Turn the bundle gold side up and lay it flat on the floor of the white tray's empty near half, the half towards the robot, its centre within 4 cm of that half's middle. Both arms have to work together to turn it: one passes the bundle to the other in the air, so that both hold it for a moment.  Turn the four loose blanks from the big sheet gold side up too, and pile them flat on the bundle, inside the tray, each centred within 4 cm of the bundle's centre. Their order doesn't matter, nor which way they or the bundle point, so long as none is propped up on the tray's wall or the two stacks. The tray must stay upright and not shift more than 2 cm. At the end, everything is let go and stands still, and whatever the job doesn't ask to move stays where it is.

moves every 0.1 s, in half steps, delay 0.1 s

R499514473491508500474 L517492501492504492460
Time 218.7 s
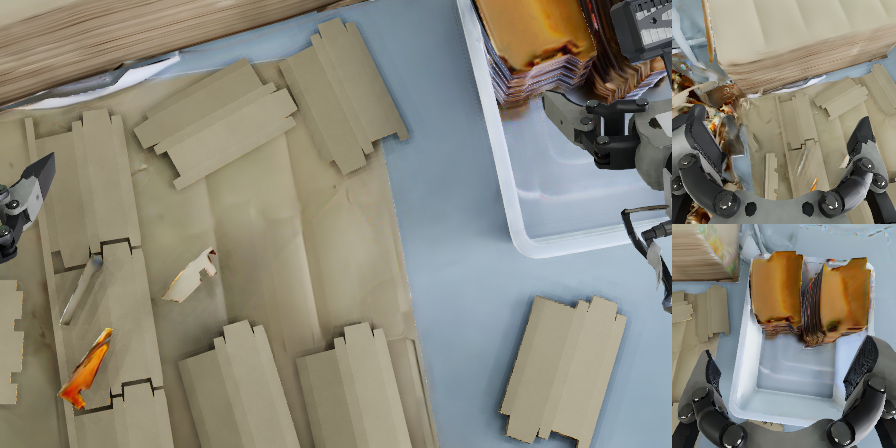C579 R554682314473561574594501533121e586673194 L434675294499557582600499502121e447669172

R497530446485516500474 L535482504487506485460
R489534434482514501484 L537470510487506484460
R488536433480514502500 L542470509487508484460
R490534432480516500500 L543472508485508485465
R489534434482516501500 L543474508485508485479e462492553
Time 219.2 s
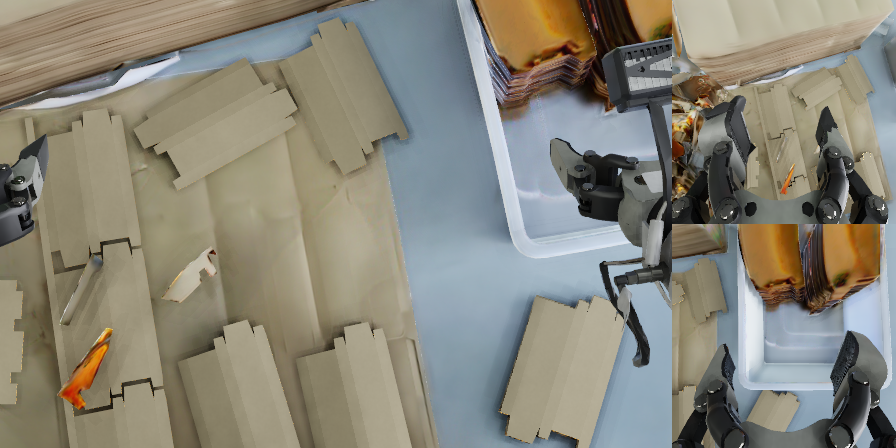C579 R554689301483571568598504520096e583672186 L442671294511566574599486498056e445669181

R489534434481516503500 L542472509486508483493e434484547
R490536432480516502500 L536476507484508487500
R489534434481516503500 L536476507486508487500
R489534434481516503500 L535478504485510489500e394450539
R490536432480516500500 L537480505484510487500e411446544
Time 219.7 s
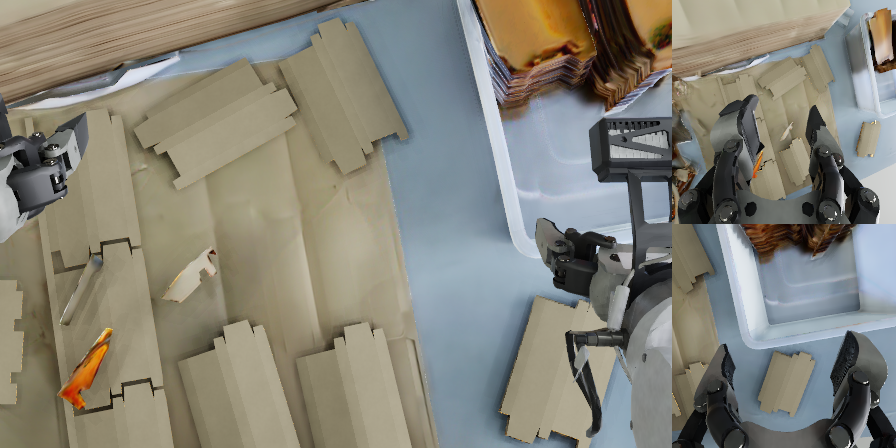C579 R553698284493582557600507503096e577670176 L454665295527573563595469495043e428663193

R489534434480516500500 L532480507485508489500
R488534433480516502500 L534478506484508487500
R490534432480516502500e455476454 L539476506483508484500e459454545
R490534432481516503500e451474452 L534478506484508487500e464456543
R489540434481518503500 L536478507484508487500
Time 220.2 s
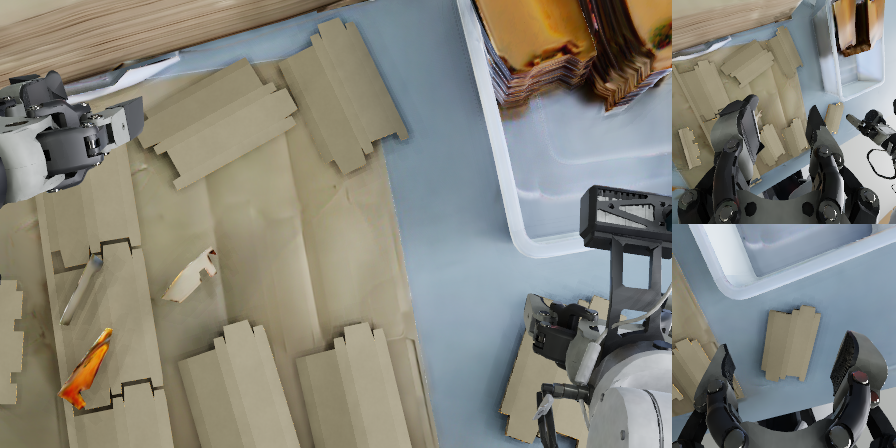C579 R552706268501590543599505486096e570666167 L464660296542577548589455493043e414652204

R491542441480516500500 L539478506484506487500
R492540448482514501500 L536478507486506487500e488468536
R494524469488508502500 L520486504492506492500e482472521
R497526481493506501500 L511490505493502495500
R497530488494506499500 L516492503492502494500
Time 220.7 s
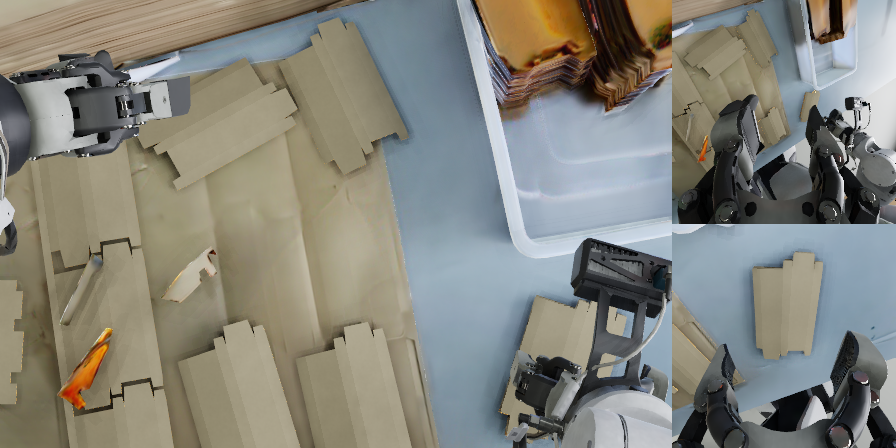C579 R551714257505595531597504474096e565662161 L472655297553576537583445495043e411645212

R499532487494504499500 L521490502492504492500
R499524493496504500500 L517492501492504492500e482472512
R501520494496504500500 L513494501493502495500e473466508
R500516496 L503498503496500498500
R502514496497502501500 L506496501
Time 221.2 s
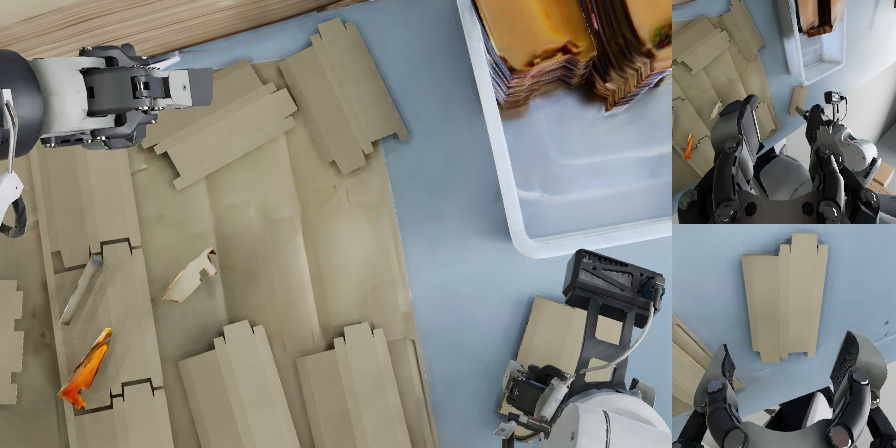C579 R550720254506596527596503471096e563662161 L476653297558575531580440496043e409640215

R502514494496504500500 L508496501497502497500e486478507
R501516494 L511494500495502496500e482472507
R500514496 L501498503
R499508497
R501504498
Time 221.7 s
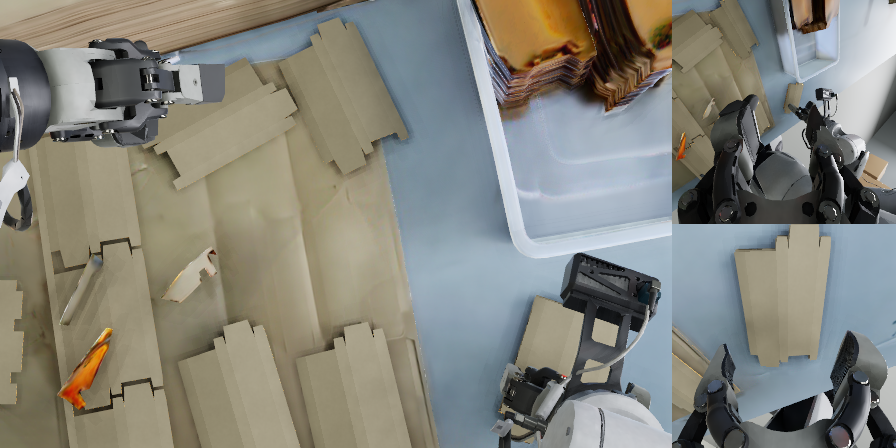C579 R550723254506597525595502469096e563662162 L478652297560574529578438497043e407637216

hold
hold
R501506498
R501512498498502499500
R501516498
R500514500
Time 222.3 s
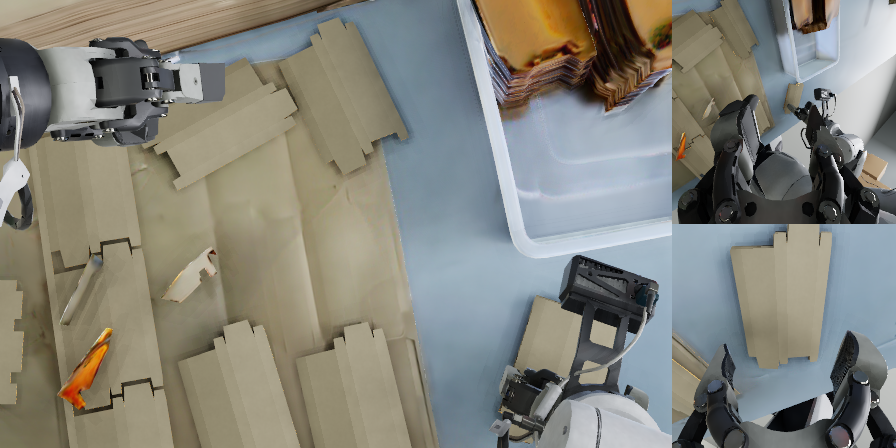C579 R550725253506597524595502469096e563662162 L478652297560575529578438497043e407637216

R500514500e515506505
R498514499e518506504
R500514500
R498514499500500500500
R498514499
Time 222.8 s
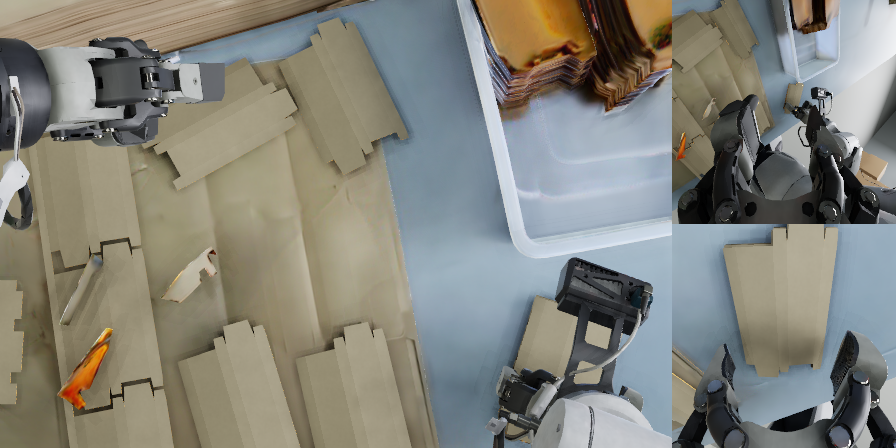C579 R550729253506597524595502468096e565663162 L478652297560575529578438497043e407637216

R500512500
R500510500
R502510501
R503510499
R503510499
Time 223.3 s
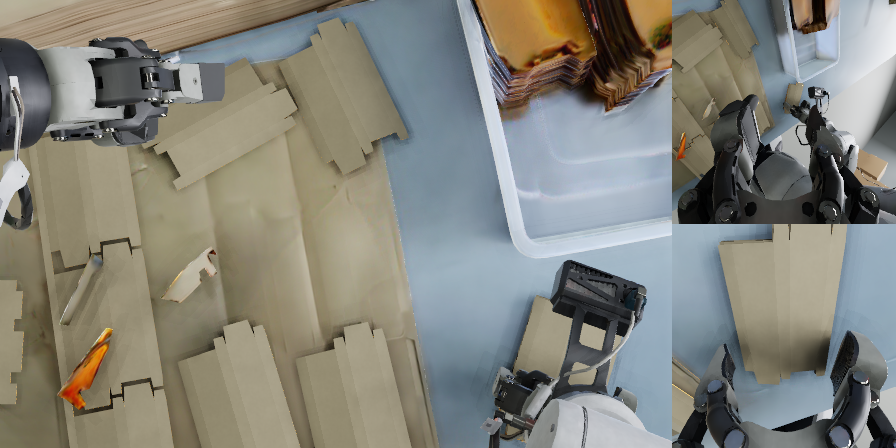C579 R550731253506597524595502468096e565663163 L478652297560575529578438497043e407637216

R501510498
R501510498e512504503
R501510498e514504504
R500500500500500500500
R500500500
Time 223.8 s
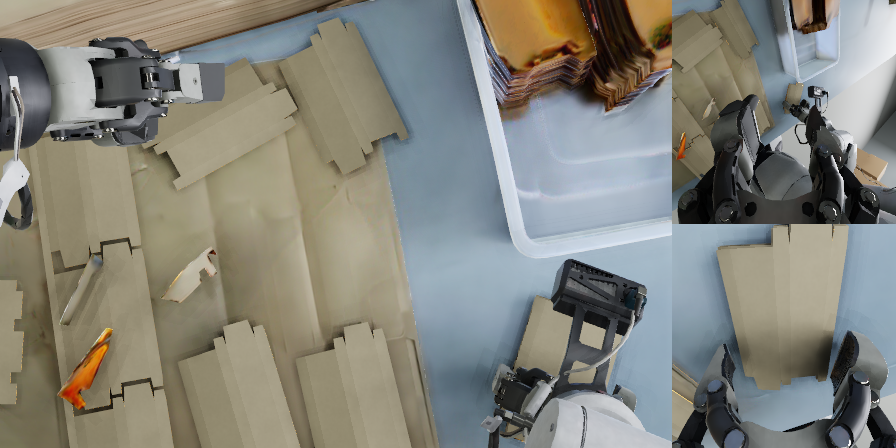C579 R550732254506597525594502467097e566664163 L478652297560575529578438497043e407637216

R500500500
hold
hold
hold
R502500501500500500494
R502498501501500498494
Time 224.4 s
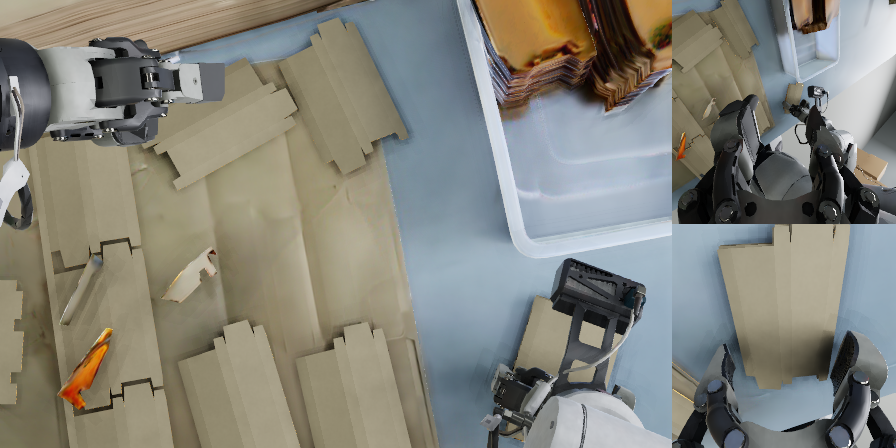C579 R550732254506597525594502467096e566664163 L478652297560575529578438497043e407637216

R500498500500500500488
R498500499500500500488
R496500498500500500488
R497502497500498500488
R499502497500498500494
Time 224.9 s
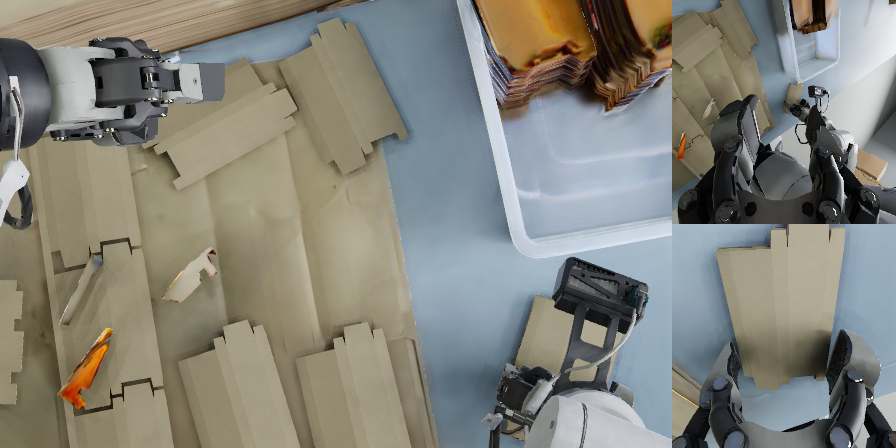C579 R550732254507597525594502467087e566664163 L478652297560575529578438497043e407637216

R499500497499500502494
R499500497499500502494
R499502497500500500504
hold
hold
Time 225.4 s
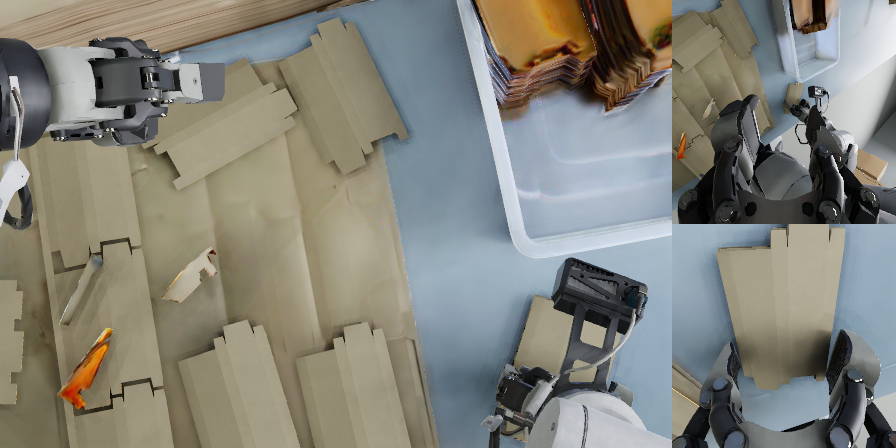C579 R550732254506597525594502467087e567664163 L478652297560575529578438497043e407637216

R501474487501492503490
R503446477505486504490
R504452486506490502490
R501458492507482503490 Le478472499
R502452496510472507490 Le474466500
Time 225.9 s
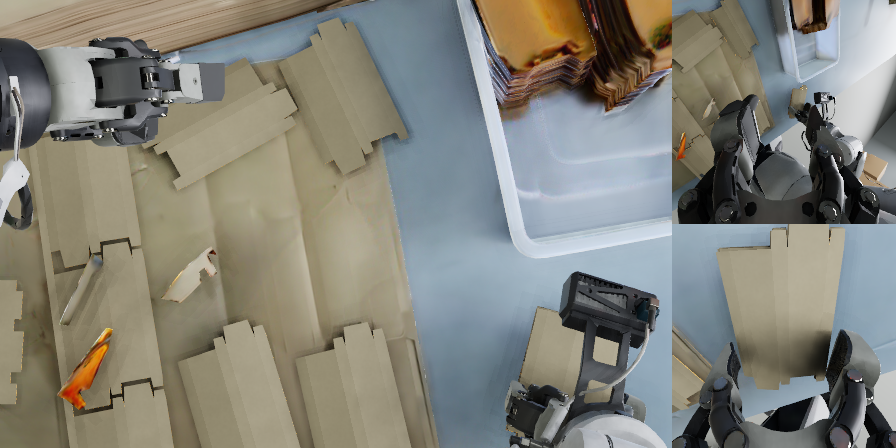C579 R550724251502596528597505475087e571661159 L479652297561574529578437497043e406636216

R504446500514468508490 L496502500
R507448505515468506490e548480480
R504456515515466506490e544488493
R502462525515466506490 Le481472498
R504470537515468506490 Le478468499
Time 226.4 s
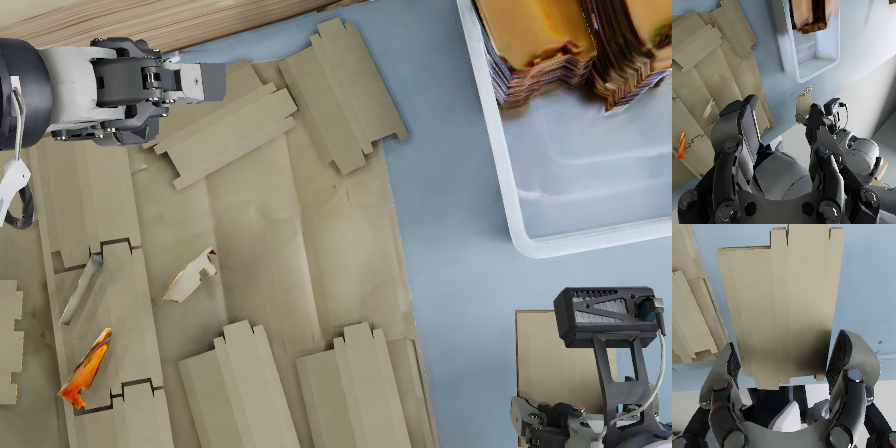C579 R548713252484592536599515507087e582658155 L479652297561574528578438497043e404633216

R502474546515468506490 L496502500
R501476553517468507490
R500478555517468507490
R501480553515468505490
R500478555515468505490e552516560 Le487478499
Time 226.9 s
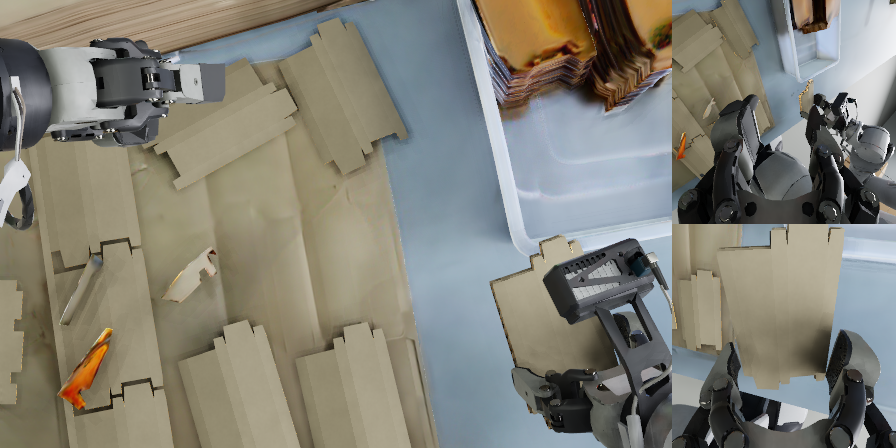C579 R546707263465585538590520539087e593661164 L478652297560575528578438497043e402630216

R498478554515466506490e555512563 Le487478499
R502480555515466506490
R502480555515468506490
R500478555517468507490
R498478554517468507490
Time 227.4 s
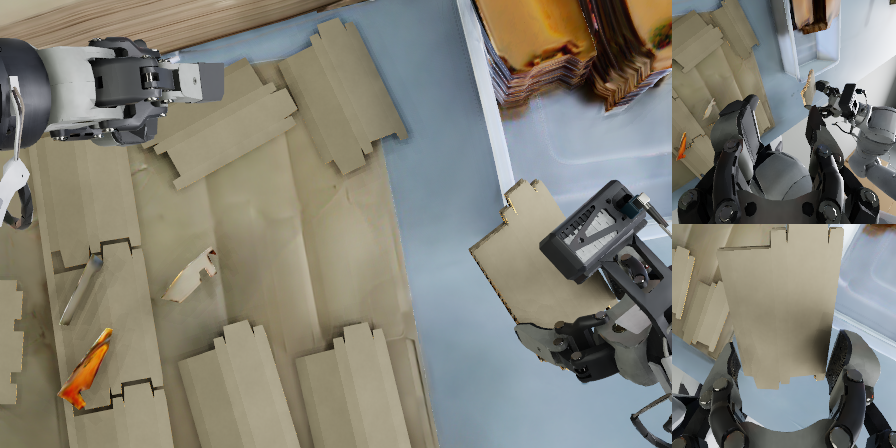C579 R544703274446577533571520567087e603664179 L478652297560575529578438497043e400628216

R498478554515468506490e542496575
R498478554515470506490e539492576 L527510503495502496500
R498482549514470504490 L556520507492504492500e525506528
R498488534509480504490 L549520504492504492500e520504524
R498486534509480504490 L546520505493504495500
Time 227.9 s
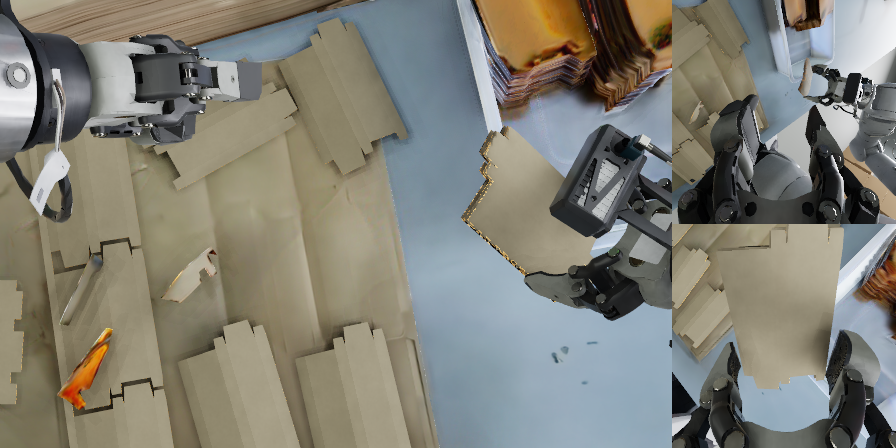C579 R542698286433570525548515586086e611663195 L485654298563573525576435497043e403629219

R493484536510472507490 L557522510492502492500
R496484533509480504490 L549518504493502495500
R497484536509480504490 L547522503492502494500
R490482537512472507490e524474569 L560526508491504492500
R496486535508482506490e529470558 L549520504492504492500
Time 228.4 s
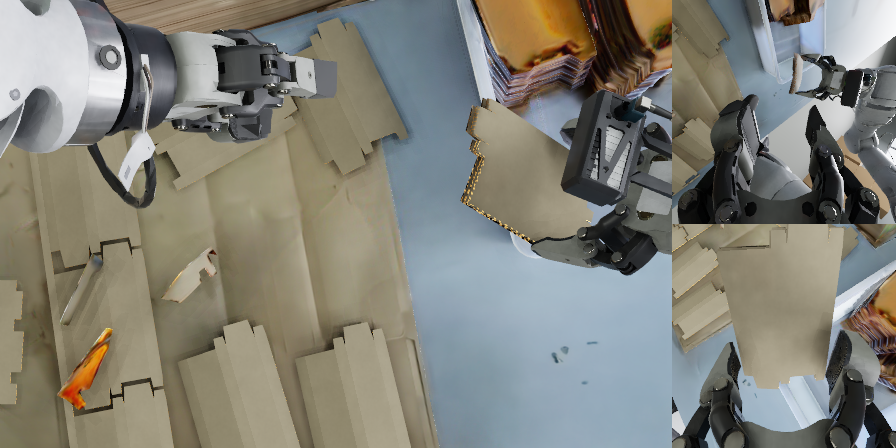C579 R540695293425564515528510596086e614661208 L497659299568571519572431499043e410631225

R501488533507480503490 L547522503492502494500
R496484535511472505490 L558526508492502492500
R496484535509482504490 L549522502494504493500
R503490528509482500490e556404577 L542524503493502495500
R494486524509478504490e549388587 L543526506493502495500
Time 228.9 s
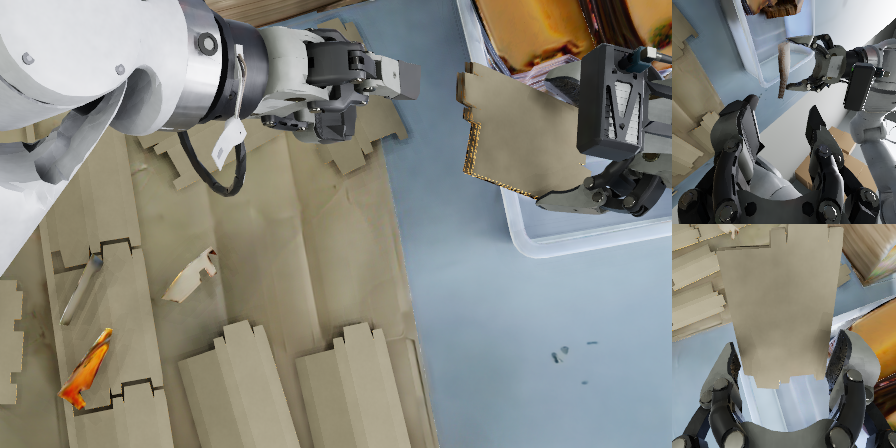C579 R537691301419558505509504600086e620651224 L510664300572568514568427501043e419635229

R509492526508478497490 L546526500493502495500
R513494521506488496490 L525516502e526516505
R497486512505492498490 L519516502e523514501
R488484503504494500490 L519516502
R484484502504494502490 L519516502498500499500
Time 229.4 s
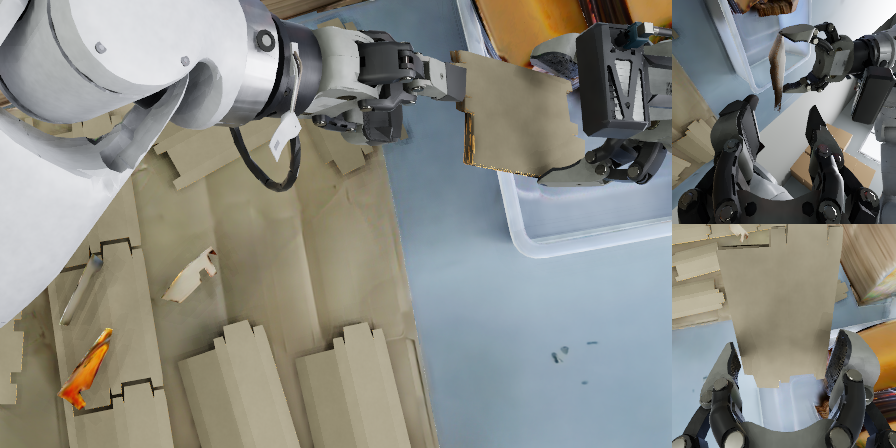C579 R536689304418558497496499600086e626634238 L518668301574566511566425503043e425638231

R484486502501494503490e498480519 L517516501
R488490502502494501490e496480518 L514514502
R492488503 L513512501498500499500
R492490503502496501490 L511512500
R489490500502494501490 L511512500
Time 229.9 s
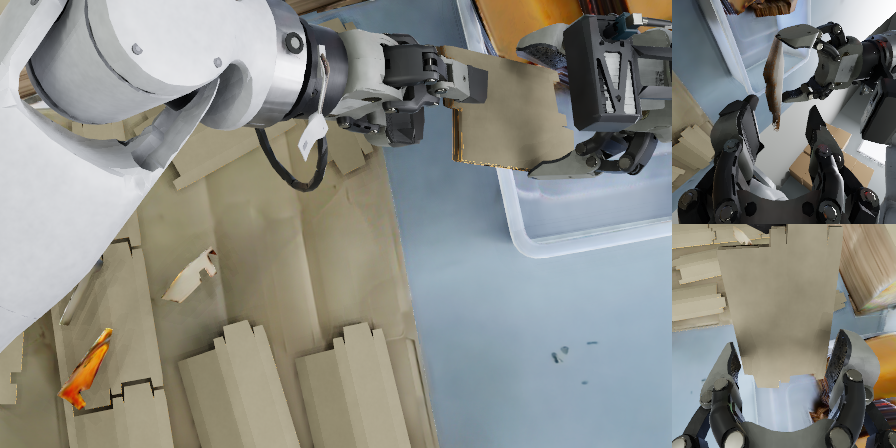C579 R534686305418557494492498600086e626631241 L521671302574566510566425503043e429639232

R490492502 L511512500
R491492500 L506508501
R494496499 L502506501
R496498498
R496498498
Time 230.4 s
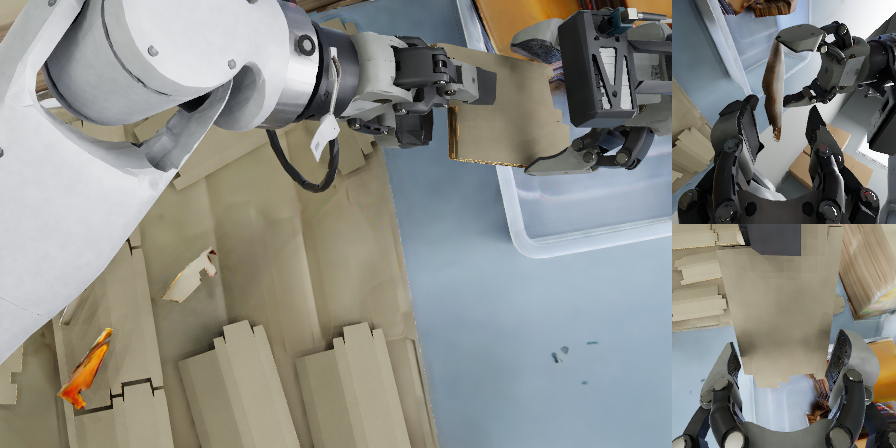C579 R533685305418557493490497599086e625629242 L523672302575566510566425503043e430640232

R496498498
R496498498
R496498498
R496498498
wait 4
L500500500498502499460
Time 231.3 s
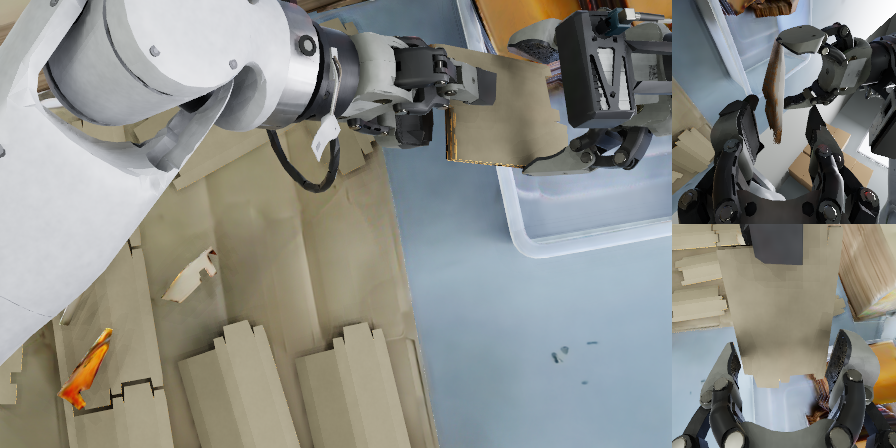C579 R532684305418557493490497599086e625629242 L523673302574566510566425504043e430640232

L498502499498502499460
L498500499500500500471
L500498500501500498491
L500498500501500498491
L500498500500500500491
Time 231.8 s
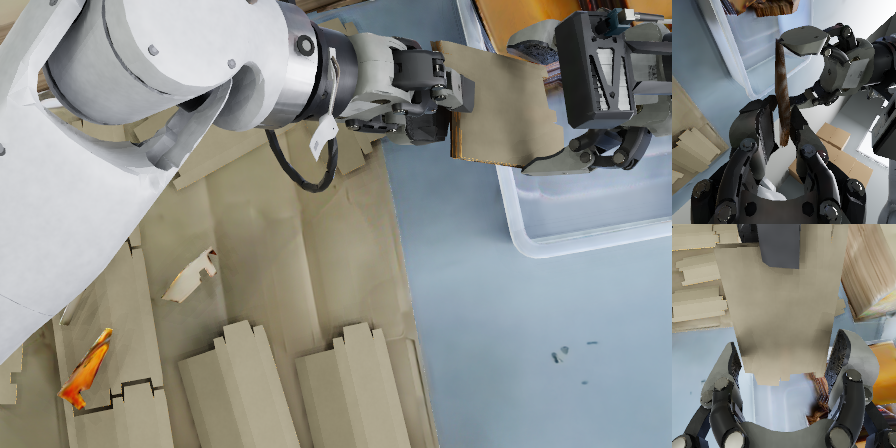C579 R532684305418557493489497599085e625629242 L523673302575566510566425504010e430640232

hold
R500502500502500501514
R500502500502500501514
R502500501500500500510
hold
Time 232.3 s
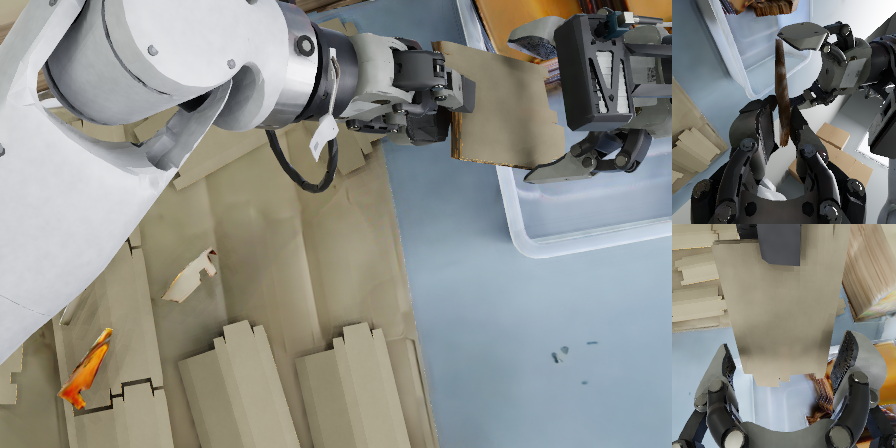C579 R532685305418557493490497599096e625629242 L523673302575566510566425504010e430640232

hold
hold
hold
R513486499
R526470500
R536464503 L500500500533530504491
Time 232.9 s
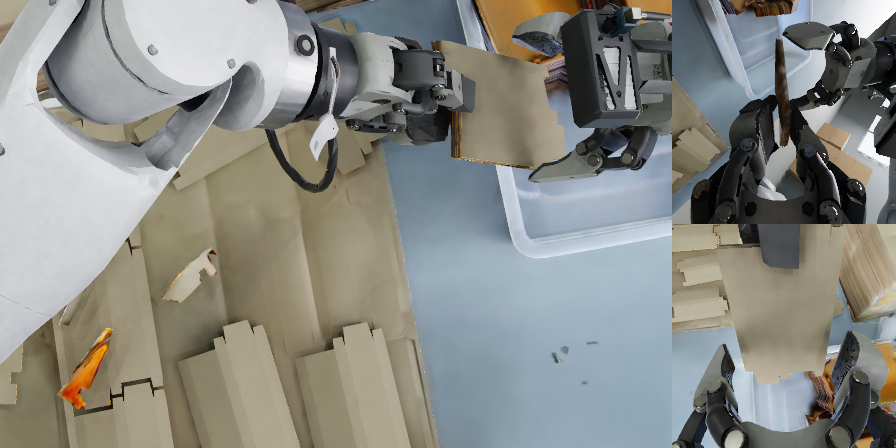C579 R533682305417556493489497599097e626627242 L523673302575566510566425504010e430639232

R536464503 L500500500565558506491
R523478501 L494506499543538508491
R511492500 L494510499544538508491
L496506500568558510491
L495506502578566512491
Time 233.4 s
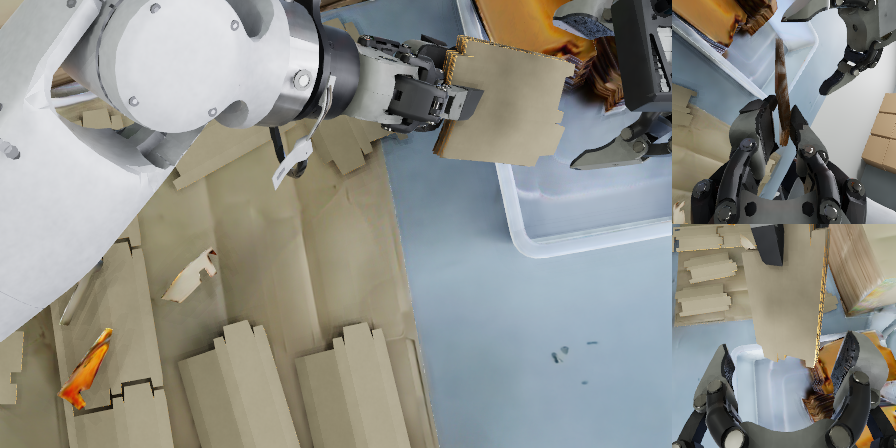C579 R539677305418557493490496599097e629619242 L523673302576565509557441444010e428636234

Re499482506 L495504502578566510491e497492503
Re499480506 L496506500576566511491e497498501
L498504499575566509491
R491496500501500498500 L501502498577566509491
R484494497501500494500 L498504499576566511491
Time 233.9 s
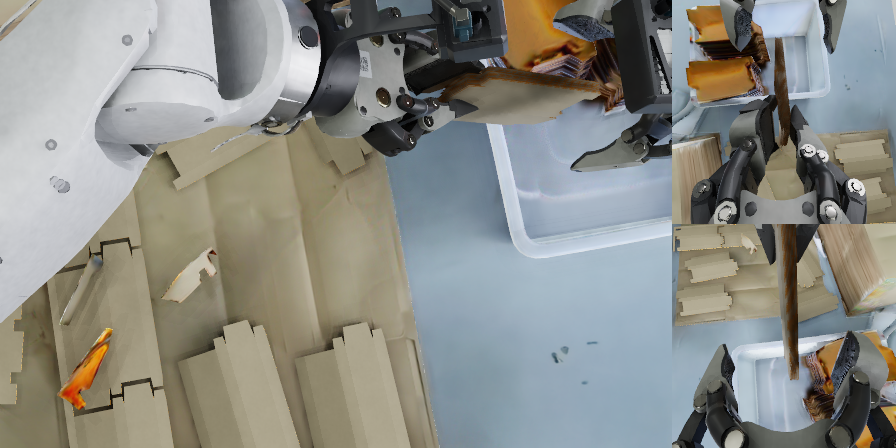C579 R539677305418557493490497599097e629617243 L523672304576565509506507400010e426633235

R477490499501500492500 L500504496577568509491
R476490496501500492500 L495506496582574512491e472434520
R478492495502500494500 L493508491583578514491e471418527
R482494496502498496500e494476513 L491510485580576517491e476418525
R486498498500500496500e494474515 L486514483569568517491e483432519
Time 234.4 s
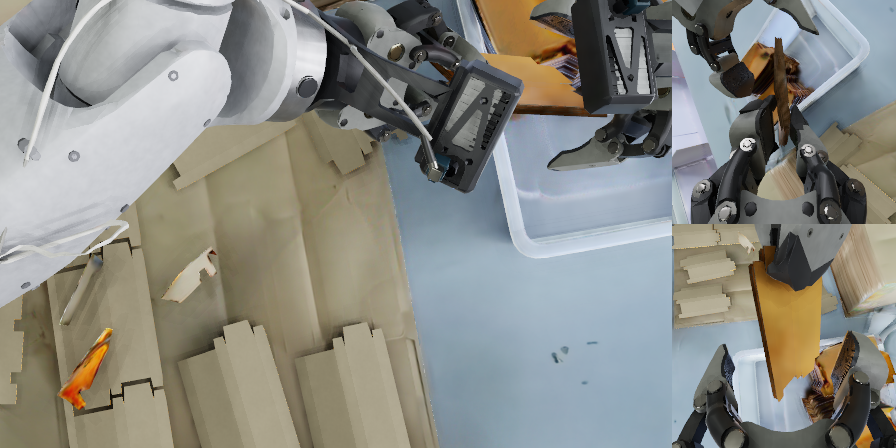C579 R534675305422562495490496599097e629615244 L525670305577562512460562433010e423625238

R487496499501500494500 L485514489552552516491
R486494498502500494500 L491508496547542512491
R486496498502500494500 L494506498547542507491
R490498498 L495506496531528505491
R496500498 L494508499509510504491
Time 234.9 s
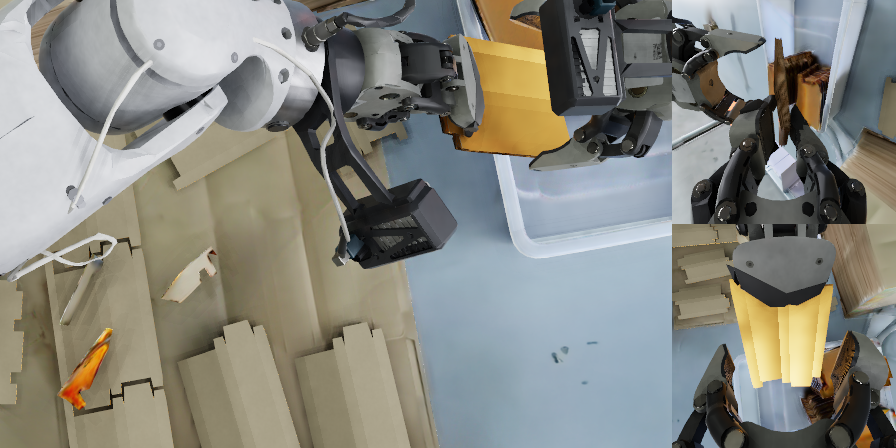C579 R531674304425565495490496599097e628612246 L524671303576564509436576493010e421614241

L496504500
L496504498
L498504499
L498504499
L498504499
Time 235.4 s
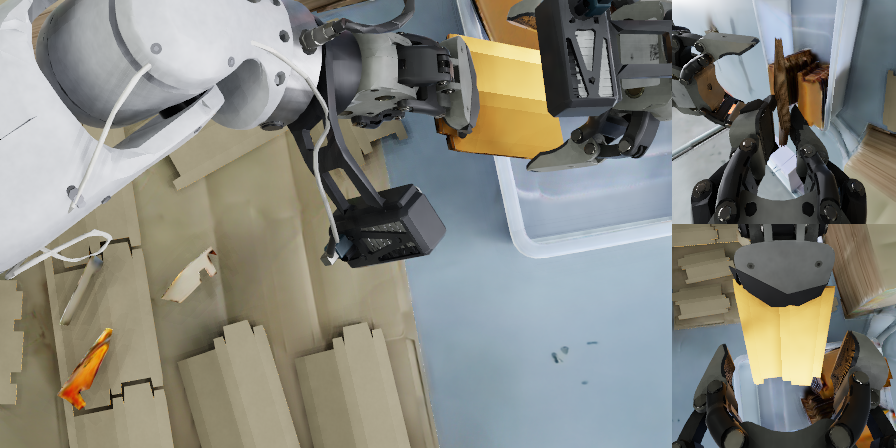C579 R531674304425566495490496599097e627612247 L524671303576565508435576497010e421613241

L499504497
hold
hold
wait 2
R494506499499500497500
R489512500
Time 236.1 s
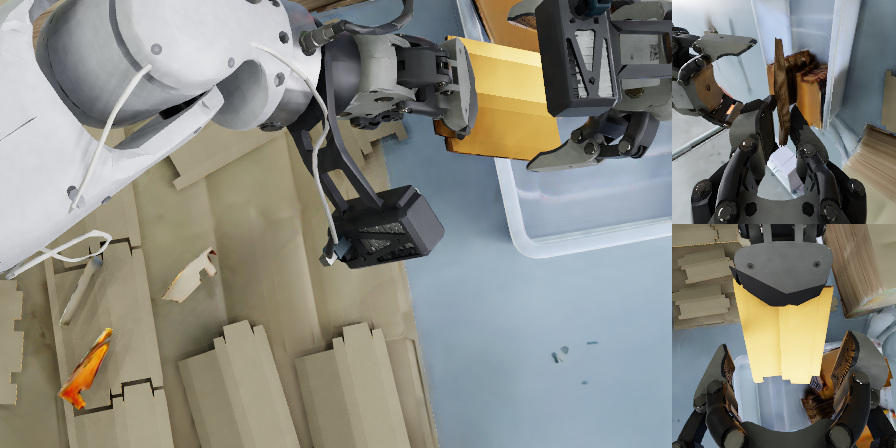C579 R530674304425566495490496599097e627611247 L524672303575565508435576497010e421614241

R489514500500500496500
R493514501
R494512499499500497500
R493514501500502496500
R495514502
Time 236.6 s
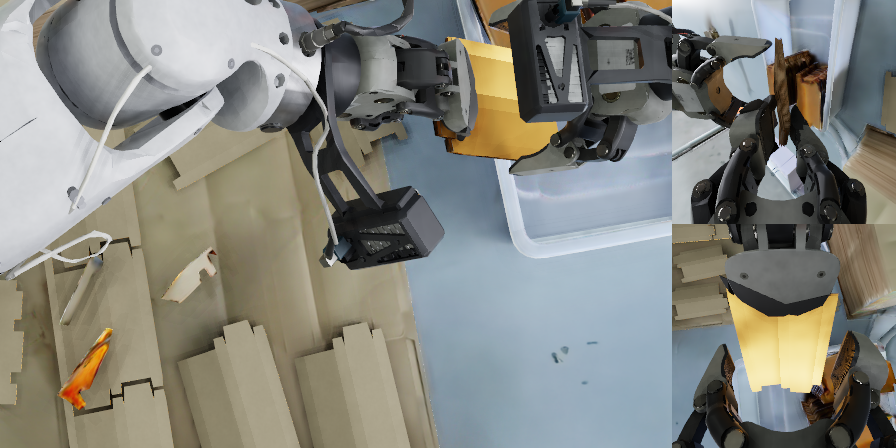C579 R528677304427568496490496599097e625612249 L524672303575565508435576497010e421614241

R494508498
R499504497e498492506
Re498492504
hold
hold
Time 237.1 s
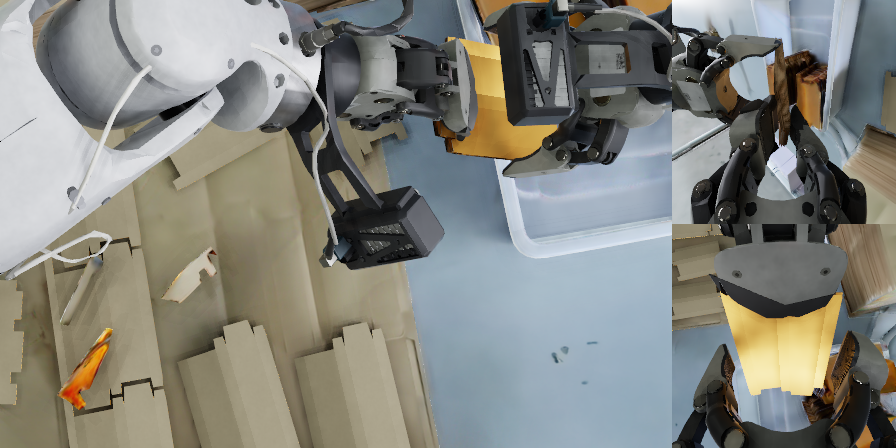C579 R527678304428569496491496599097e625611250 L524672303575565508435576497010e421614241

hold
R500500500500500500460
R500500500500500500460
R500500500500500500460
R500498500500500500460
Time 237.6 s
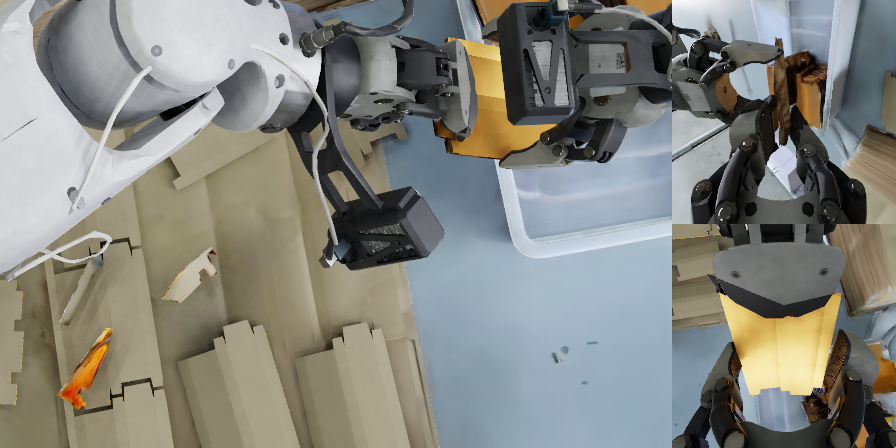C579 R527678304428569496491496600085e625611250 L524672303575565508435576497010e421614241

R500498500500500500460
R500500500500500500460
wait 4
L499500502500498500533
L499500502500498500533
L501500498500500500525
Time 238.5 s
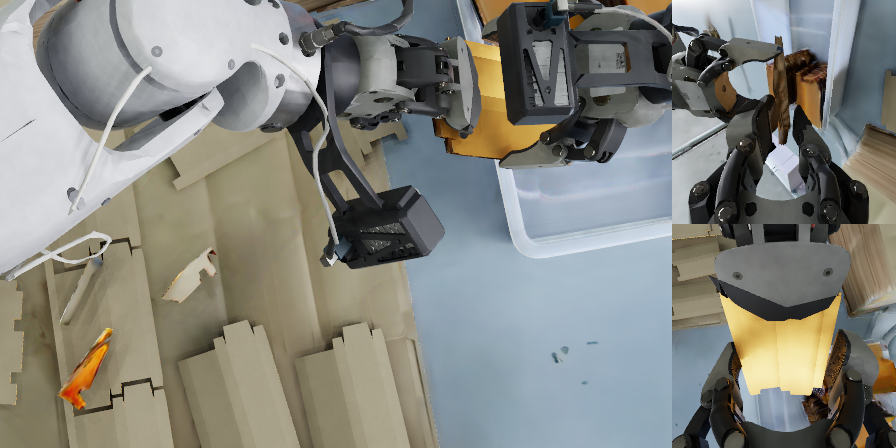C579 R527678304428569496491496600085e625611250 L523672303575565509435576496025e421614241

L502498496500500500507
hold
hold
hold
R523518501500498491490 L485486500
R549538504501498483490 L471474496
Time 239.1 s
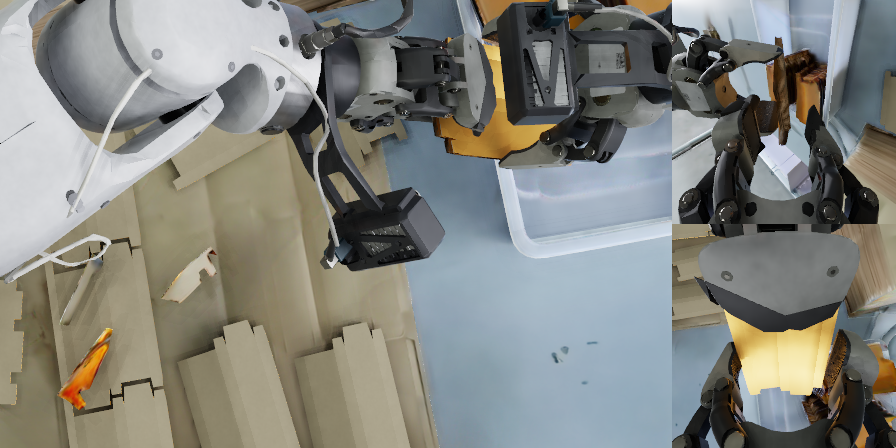C579 R528679304429570496490496599085e625611250 L523672303575565509435576496041e420613240

R543532508502500486490 L476476500
R541530505500500480490 L477474499
R550536504502498470490 L467470495
R553538503504496465490 L460462498
R552534501503496464490 L460462496
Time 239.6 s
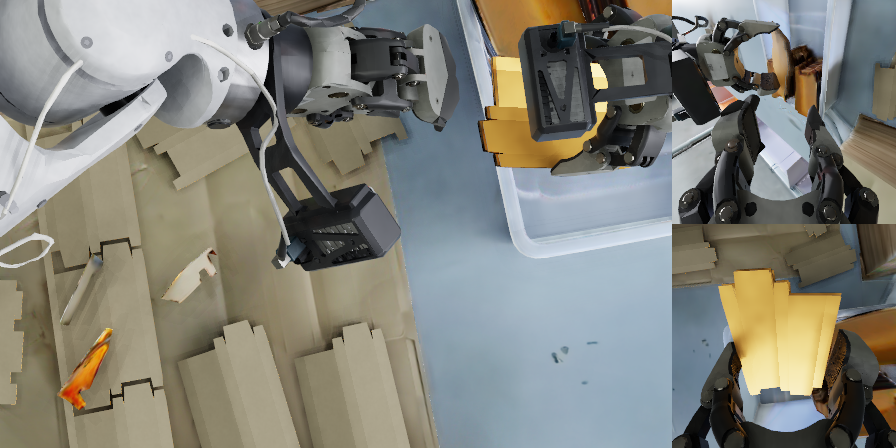C579 R540688305445583495488497599084e625610250 L516665302575565509435576496041e414610238

R548532499502496466490 L462462497
R549532502504494465490 L462462497
R545538502503494464490 L462462497
R539542502502496466490 L462462497
R526556500502498475490 L462464497
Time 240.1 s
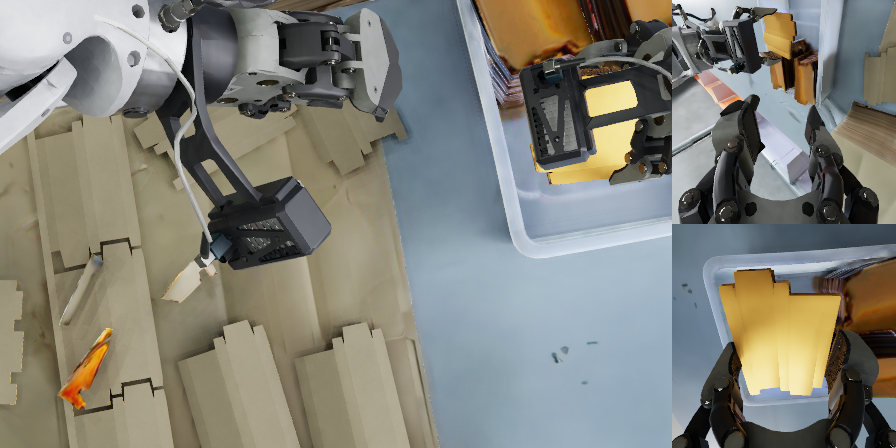C579 R553697305475597496483500599084e621608253 L506656301575565509435576496041e408605233

R516568498502498481490 L465464496
R511554496498498488490 L477476497
R504554495 L479478498
R502564501e477520514 L477478497
R502570494499500497490e475522513 L474476500
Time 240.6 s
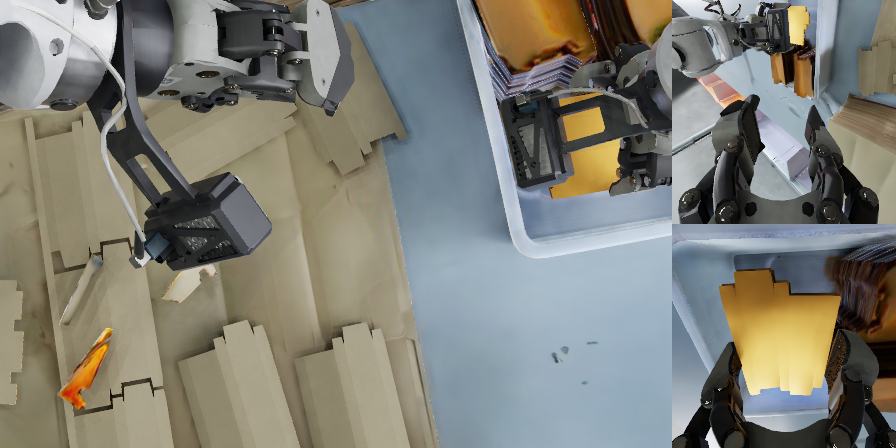C579 R556711306485599497481500598084e616612257 L499650300575565509435576496041e403602230

R503544497 L486484498
R501536498 L490486498
R502536501 L490486498
R503538497 L487486499
R503530499 L490490498
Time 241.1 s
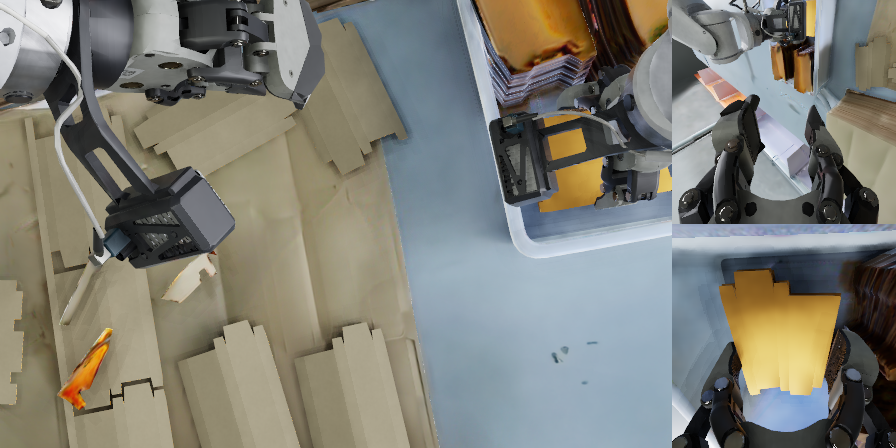C579 R556722306486599497481500598084e612616259 L495646300575565509435576496041e401600228

R503524499 L492492499
R503520499 L494492498
R503518499 L494492499
R503518499 L496492498
R503518499 L496494500
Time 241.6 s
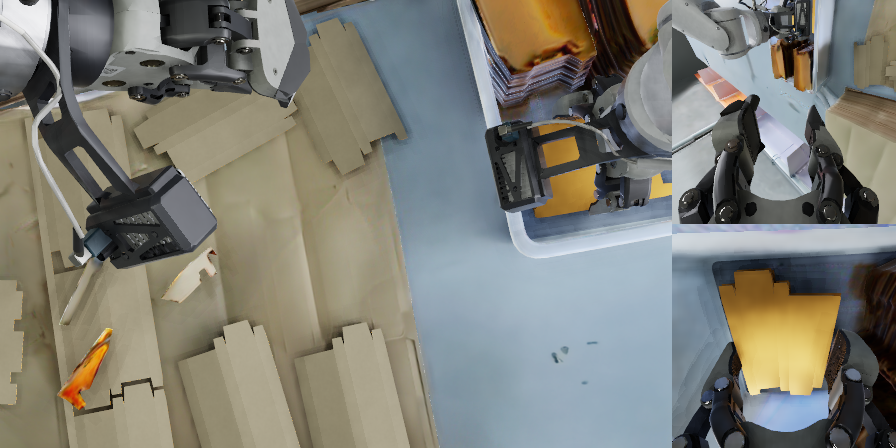C579 R556727305486599497481501598084e610619260 L493644299575565509435576496041e401599227

R503518499 L494494498
R503512499 L496494498
R503506499e493494506 L498496499
Re493492506
R503500503
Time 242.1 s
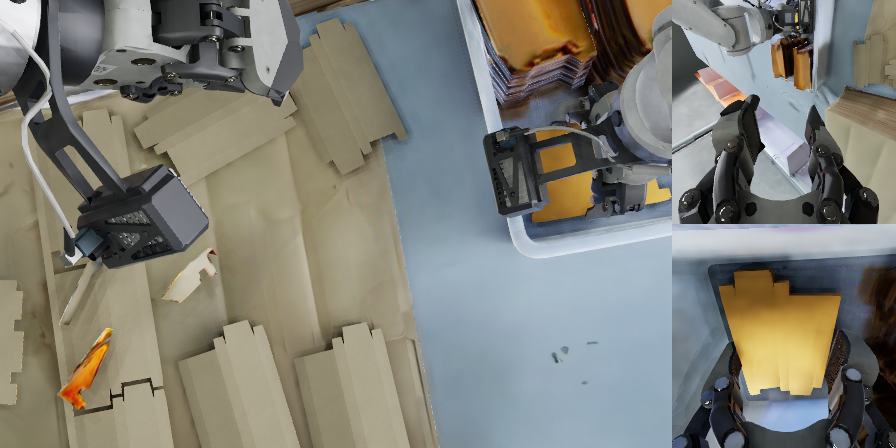C579 R556730305486599496481501598084e609619260 L492644299575565509435576496041e400599226

hold
hold
hold
hold
R500500500500500500514
R500500500500500500510
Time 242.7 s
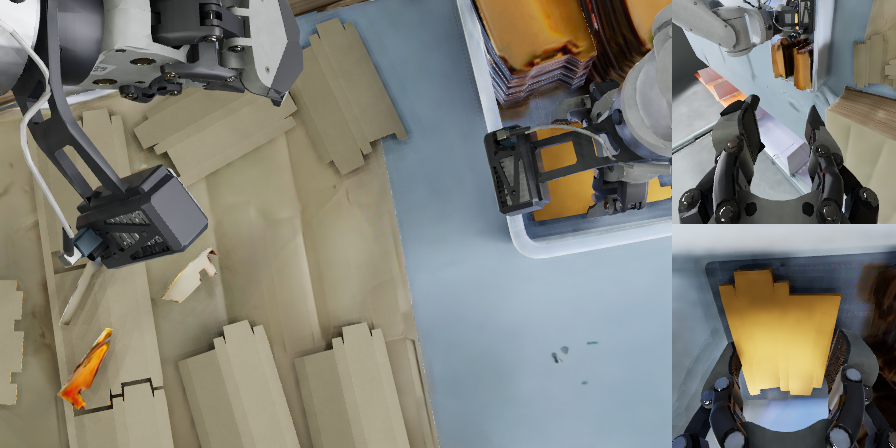C579 R556730305487599497481501598085e609619261 L492643299575565509435576496041e400599226

R500500500500500500507
hold
hold
hold
R500454500
R500408500
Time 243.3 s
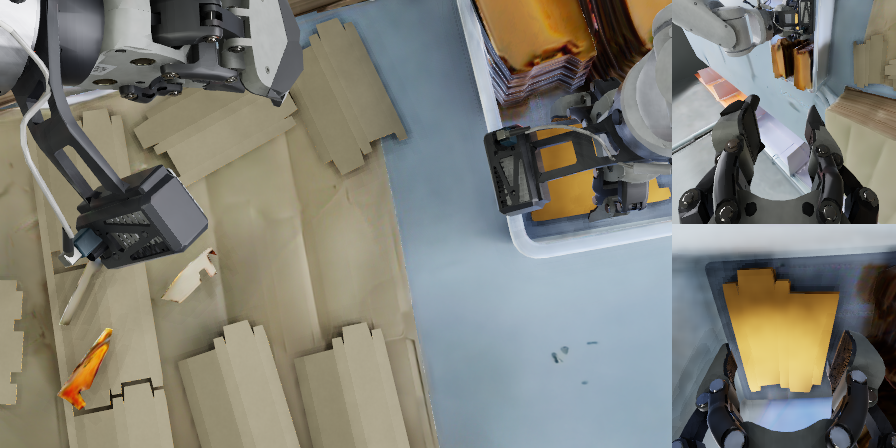C579 R556728305487599496481501598093e610618260 L492643299575565509435576496041e400599226

R499384508502504501500
R499384508502508501500
R485398509502516501500
R474410510502524501500
R451428513501530498500
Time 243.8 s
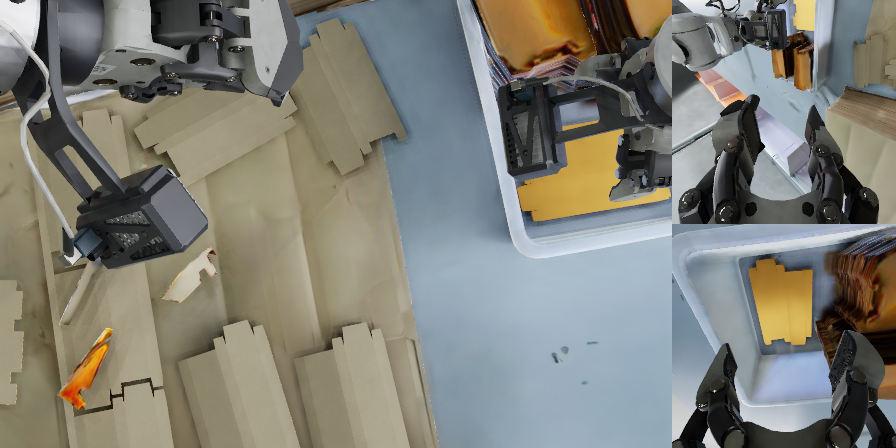C579 R555704305487599497491502600093e615607258 L492643299575565509435576496041e400599226

R434440517501534498500
R425452513500530500500e464502523
R431460514501526498500e462506523
R442472508500520500500
R441472509500520500500
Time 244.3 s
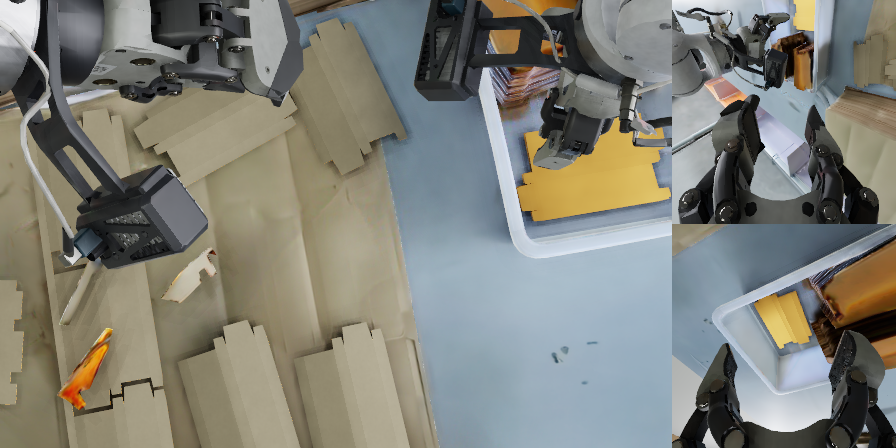C579 R540691308489599500520502598093e608604263 L492643299575565509435576496041e400599226

R438468512500526500500
R442468512500522500500
R441478511500524500500
R433484512501532498500
R433514508498534499500
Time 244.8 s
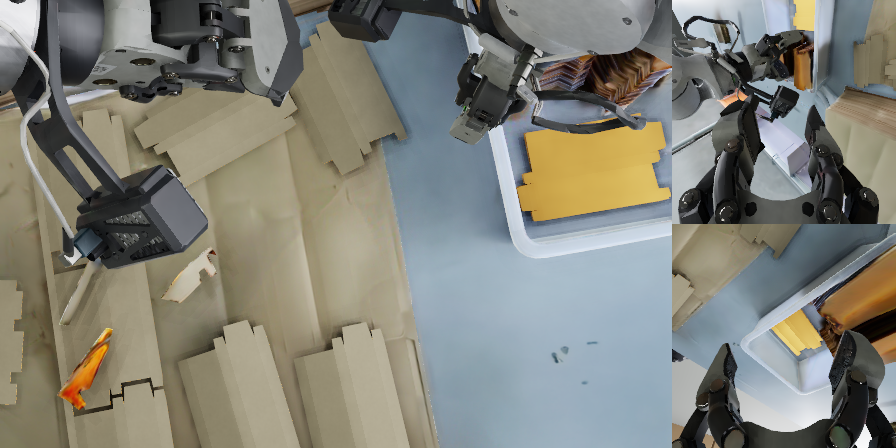C579 R527685311490599502544502590093e598603268 L492643299575565509435576496041e400599226

R441542505498534499500
R458564501496532498500
R463568499498528499500
R474558500498524499500
R475558498496522498500
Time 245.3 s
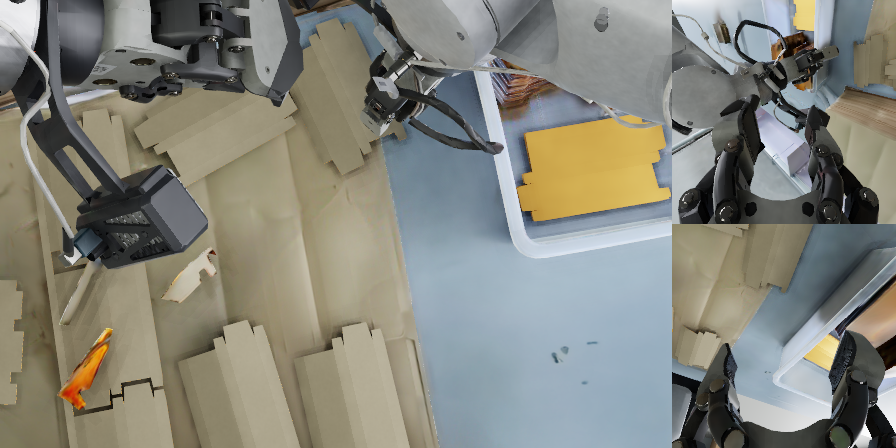C579 R515696313492600504568503573093e584610271 L492643299575565509435576496041e400599226

R473564501499526497500
R475558498498522499500
R474558495496522498500
R478560501498526499500
R477558499497522501500
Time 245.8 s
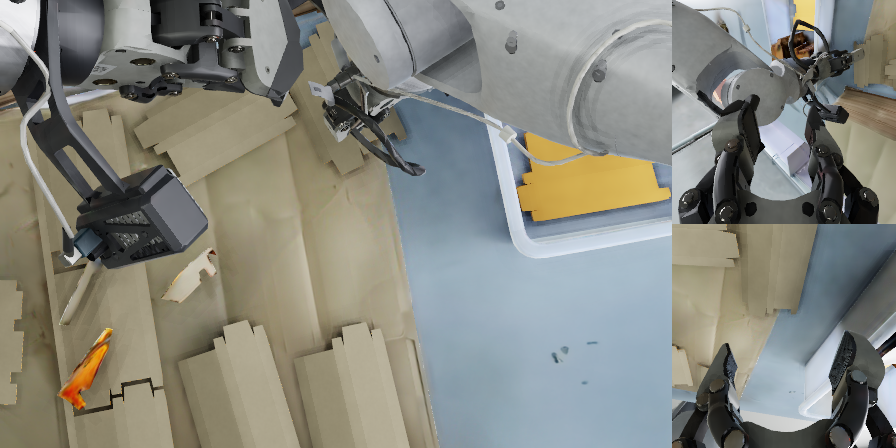C579 R510710314495600505583502556093e575619270 L492643299575565509435576496041e400599226

R485550495497514501500
R491540496498510499500
R493532495498508499500
R494524498
R494520498500504500500
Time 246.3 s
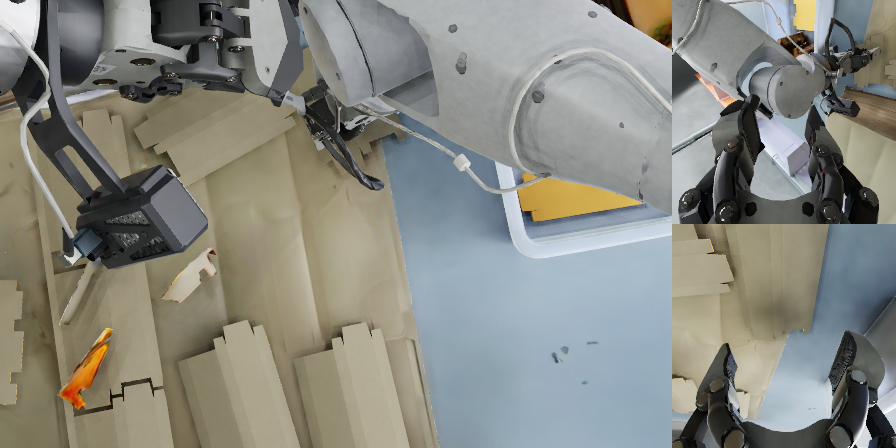C579 R508721314496600505589502546093e568626268 L492643299575565509435576496041e400599226

R496516498500504500500
R496516498499504502500
R496514498
R496514498500504500500
R494512498
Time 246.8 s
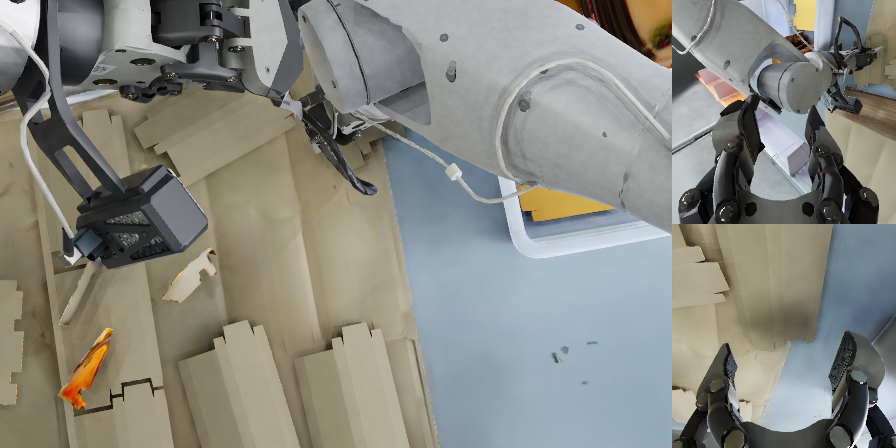C579 R508725314496600505590502543093e566628267 L492643299575565509435576496041e400599226

R497508497
R499504497
hold
hold
R495504502501500503495
R492508503505502504495
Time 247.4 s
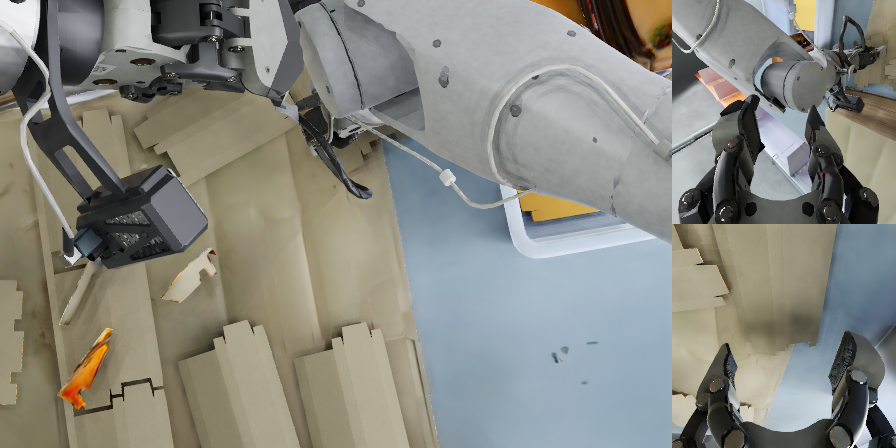C579 R507726314496600506591502542092e565629266 L492643299575565509435576496041e400599226

R492510503507502505500
R495510502
R499510502
R499510502
R498510499
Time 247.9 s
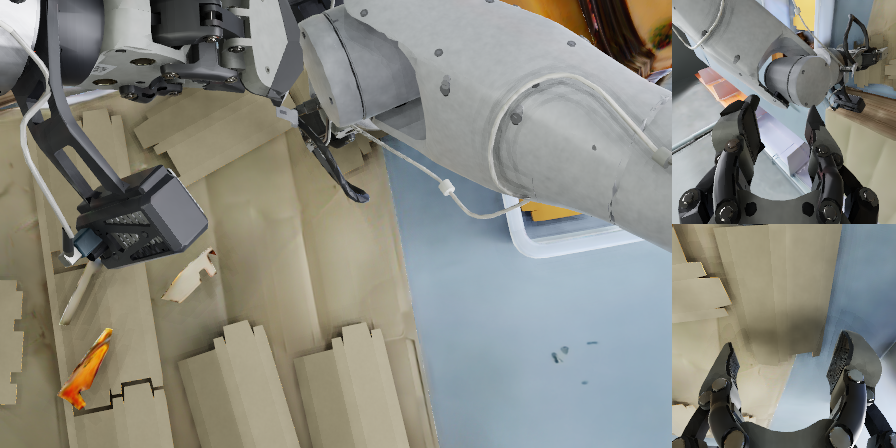C579 R506728315493599509591502541089e565631265 L492643299575565509435576496041e400599226

R499510497
R499510497
R498510499
R500510500
R500510500
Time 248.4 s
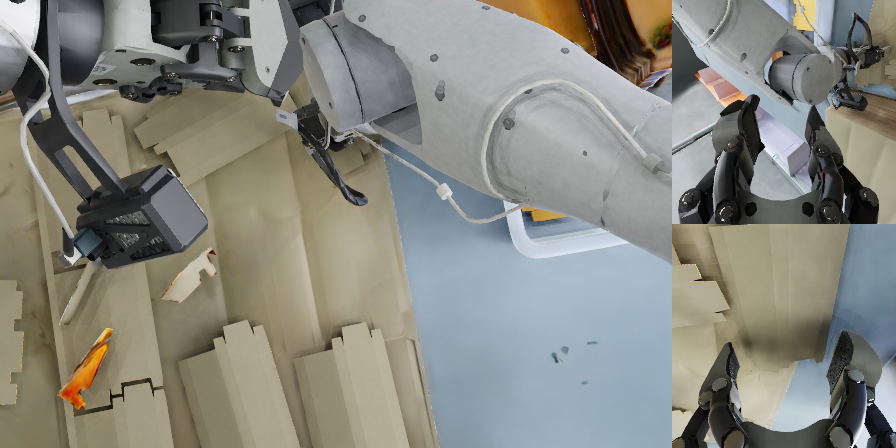C579 R506731315493599509591503541089e564632265 L492643299575565509435576496041e400599226

R501510498
R499510497
R500500500
R500500500
hold
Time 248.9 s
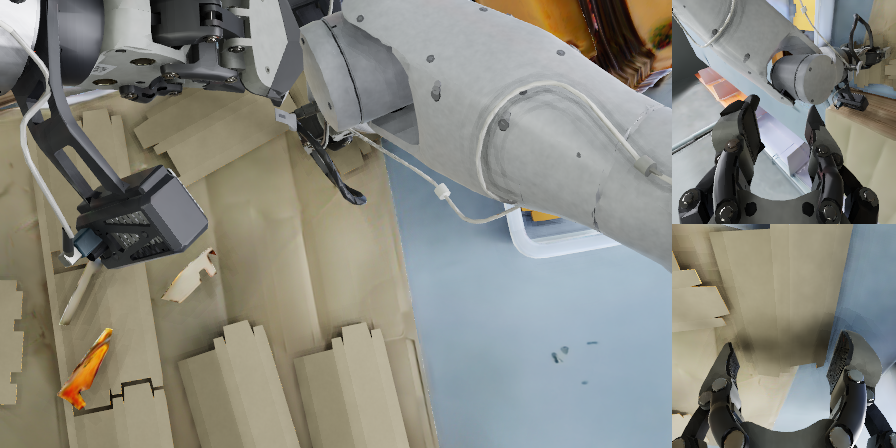C579 R505731315493599509591503541089e563633264 L492643299575565509435576496041e400599226

hold
hold
hold
R501502498500500500494
R501500498500500500494
R500502500500500500488
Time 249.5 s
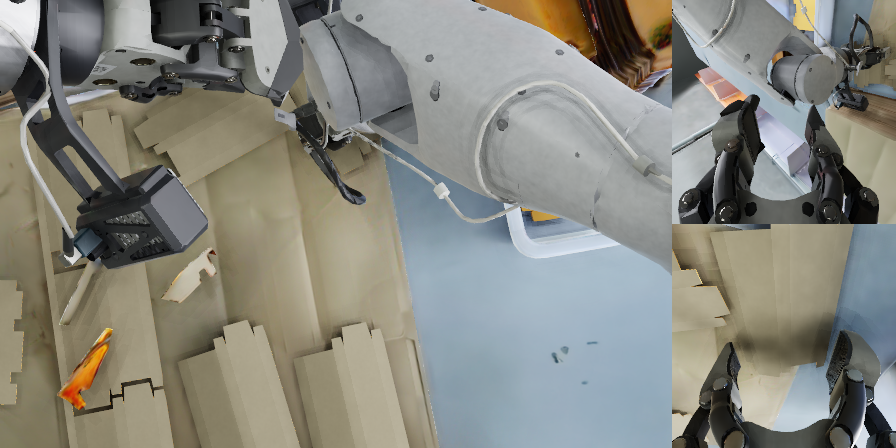C579 R505731315493599509591503542086e562633264 L492643299575565509435576496041e400599226

R504502502500500500488
R506502501500502500488
R508504501501502498488
R508504501501502498494
R508504501501500498494
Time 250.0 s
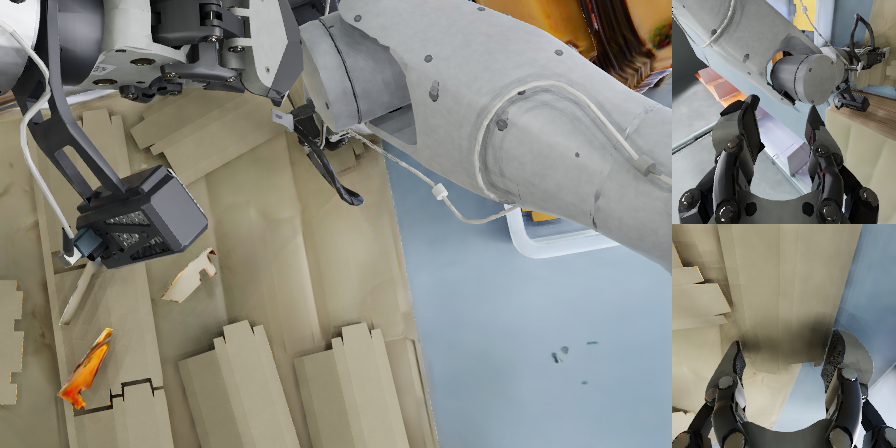C579 R504731315492599509591503542077e562632264 L492643299575565509435576496041e400599226

R506504501501500498494
R506504501500500500504
R506504501
R506504501
R506504501
R506504501
R506504501
R506504501
R509474500502496501500
R511444500505490504500
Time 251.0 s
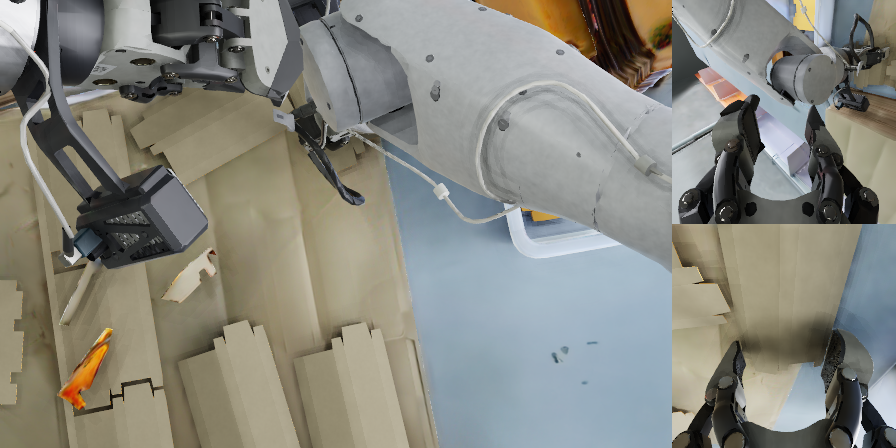C579 R505731315492599509590504542077e564632265 L492643299575565509435576496041e400599226

R508440506506490507500
R513440506509484510500
R515436500509474515500
R522428501512470518500
R524428504514470519500
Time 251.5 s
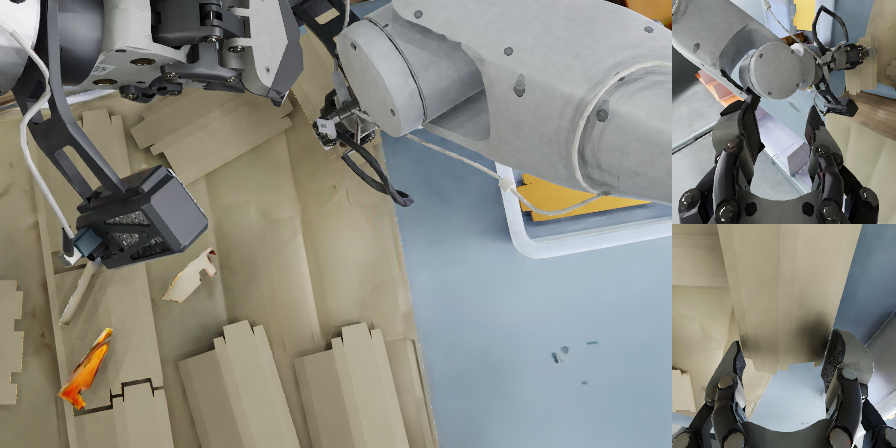C579 R507716314481597512581508558077e580625268 L492643299575565509435576496041e400599226

R523430501512470518500e585478489
R523430501513470516500e580482482
R522430499512470518500
R524430500512470518500
R528434501514472519500
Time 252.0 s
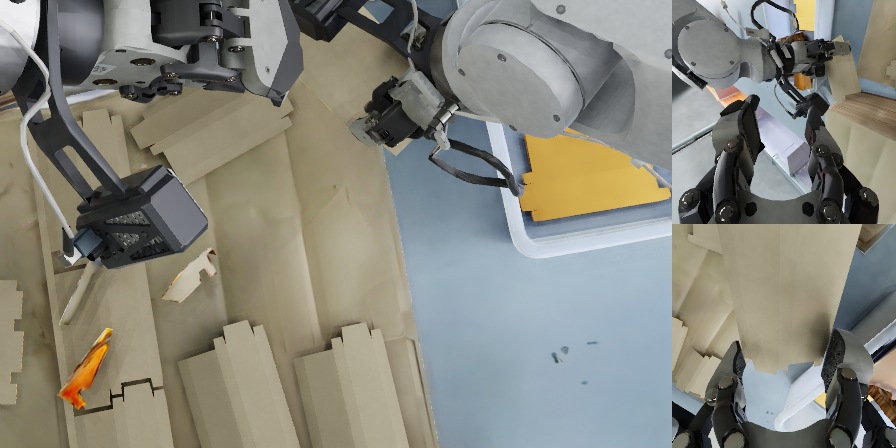C579 R511700313462592513558512580077e599619265 L492643299575565509435576496041e400599226

R529438499514472519500
R538458497513472516500 L523520503
R545472498511474516500 L545538507
R537486496507484509500 L543538501
R542496494509484510500 L540540502
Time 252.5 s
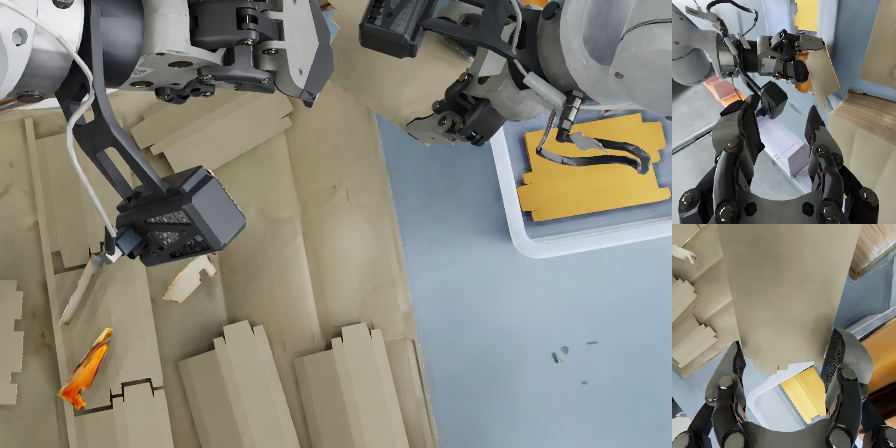C579 R519689312446584510534510594077e614615258 L497647300575565509435576497041e403601229

R549500488509476515500 L547546507
R549508493505484509500e535512469 L541538500
R549508493507484509500e531514468 L540538502
R549502488509476515500 L547544507
R548504495505486509500 L539540500
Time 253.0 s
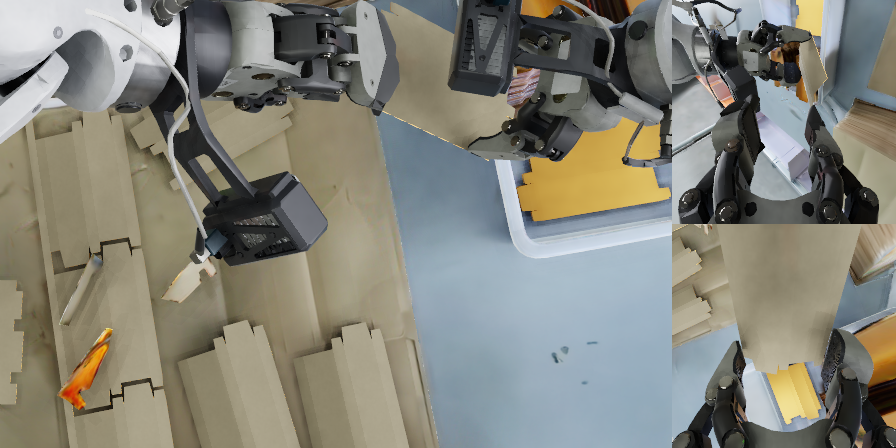C579 R528690308436577504512505599077e622616252 L508656302575565509435576497041e408605234

R538500497507488509500 L537536501
R529494493508482512500 L539538506
R535498495507484509500 L540538502
R519498502504492506500 L523524501
R504492502502496505500 L519518502
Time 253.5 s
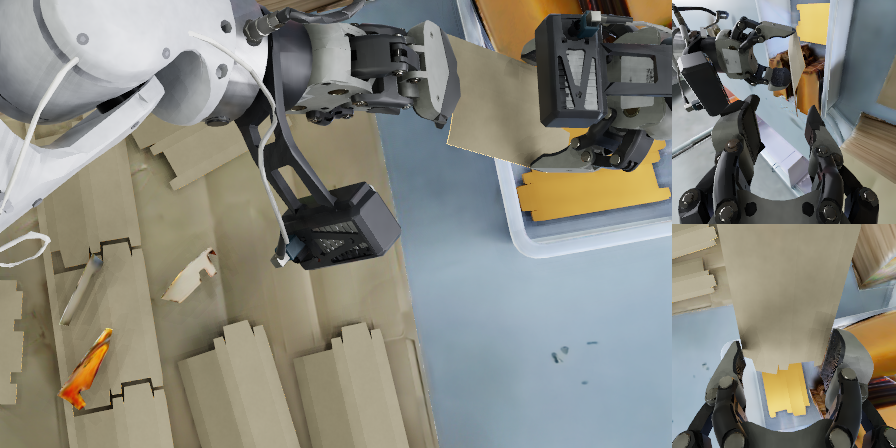C579 R537690306430571498497500600077e626617247 L517665302575565509435576497041e415610238

R494484499502494505500 L520520504
R492484499503496503500 L522522501
R493486501503496503500 L515518500
R491486500503496503500 L513514501
R492488503e497486507 L512514503
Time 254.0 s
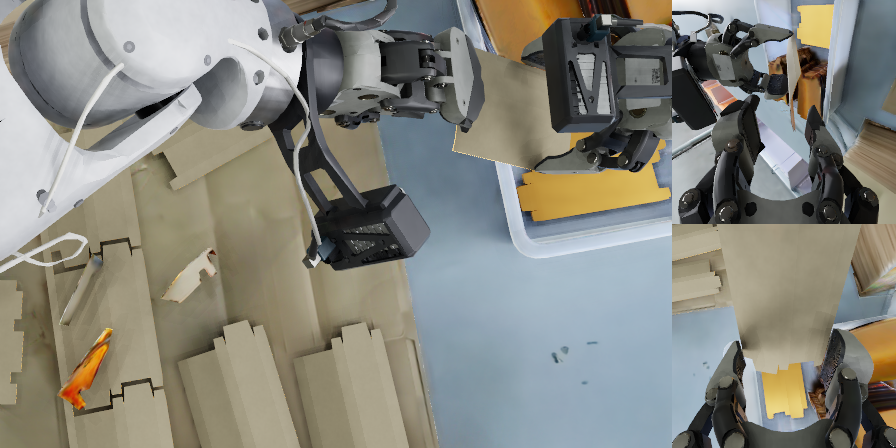C579 R536688305428569495493499600077e626617247 L521668303575565509435576496041e419612240

R493486501503496503500e497484507 L513514501
R494488498501494503500 L511514500
R494490499 L511512500
R496494500 L506508501
R496496500 L502506501
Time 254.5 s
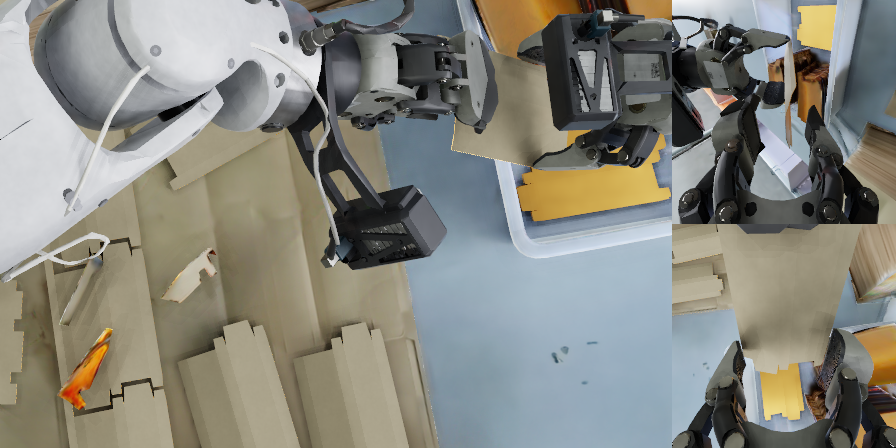C579 R535686305427568494490498600077e626615248 L524671303575565509435576496041e421613241

R496496498 L500504500
R498496499 L500504500
R497498501
hold
hold
hold
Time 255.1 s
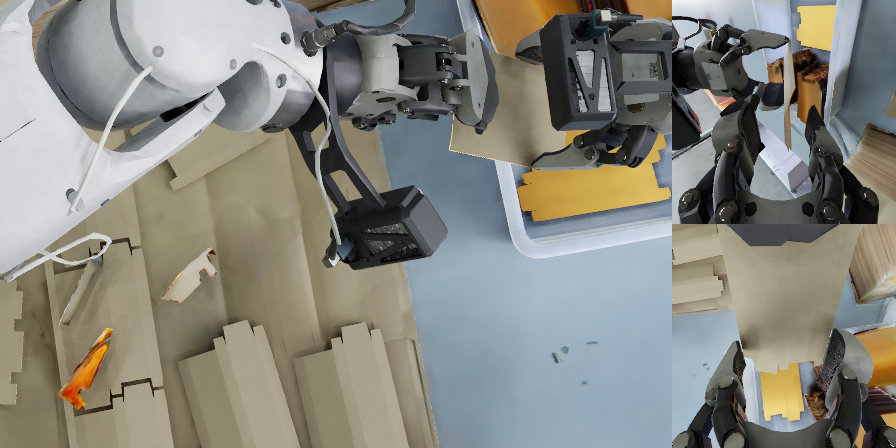C579 R535686305427568494490498599076e626615248 L524671303575565509435576496041e421613241

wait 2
L502500501500500500460
L502500501500500500460
L500500500500502500472
L500500500500500500492
L503498499500500500494
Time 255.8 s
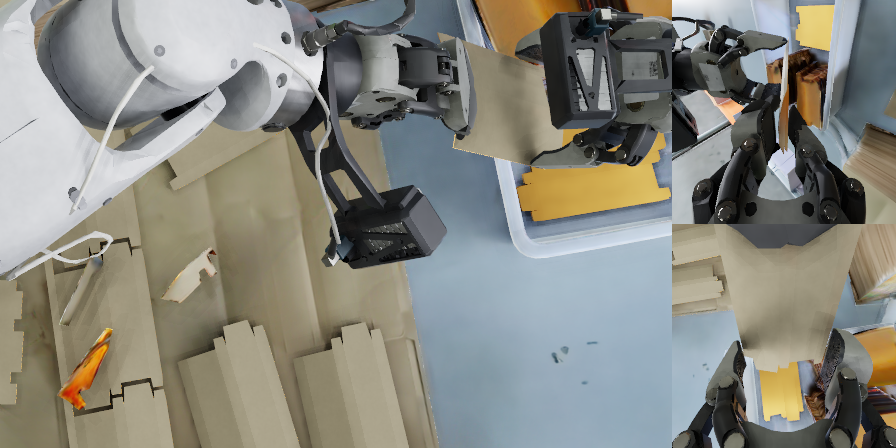C579 R535686305427568494490498599076e626615248 L524672303575566509434575497007e421613241

L503496499500500500494
L501496498500500500494
hold
hold
hold
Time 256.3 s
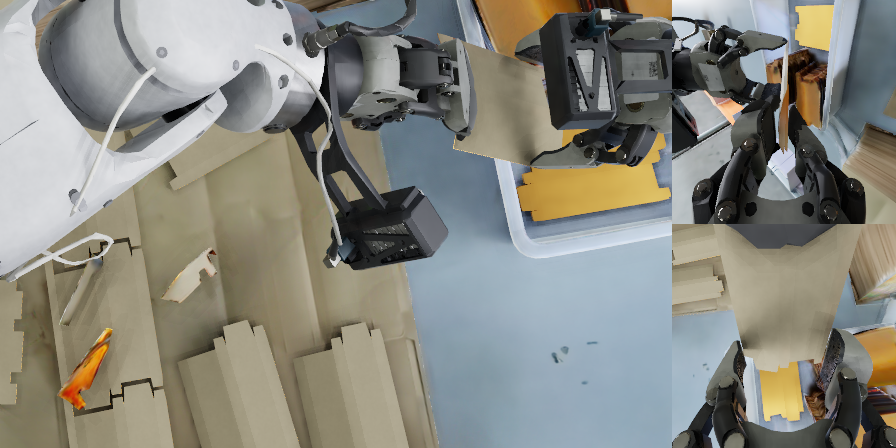C579 R535686305427568494490498599076e626615248 L524672303575566509434575496007e421613241

hold
R500500500502500501517
R500500500502500501517
R503500499500500500512
L497504501
L497504501
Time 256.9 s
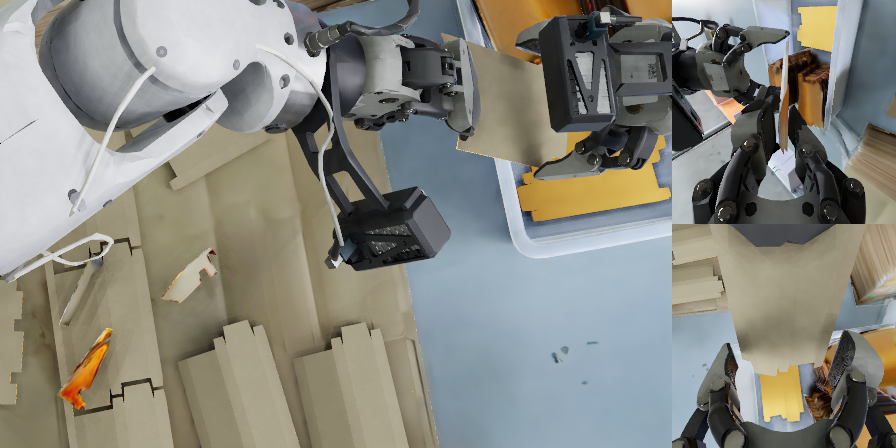C579 R535686305427568494490498599091e626614248 L524671303575565509435576497007e421613241

L497504501
L497504501
R513484501 L499504502
R526468500
R533460505 L500502500467472496494
R533460504 L501502498432442492494
R519476502 L504496500422432488494
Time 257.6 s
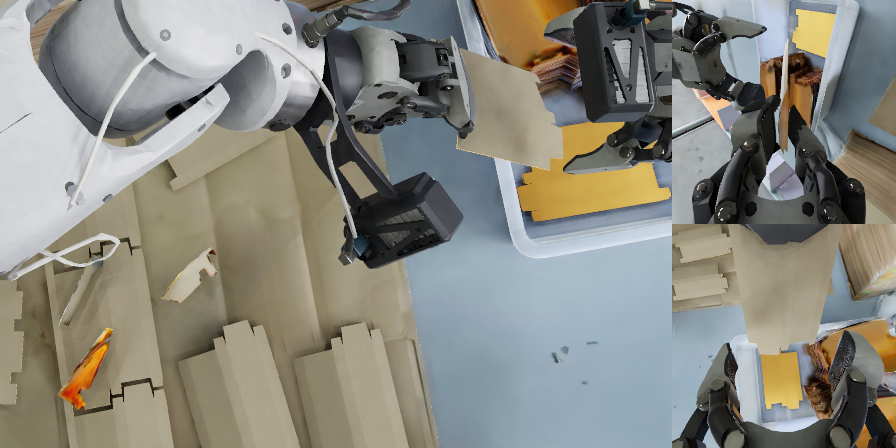C579 R540680305427568494490498599092e628612245 L523672303574567508437573473007e422616240

R506492502 L506494501423432486494
L504494502423432486494
Re498486506 L504494500423432486494e509536489
Re498484506 L505496498419428486494e501504498
L499500497408422491494
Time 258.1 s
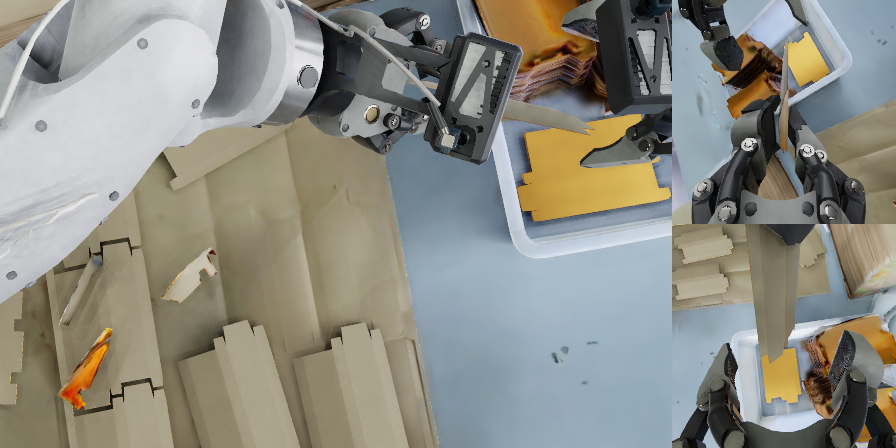C579 R541678305426567495490497599092e630610244 L524672304576564510480537409007e424628237

R489496500 L494506493397416492494
R479492498501500498500 L494506489388412491494
R471486496502500496500 L496506483386412487494
R471484496 L500502480393416486494
R484492497 L501500487447458492494
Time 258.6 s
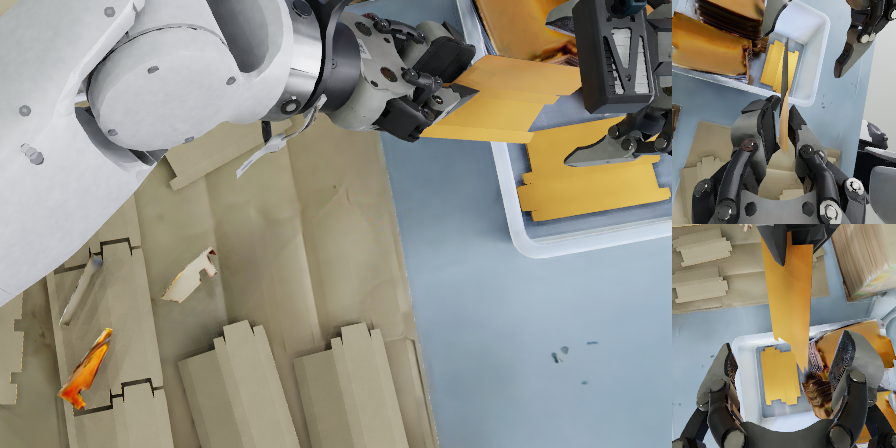C579 R537676305428569495491497600092e629609246 L522673304574566511546461420007e424629237

R486496496501498498500 L504494495462470492494
R486496496 L503494499451458492494
R482492496501500498500e493478510 L503496499453460493494e515528491
R490496498e495478507 L503496497474480495494e512522492
R493496497 L507494499476482494494
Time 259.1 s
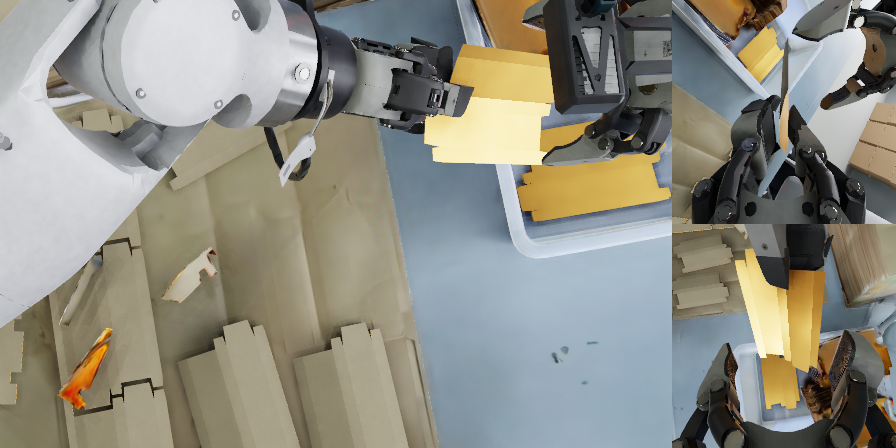C579 R534675305429570496490496599092e627607247 L522673302574566510564433463007e426633235

R492496499 L502496501467470495494
R488496497501500498500 L503496499464468493494
R488496497 L503496499464468493494
R491496496 L504496500476478496494
R498500499 L504496500493494497494
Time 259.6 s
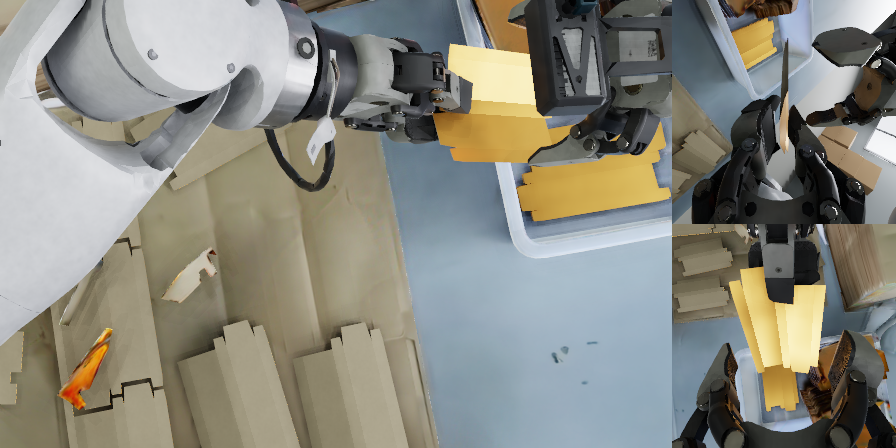C579 R531673304429571496490496599092e627606248 L522673302574566510567425501007e428637233

L504494500
L502496501
hold
hold
hold
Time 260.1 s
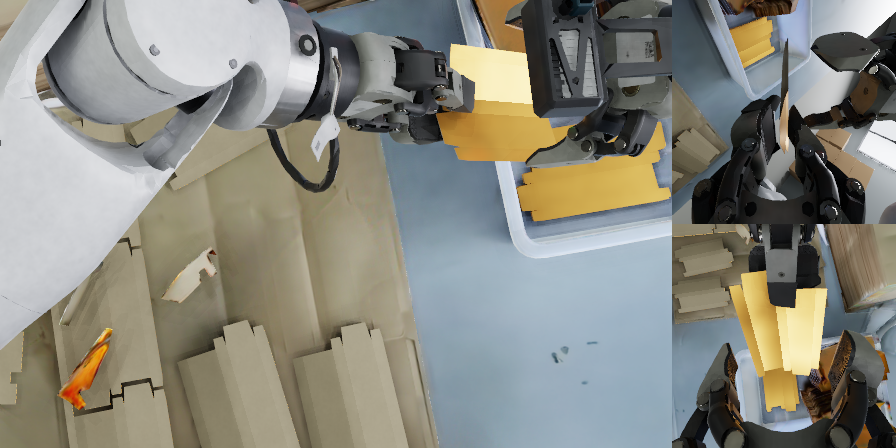C579 R531673304429571496490496599092e626606249 L523673302575566510566425503007e428637233

hold
hold
hold
R494508499501498498500
R487514499503496497500
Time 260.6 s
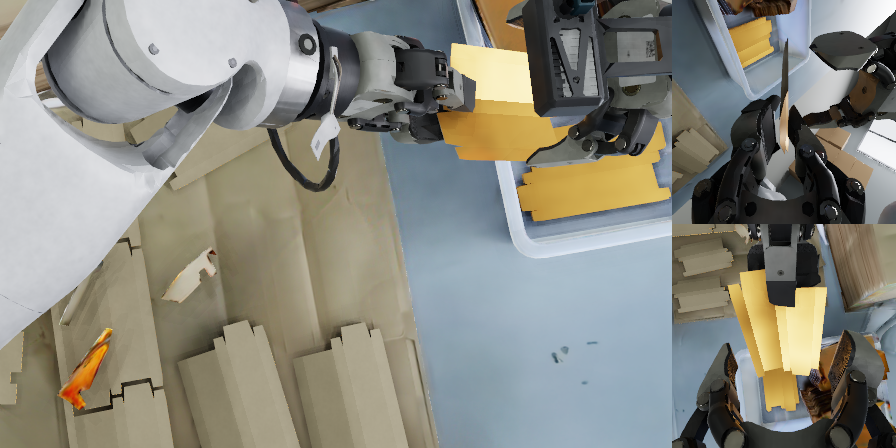C579 R531673304430571496490496599092e626605249 L523673302575566510566425503007e428637233

R486514496
R489512495501498498500
R491512496502496496500
R491514496
R493514497501498498500
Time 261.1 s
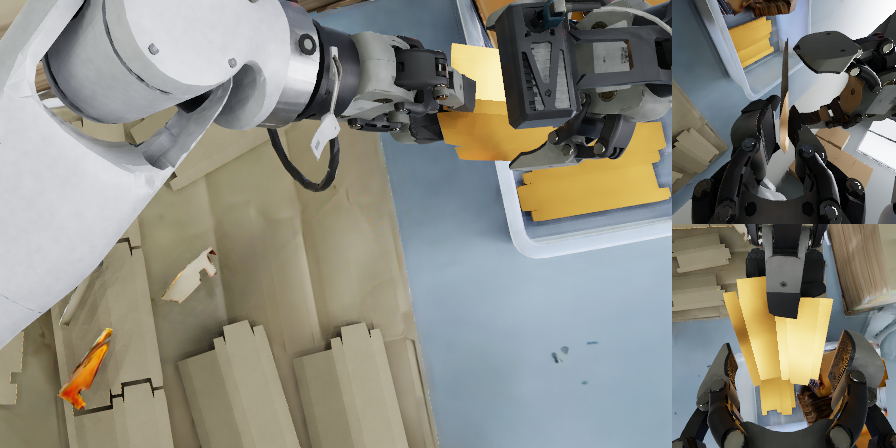C579 R528676304431572496487494599092e624606251 L523673302575566510566425503007e428637233

R494510498
R496506498
hold
hold
hold
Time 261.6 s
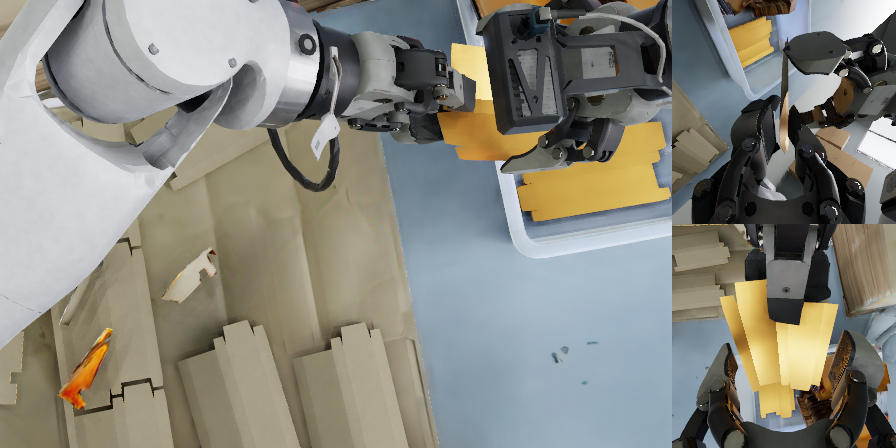C579 R527677304432573496487493599092e623606252 L523673302575566510566425503007e428637233

hold
R501502498501498498460
R501500498501498498460
R500500500500500500460
R500500500500500500460
R500500500500500500460
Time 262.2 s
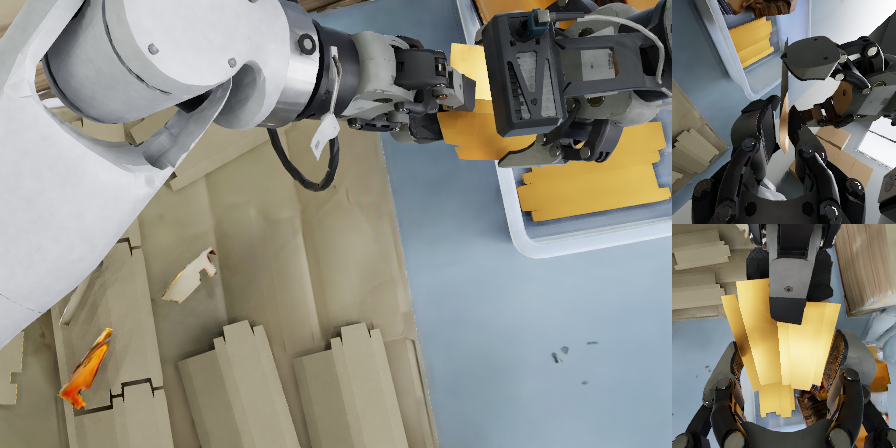C579 R527678304432573495486493599081e623606252 L523673302575566510566425503007e428637233

hold
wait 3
R500500500500500500504 L500500500500500500540
L500500500500500500540
L500500500500500500540
L500500500500500500540
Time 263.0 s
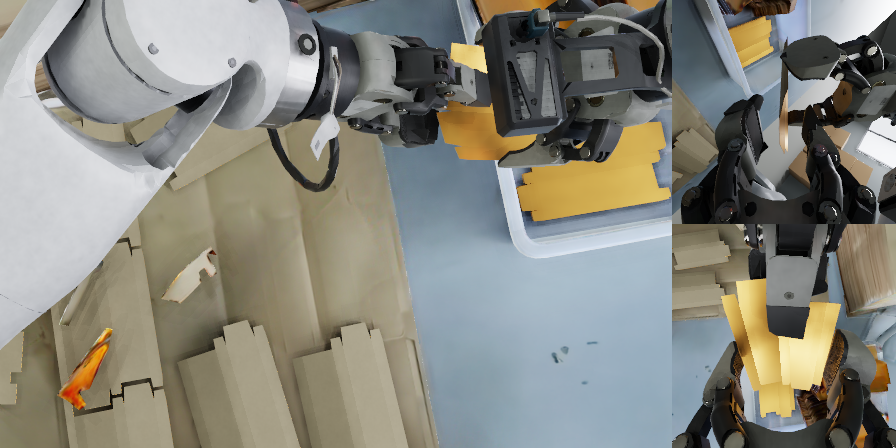C579 R527678304432573495486493599081e623606252 L523673302575566509566425503041e428637233

L500500500500500500540
L500500500500500500526
L500500500500500500510
hold
hold
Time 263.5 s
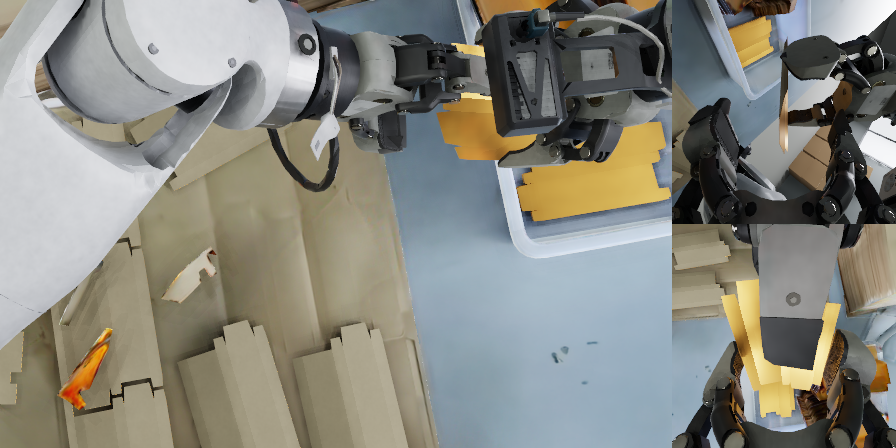C579 R527678304432573495486493599081e623606252 L523673302575566509566425503087e428637233

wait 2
R518514504500500496500 L475484498503504503500
R535528504502500490500 L448470495505508509500
R533526504501500492500 L451472503506506507500
R533524504499500487500 L454496506509512510500
R538528503500500480500 L446514505510520517500
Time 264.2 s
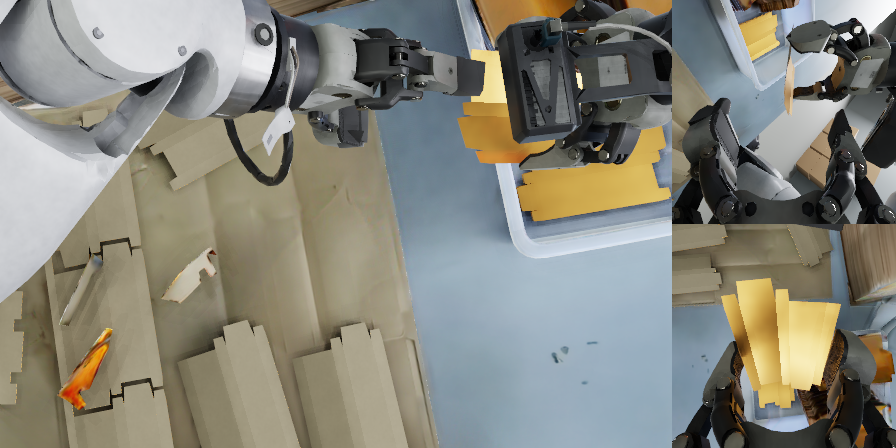C579 R532682304436577496485493599081e624607251 L516668301573568507568427497087e424633233

R538526503501500477500 L438536512512522523500
R534524502501500477500 L443550515515524522500
R520512500502498486500 L461538509507514514500
R520514500500498485500 L461536509507514514500
R529520499501498477500 L453546512512522518500
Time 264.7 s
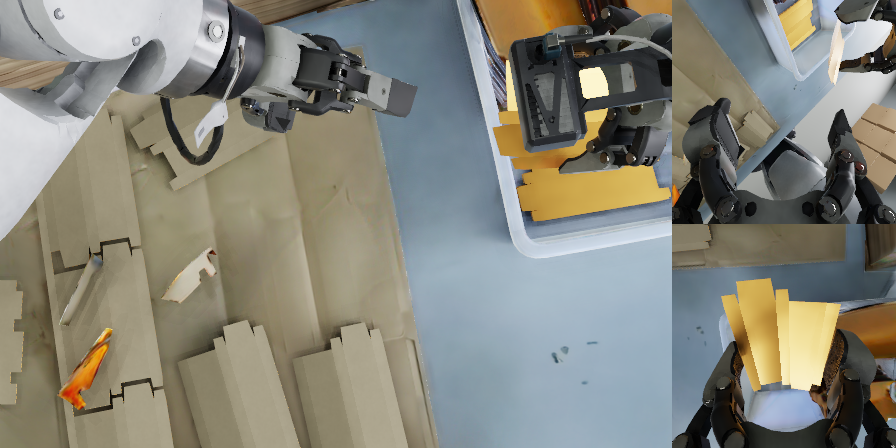C579 R541688305451587496484495599081e623605252 L503677302563578501576439477087e422628236

R520514500503500484500 L464536508507514514500
R518514499502498486500 L465536506507514514500
R529520499501498478500e485482513 L454546511512522518500e502478512
R522514501500500485500e486482511 L464536508508514517500e500478511
R523512503501500483500 L463534510508514517500
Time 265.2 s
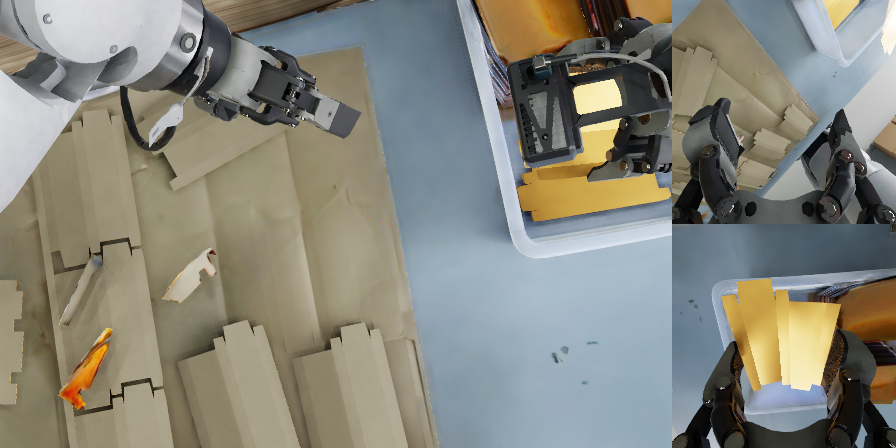C579 R548693305467594497483497599081e621603254 L493687304552585498578452459087e423625238

R531520503501500478500 L453546512512522518500
R520516500502498486500 L464536508507514514500
R517518501502498486500 L465536506507514514500
R523524501501498478500 L456544511512522518500
R515520500500500485500 L464536508509514515500
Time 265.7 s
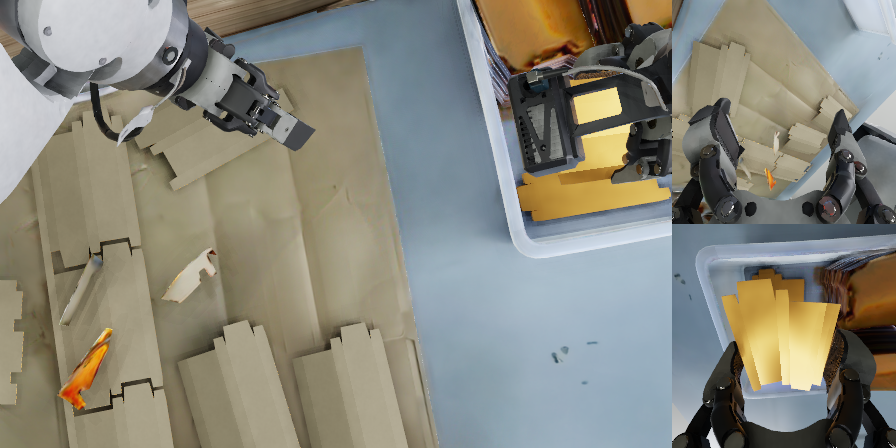C579 R554698305482598498482499598081e618602256 L484696307540592498575467443087e424623239

R509528500500500489500 L464534508510516513500
R513542499501500487500 L454544511512522518500e506490507
R510534498500498489500 L462536507507514514500e504490506
R505540498499498493500 L464534508509516515500
R504554502501500494500 L453544512512522518500
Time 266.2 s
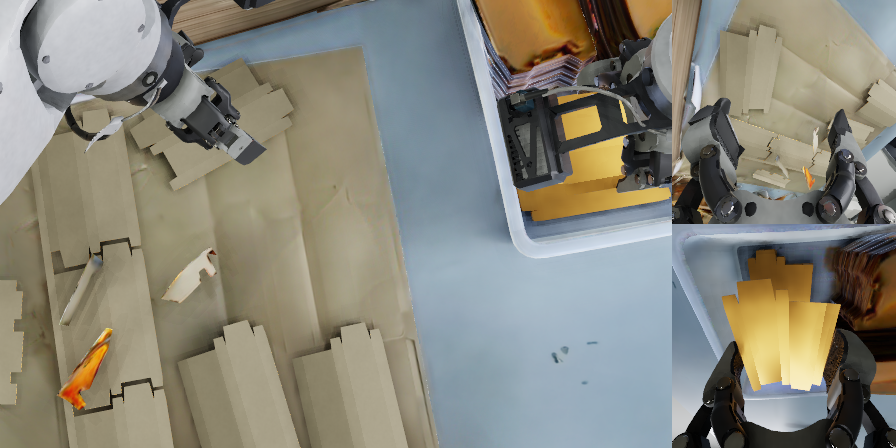C579 R557706306492600499482500598081e614604259 L474706309528596501568481429087e426623240

R502544494 L465534506507516514500
R501546494 L472536505508514512500
R499552502 L473542506509516515500
R502552496 L471544501505514513500
R500540496 L485538500505510509500
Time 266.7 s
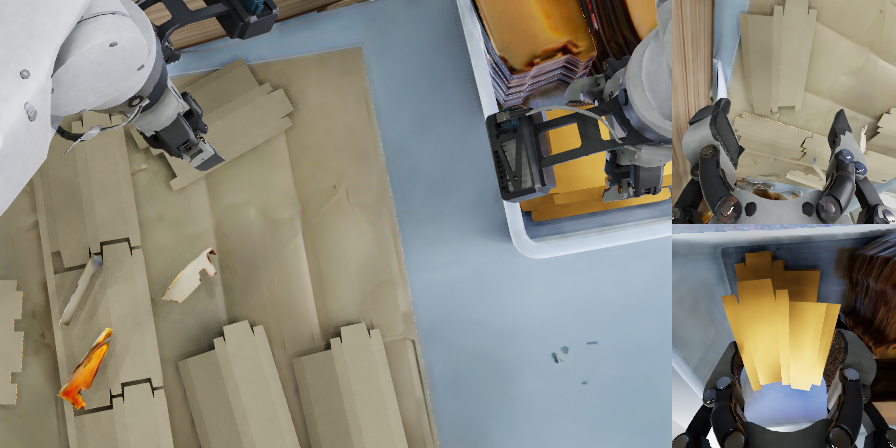C579 R557718306494600499482500598081e610609262 L466715311516599505557495418087e428624240

R501532498 L489534500504506506500
R501526498 L494530498502506505500
R501522498 L494524499500504504500
R500518500 L496520500501504503500
R500514500 L496518500
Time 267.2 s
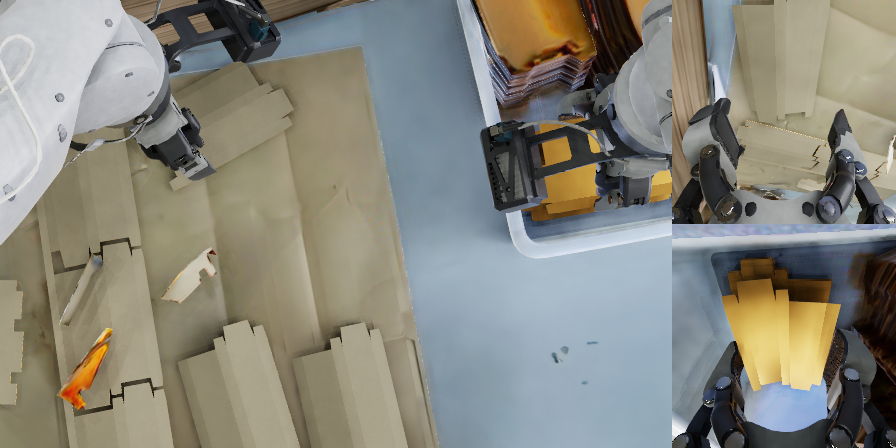C579 R557725306494600499482500598081e607613263 L465722312512599507553500415087e430626241

R500512500 L494516498501502503500
R500514500 L496516498501504503500
R500514500 L496516500501504503500
R501510498 L496512500
R501504498 L496506498
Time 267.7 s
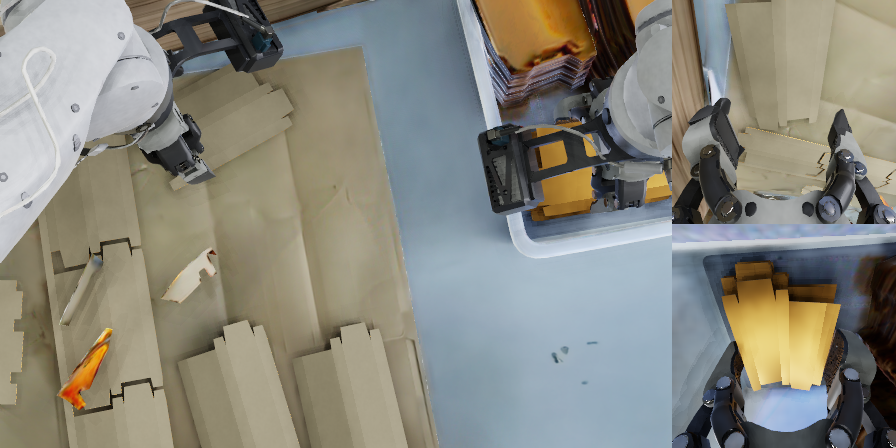C579 R557728306494600499482500598081e606614263 L464726312511599508551501414087e432627241

hold
hold
hold
hold
hold
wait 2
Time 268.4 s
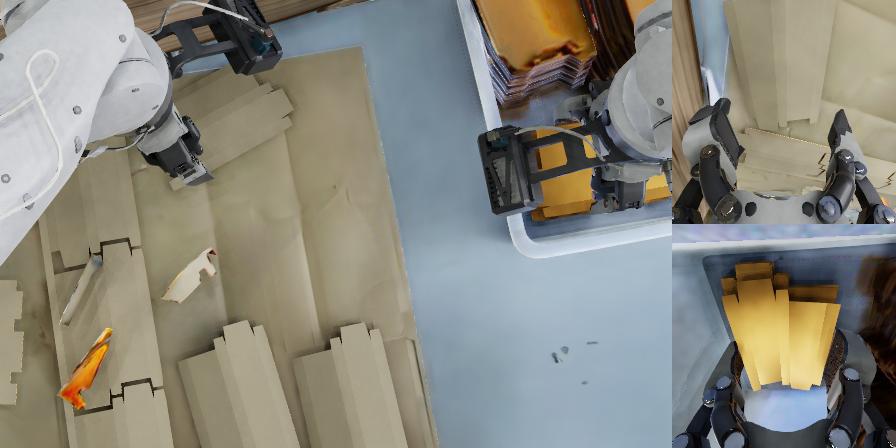C579 R557728306494600499482500598081e606615263 L464726311510599508550502414087e432628241

hold
R500500500500500500514 L499504502
R500500500500500500509 L497510501
R500500500500500500505 L498514499
L498514499
L498514499
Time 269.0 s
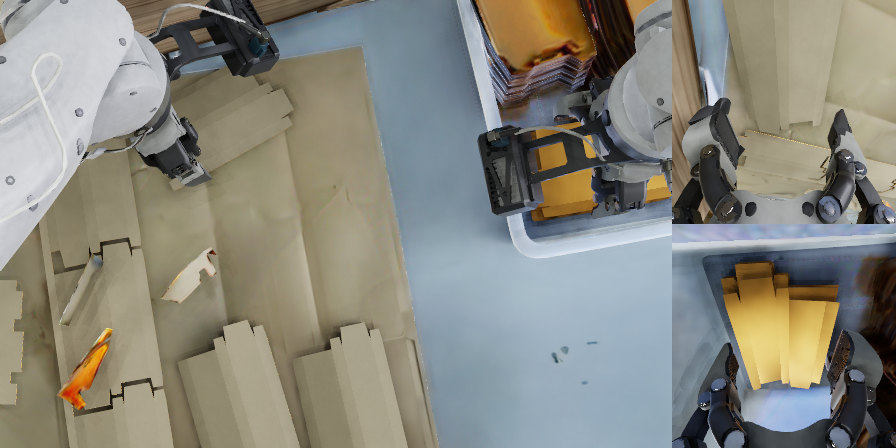C579 R557728306494600499482500598090e606615263 L463728312510599508551502414087e433628241

L498510499
L500508500
L502508501
L503510499
L503510499
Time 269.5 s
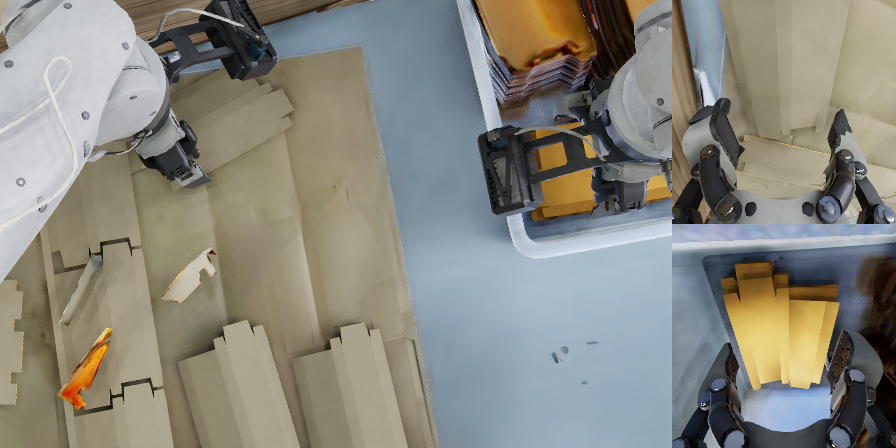C579 R557728306494600499482500598090e606615263 L462731312510599508551502414087e435629241

L503508499
L502508501
L500508500
L500500500
L500500500
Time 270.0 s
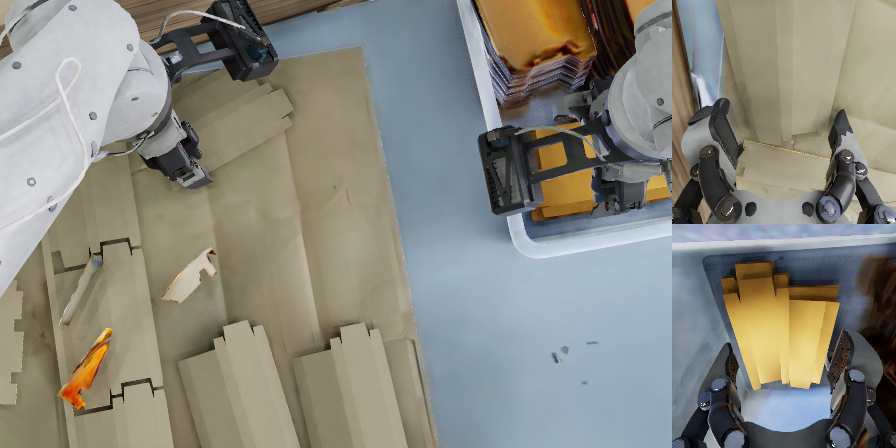C579 R557728306494600499482500598090e606615263 L463732312511599508550502414088e437630241

L500498500
hold
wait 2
L500496500500500500494
L502498501500500500494
L499498502500500500488
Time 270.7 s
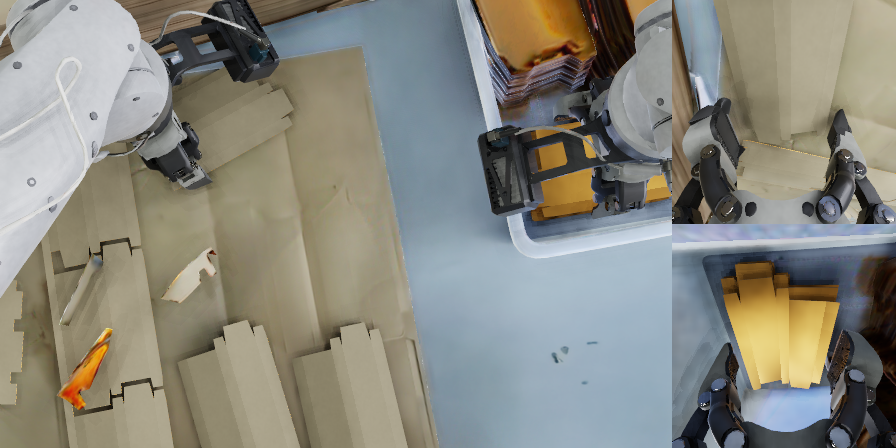C579 R557728306494600499482500598090e606615263 L463732312510599508550502414085e437630241

L499498502500500500488
L500500500500500500488
L500500500500500500488
L500500500500500500494
L500500500500500500494
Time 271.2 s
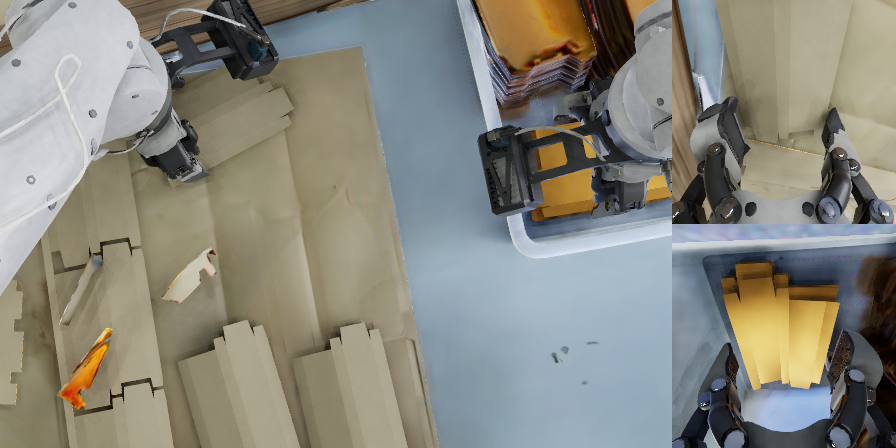C579 R557728306494600499482500598090e606615263 L463731312511599508550502414075e437630241

L500502500500500500494
L501502498500500500504
hold
hold
hold
R500454500 L503468493499496493500
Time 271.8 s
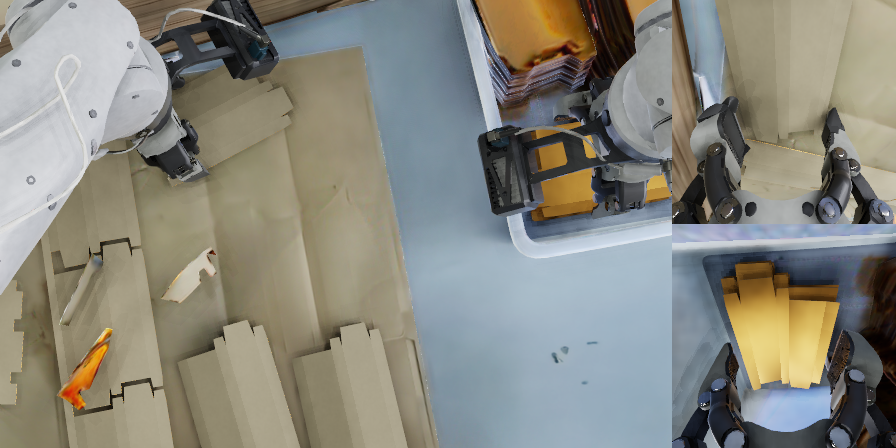C579 R557728306494600499482500598090e607614263 L463731312510599508550502414075e435630241

R500408500 L506436485497494486500
R497386507500502504500 L509422484497490477500
R496388509497504507500 L514430478497486472500
R489402504491510511500 L514440469496486470500
R480414500485514515500 L516444463494486469500
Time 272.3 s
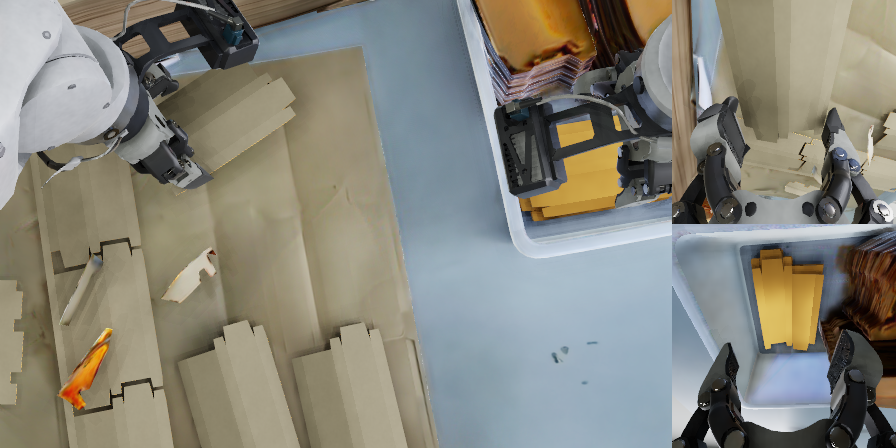C579 R557707304492599494484505599090e613605260 L465718307527596506557489418075e421626236

R467432490481516518500e509488493 L517448461494484469500
R456442485479518519500e503496497 L517446461494484469500
R447450477475520522500 L517446461494484469500e450510450
R447454477478520521500 L516446463495486467500e455512448
R444454478478518521500 L517446461493486466500
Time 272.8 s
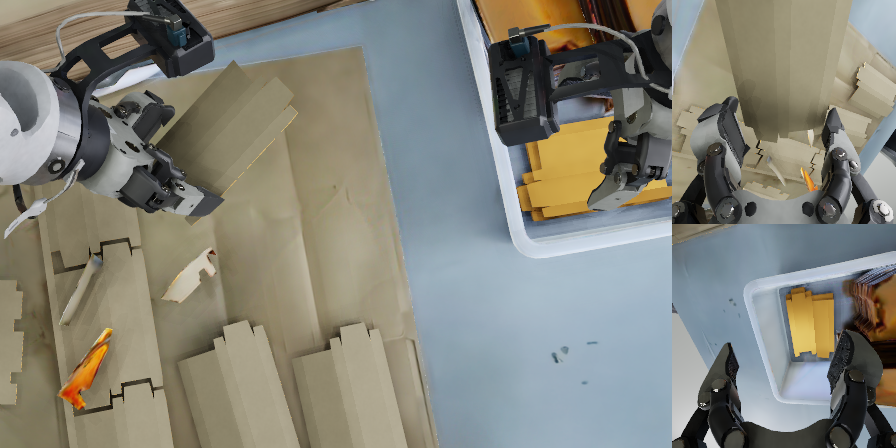C579 R547692298473593477498524597090e614601259 L470705296552585506562468428075e406625225

R443452475476518520500 L516446463494484469500
R443452475476518520500 L517446461494484469500
R443452475478516521500 L518446460494484469500
R445454476478518521500e506516496 L514448463494484469500
R444454473476518520500e507520494 L515448461494486469500
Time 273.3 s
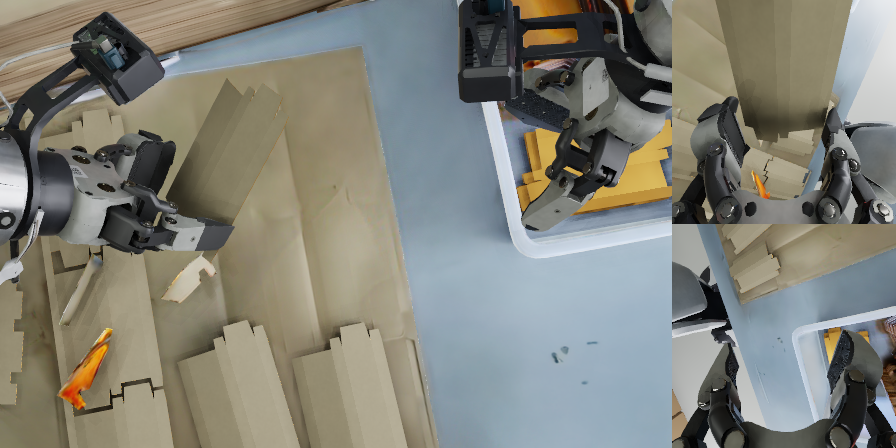C579 R532680291451579464507545589090e614601259 L475691287573567510559446440075e397625212

R444454469475518522500 L515448461494484469500
R444454469475518522500 L517446461494484469500
R443454471475518522500 L515448461494486469500
R445454472476518520500 L515448461494486469500e481498444
R446454470476518520500 L514448458494484469500e484496443
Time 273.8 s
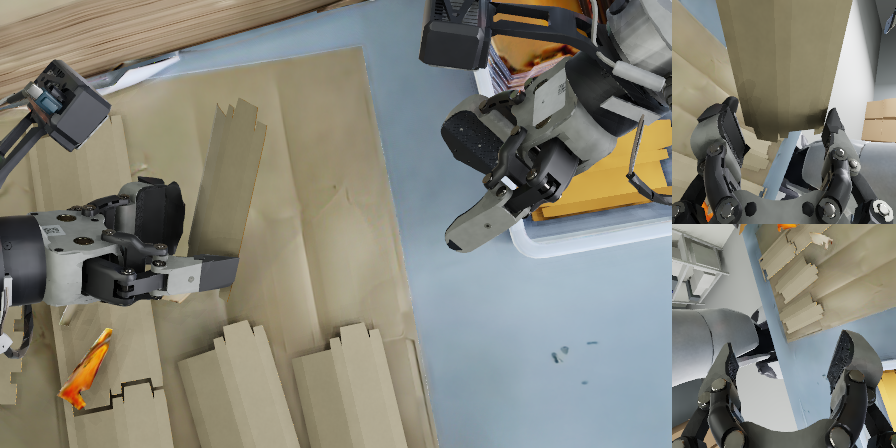C579 R517669283431559458511566574090e616604258 L480677277587545518548427451075e390623199

R446454470475518522500 L516446459492484468500
R446454470473516521500e508528491 L516448459492486468500
R446454468473516521500e508530491 L516448459494486469500
R444452469475518522500 L514448458494486469500
R444454469475518522500 L516448459492486468500
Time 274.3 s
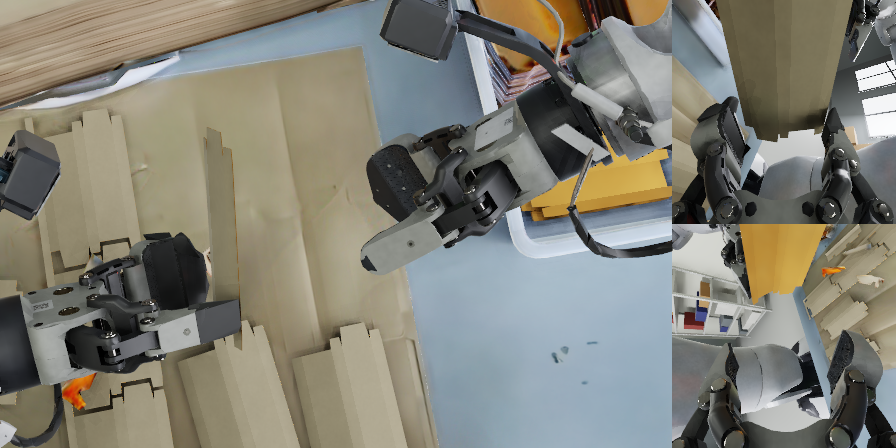C579 R502657275415534460508583555090e617609257 L484663267593520530531413461075e386620186

R442452473475518522500 L516448459492484468500
R443454475474518519500 L517448457492484468500
R441454474473516521500 L517452455491486470500
R439452474475516522500e488536502 L517452457491486470500
R464472482485508513500e494526499 L509472474495492482500
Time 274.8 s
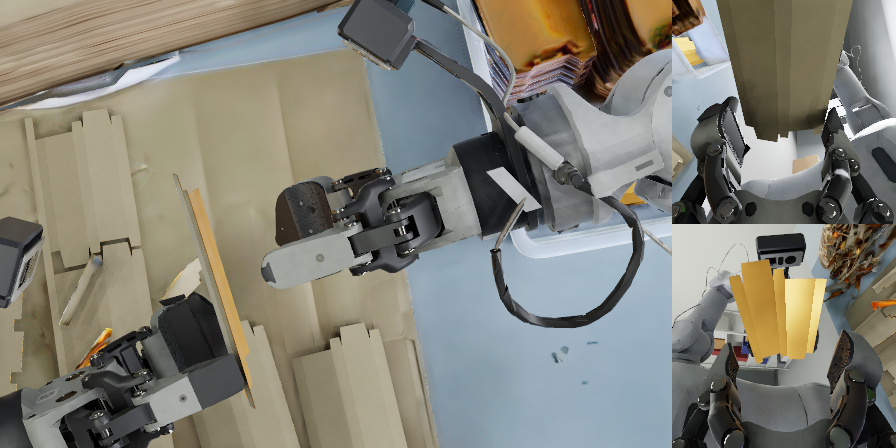C579 R487645270405509471499594534090e617613256 L488649258590495543509405470075e384615178

R490490489496500505500 L506494487
hold
hold
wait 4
R491498500 L500500500500500500490
R487498499
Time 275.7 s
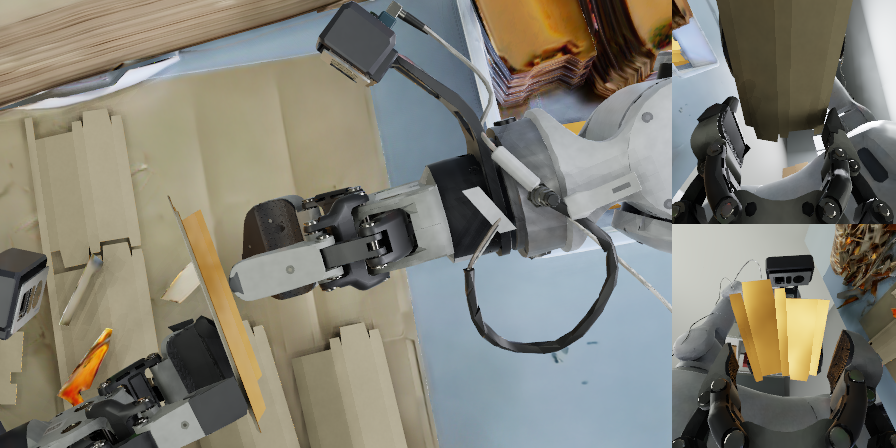C579 R484643268404504473496595530090e616616257 L490647255589492545505404471074e384614176

R485498500
R485498500502500501500
R485498500
R487498499
R491500500
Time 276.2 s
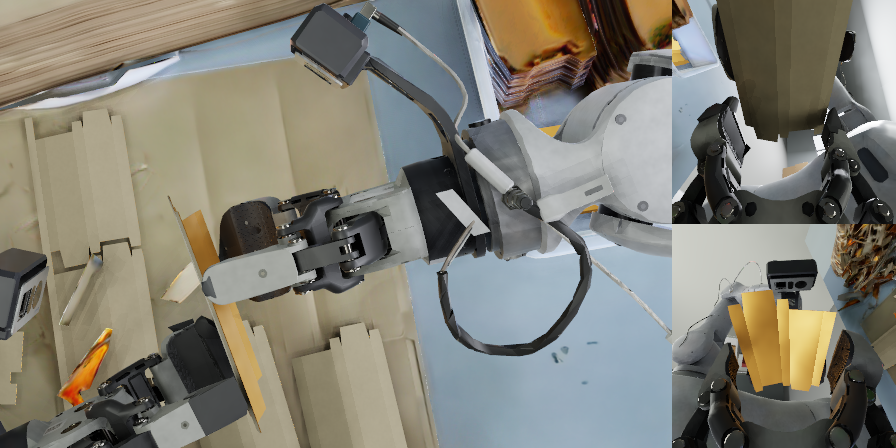C579 R481643267404504472495595531090e613617258 L490647255589492545505404471074e384614176

hold
hold
hold
hold
R500500500503500499460
R500500500501500498460
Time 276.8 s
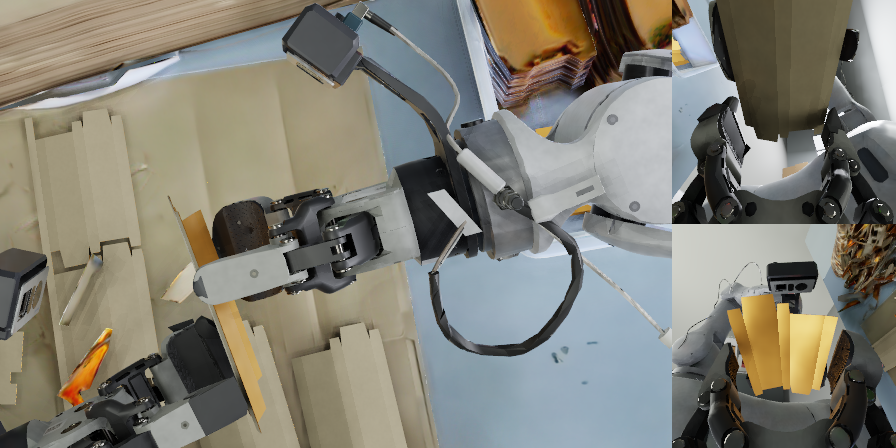C579 R480643267404505472496595531085e613617259 L490647255589492545505404471074e384614176

R500498500500500500460
R500498500500500500460
R500498500500500500460
hold
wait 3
R501498498500500500504 L500500500500500500516
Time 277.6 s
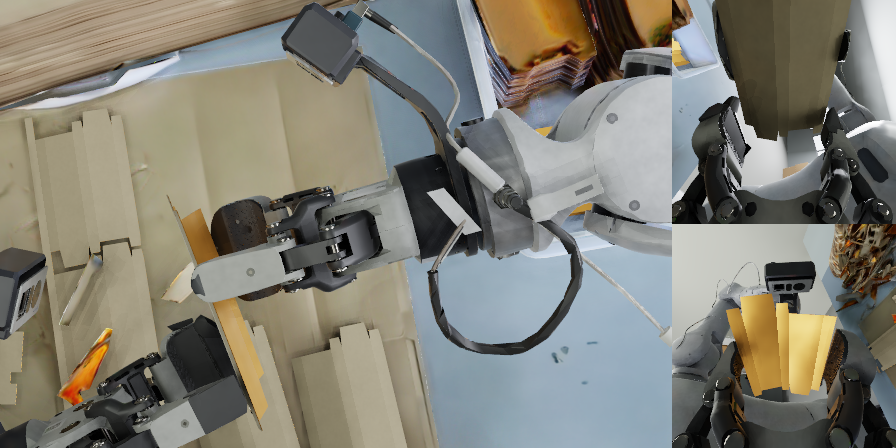C579 R480643268404505473496595531081e613616259 L489647255589492545505404471073e384614176

L500500500500500500516
L500500500500500500511
R501504503
R501504503
R501504503
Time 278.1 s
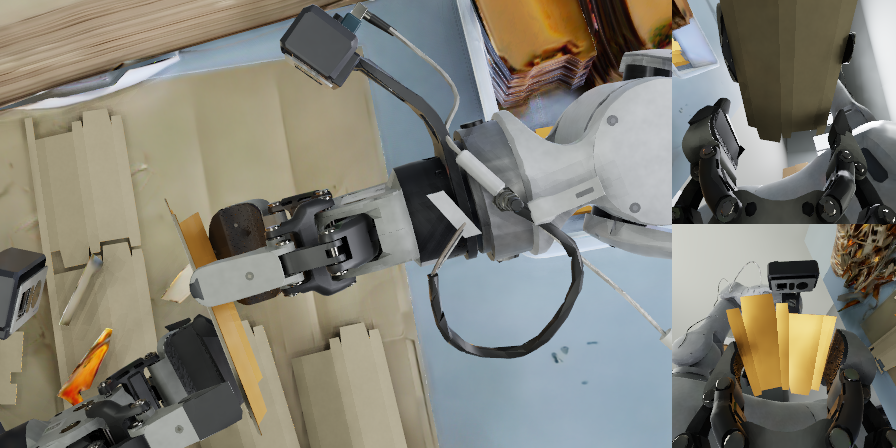C579 R480643267404505472496595531081e613616258 L489647255589492545505404471087e384613176

hold
R529506513506496496500 L475506487496500505500
R556508522510492491500 L449510476493500510500
R552506527510496491500 L452510479495498511500
R548518525516490487500 L469518491489498519500
R553532523523484482500 L477526497484496528500
R533520523514492489500 L487510501492498518500
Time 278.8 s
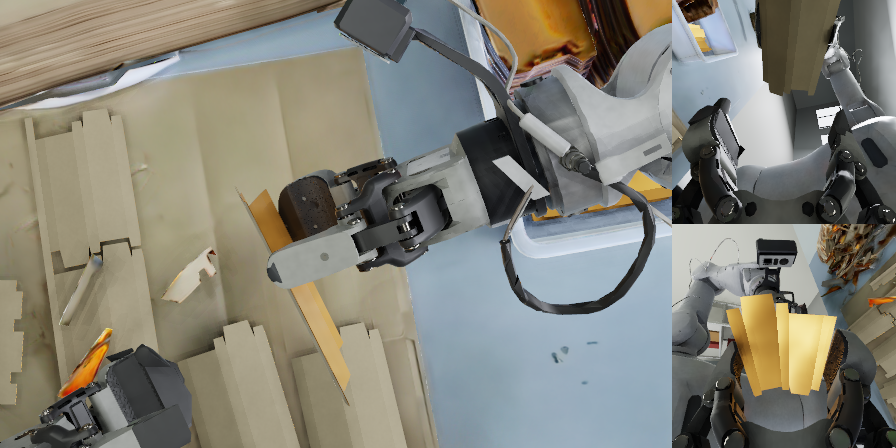C579 R492646271408517465501591542081e617613256 L481651252589507546518404479087e383603171

R532524521514490489500e503500499 L497516507492498518500
R544542519521484481500e499500502 L501536518485496529500
R529526519516490489500 L502518512492498518500
R529524519516490489500 L505514513493500517500
R541538520522484484500 L503534519485498529500
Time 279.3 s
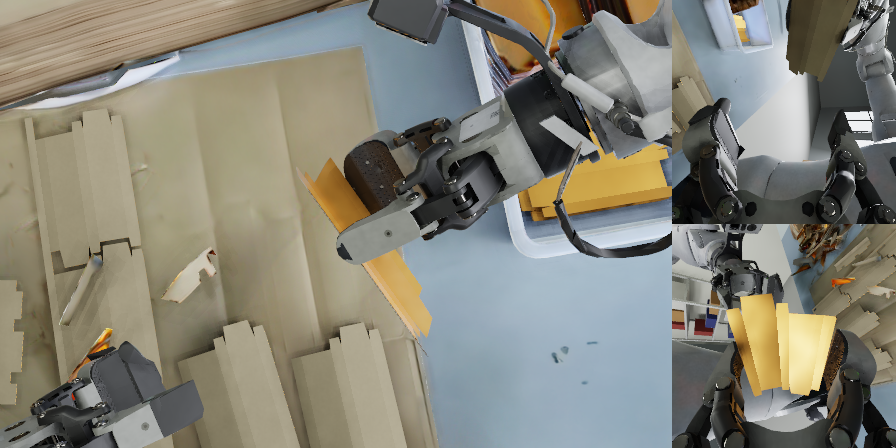C579 R501654277415534460507583555081e617611256 L479659254584529546538408490087e383600171

R530526517515490487500 L505514513492498518500
R530526517515488487500 L507514514493498517500
R541540520521482481500 L503534519486498527500
R530528517515490487500 L507516514493500517500
R529526515516490487500 L506514516492500518500
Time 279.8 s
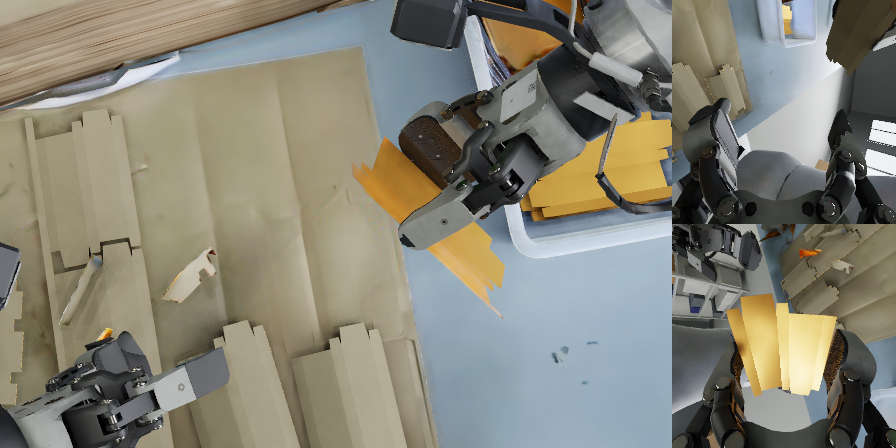C579 R511662282426552457510572569081e616609258 L479668257574552543557418502087e383605174

R544540519522482484500 L503534519485498529500
R530528515514488489500 L508514517493500517500
R530528517515490487500 L508516517493498517500
R543540521521484481500 L500536520485496529500
R530528515515488487500e497506503 L509518515492500518500
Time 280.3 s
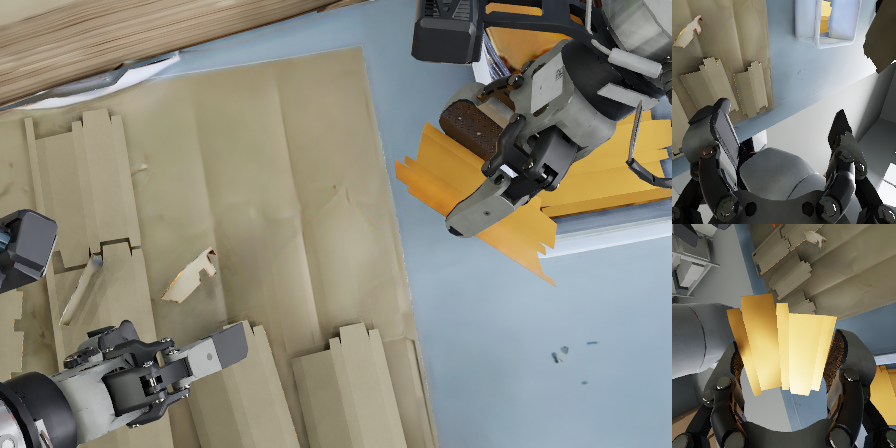C579 R520670287438567459509558581081e615608258 L478676260559572537573433513087e384613182

R529528515515488487500e497508503 L508518517492500518500
R539538521521484483500 L501536518485496529500
R529526515514488489500 L509520515491500516500e520534548
R529526513514488489500 L509522515490500518500
R543540521521484481500 L500538520485496529500
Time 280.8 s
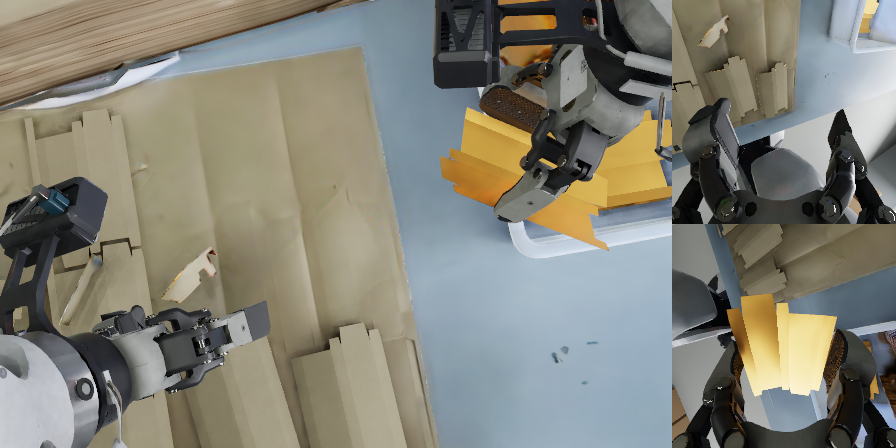C579 R529678292452580464506544590081e614608259 L478683263542585530585451521087e389621197

R531528514515490487500 L511520516492500518500
R529528513515488487500 L495524517491500525500
R543538521521482483500 L496538520485498530500
R530528511514488489500 L491524520491500525500
R528528510514488489500 L491522520493500525500e557426579
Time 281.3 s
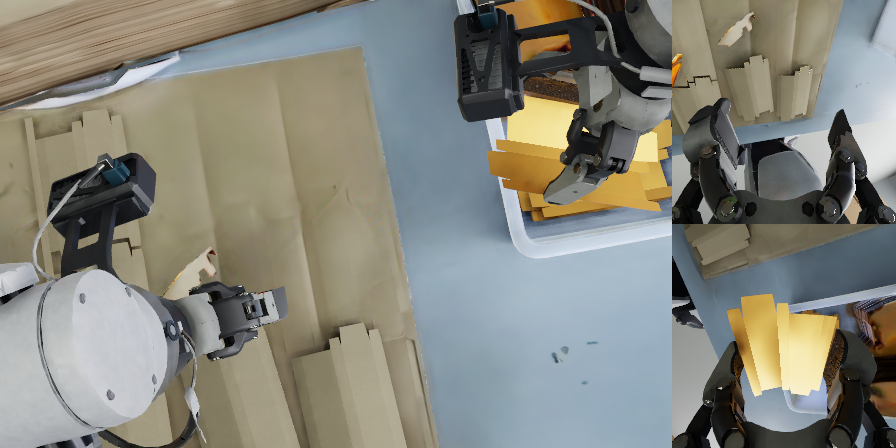C579 R539686297467591474500527596081e615608259 L479691266524595519592472527087e397607220

R544540519521484481500 L497536512486496531500e587420595
R531530509513490486500 L495524515491500525500
R529530508512488488500 L496526498494500519500
R543540521521482483500 L501540478489498521500
R532532507512488488500 L506530481491500516500e563470541
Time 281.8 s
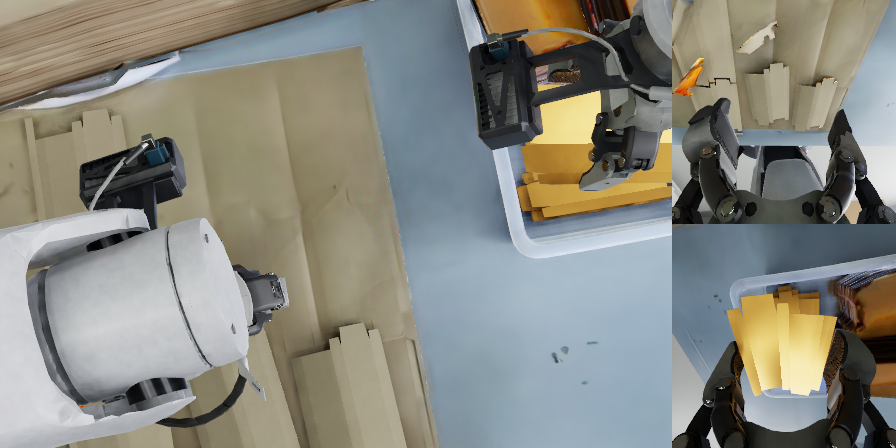C579 R548694303482598487491512599081e615609258 L478699266503599510595494531087e411595236

R518532499508492492500 L503530477499500508500e540484524
R517542505511490490500 L503540464501500507500
R521548502511490490500 L507548444496500505500
R510556498507494494500 L510550441
R502564494502496496500 L511552444e534514517
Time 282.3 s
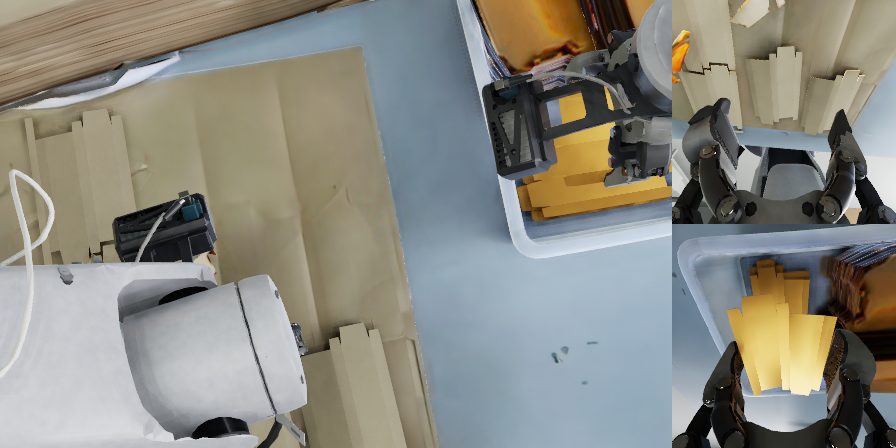C579 R554703306492600497484501599081e615612258 L480708257496600508595501532087e420596242

R503568493500496496500 L510552443e543506521
R501548494 L501534463
R501542494 L500532476
R499540497 L504534482e531506514
R500540496 L502534486e537502514
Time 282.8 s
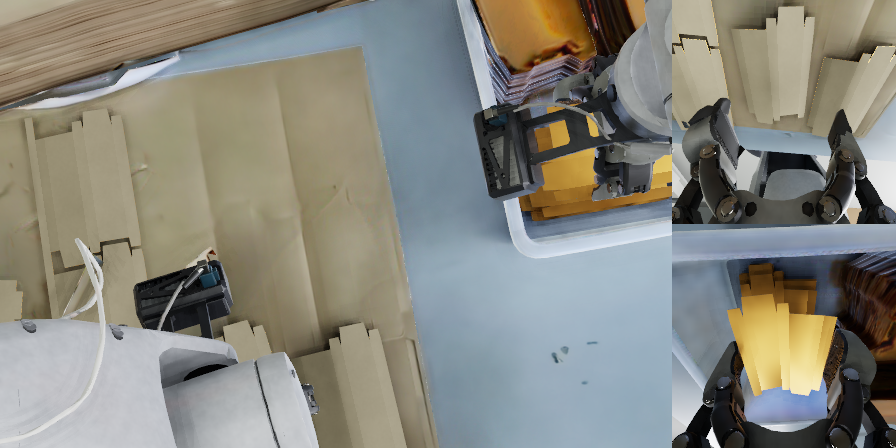C579 R554716306493600498482500598081e613618258 L482719247497600507595501532087e426600245

R500534496 L497524492
R500526496 L498520495
R498522495 L501518494
R497518497 L502516496e521500507
R499518497 L502514496e523496508
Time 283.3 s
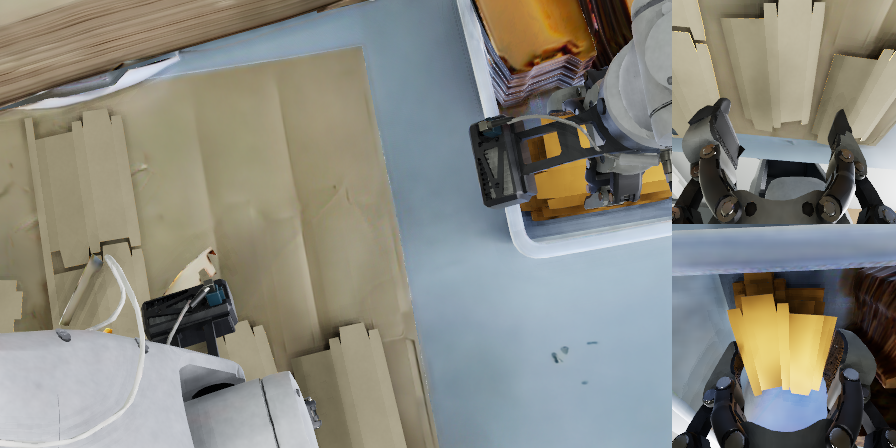C579 R554722306493600498482501598081e611621259 L482724245497600506595501532087e431601247

R499516497 L499512497
R499516497 L499512497
R499514497 L499510497
R500508496 L500506500
R500504496
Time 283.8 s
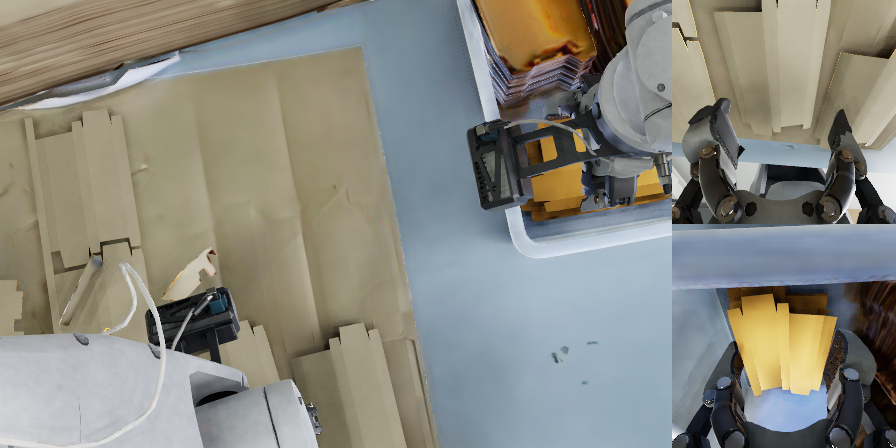C579 R554725306493600498482501598081e609622259 L482727244496600506595502532087e433602248

R499502497
R499502497
R499502497
R499502497
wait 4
R500500500501500498514 L494502498
R500500500501500498509 L491504496499502502500
R498500499500500500505 L488506493
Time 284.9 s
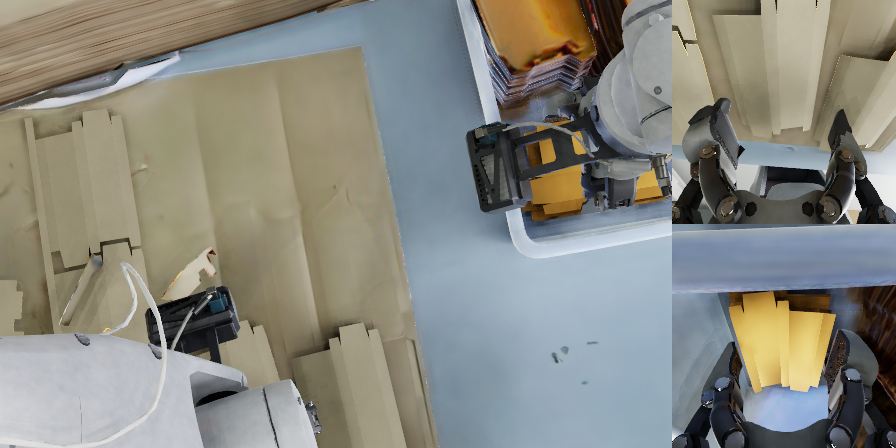C579 R555726305494600498482501598087e609622259 L482727245496600507595501532087e434602248

L488506493
L492506494
L498508495
L500510496
L501510498
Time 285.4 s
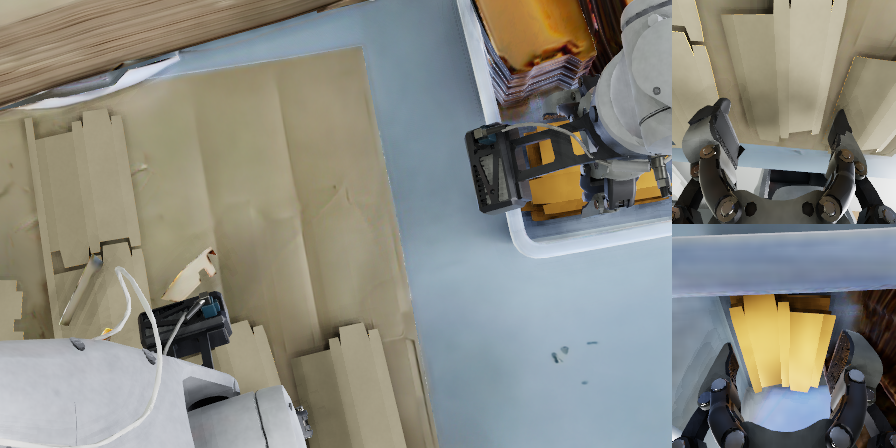C579 R554726305494600498482501598090e609622259 L480729244495600507595502531087e433603248

L501510498
Re498488506 L501510498
Re498488506 L499510497
L499508497
L501508498
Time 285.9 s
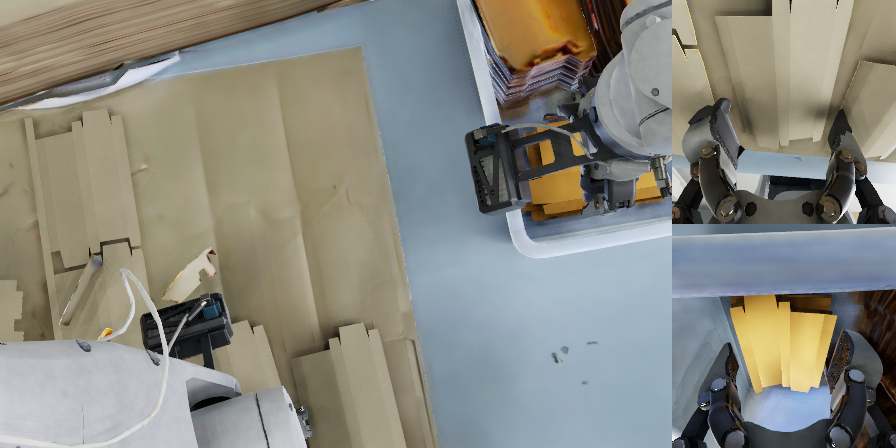C579 R554726305494600498482501598090e609621260 L480731244495600507595502531087e434605248

L500500500
hold
hold
hold
hold
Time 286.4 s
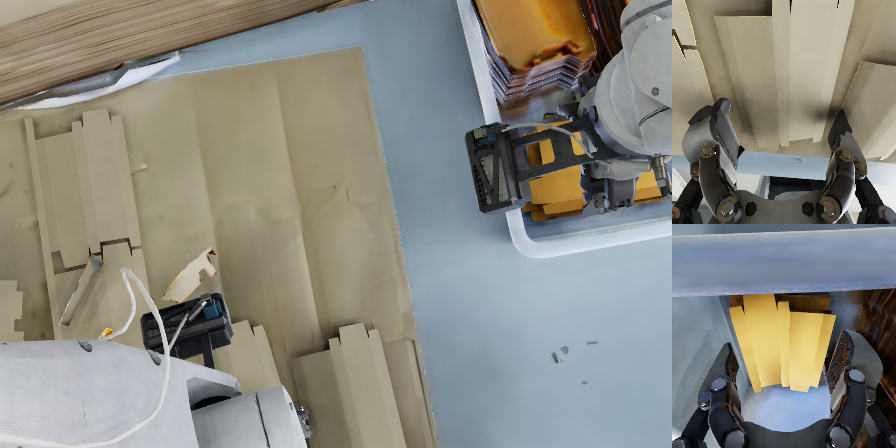C579 R554726305494600498482501598090e609621260 L480732244495600507595502531087e434605248

hold
L500498500500500500494
L500498500500500500494
L500500500500500500488
L498500499500500500488
L496500498500500500488
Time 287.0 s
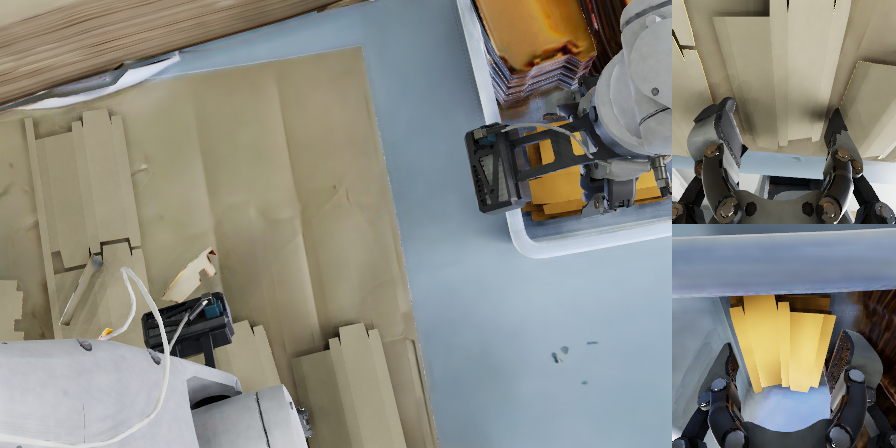C579 R554726305494600498482501598090e609621260 L480731244496600507595502531078e434605248

L496502498499500502488
L498502499499500502494
L498502499500500500494
L499500497500500500494
L499500497500500500504
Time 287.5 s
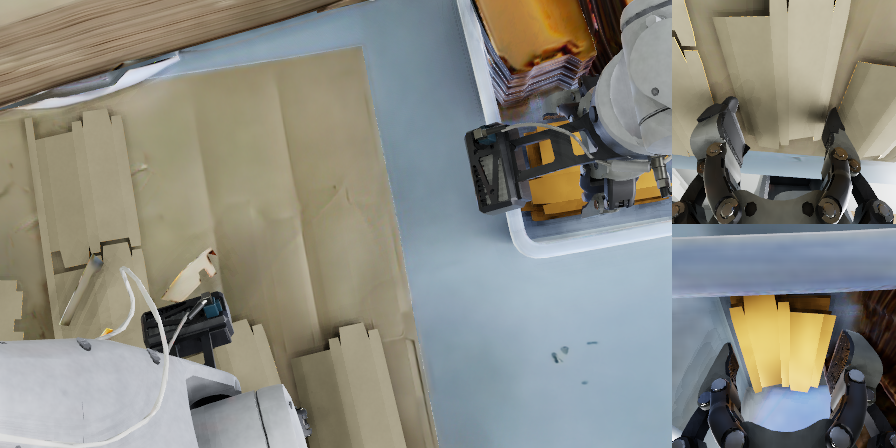C579 R554726305494600498482501598090e609620260 L480731244496600507595502531075e433604247

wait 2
R500452500 L500468500502500494500
R500404500 L502436501506502487500
R499384508498504506500 L505426513513504480500
R497390507493508510500 L509432515516504474500
R488408502487512514500 L504438511514504473500e427462462
R476422494481516518500 L502440510515504471500e424468454
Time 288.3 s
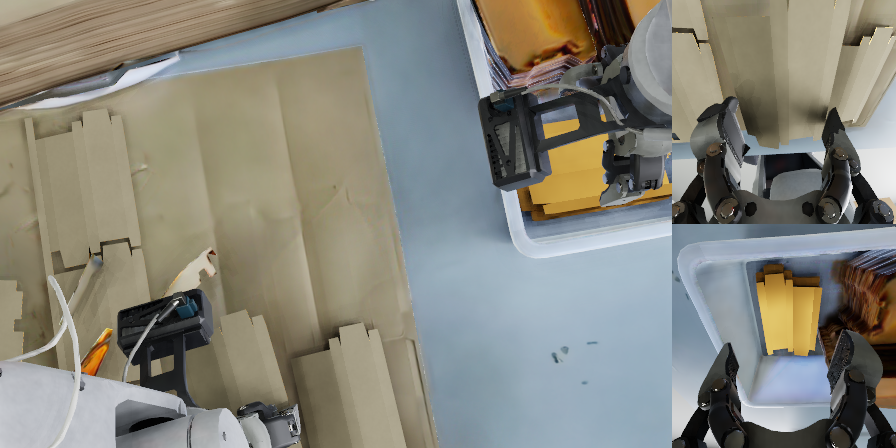C579 R553704303490599492485507599090e614612259 L481718245512598515595485528075e422594243

R463438486477520518500 L504442511515502470500
R453446482476520520500 L502442510515502471500
R446450479476520520500 L502442510515504471500
R447450477476520520500 L504442511515504470500
R445452476475518522500e501510498 L502442510515502471500
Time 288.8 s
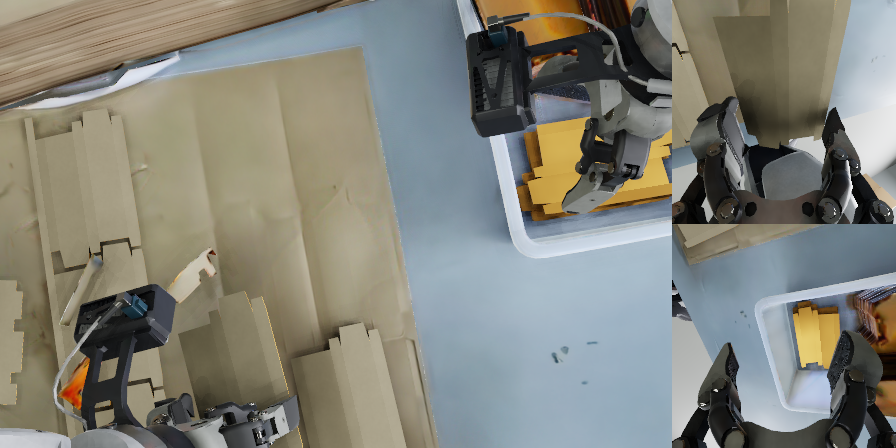C579 R541690297469591473500529596090e614608259 L483703248538588526588456520075e406587231

R446452474475520522500e503512497 L502442510515502471500e443490431
R445454472475520522500 L503440512515504470500e446496429
R449454471476520520500 L502442512515502470500
R447452472475520522500 L502442512516502472500
R447452471473518521500 L502442510515504471500
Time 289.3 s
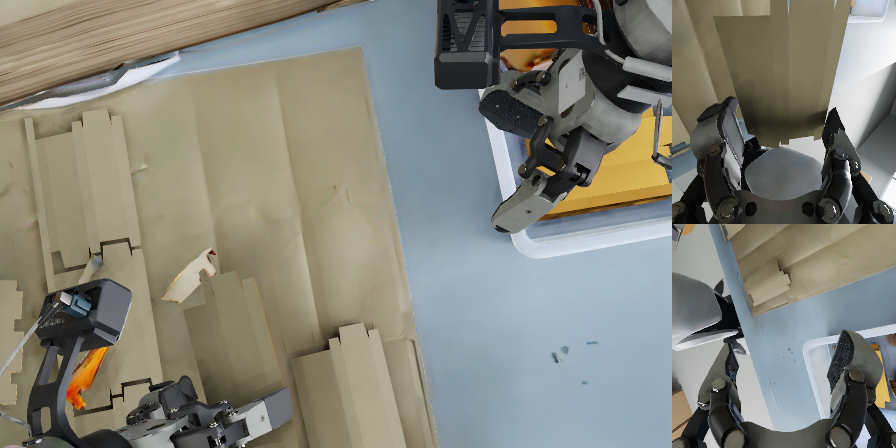C579 R526677289446574461509551586090e615609259 L485689250561570536573432510075e393584215

R447454471473518521500 L503442512515504470500
R446454470475520522500 L500442515516502472500
R446454470475520522500 L501444513516502472500e475520443
R448452469473518521500 L502442512515504470500e477524447
R448452469473518521500e510528487 L501442513515502470500
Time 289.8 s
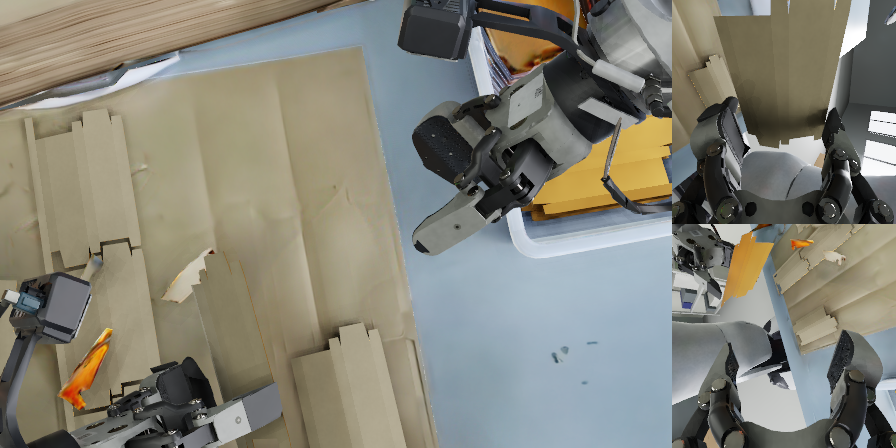C579 R511665281426551457510572569090e616612257 L487674252579546540551414496075e387587202

R446454468473520521500e511532485 L503442514516502472500
R446452470473520523500 L503444512516504472500
R446454470473518523500 L503444512516504472500
R444454473475518522500 L502444512515504471500
R444454473473518521500 L502442512515504470500
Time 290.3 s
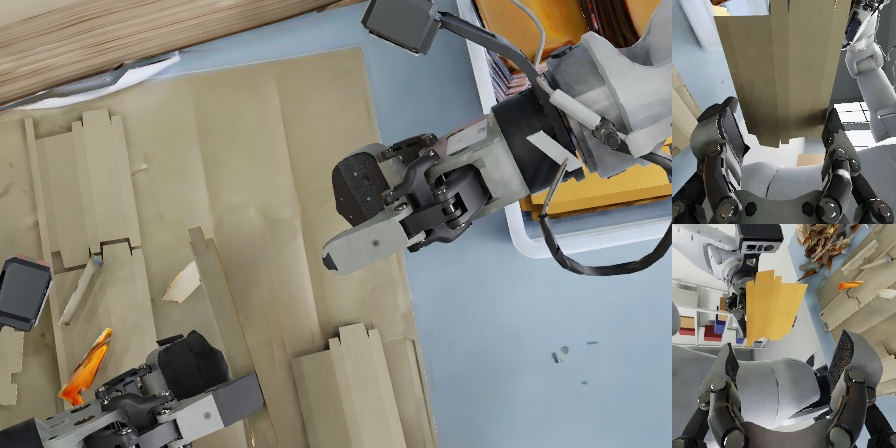C579 R496652274410525463505588547090e618617255 L488658255589517542526405483075e385591197

R442452473473518521500 L502444512516504472500e498526499
R439454474473518521500 L505446509516504472500e499530502
R465474480485510513500e493528497 L503466508510502482500
R490494489e498518495 L503492503
L502496501
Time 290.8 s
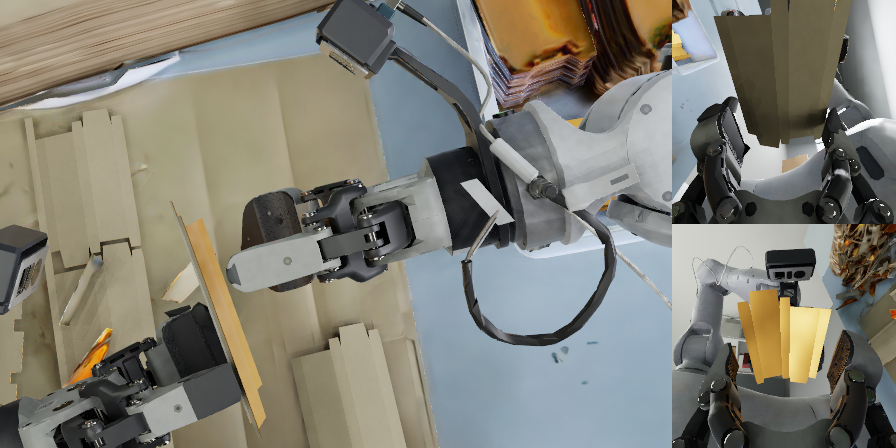C579 R484643269404505473496595530090e616622254 L489647257591494540506404472075e385595197

hold
hold
hold
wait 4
R494502498 L500500500500500500490
R490502493498498499500
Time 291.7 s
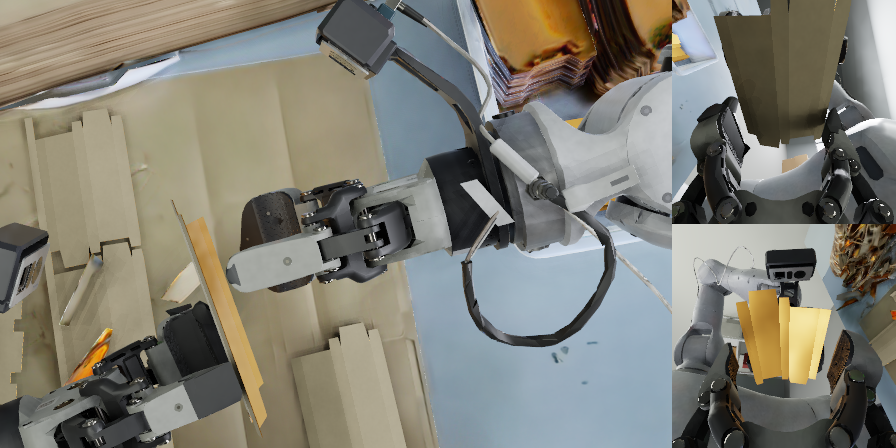C579 R484643269404504473496595530090e616623254 L489647257591493540505404472075e385595197

R487502490
R486502492
R486504492497500501500 Le497512488
R487506490 Le496514485
R491506492 L497502503
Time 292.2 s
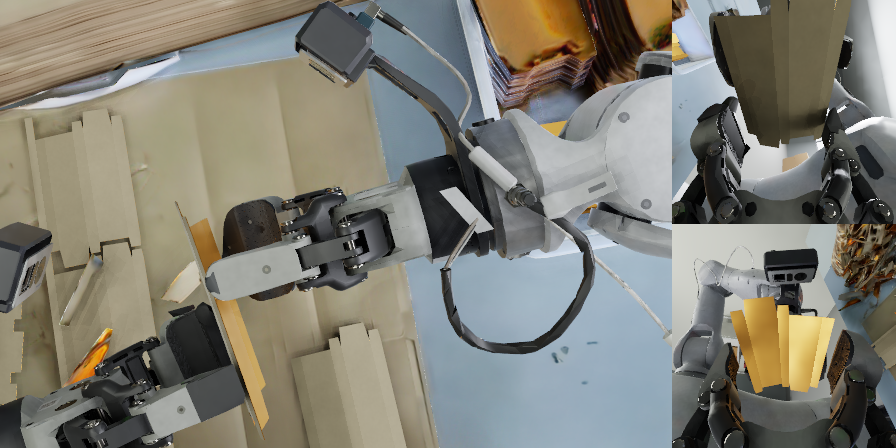C579 R481643268404504473496596529090e614624255 L489646257592493539505404471075e385596197

R493504495
R497502497
hold
hold
hold
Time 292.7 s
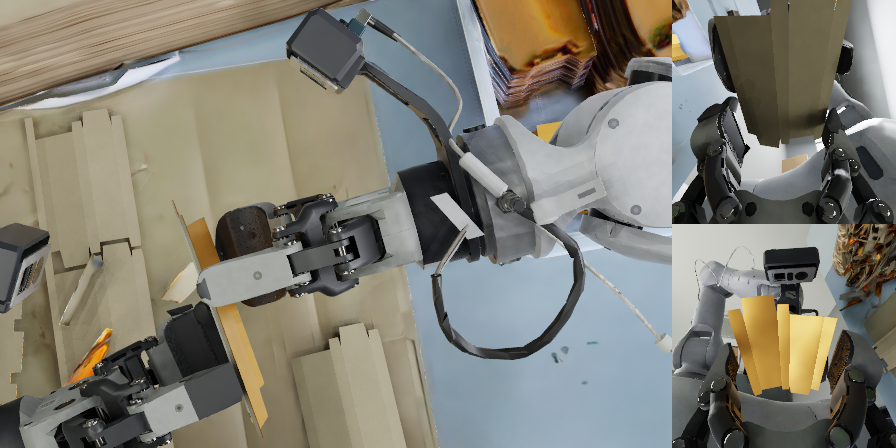C579 R480644267404504472495596529090e614625255 L489647257591493540505404472075e384597196

R499502497498500499460
R499500497498500499460
R501500498498500499460
R501500498500500500460
R501500498500498500460
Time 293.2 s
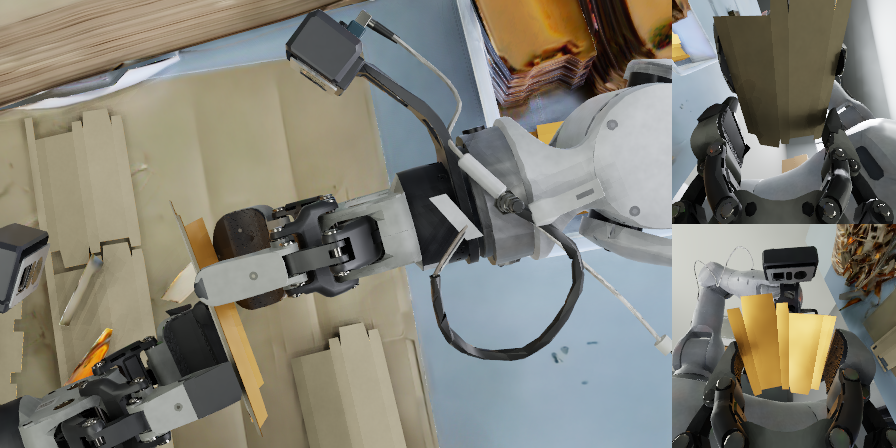C579 R480644267404504473496596528080e614625255 L489647257591493540505404472075e384597196

R500500500
R500500500
hold
hold
R500500500500500500504 L500498500500500500514
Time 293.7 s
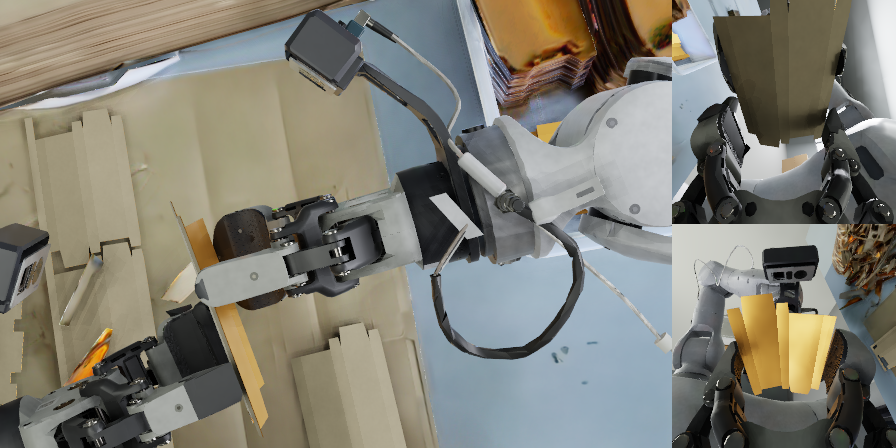C579 R480644267404504472496596528080e614624255 L489647257592493540505404472075e384597196

L500498500500500500514
L500500500500500500510
hold
hold
hold
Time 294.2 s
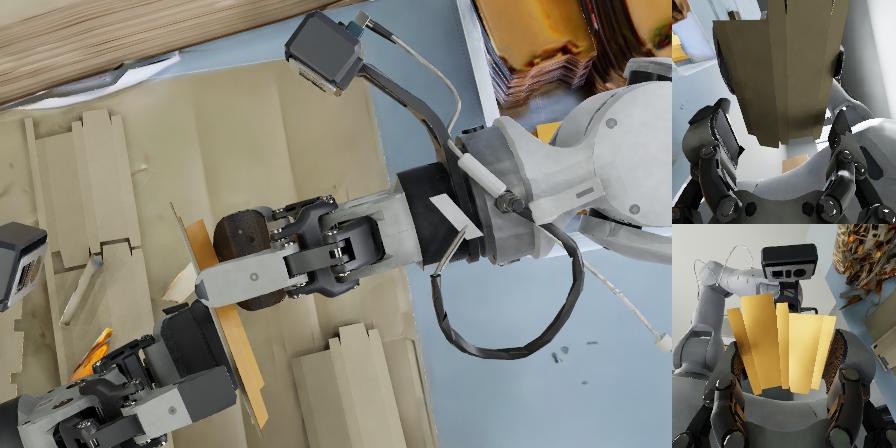C579 R480644267404504472496596528080e614624255 L489647257591493540505404472087e384597194

hold
R528502512506496496500 L479504489498500504500
R556506522510492491500 L455508478496500509500
R552506531510498491500 L456508485497496507500
R547516532516494487500 L474514491494496513500
R553528528523484482500 L483528484490498522500
R558538538526484481500 L498534490490496524500e499508452
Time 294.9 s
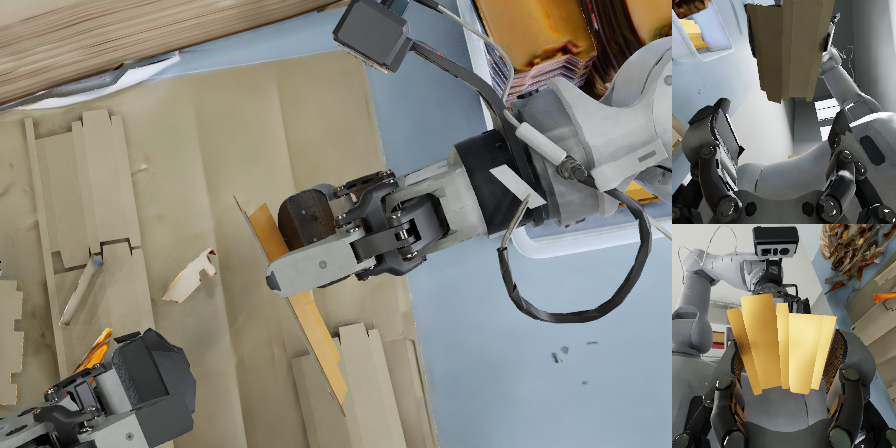C579 R492647270408516464501593538080e617621254 L481651253591505540516404476087e382596183

R555542539528484482500e499494502 L514542493489496526500
R533528525516492487500 L514522493494500515500
R527522523516492489500 L515524496494500515500
R542538523521484483500 L519544495489498526500
R529524524514492489500 L518524495494500515500
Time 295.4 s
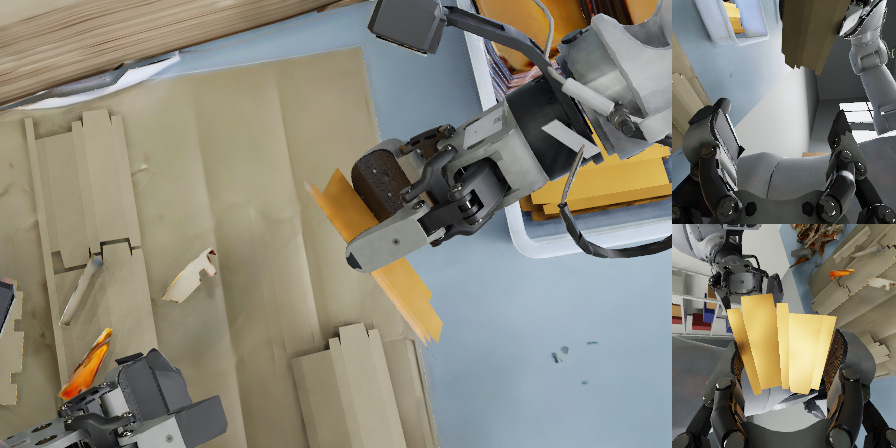C579 R503656276417536457507583556080e617618255 L483661251587528542536408486087e382597179

R530526522516492487500 L519524495494500515500
R544540524523484482500 L521544496490498524500
R530526522514490489500 L518524493494500515500
R530524522516490489500 L518526493493500517500
R544538524523484482500 L519544495489498526500
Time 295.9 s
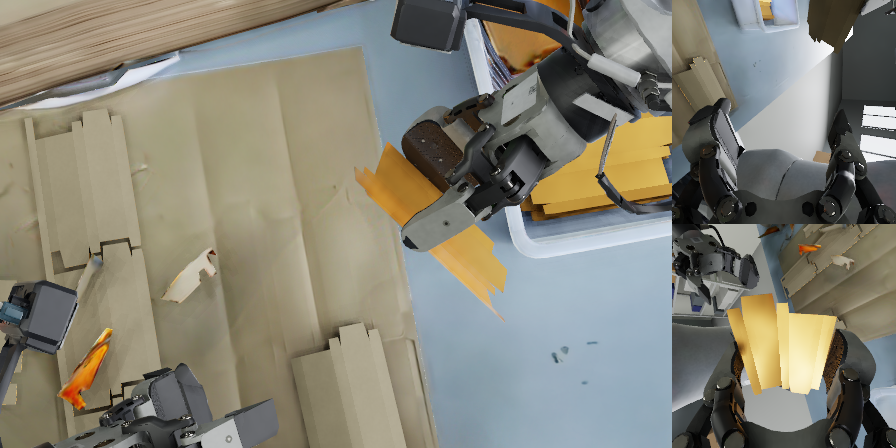C579 R512664281427553456510572569080e616616256 L487670250580545540551414494087e383596187

R531526520515490487500 L521526492494502515500
R529524519514490489500 L521528492494500515500
R544538524522484484500 L522544494490498524500
R531526520516490489500 L521526492492502514500e511510544
R529526519514490489500 L520528494491502516500e514514543
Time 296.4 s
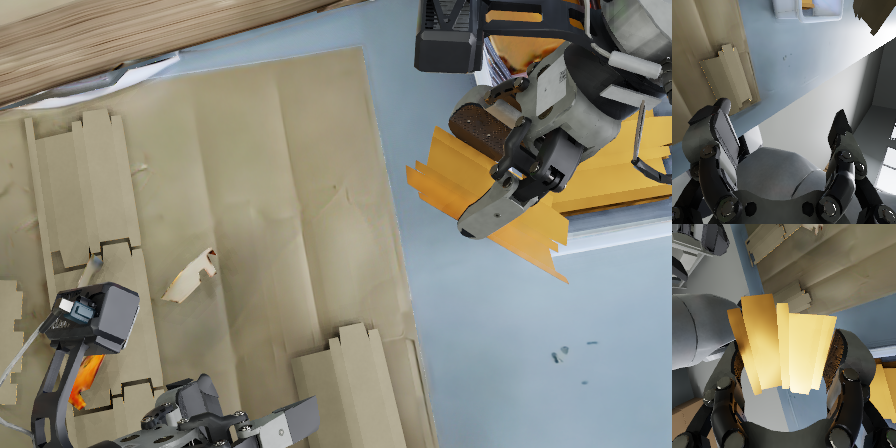C579 R522672287441569458509557581080e615614258 L491680249569562537566425502087e386595201

R544540524521484481500 L519546495489498526500
R531526518515490487500 L522526494494500515500
R530524517516490489500 L520528494492500514500
R543538525522484484500 L519546495490498524500
R530526515514490489500 L519528495494500515500
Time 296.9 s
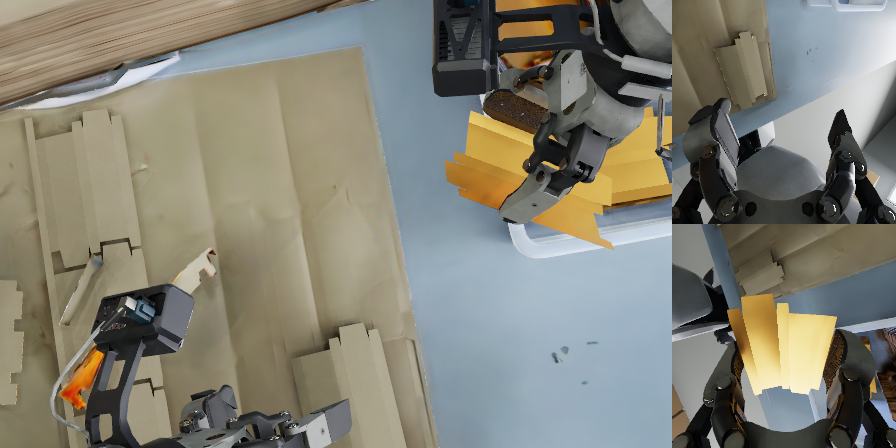C579 R531680292455582464505542591080e614613258 L494689248556577533579439509087e392598214

R530524515514490489500e502484501 L520528494493500517500
R546536524523484482500e502484501 L519546497489498526500
R532526516515490487500 L523528497492502514500
R529524515514490489500 L520528498494500515500e537532536
R544538524522484484500 L519544497489496526500e556540551
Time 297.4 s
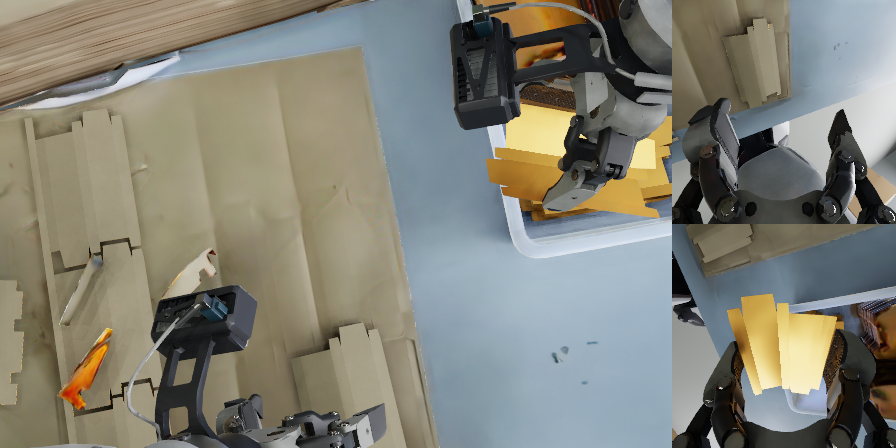C579 R539687297469591473499528596080e614611259 L498698247541587527588454514087e402603228

R531526514514490489500 L524530495492498514500
R532528512514490489500 L523530497494500515500
R545538522522484484500 L519544497490498524500
R533528510513490490500 L521528496492500514500e564496543
R525536507511492490500 L520530498493498517500e572488545
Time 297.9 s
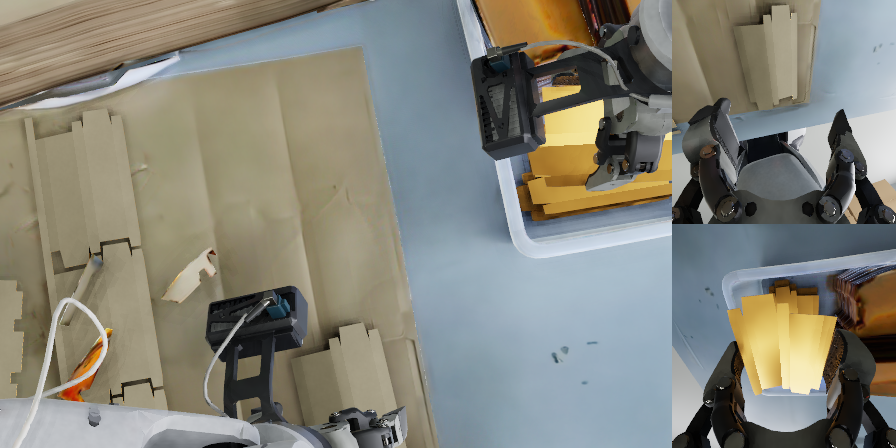C579 R549695302484598487489511599080e615613258 L503707245524595519594472519087e416611238

R532552516517488486500 L513546501490498528500
R523570503512490488500 L519550497490500524500
R511574496505494493500 L515546500491498520500e582502527
R504568495503496497500 L511538500493498517500e578488525
R503558497 L504532506499500513500
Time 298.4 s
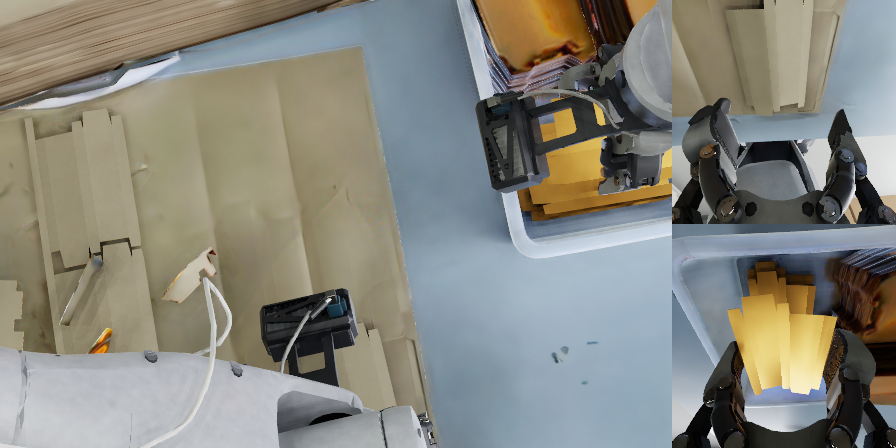C579 R554709305493600498482501598080e615617257 L506718244505599510597493523087e435612247

R502548496 L498528504499500508500
R502538496 L498526499497500507500e542486509
R502530496e488502508 L498522499498500506500e545476511
R501526498e488500508 L495514507
R504520502 L496512505500500504500
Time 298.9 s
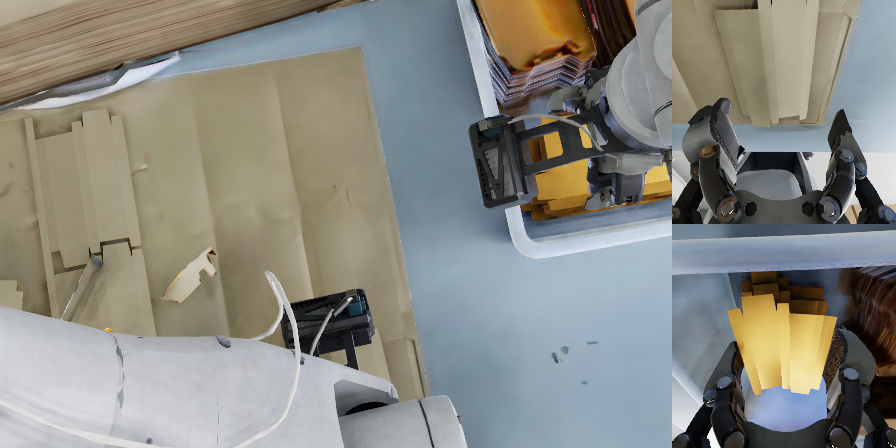C579 R554719305493600498482501598080e612621258 L507724244499600508597499523087e446609249

R501516503 L499510502e533480505
R501516498 L498510499498500504500e539474506
R501516498 L493510506
R501516498 L498510506
R503514499 L499508502499498502500
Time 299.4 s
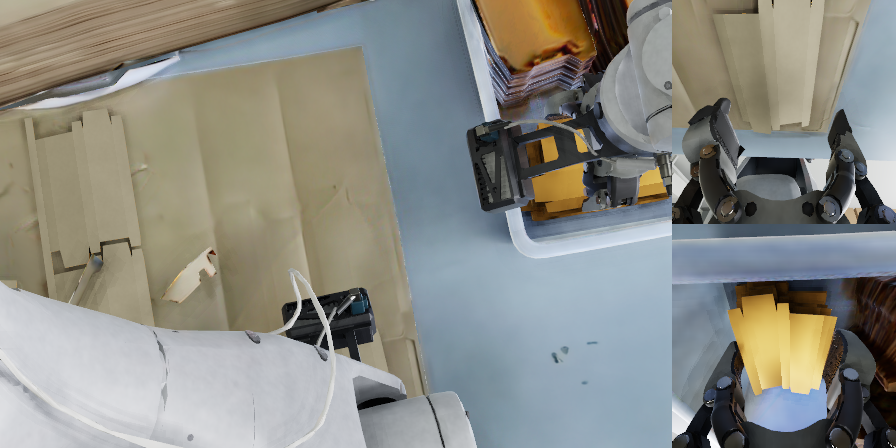C579 R554723305494600498482501598080e611622258 L506726244497600507597501523087e452606250

R503508499 L500506500e517490501
L498502499e514488502
L496500505
L497500503
hold
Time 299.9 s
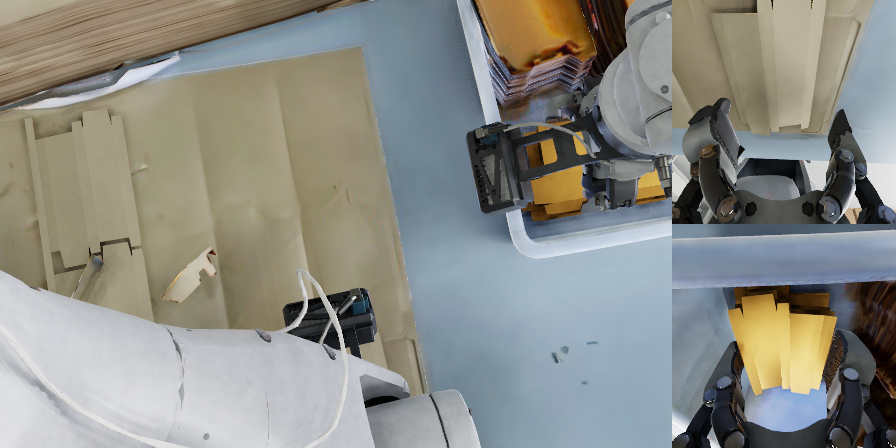C579 R554724305494600498482501598080e610623258 L506727244496600507597502524087e454606250

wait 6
R500500500500500500514 L494504498
R500500500500500500510 L491506496
R500500500500500500506 L487506494
L488506493
L492506494
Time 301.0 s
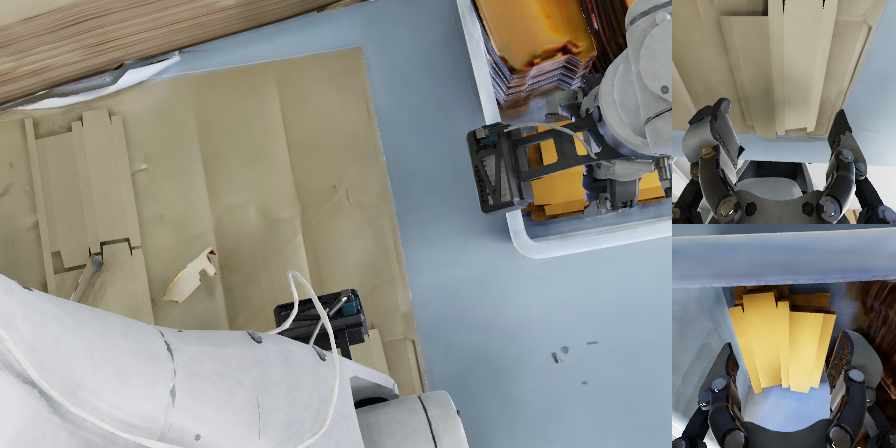C579 R554724305494600498482501598089e610623258 L504727244496600507597502524087e454606250

L495508496e509496500
Re495490507 L499510497e511498500
Re494488508 L498510499
R499496502 L499510502
R497498501 L501512498
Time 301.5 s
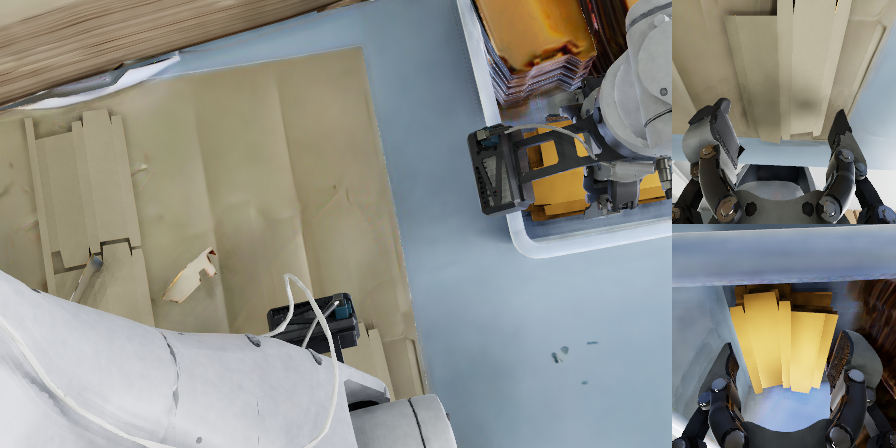C579 R555724305494600498482501598089e610622259 L503729243496600507597502524087e454606250

L503510499
L503510497
L503510499
L501510498
L501510498
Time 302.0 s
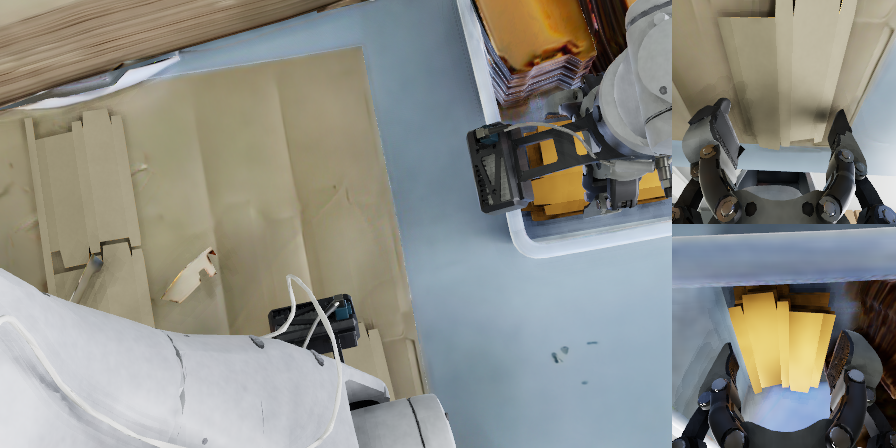C579 R554724305494600498482501598089e610621259 L503732243496600507597502524087e455607250

L500500500
hold
hold
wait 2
L501500498500500500494
L501500498500500500494
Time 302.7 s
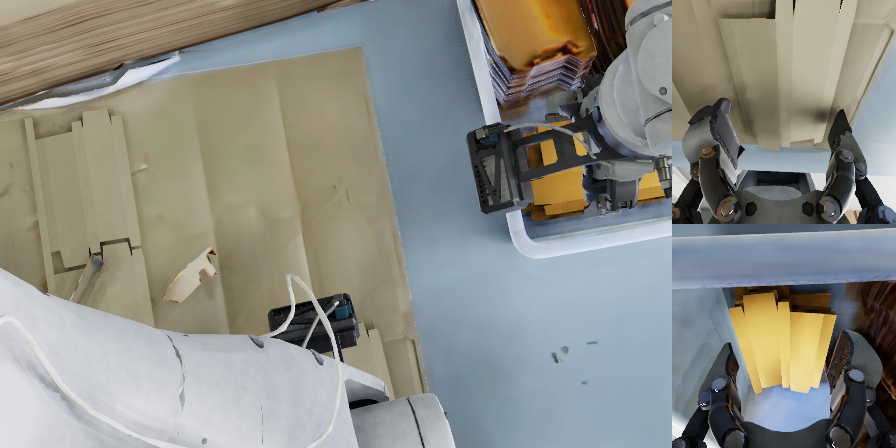C579 R554724305494600498482501598089e610621259 L503732243496600507597502524086e455607250

L500500500500500500488
L498502499500500500488
L496502498499500502488
L496498498499500502488
L496498498499500502488
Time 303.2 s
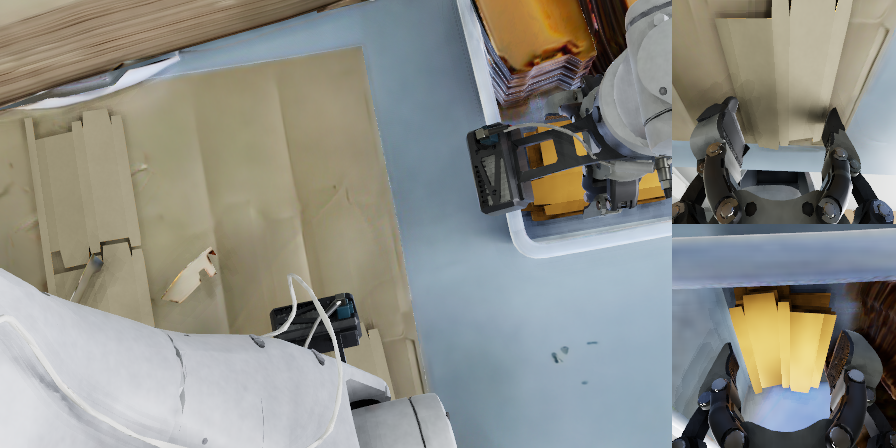C579 R554724305494600498482501598089e610621259 L504731244496600507597502524075e455607250

L496500498500500500494
L496500498500500500494
L496500498500500500494
L498500499500500500504
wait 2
R500452500 L497468501502500494500
R500406500 L497436503506502487500
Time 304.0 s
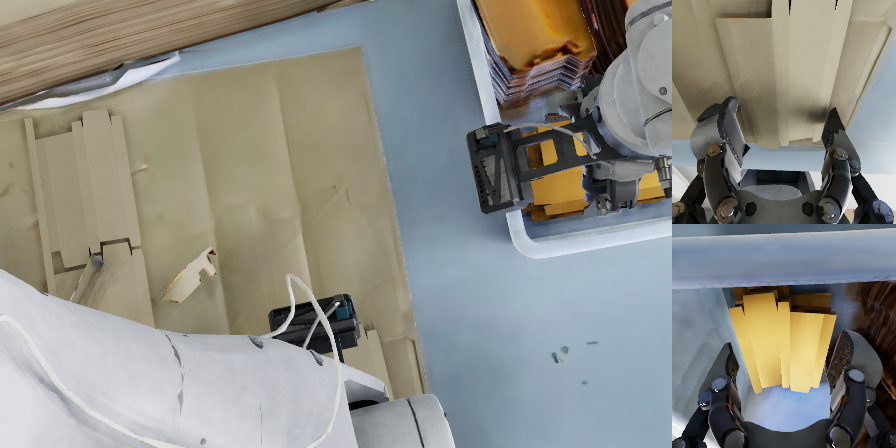C579 R554723304494600497482502598089e611620259 L503730243497600507597501524075e453606250

R499388508498504506500 L497426512511502479500
R497394507492510509500 L494432513513502475500
R487412501485514515500 L489436510512502472500
R474426495480518520500 L488440512513502471500e411466479
R462442488478520521500 L483444508513502471500e410472472
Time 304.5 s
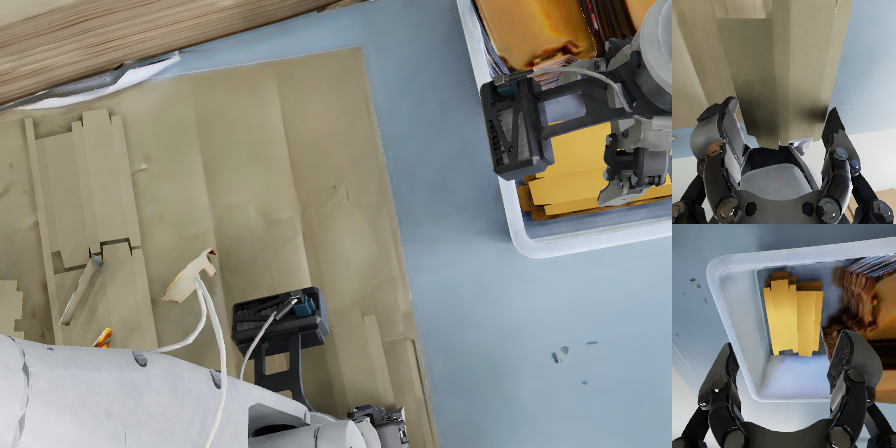C579 R551700302485598487489511599089e615611258 L502714246518597517596479520075e438594248

R453448482476520520500 L486444507513502471500
R449450478476520520500 L483442508515502471500
R446450479476518520500 L483442510515502471500
R447452477476518520500 L483444508513502471500
R447452477476520520500e501510498 L484444511513502471500
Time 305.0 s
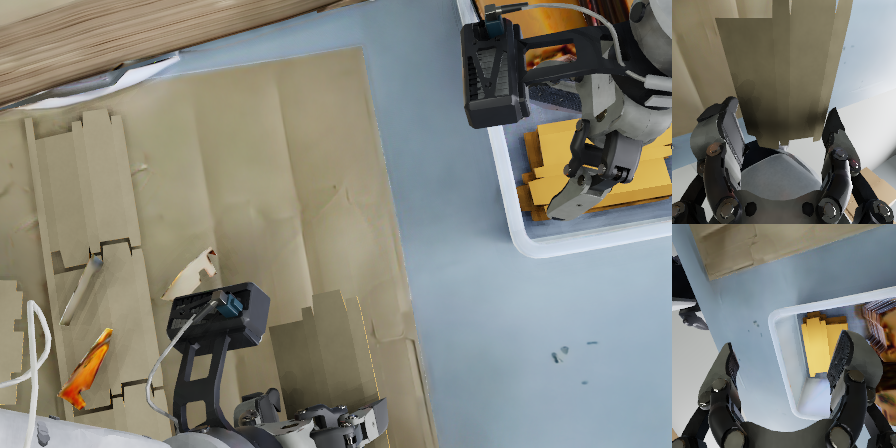C579 R538687295463588469502534594089e615609259 L500700248545585528586451513075e418587239

R448452475476520520500e503514497 L483446510512502472500e426488439
R447454472475520522500 L483444510515502471500e428494436
R447456471473518521500 L484444511514502469500
R447454472473518521500 L483446510513502471500
R447454472476520520500 L481446514514500473500
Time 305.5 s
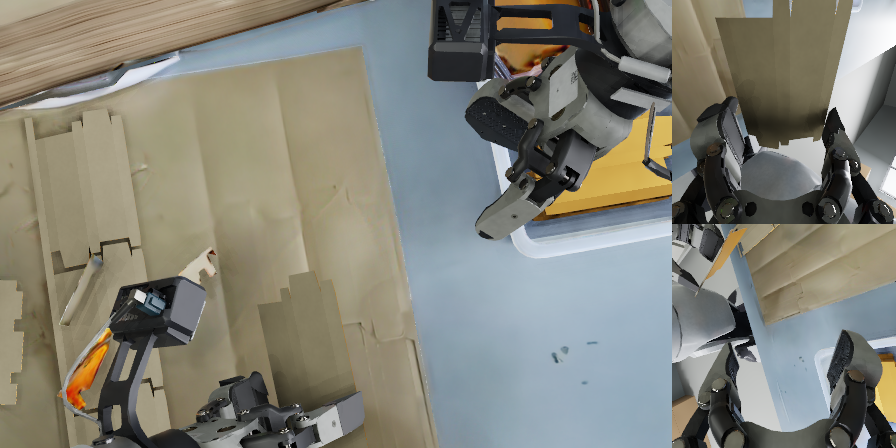C579 R523674287441569459509556582089e615611258 L497685250567565535569428503075e401584225

R447454471475520522500 L482444512514502473500
R447454471475518522500 L484444511513502471500e456512435
R449454471473518521500 L483446514515500471500e458518436
R447452471473518521500 L482446516515500471500
R449454471473520521500 L482448512513502471500
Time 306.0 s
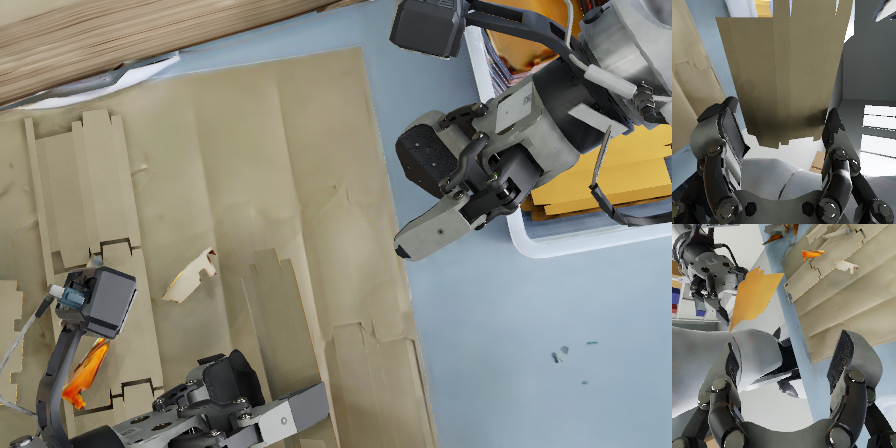C579 R508662279422546457509576564089e617613256 L495670253583540540547412491075e391585210

R447454471473520521500e508530486 L481448514513502471500
R447454471475518522500e506534485 L481448514515502471500
R444454473475518522500 L484448513515502471500
R443456475473518521500 L485446513515502471500e486528472
R441454474473518521500 L486446511515502471500e488530473
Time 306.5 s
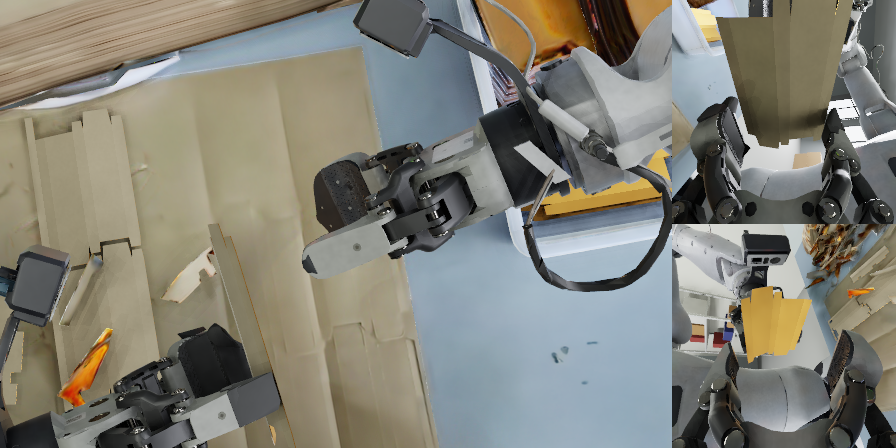C579 R493650273408520466503590543089e618619254 L491655255591510540520404479075e387589202

R441454474473518521500 L484444513515500471500
R467474481485508513500 L490470509507500483500
R490494489 L495494507
hold
hold
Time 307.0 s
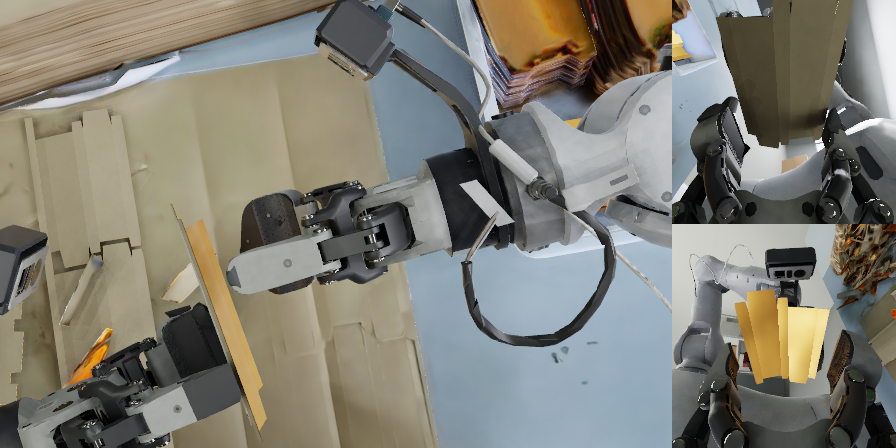C579 R484643269404504472496595530089e616623254 L489647257591493540505404472075e385593199

R501498503
R501498503
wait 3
R494502498 L500500500500500500490
R489502495
R486502492498500499500
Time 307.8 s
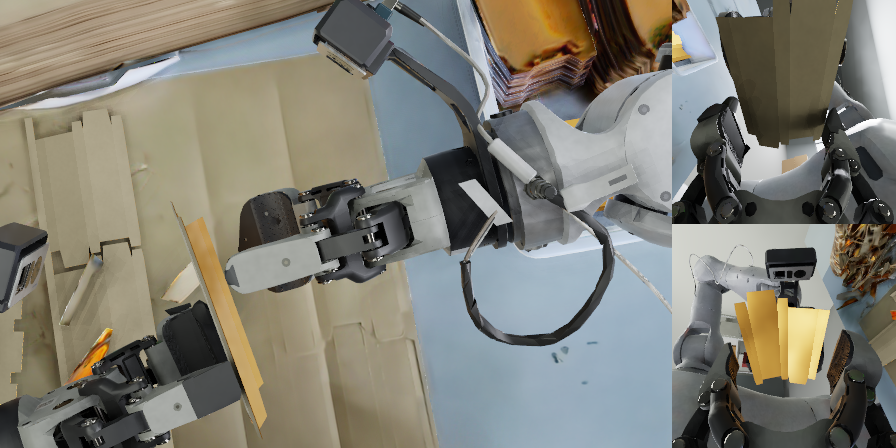C579 R484643269404504473496595530089e616623254 L489646257591493540505404472075e385593199

R487502490
R488502488 Le495514482
R488504488 Le494516480
R490504489
R495504491
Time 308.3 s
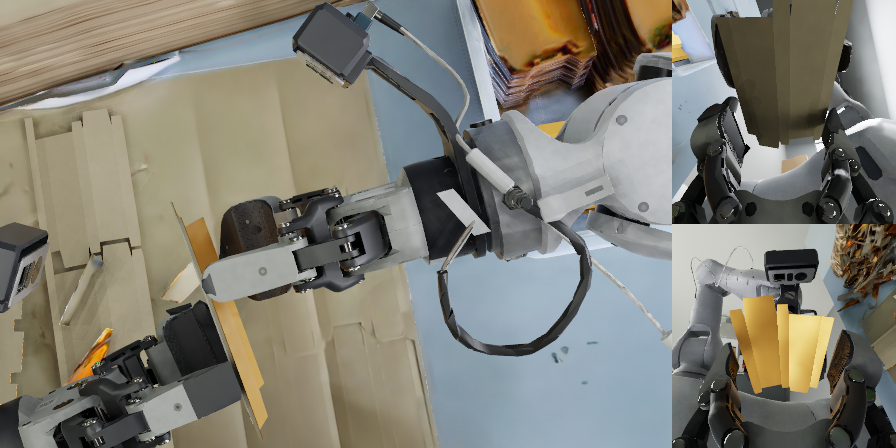C579 R481643268404504473496595530089e614624255 L489646257591493540505404472075e385595198

R498502495
R497502497
R497502497
R499502497
hold
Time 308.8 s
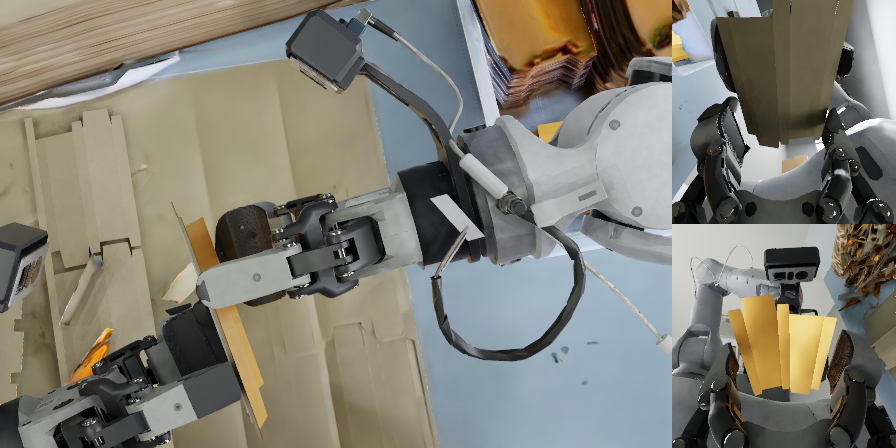C579 R480643267404504473496595530089e614624255 L489646257591493540505404472075e385595197

R501500498498500499460
R501500498498500499460
R500500500500500500460
R500500500500500500460
R500500500500500500460
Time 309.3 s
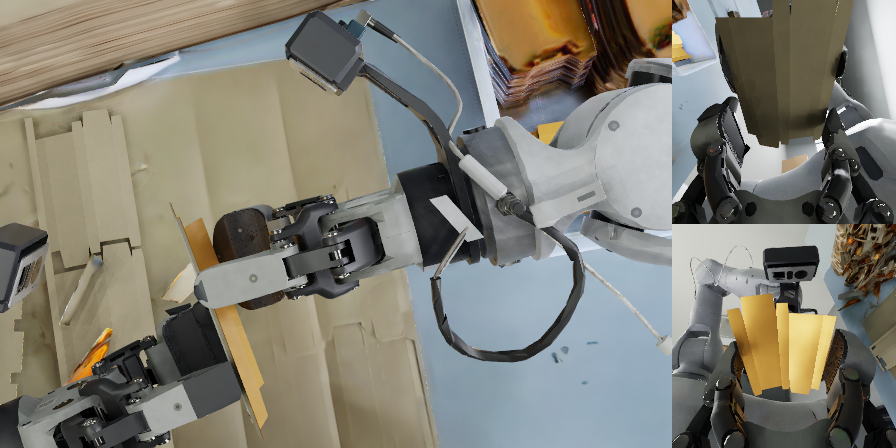C579 R480644267404505473496596529080e614624255 L489646257591493540505404472075e385595197

hold
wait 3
R500500500500500500504 L500500500500500500514
L500500500500500500514
L500500500500500500510
hold
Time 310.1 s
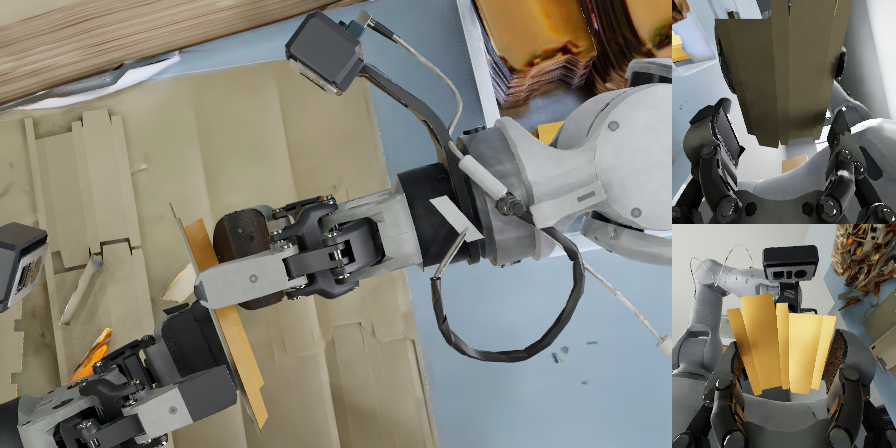C579 R480644267404505473496596529080e614624255 L489646257591493540505404472086e385595197

hold
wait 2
R528502510504496495500 L494500498
R557506520510492491500 L489500495
R551506529509496493500 L489500495
R546518531516492487500 L489502495
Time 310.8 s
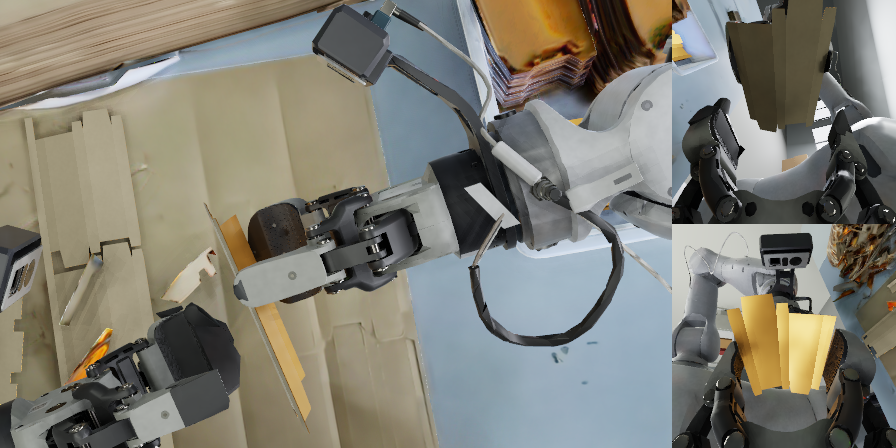C579 R487645268405509469498595533080e617622254 L488646256591493540505404472087e384595195

R553530529523486482500 L485502494e493510471
R556538537526486481500 L482502492e494512465
R555544535526484481500 L480502496
R532526523516490487500 L489502500
R529526524516490487500e497502503 L490502498
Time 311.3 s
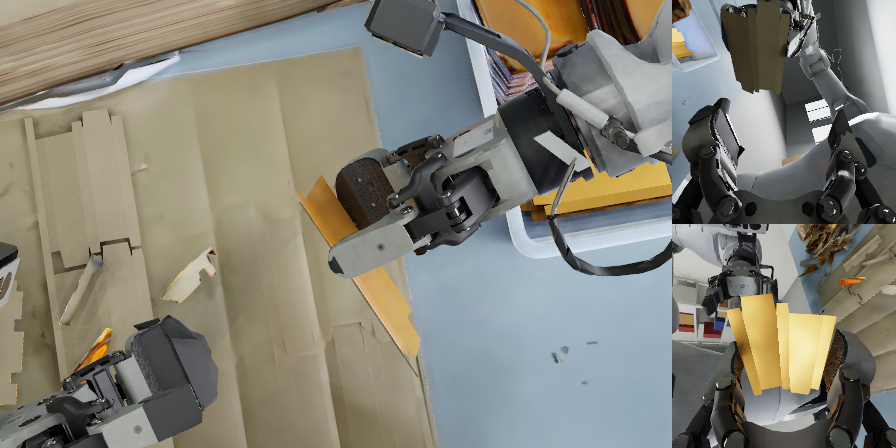C579 R500653274413529460506586551080e618617254 L484647255591493540505404472087e383597189

R542540523523484482500e494502504 L485502494
R528524521514492489500 L488502497e497508477
R528524521514490489500 L487500499e497508477
R542536525522484484500 L485500495
R528526521516492489500 L488502497
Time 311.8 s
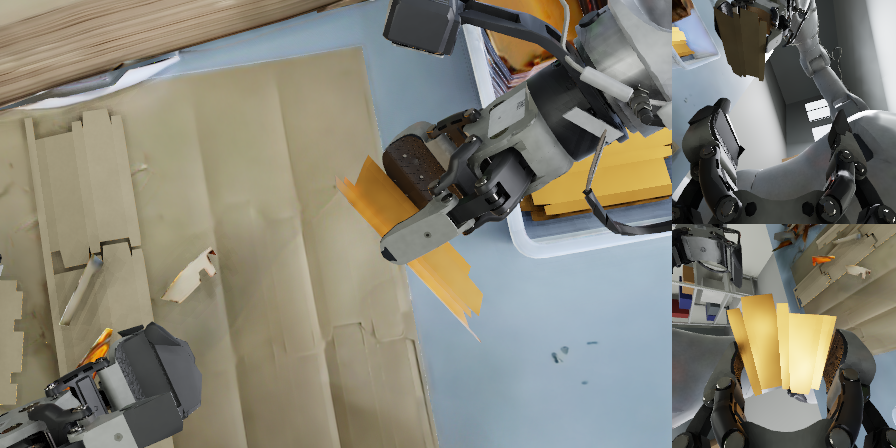C579 R509661279423547457509576565080e617617255 L482647253591493540505404472087e383598186

R529526519514490489500 L488502497
R544540524521484481500 L485502494
R528526521515490487500 L488502497
R529524519516490489500 L488502497
R544540524522484484500 L485500494
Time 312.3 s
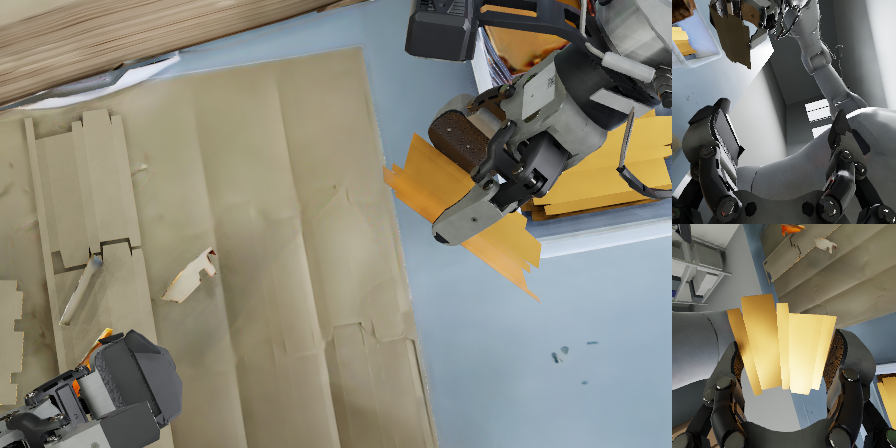C579 R517668284434562457510564576080e616615257 L479647252591493540505404472087e382598182

R531528518515490487500 L488502497
R529526519515490487500 L488502497
R542538525523484482500 L485502495
R530526517514490489500 L488500497
R530526517514490489500 L490500498e500506480
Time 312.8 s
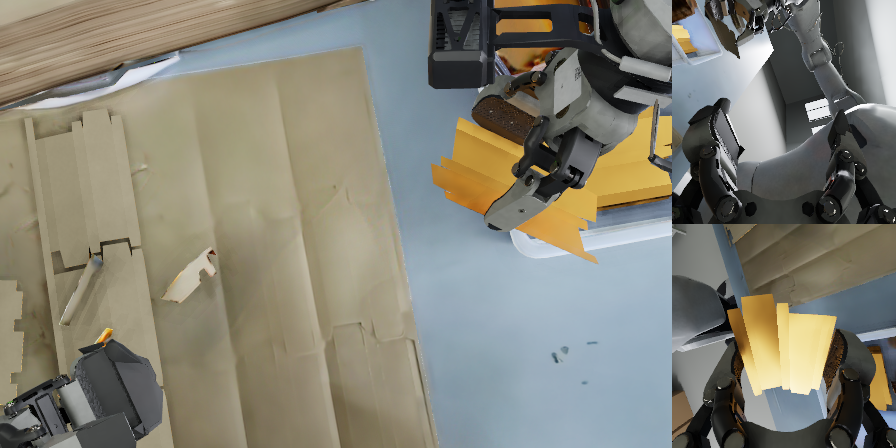C579 R527676289448577462508549587080e615614258 L476647251591493540505404472087e382598179

R543538525521484481500 L487502494
R530526515515490487500 L488504497
R530526517514490489500 L488502497
R544538524522484484500e501486503 L485500495
R530528515514490489500e501484503 L488500497
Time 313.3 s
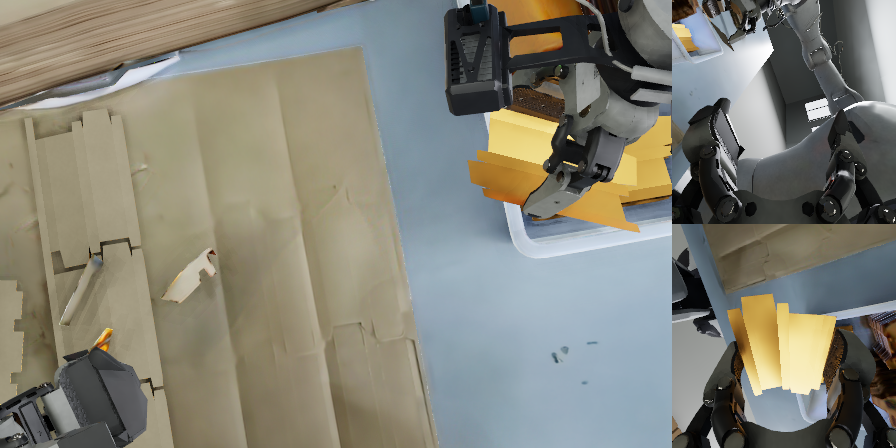C579 R536684295462588470502533594080e615613258 L473648250591493540505404472087e382599175

R533524514515490487500 L488500497
R545536526523484482500 L487500494
R530526515514490489500 L488500497
R530528511512490488500 L488502497
R545540522521484483500 L485502495
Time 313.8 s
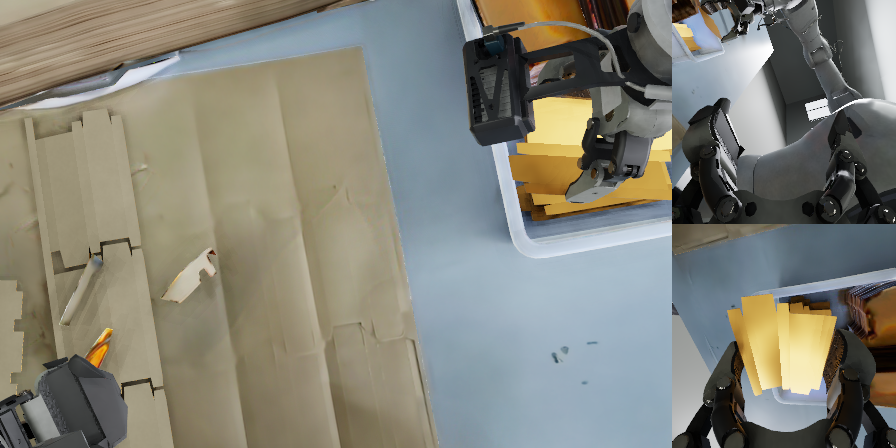C579 R544691300477595481495519598080e615612258 L471648249591493540505404472087e383599172

R532530512514490489500 L488502497
R527534508511490490500 L488502497
R532548516520486485500 L485502494
R527566508515490487500 L485502495
R513572499506494492500 L486500496
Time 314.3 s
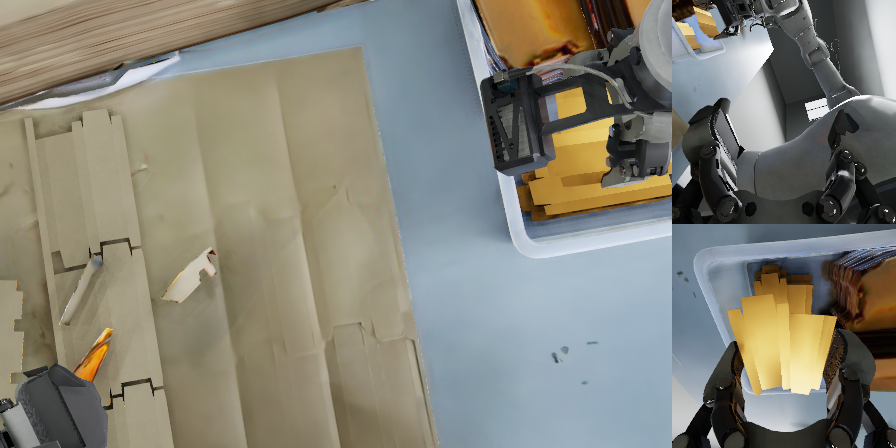C579 R553701305491599495485503599080e616614257 L467648247591493540505404472087e383599170

R507564499502496494500 L489500495
R502554496 L490500498
R501544498 L492500499
R502538496 L492500499
R501532498 L494500499
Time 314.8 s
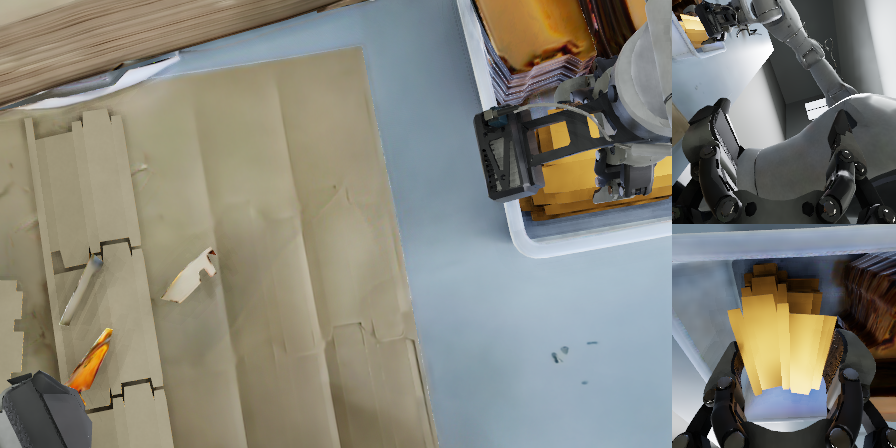C579 R554714305494600497482501598080e614620257 L465648246591493540505404472087e383599168

R501526498 L496500500
R501520498
R500518500e493496506 L496500498
R500516500e492494508 L496500498
R503514503
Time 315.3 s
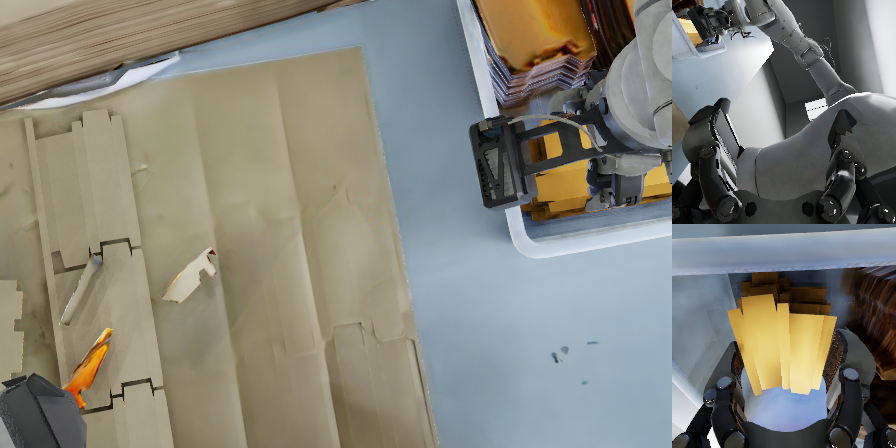C579 R554720304493600497483502598080e612621258 L464648246591493540505404472087e383599167

R501514503 L497500501
R502512501 L496500500
R501508498
hold
hold
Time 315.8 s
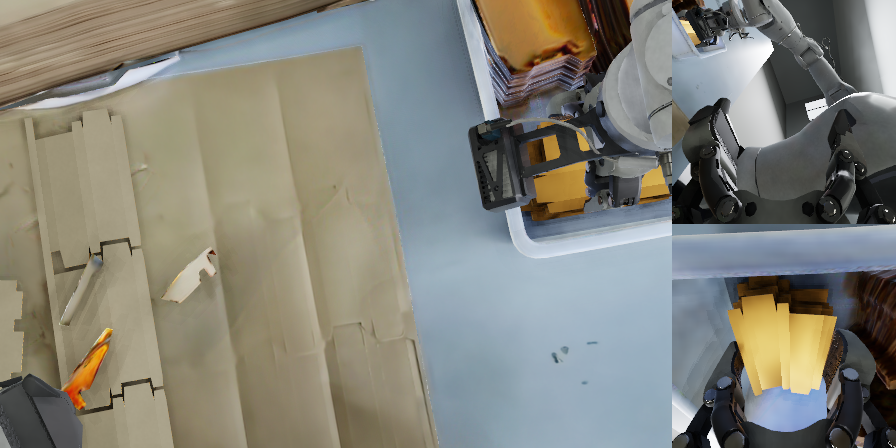C579 R554722305494600497482502598080e611622258 L464648246591493540505404472087e383599167

hold
R500502500501500498514
R500502500501500498510
R500500500500498500506
hold
hold
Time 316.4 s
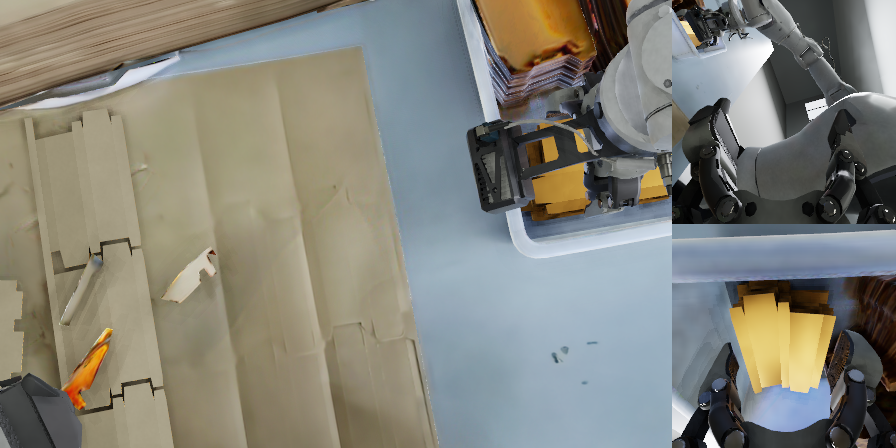C579 R554722305494600497482502598089e611621258 L464648246591493540505404472087e383599167

hold
R502460501
R502420501
R497396507
R496394509
R497396507
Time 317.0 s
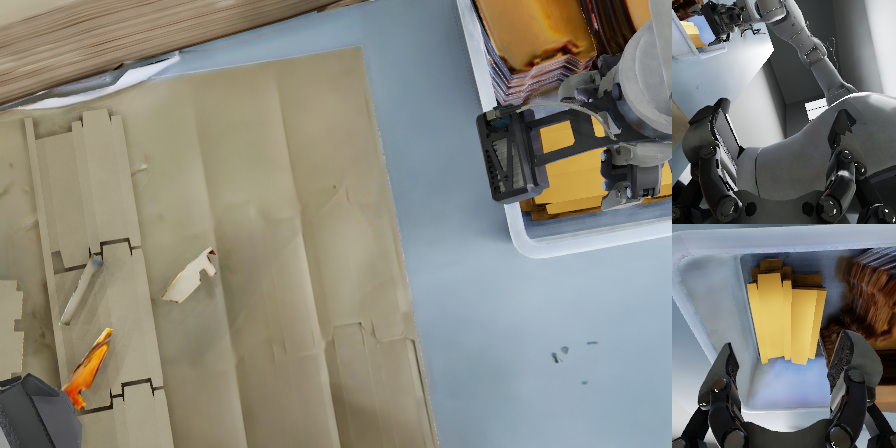C579 R555708304495600496482503598089e614616258 L464648246591493540505404472087e383599167

R497396507
R497434507
R499474508
hold
hold
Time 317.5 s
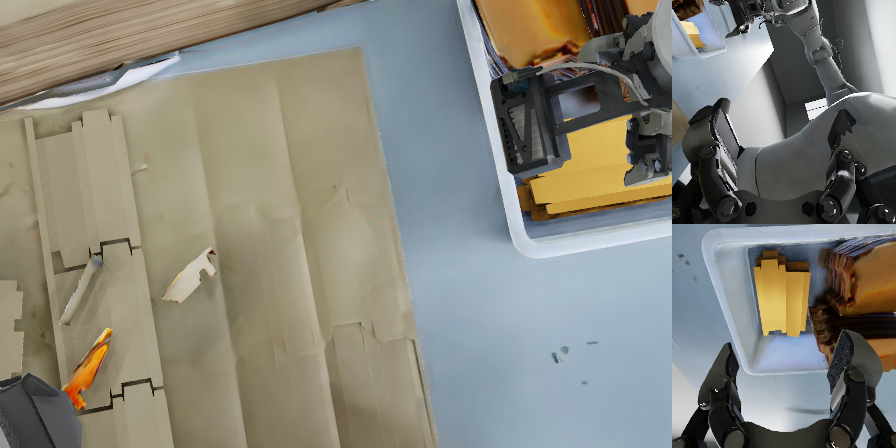C579 R555692305494600497482502598089e618609257 L464648246591493540505404472087e383599167

hold
hold
hold
hold
hold
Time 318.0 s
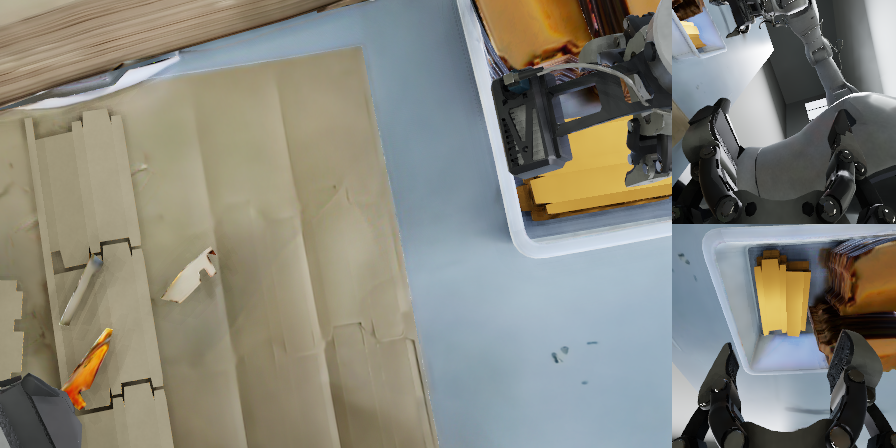C579 R555692305494600497482502598089e618609256 L464648246591493540505404472087e383599167

hold
hold
hold
hold
hold
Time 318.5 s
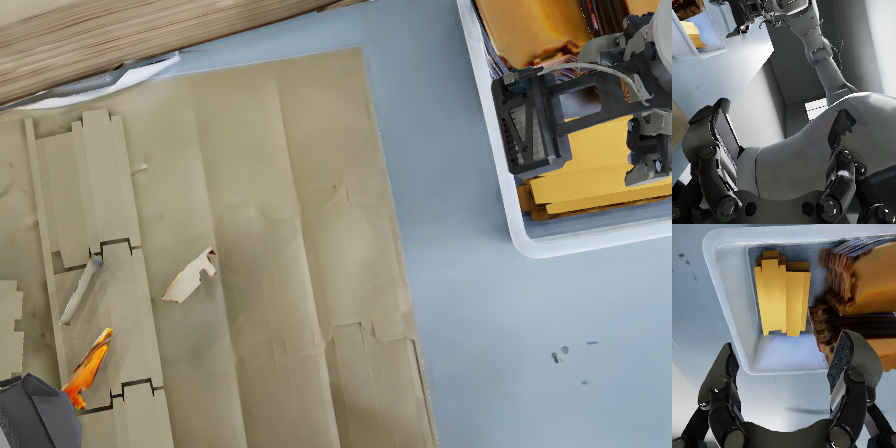C579 R554692305494600497482502598089e618609256 L464648246591493540505404472087e383599167

done
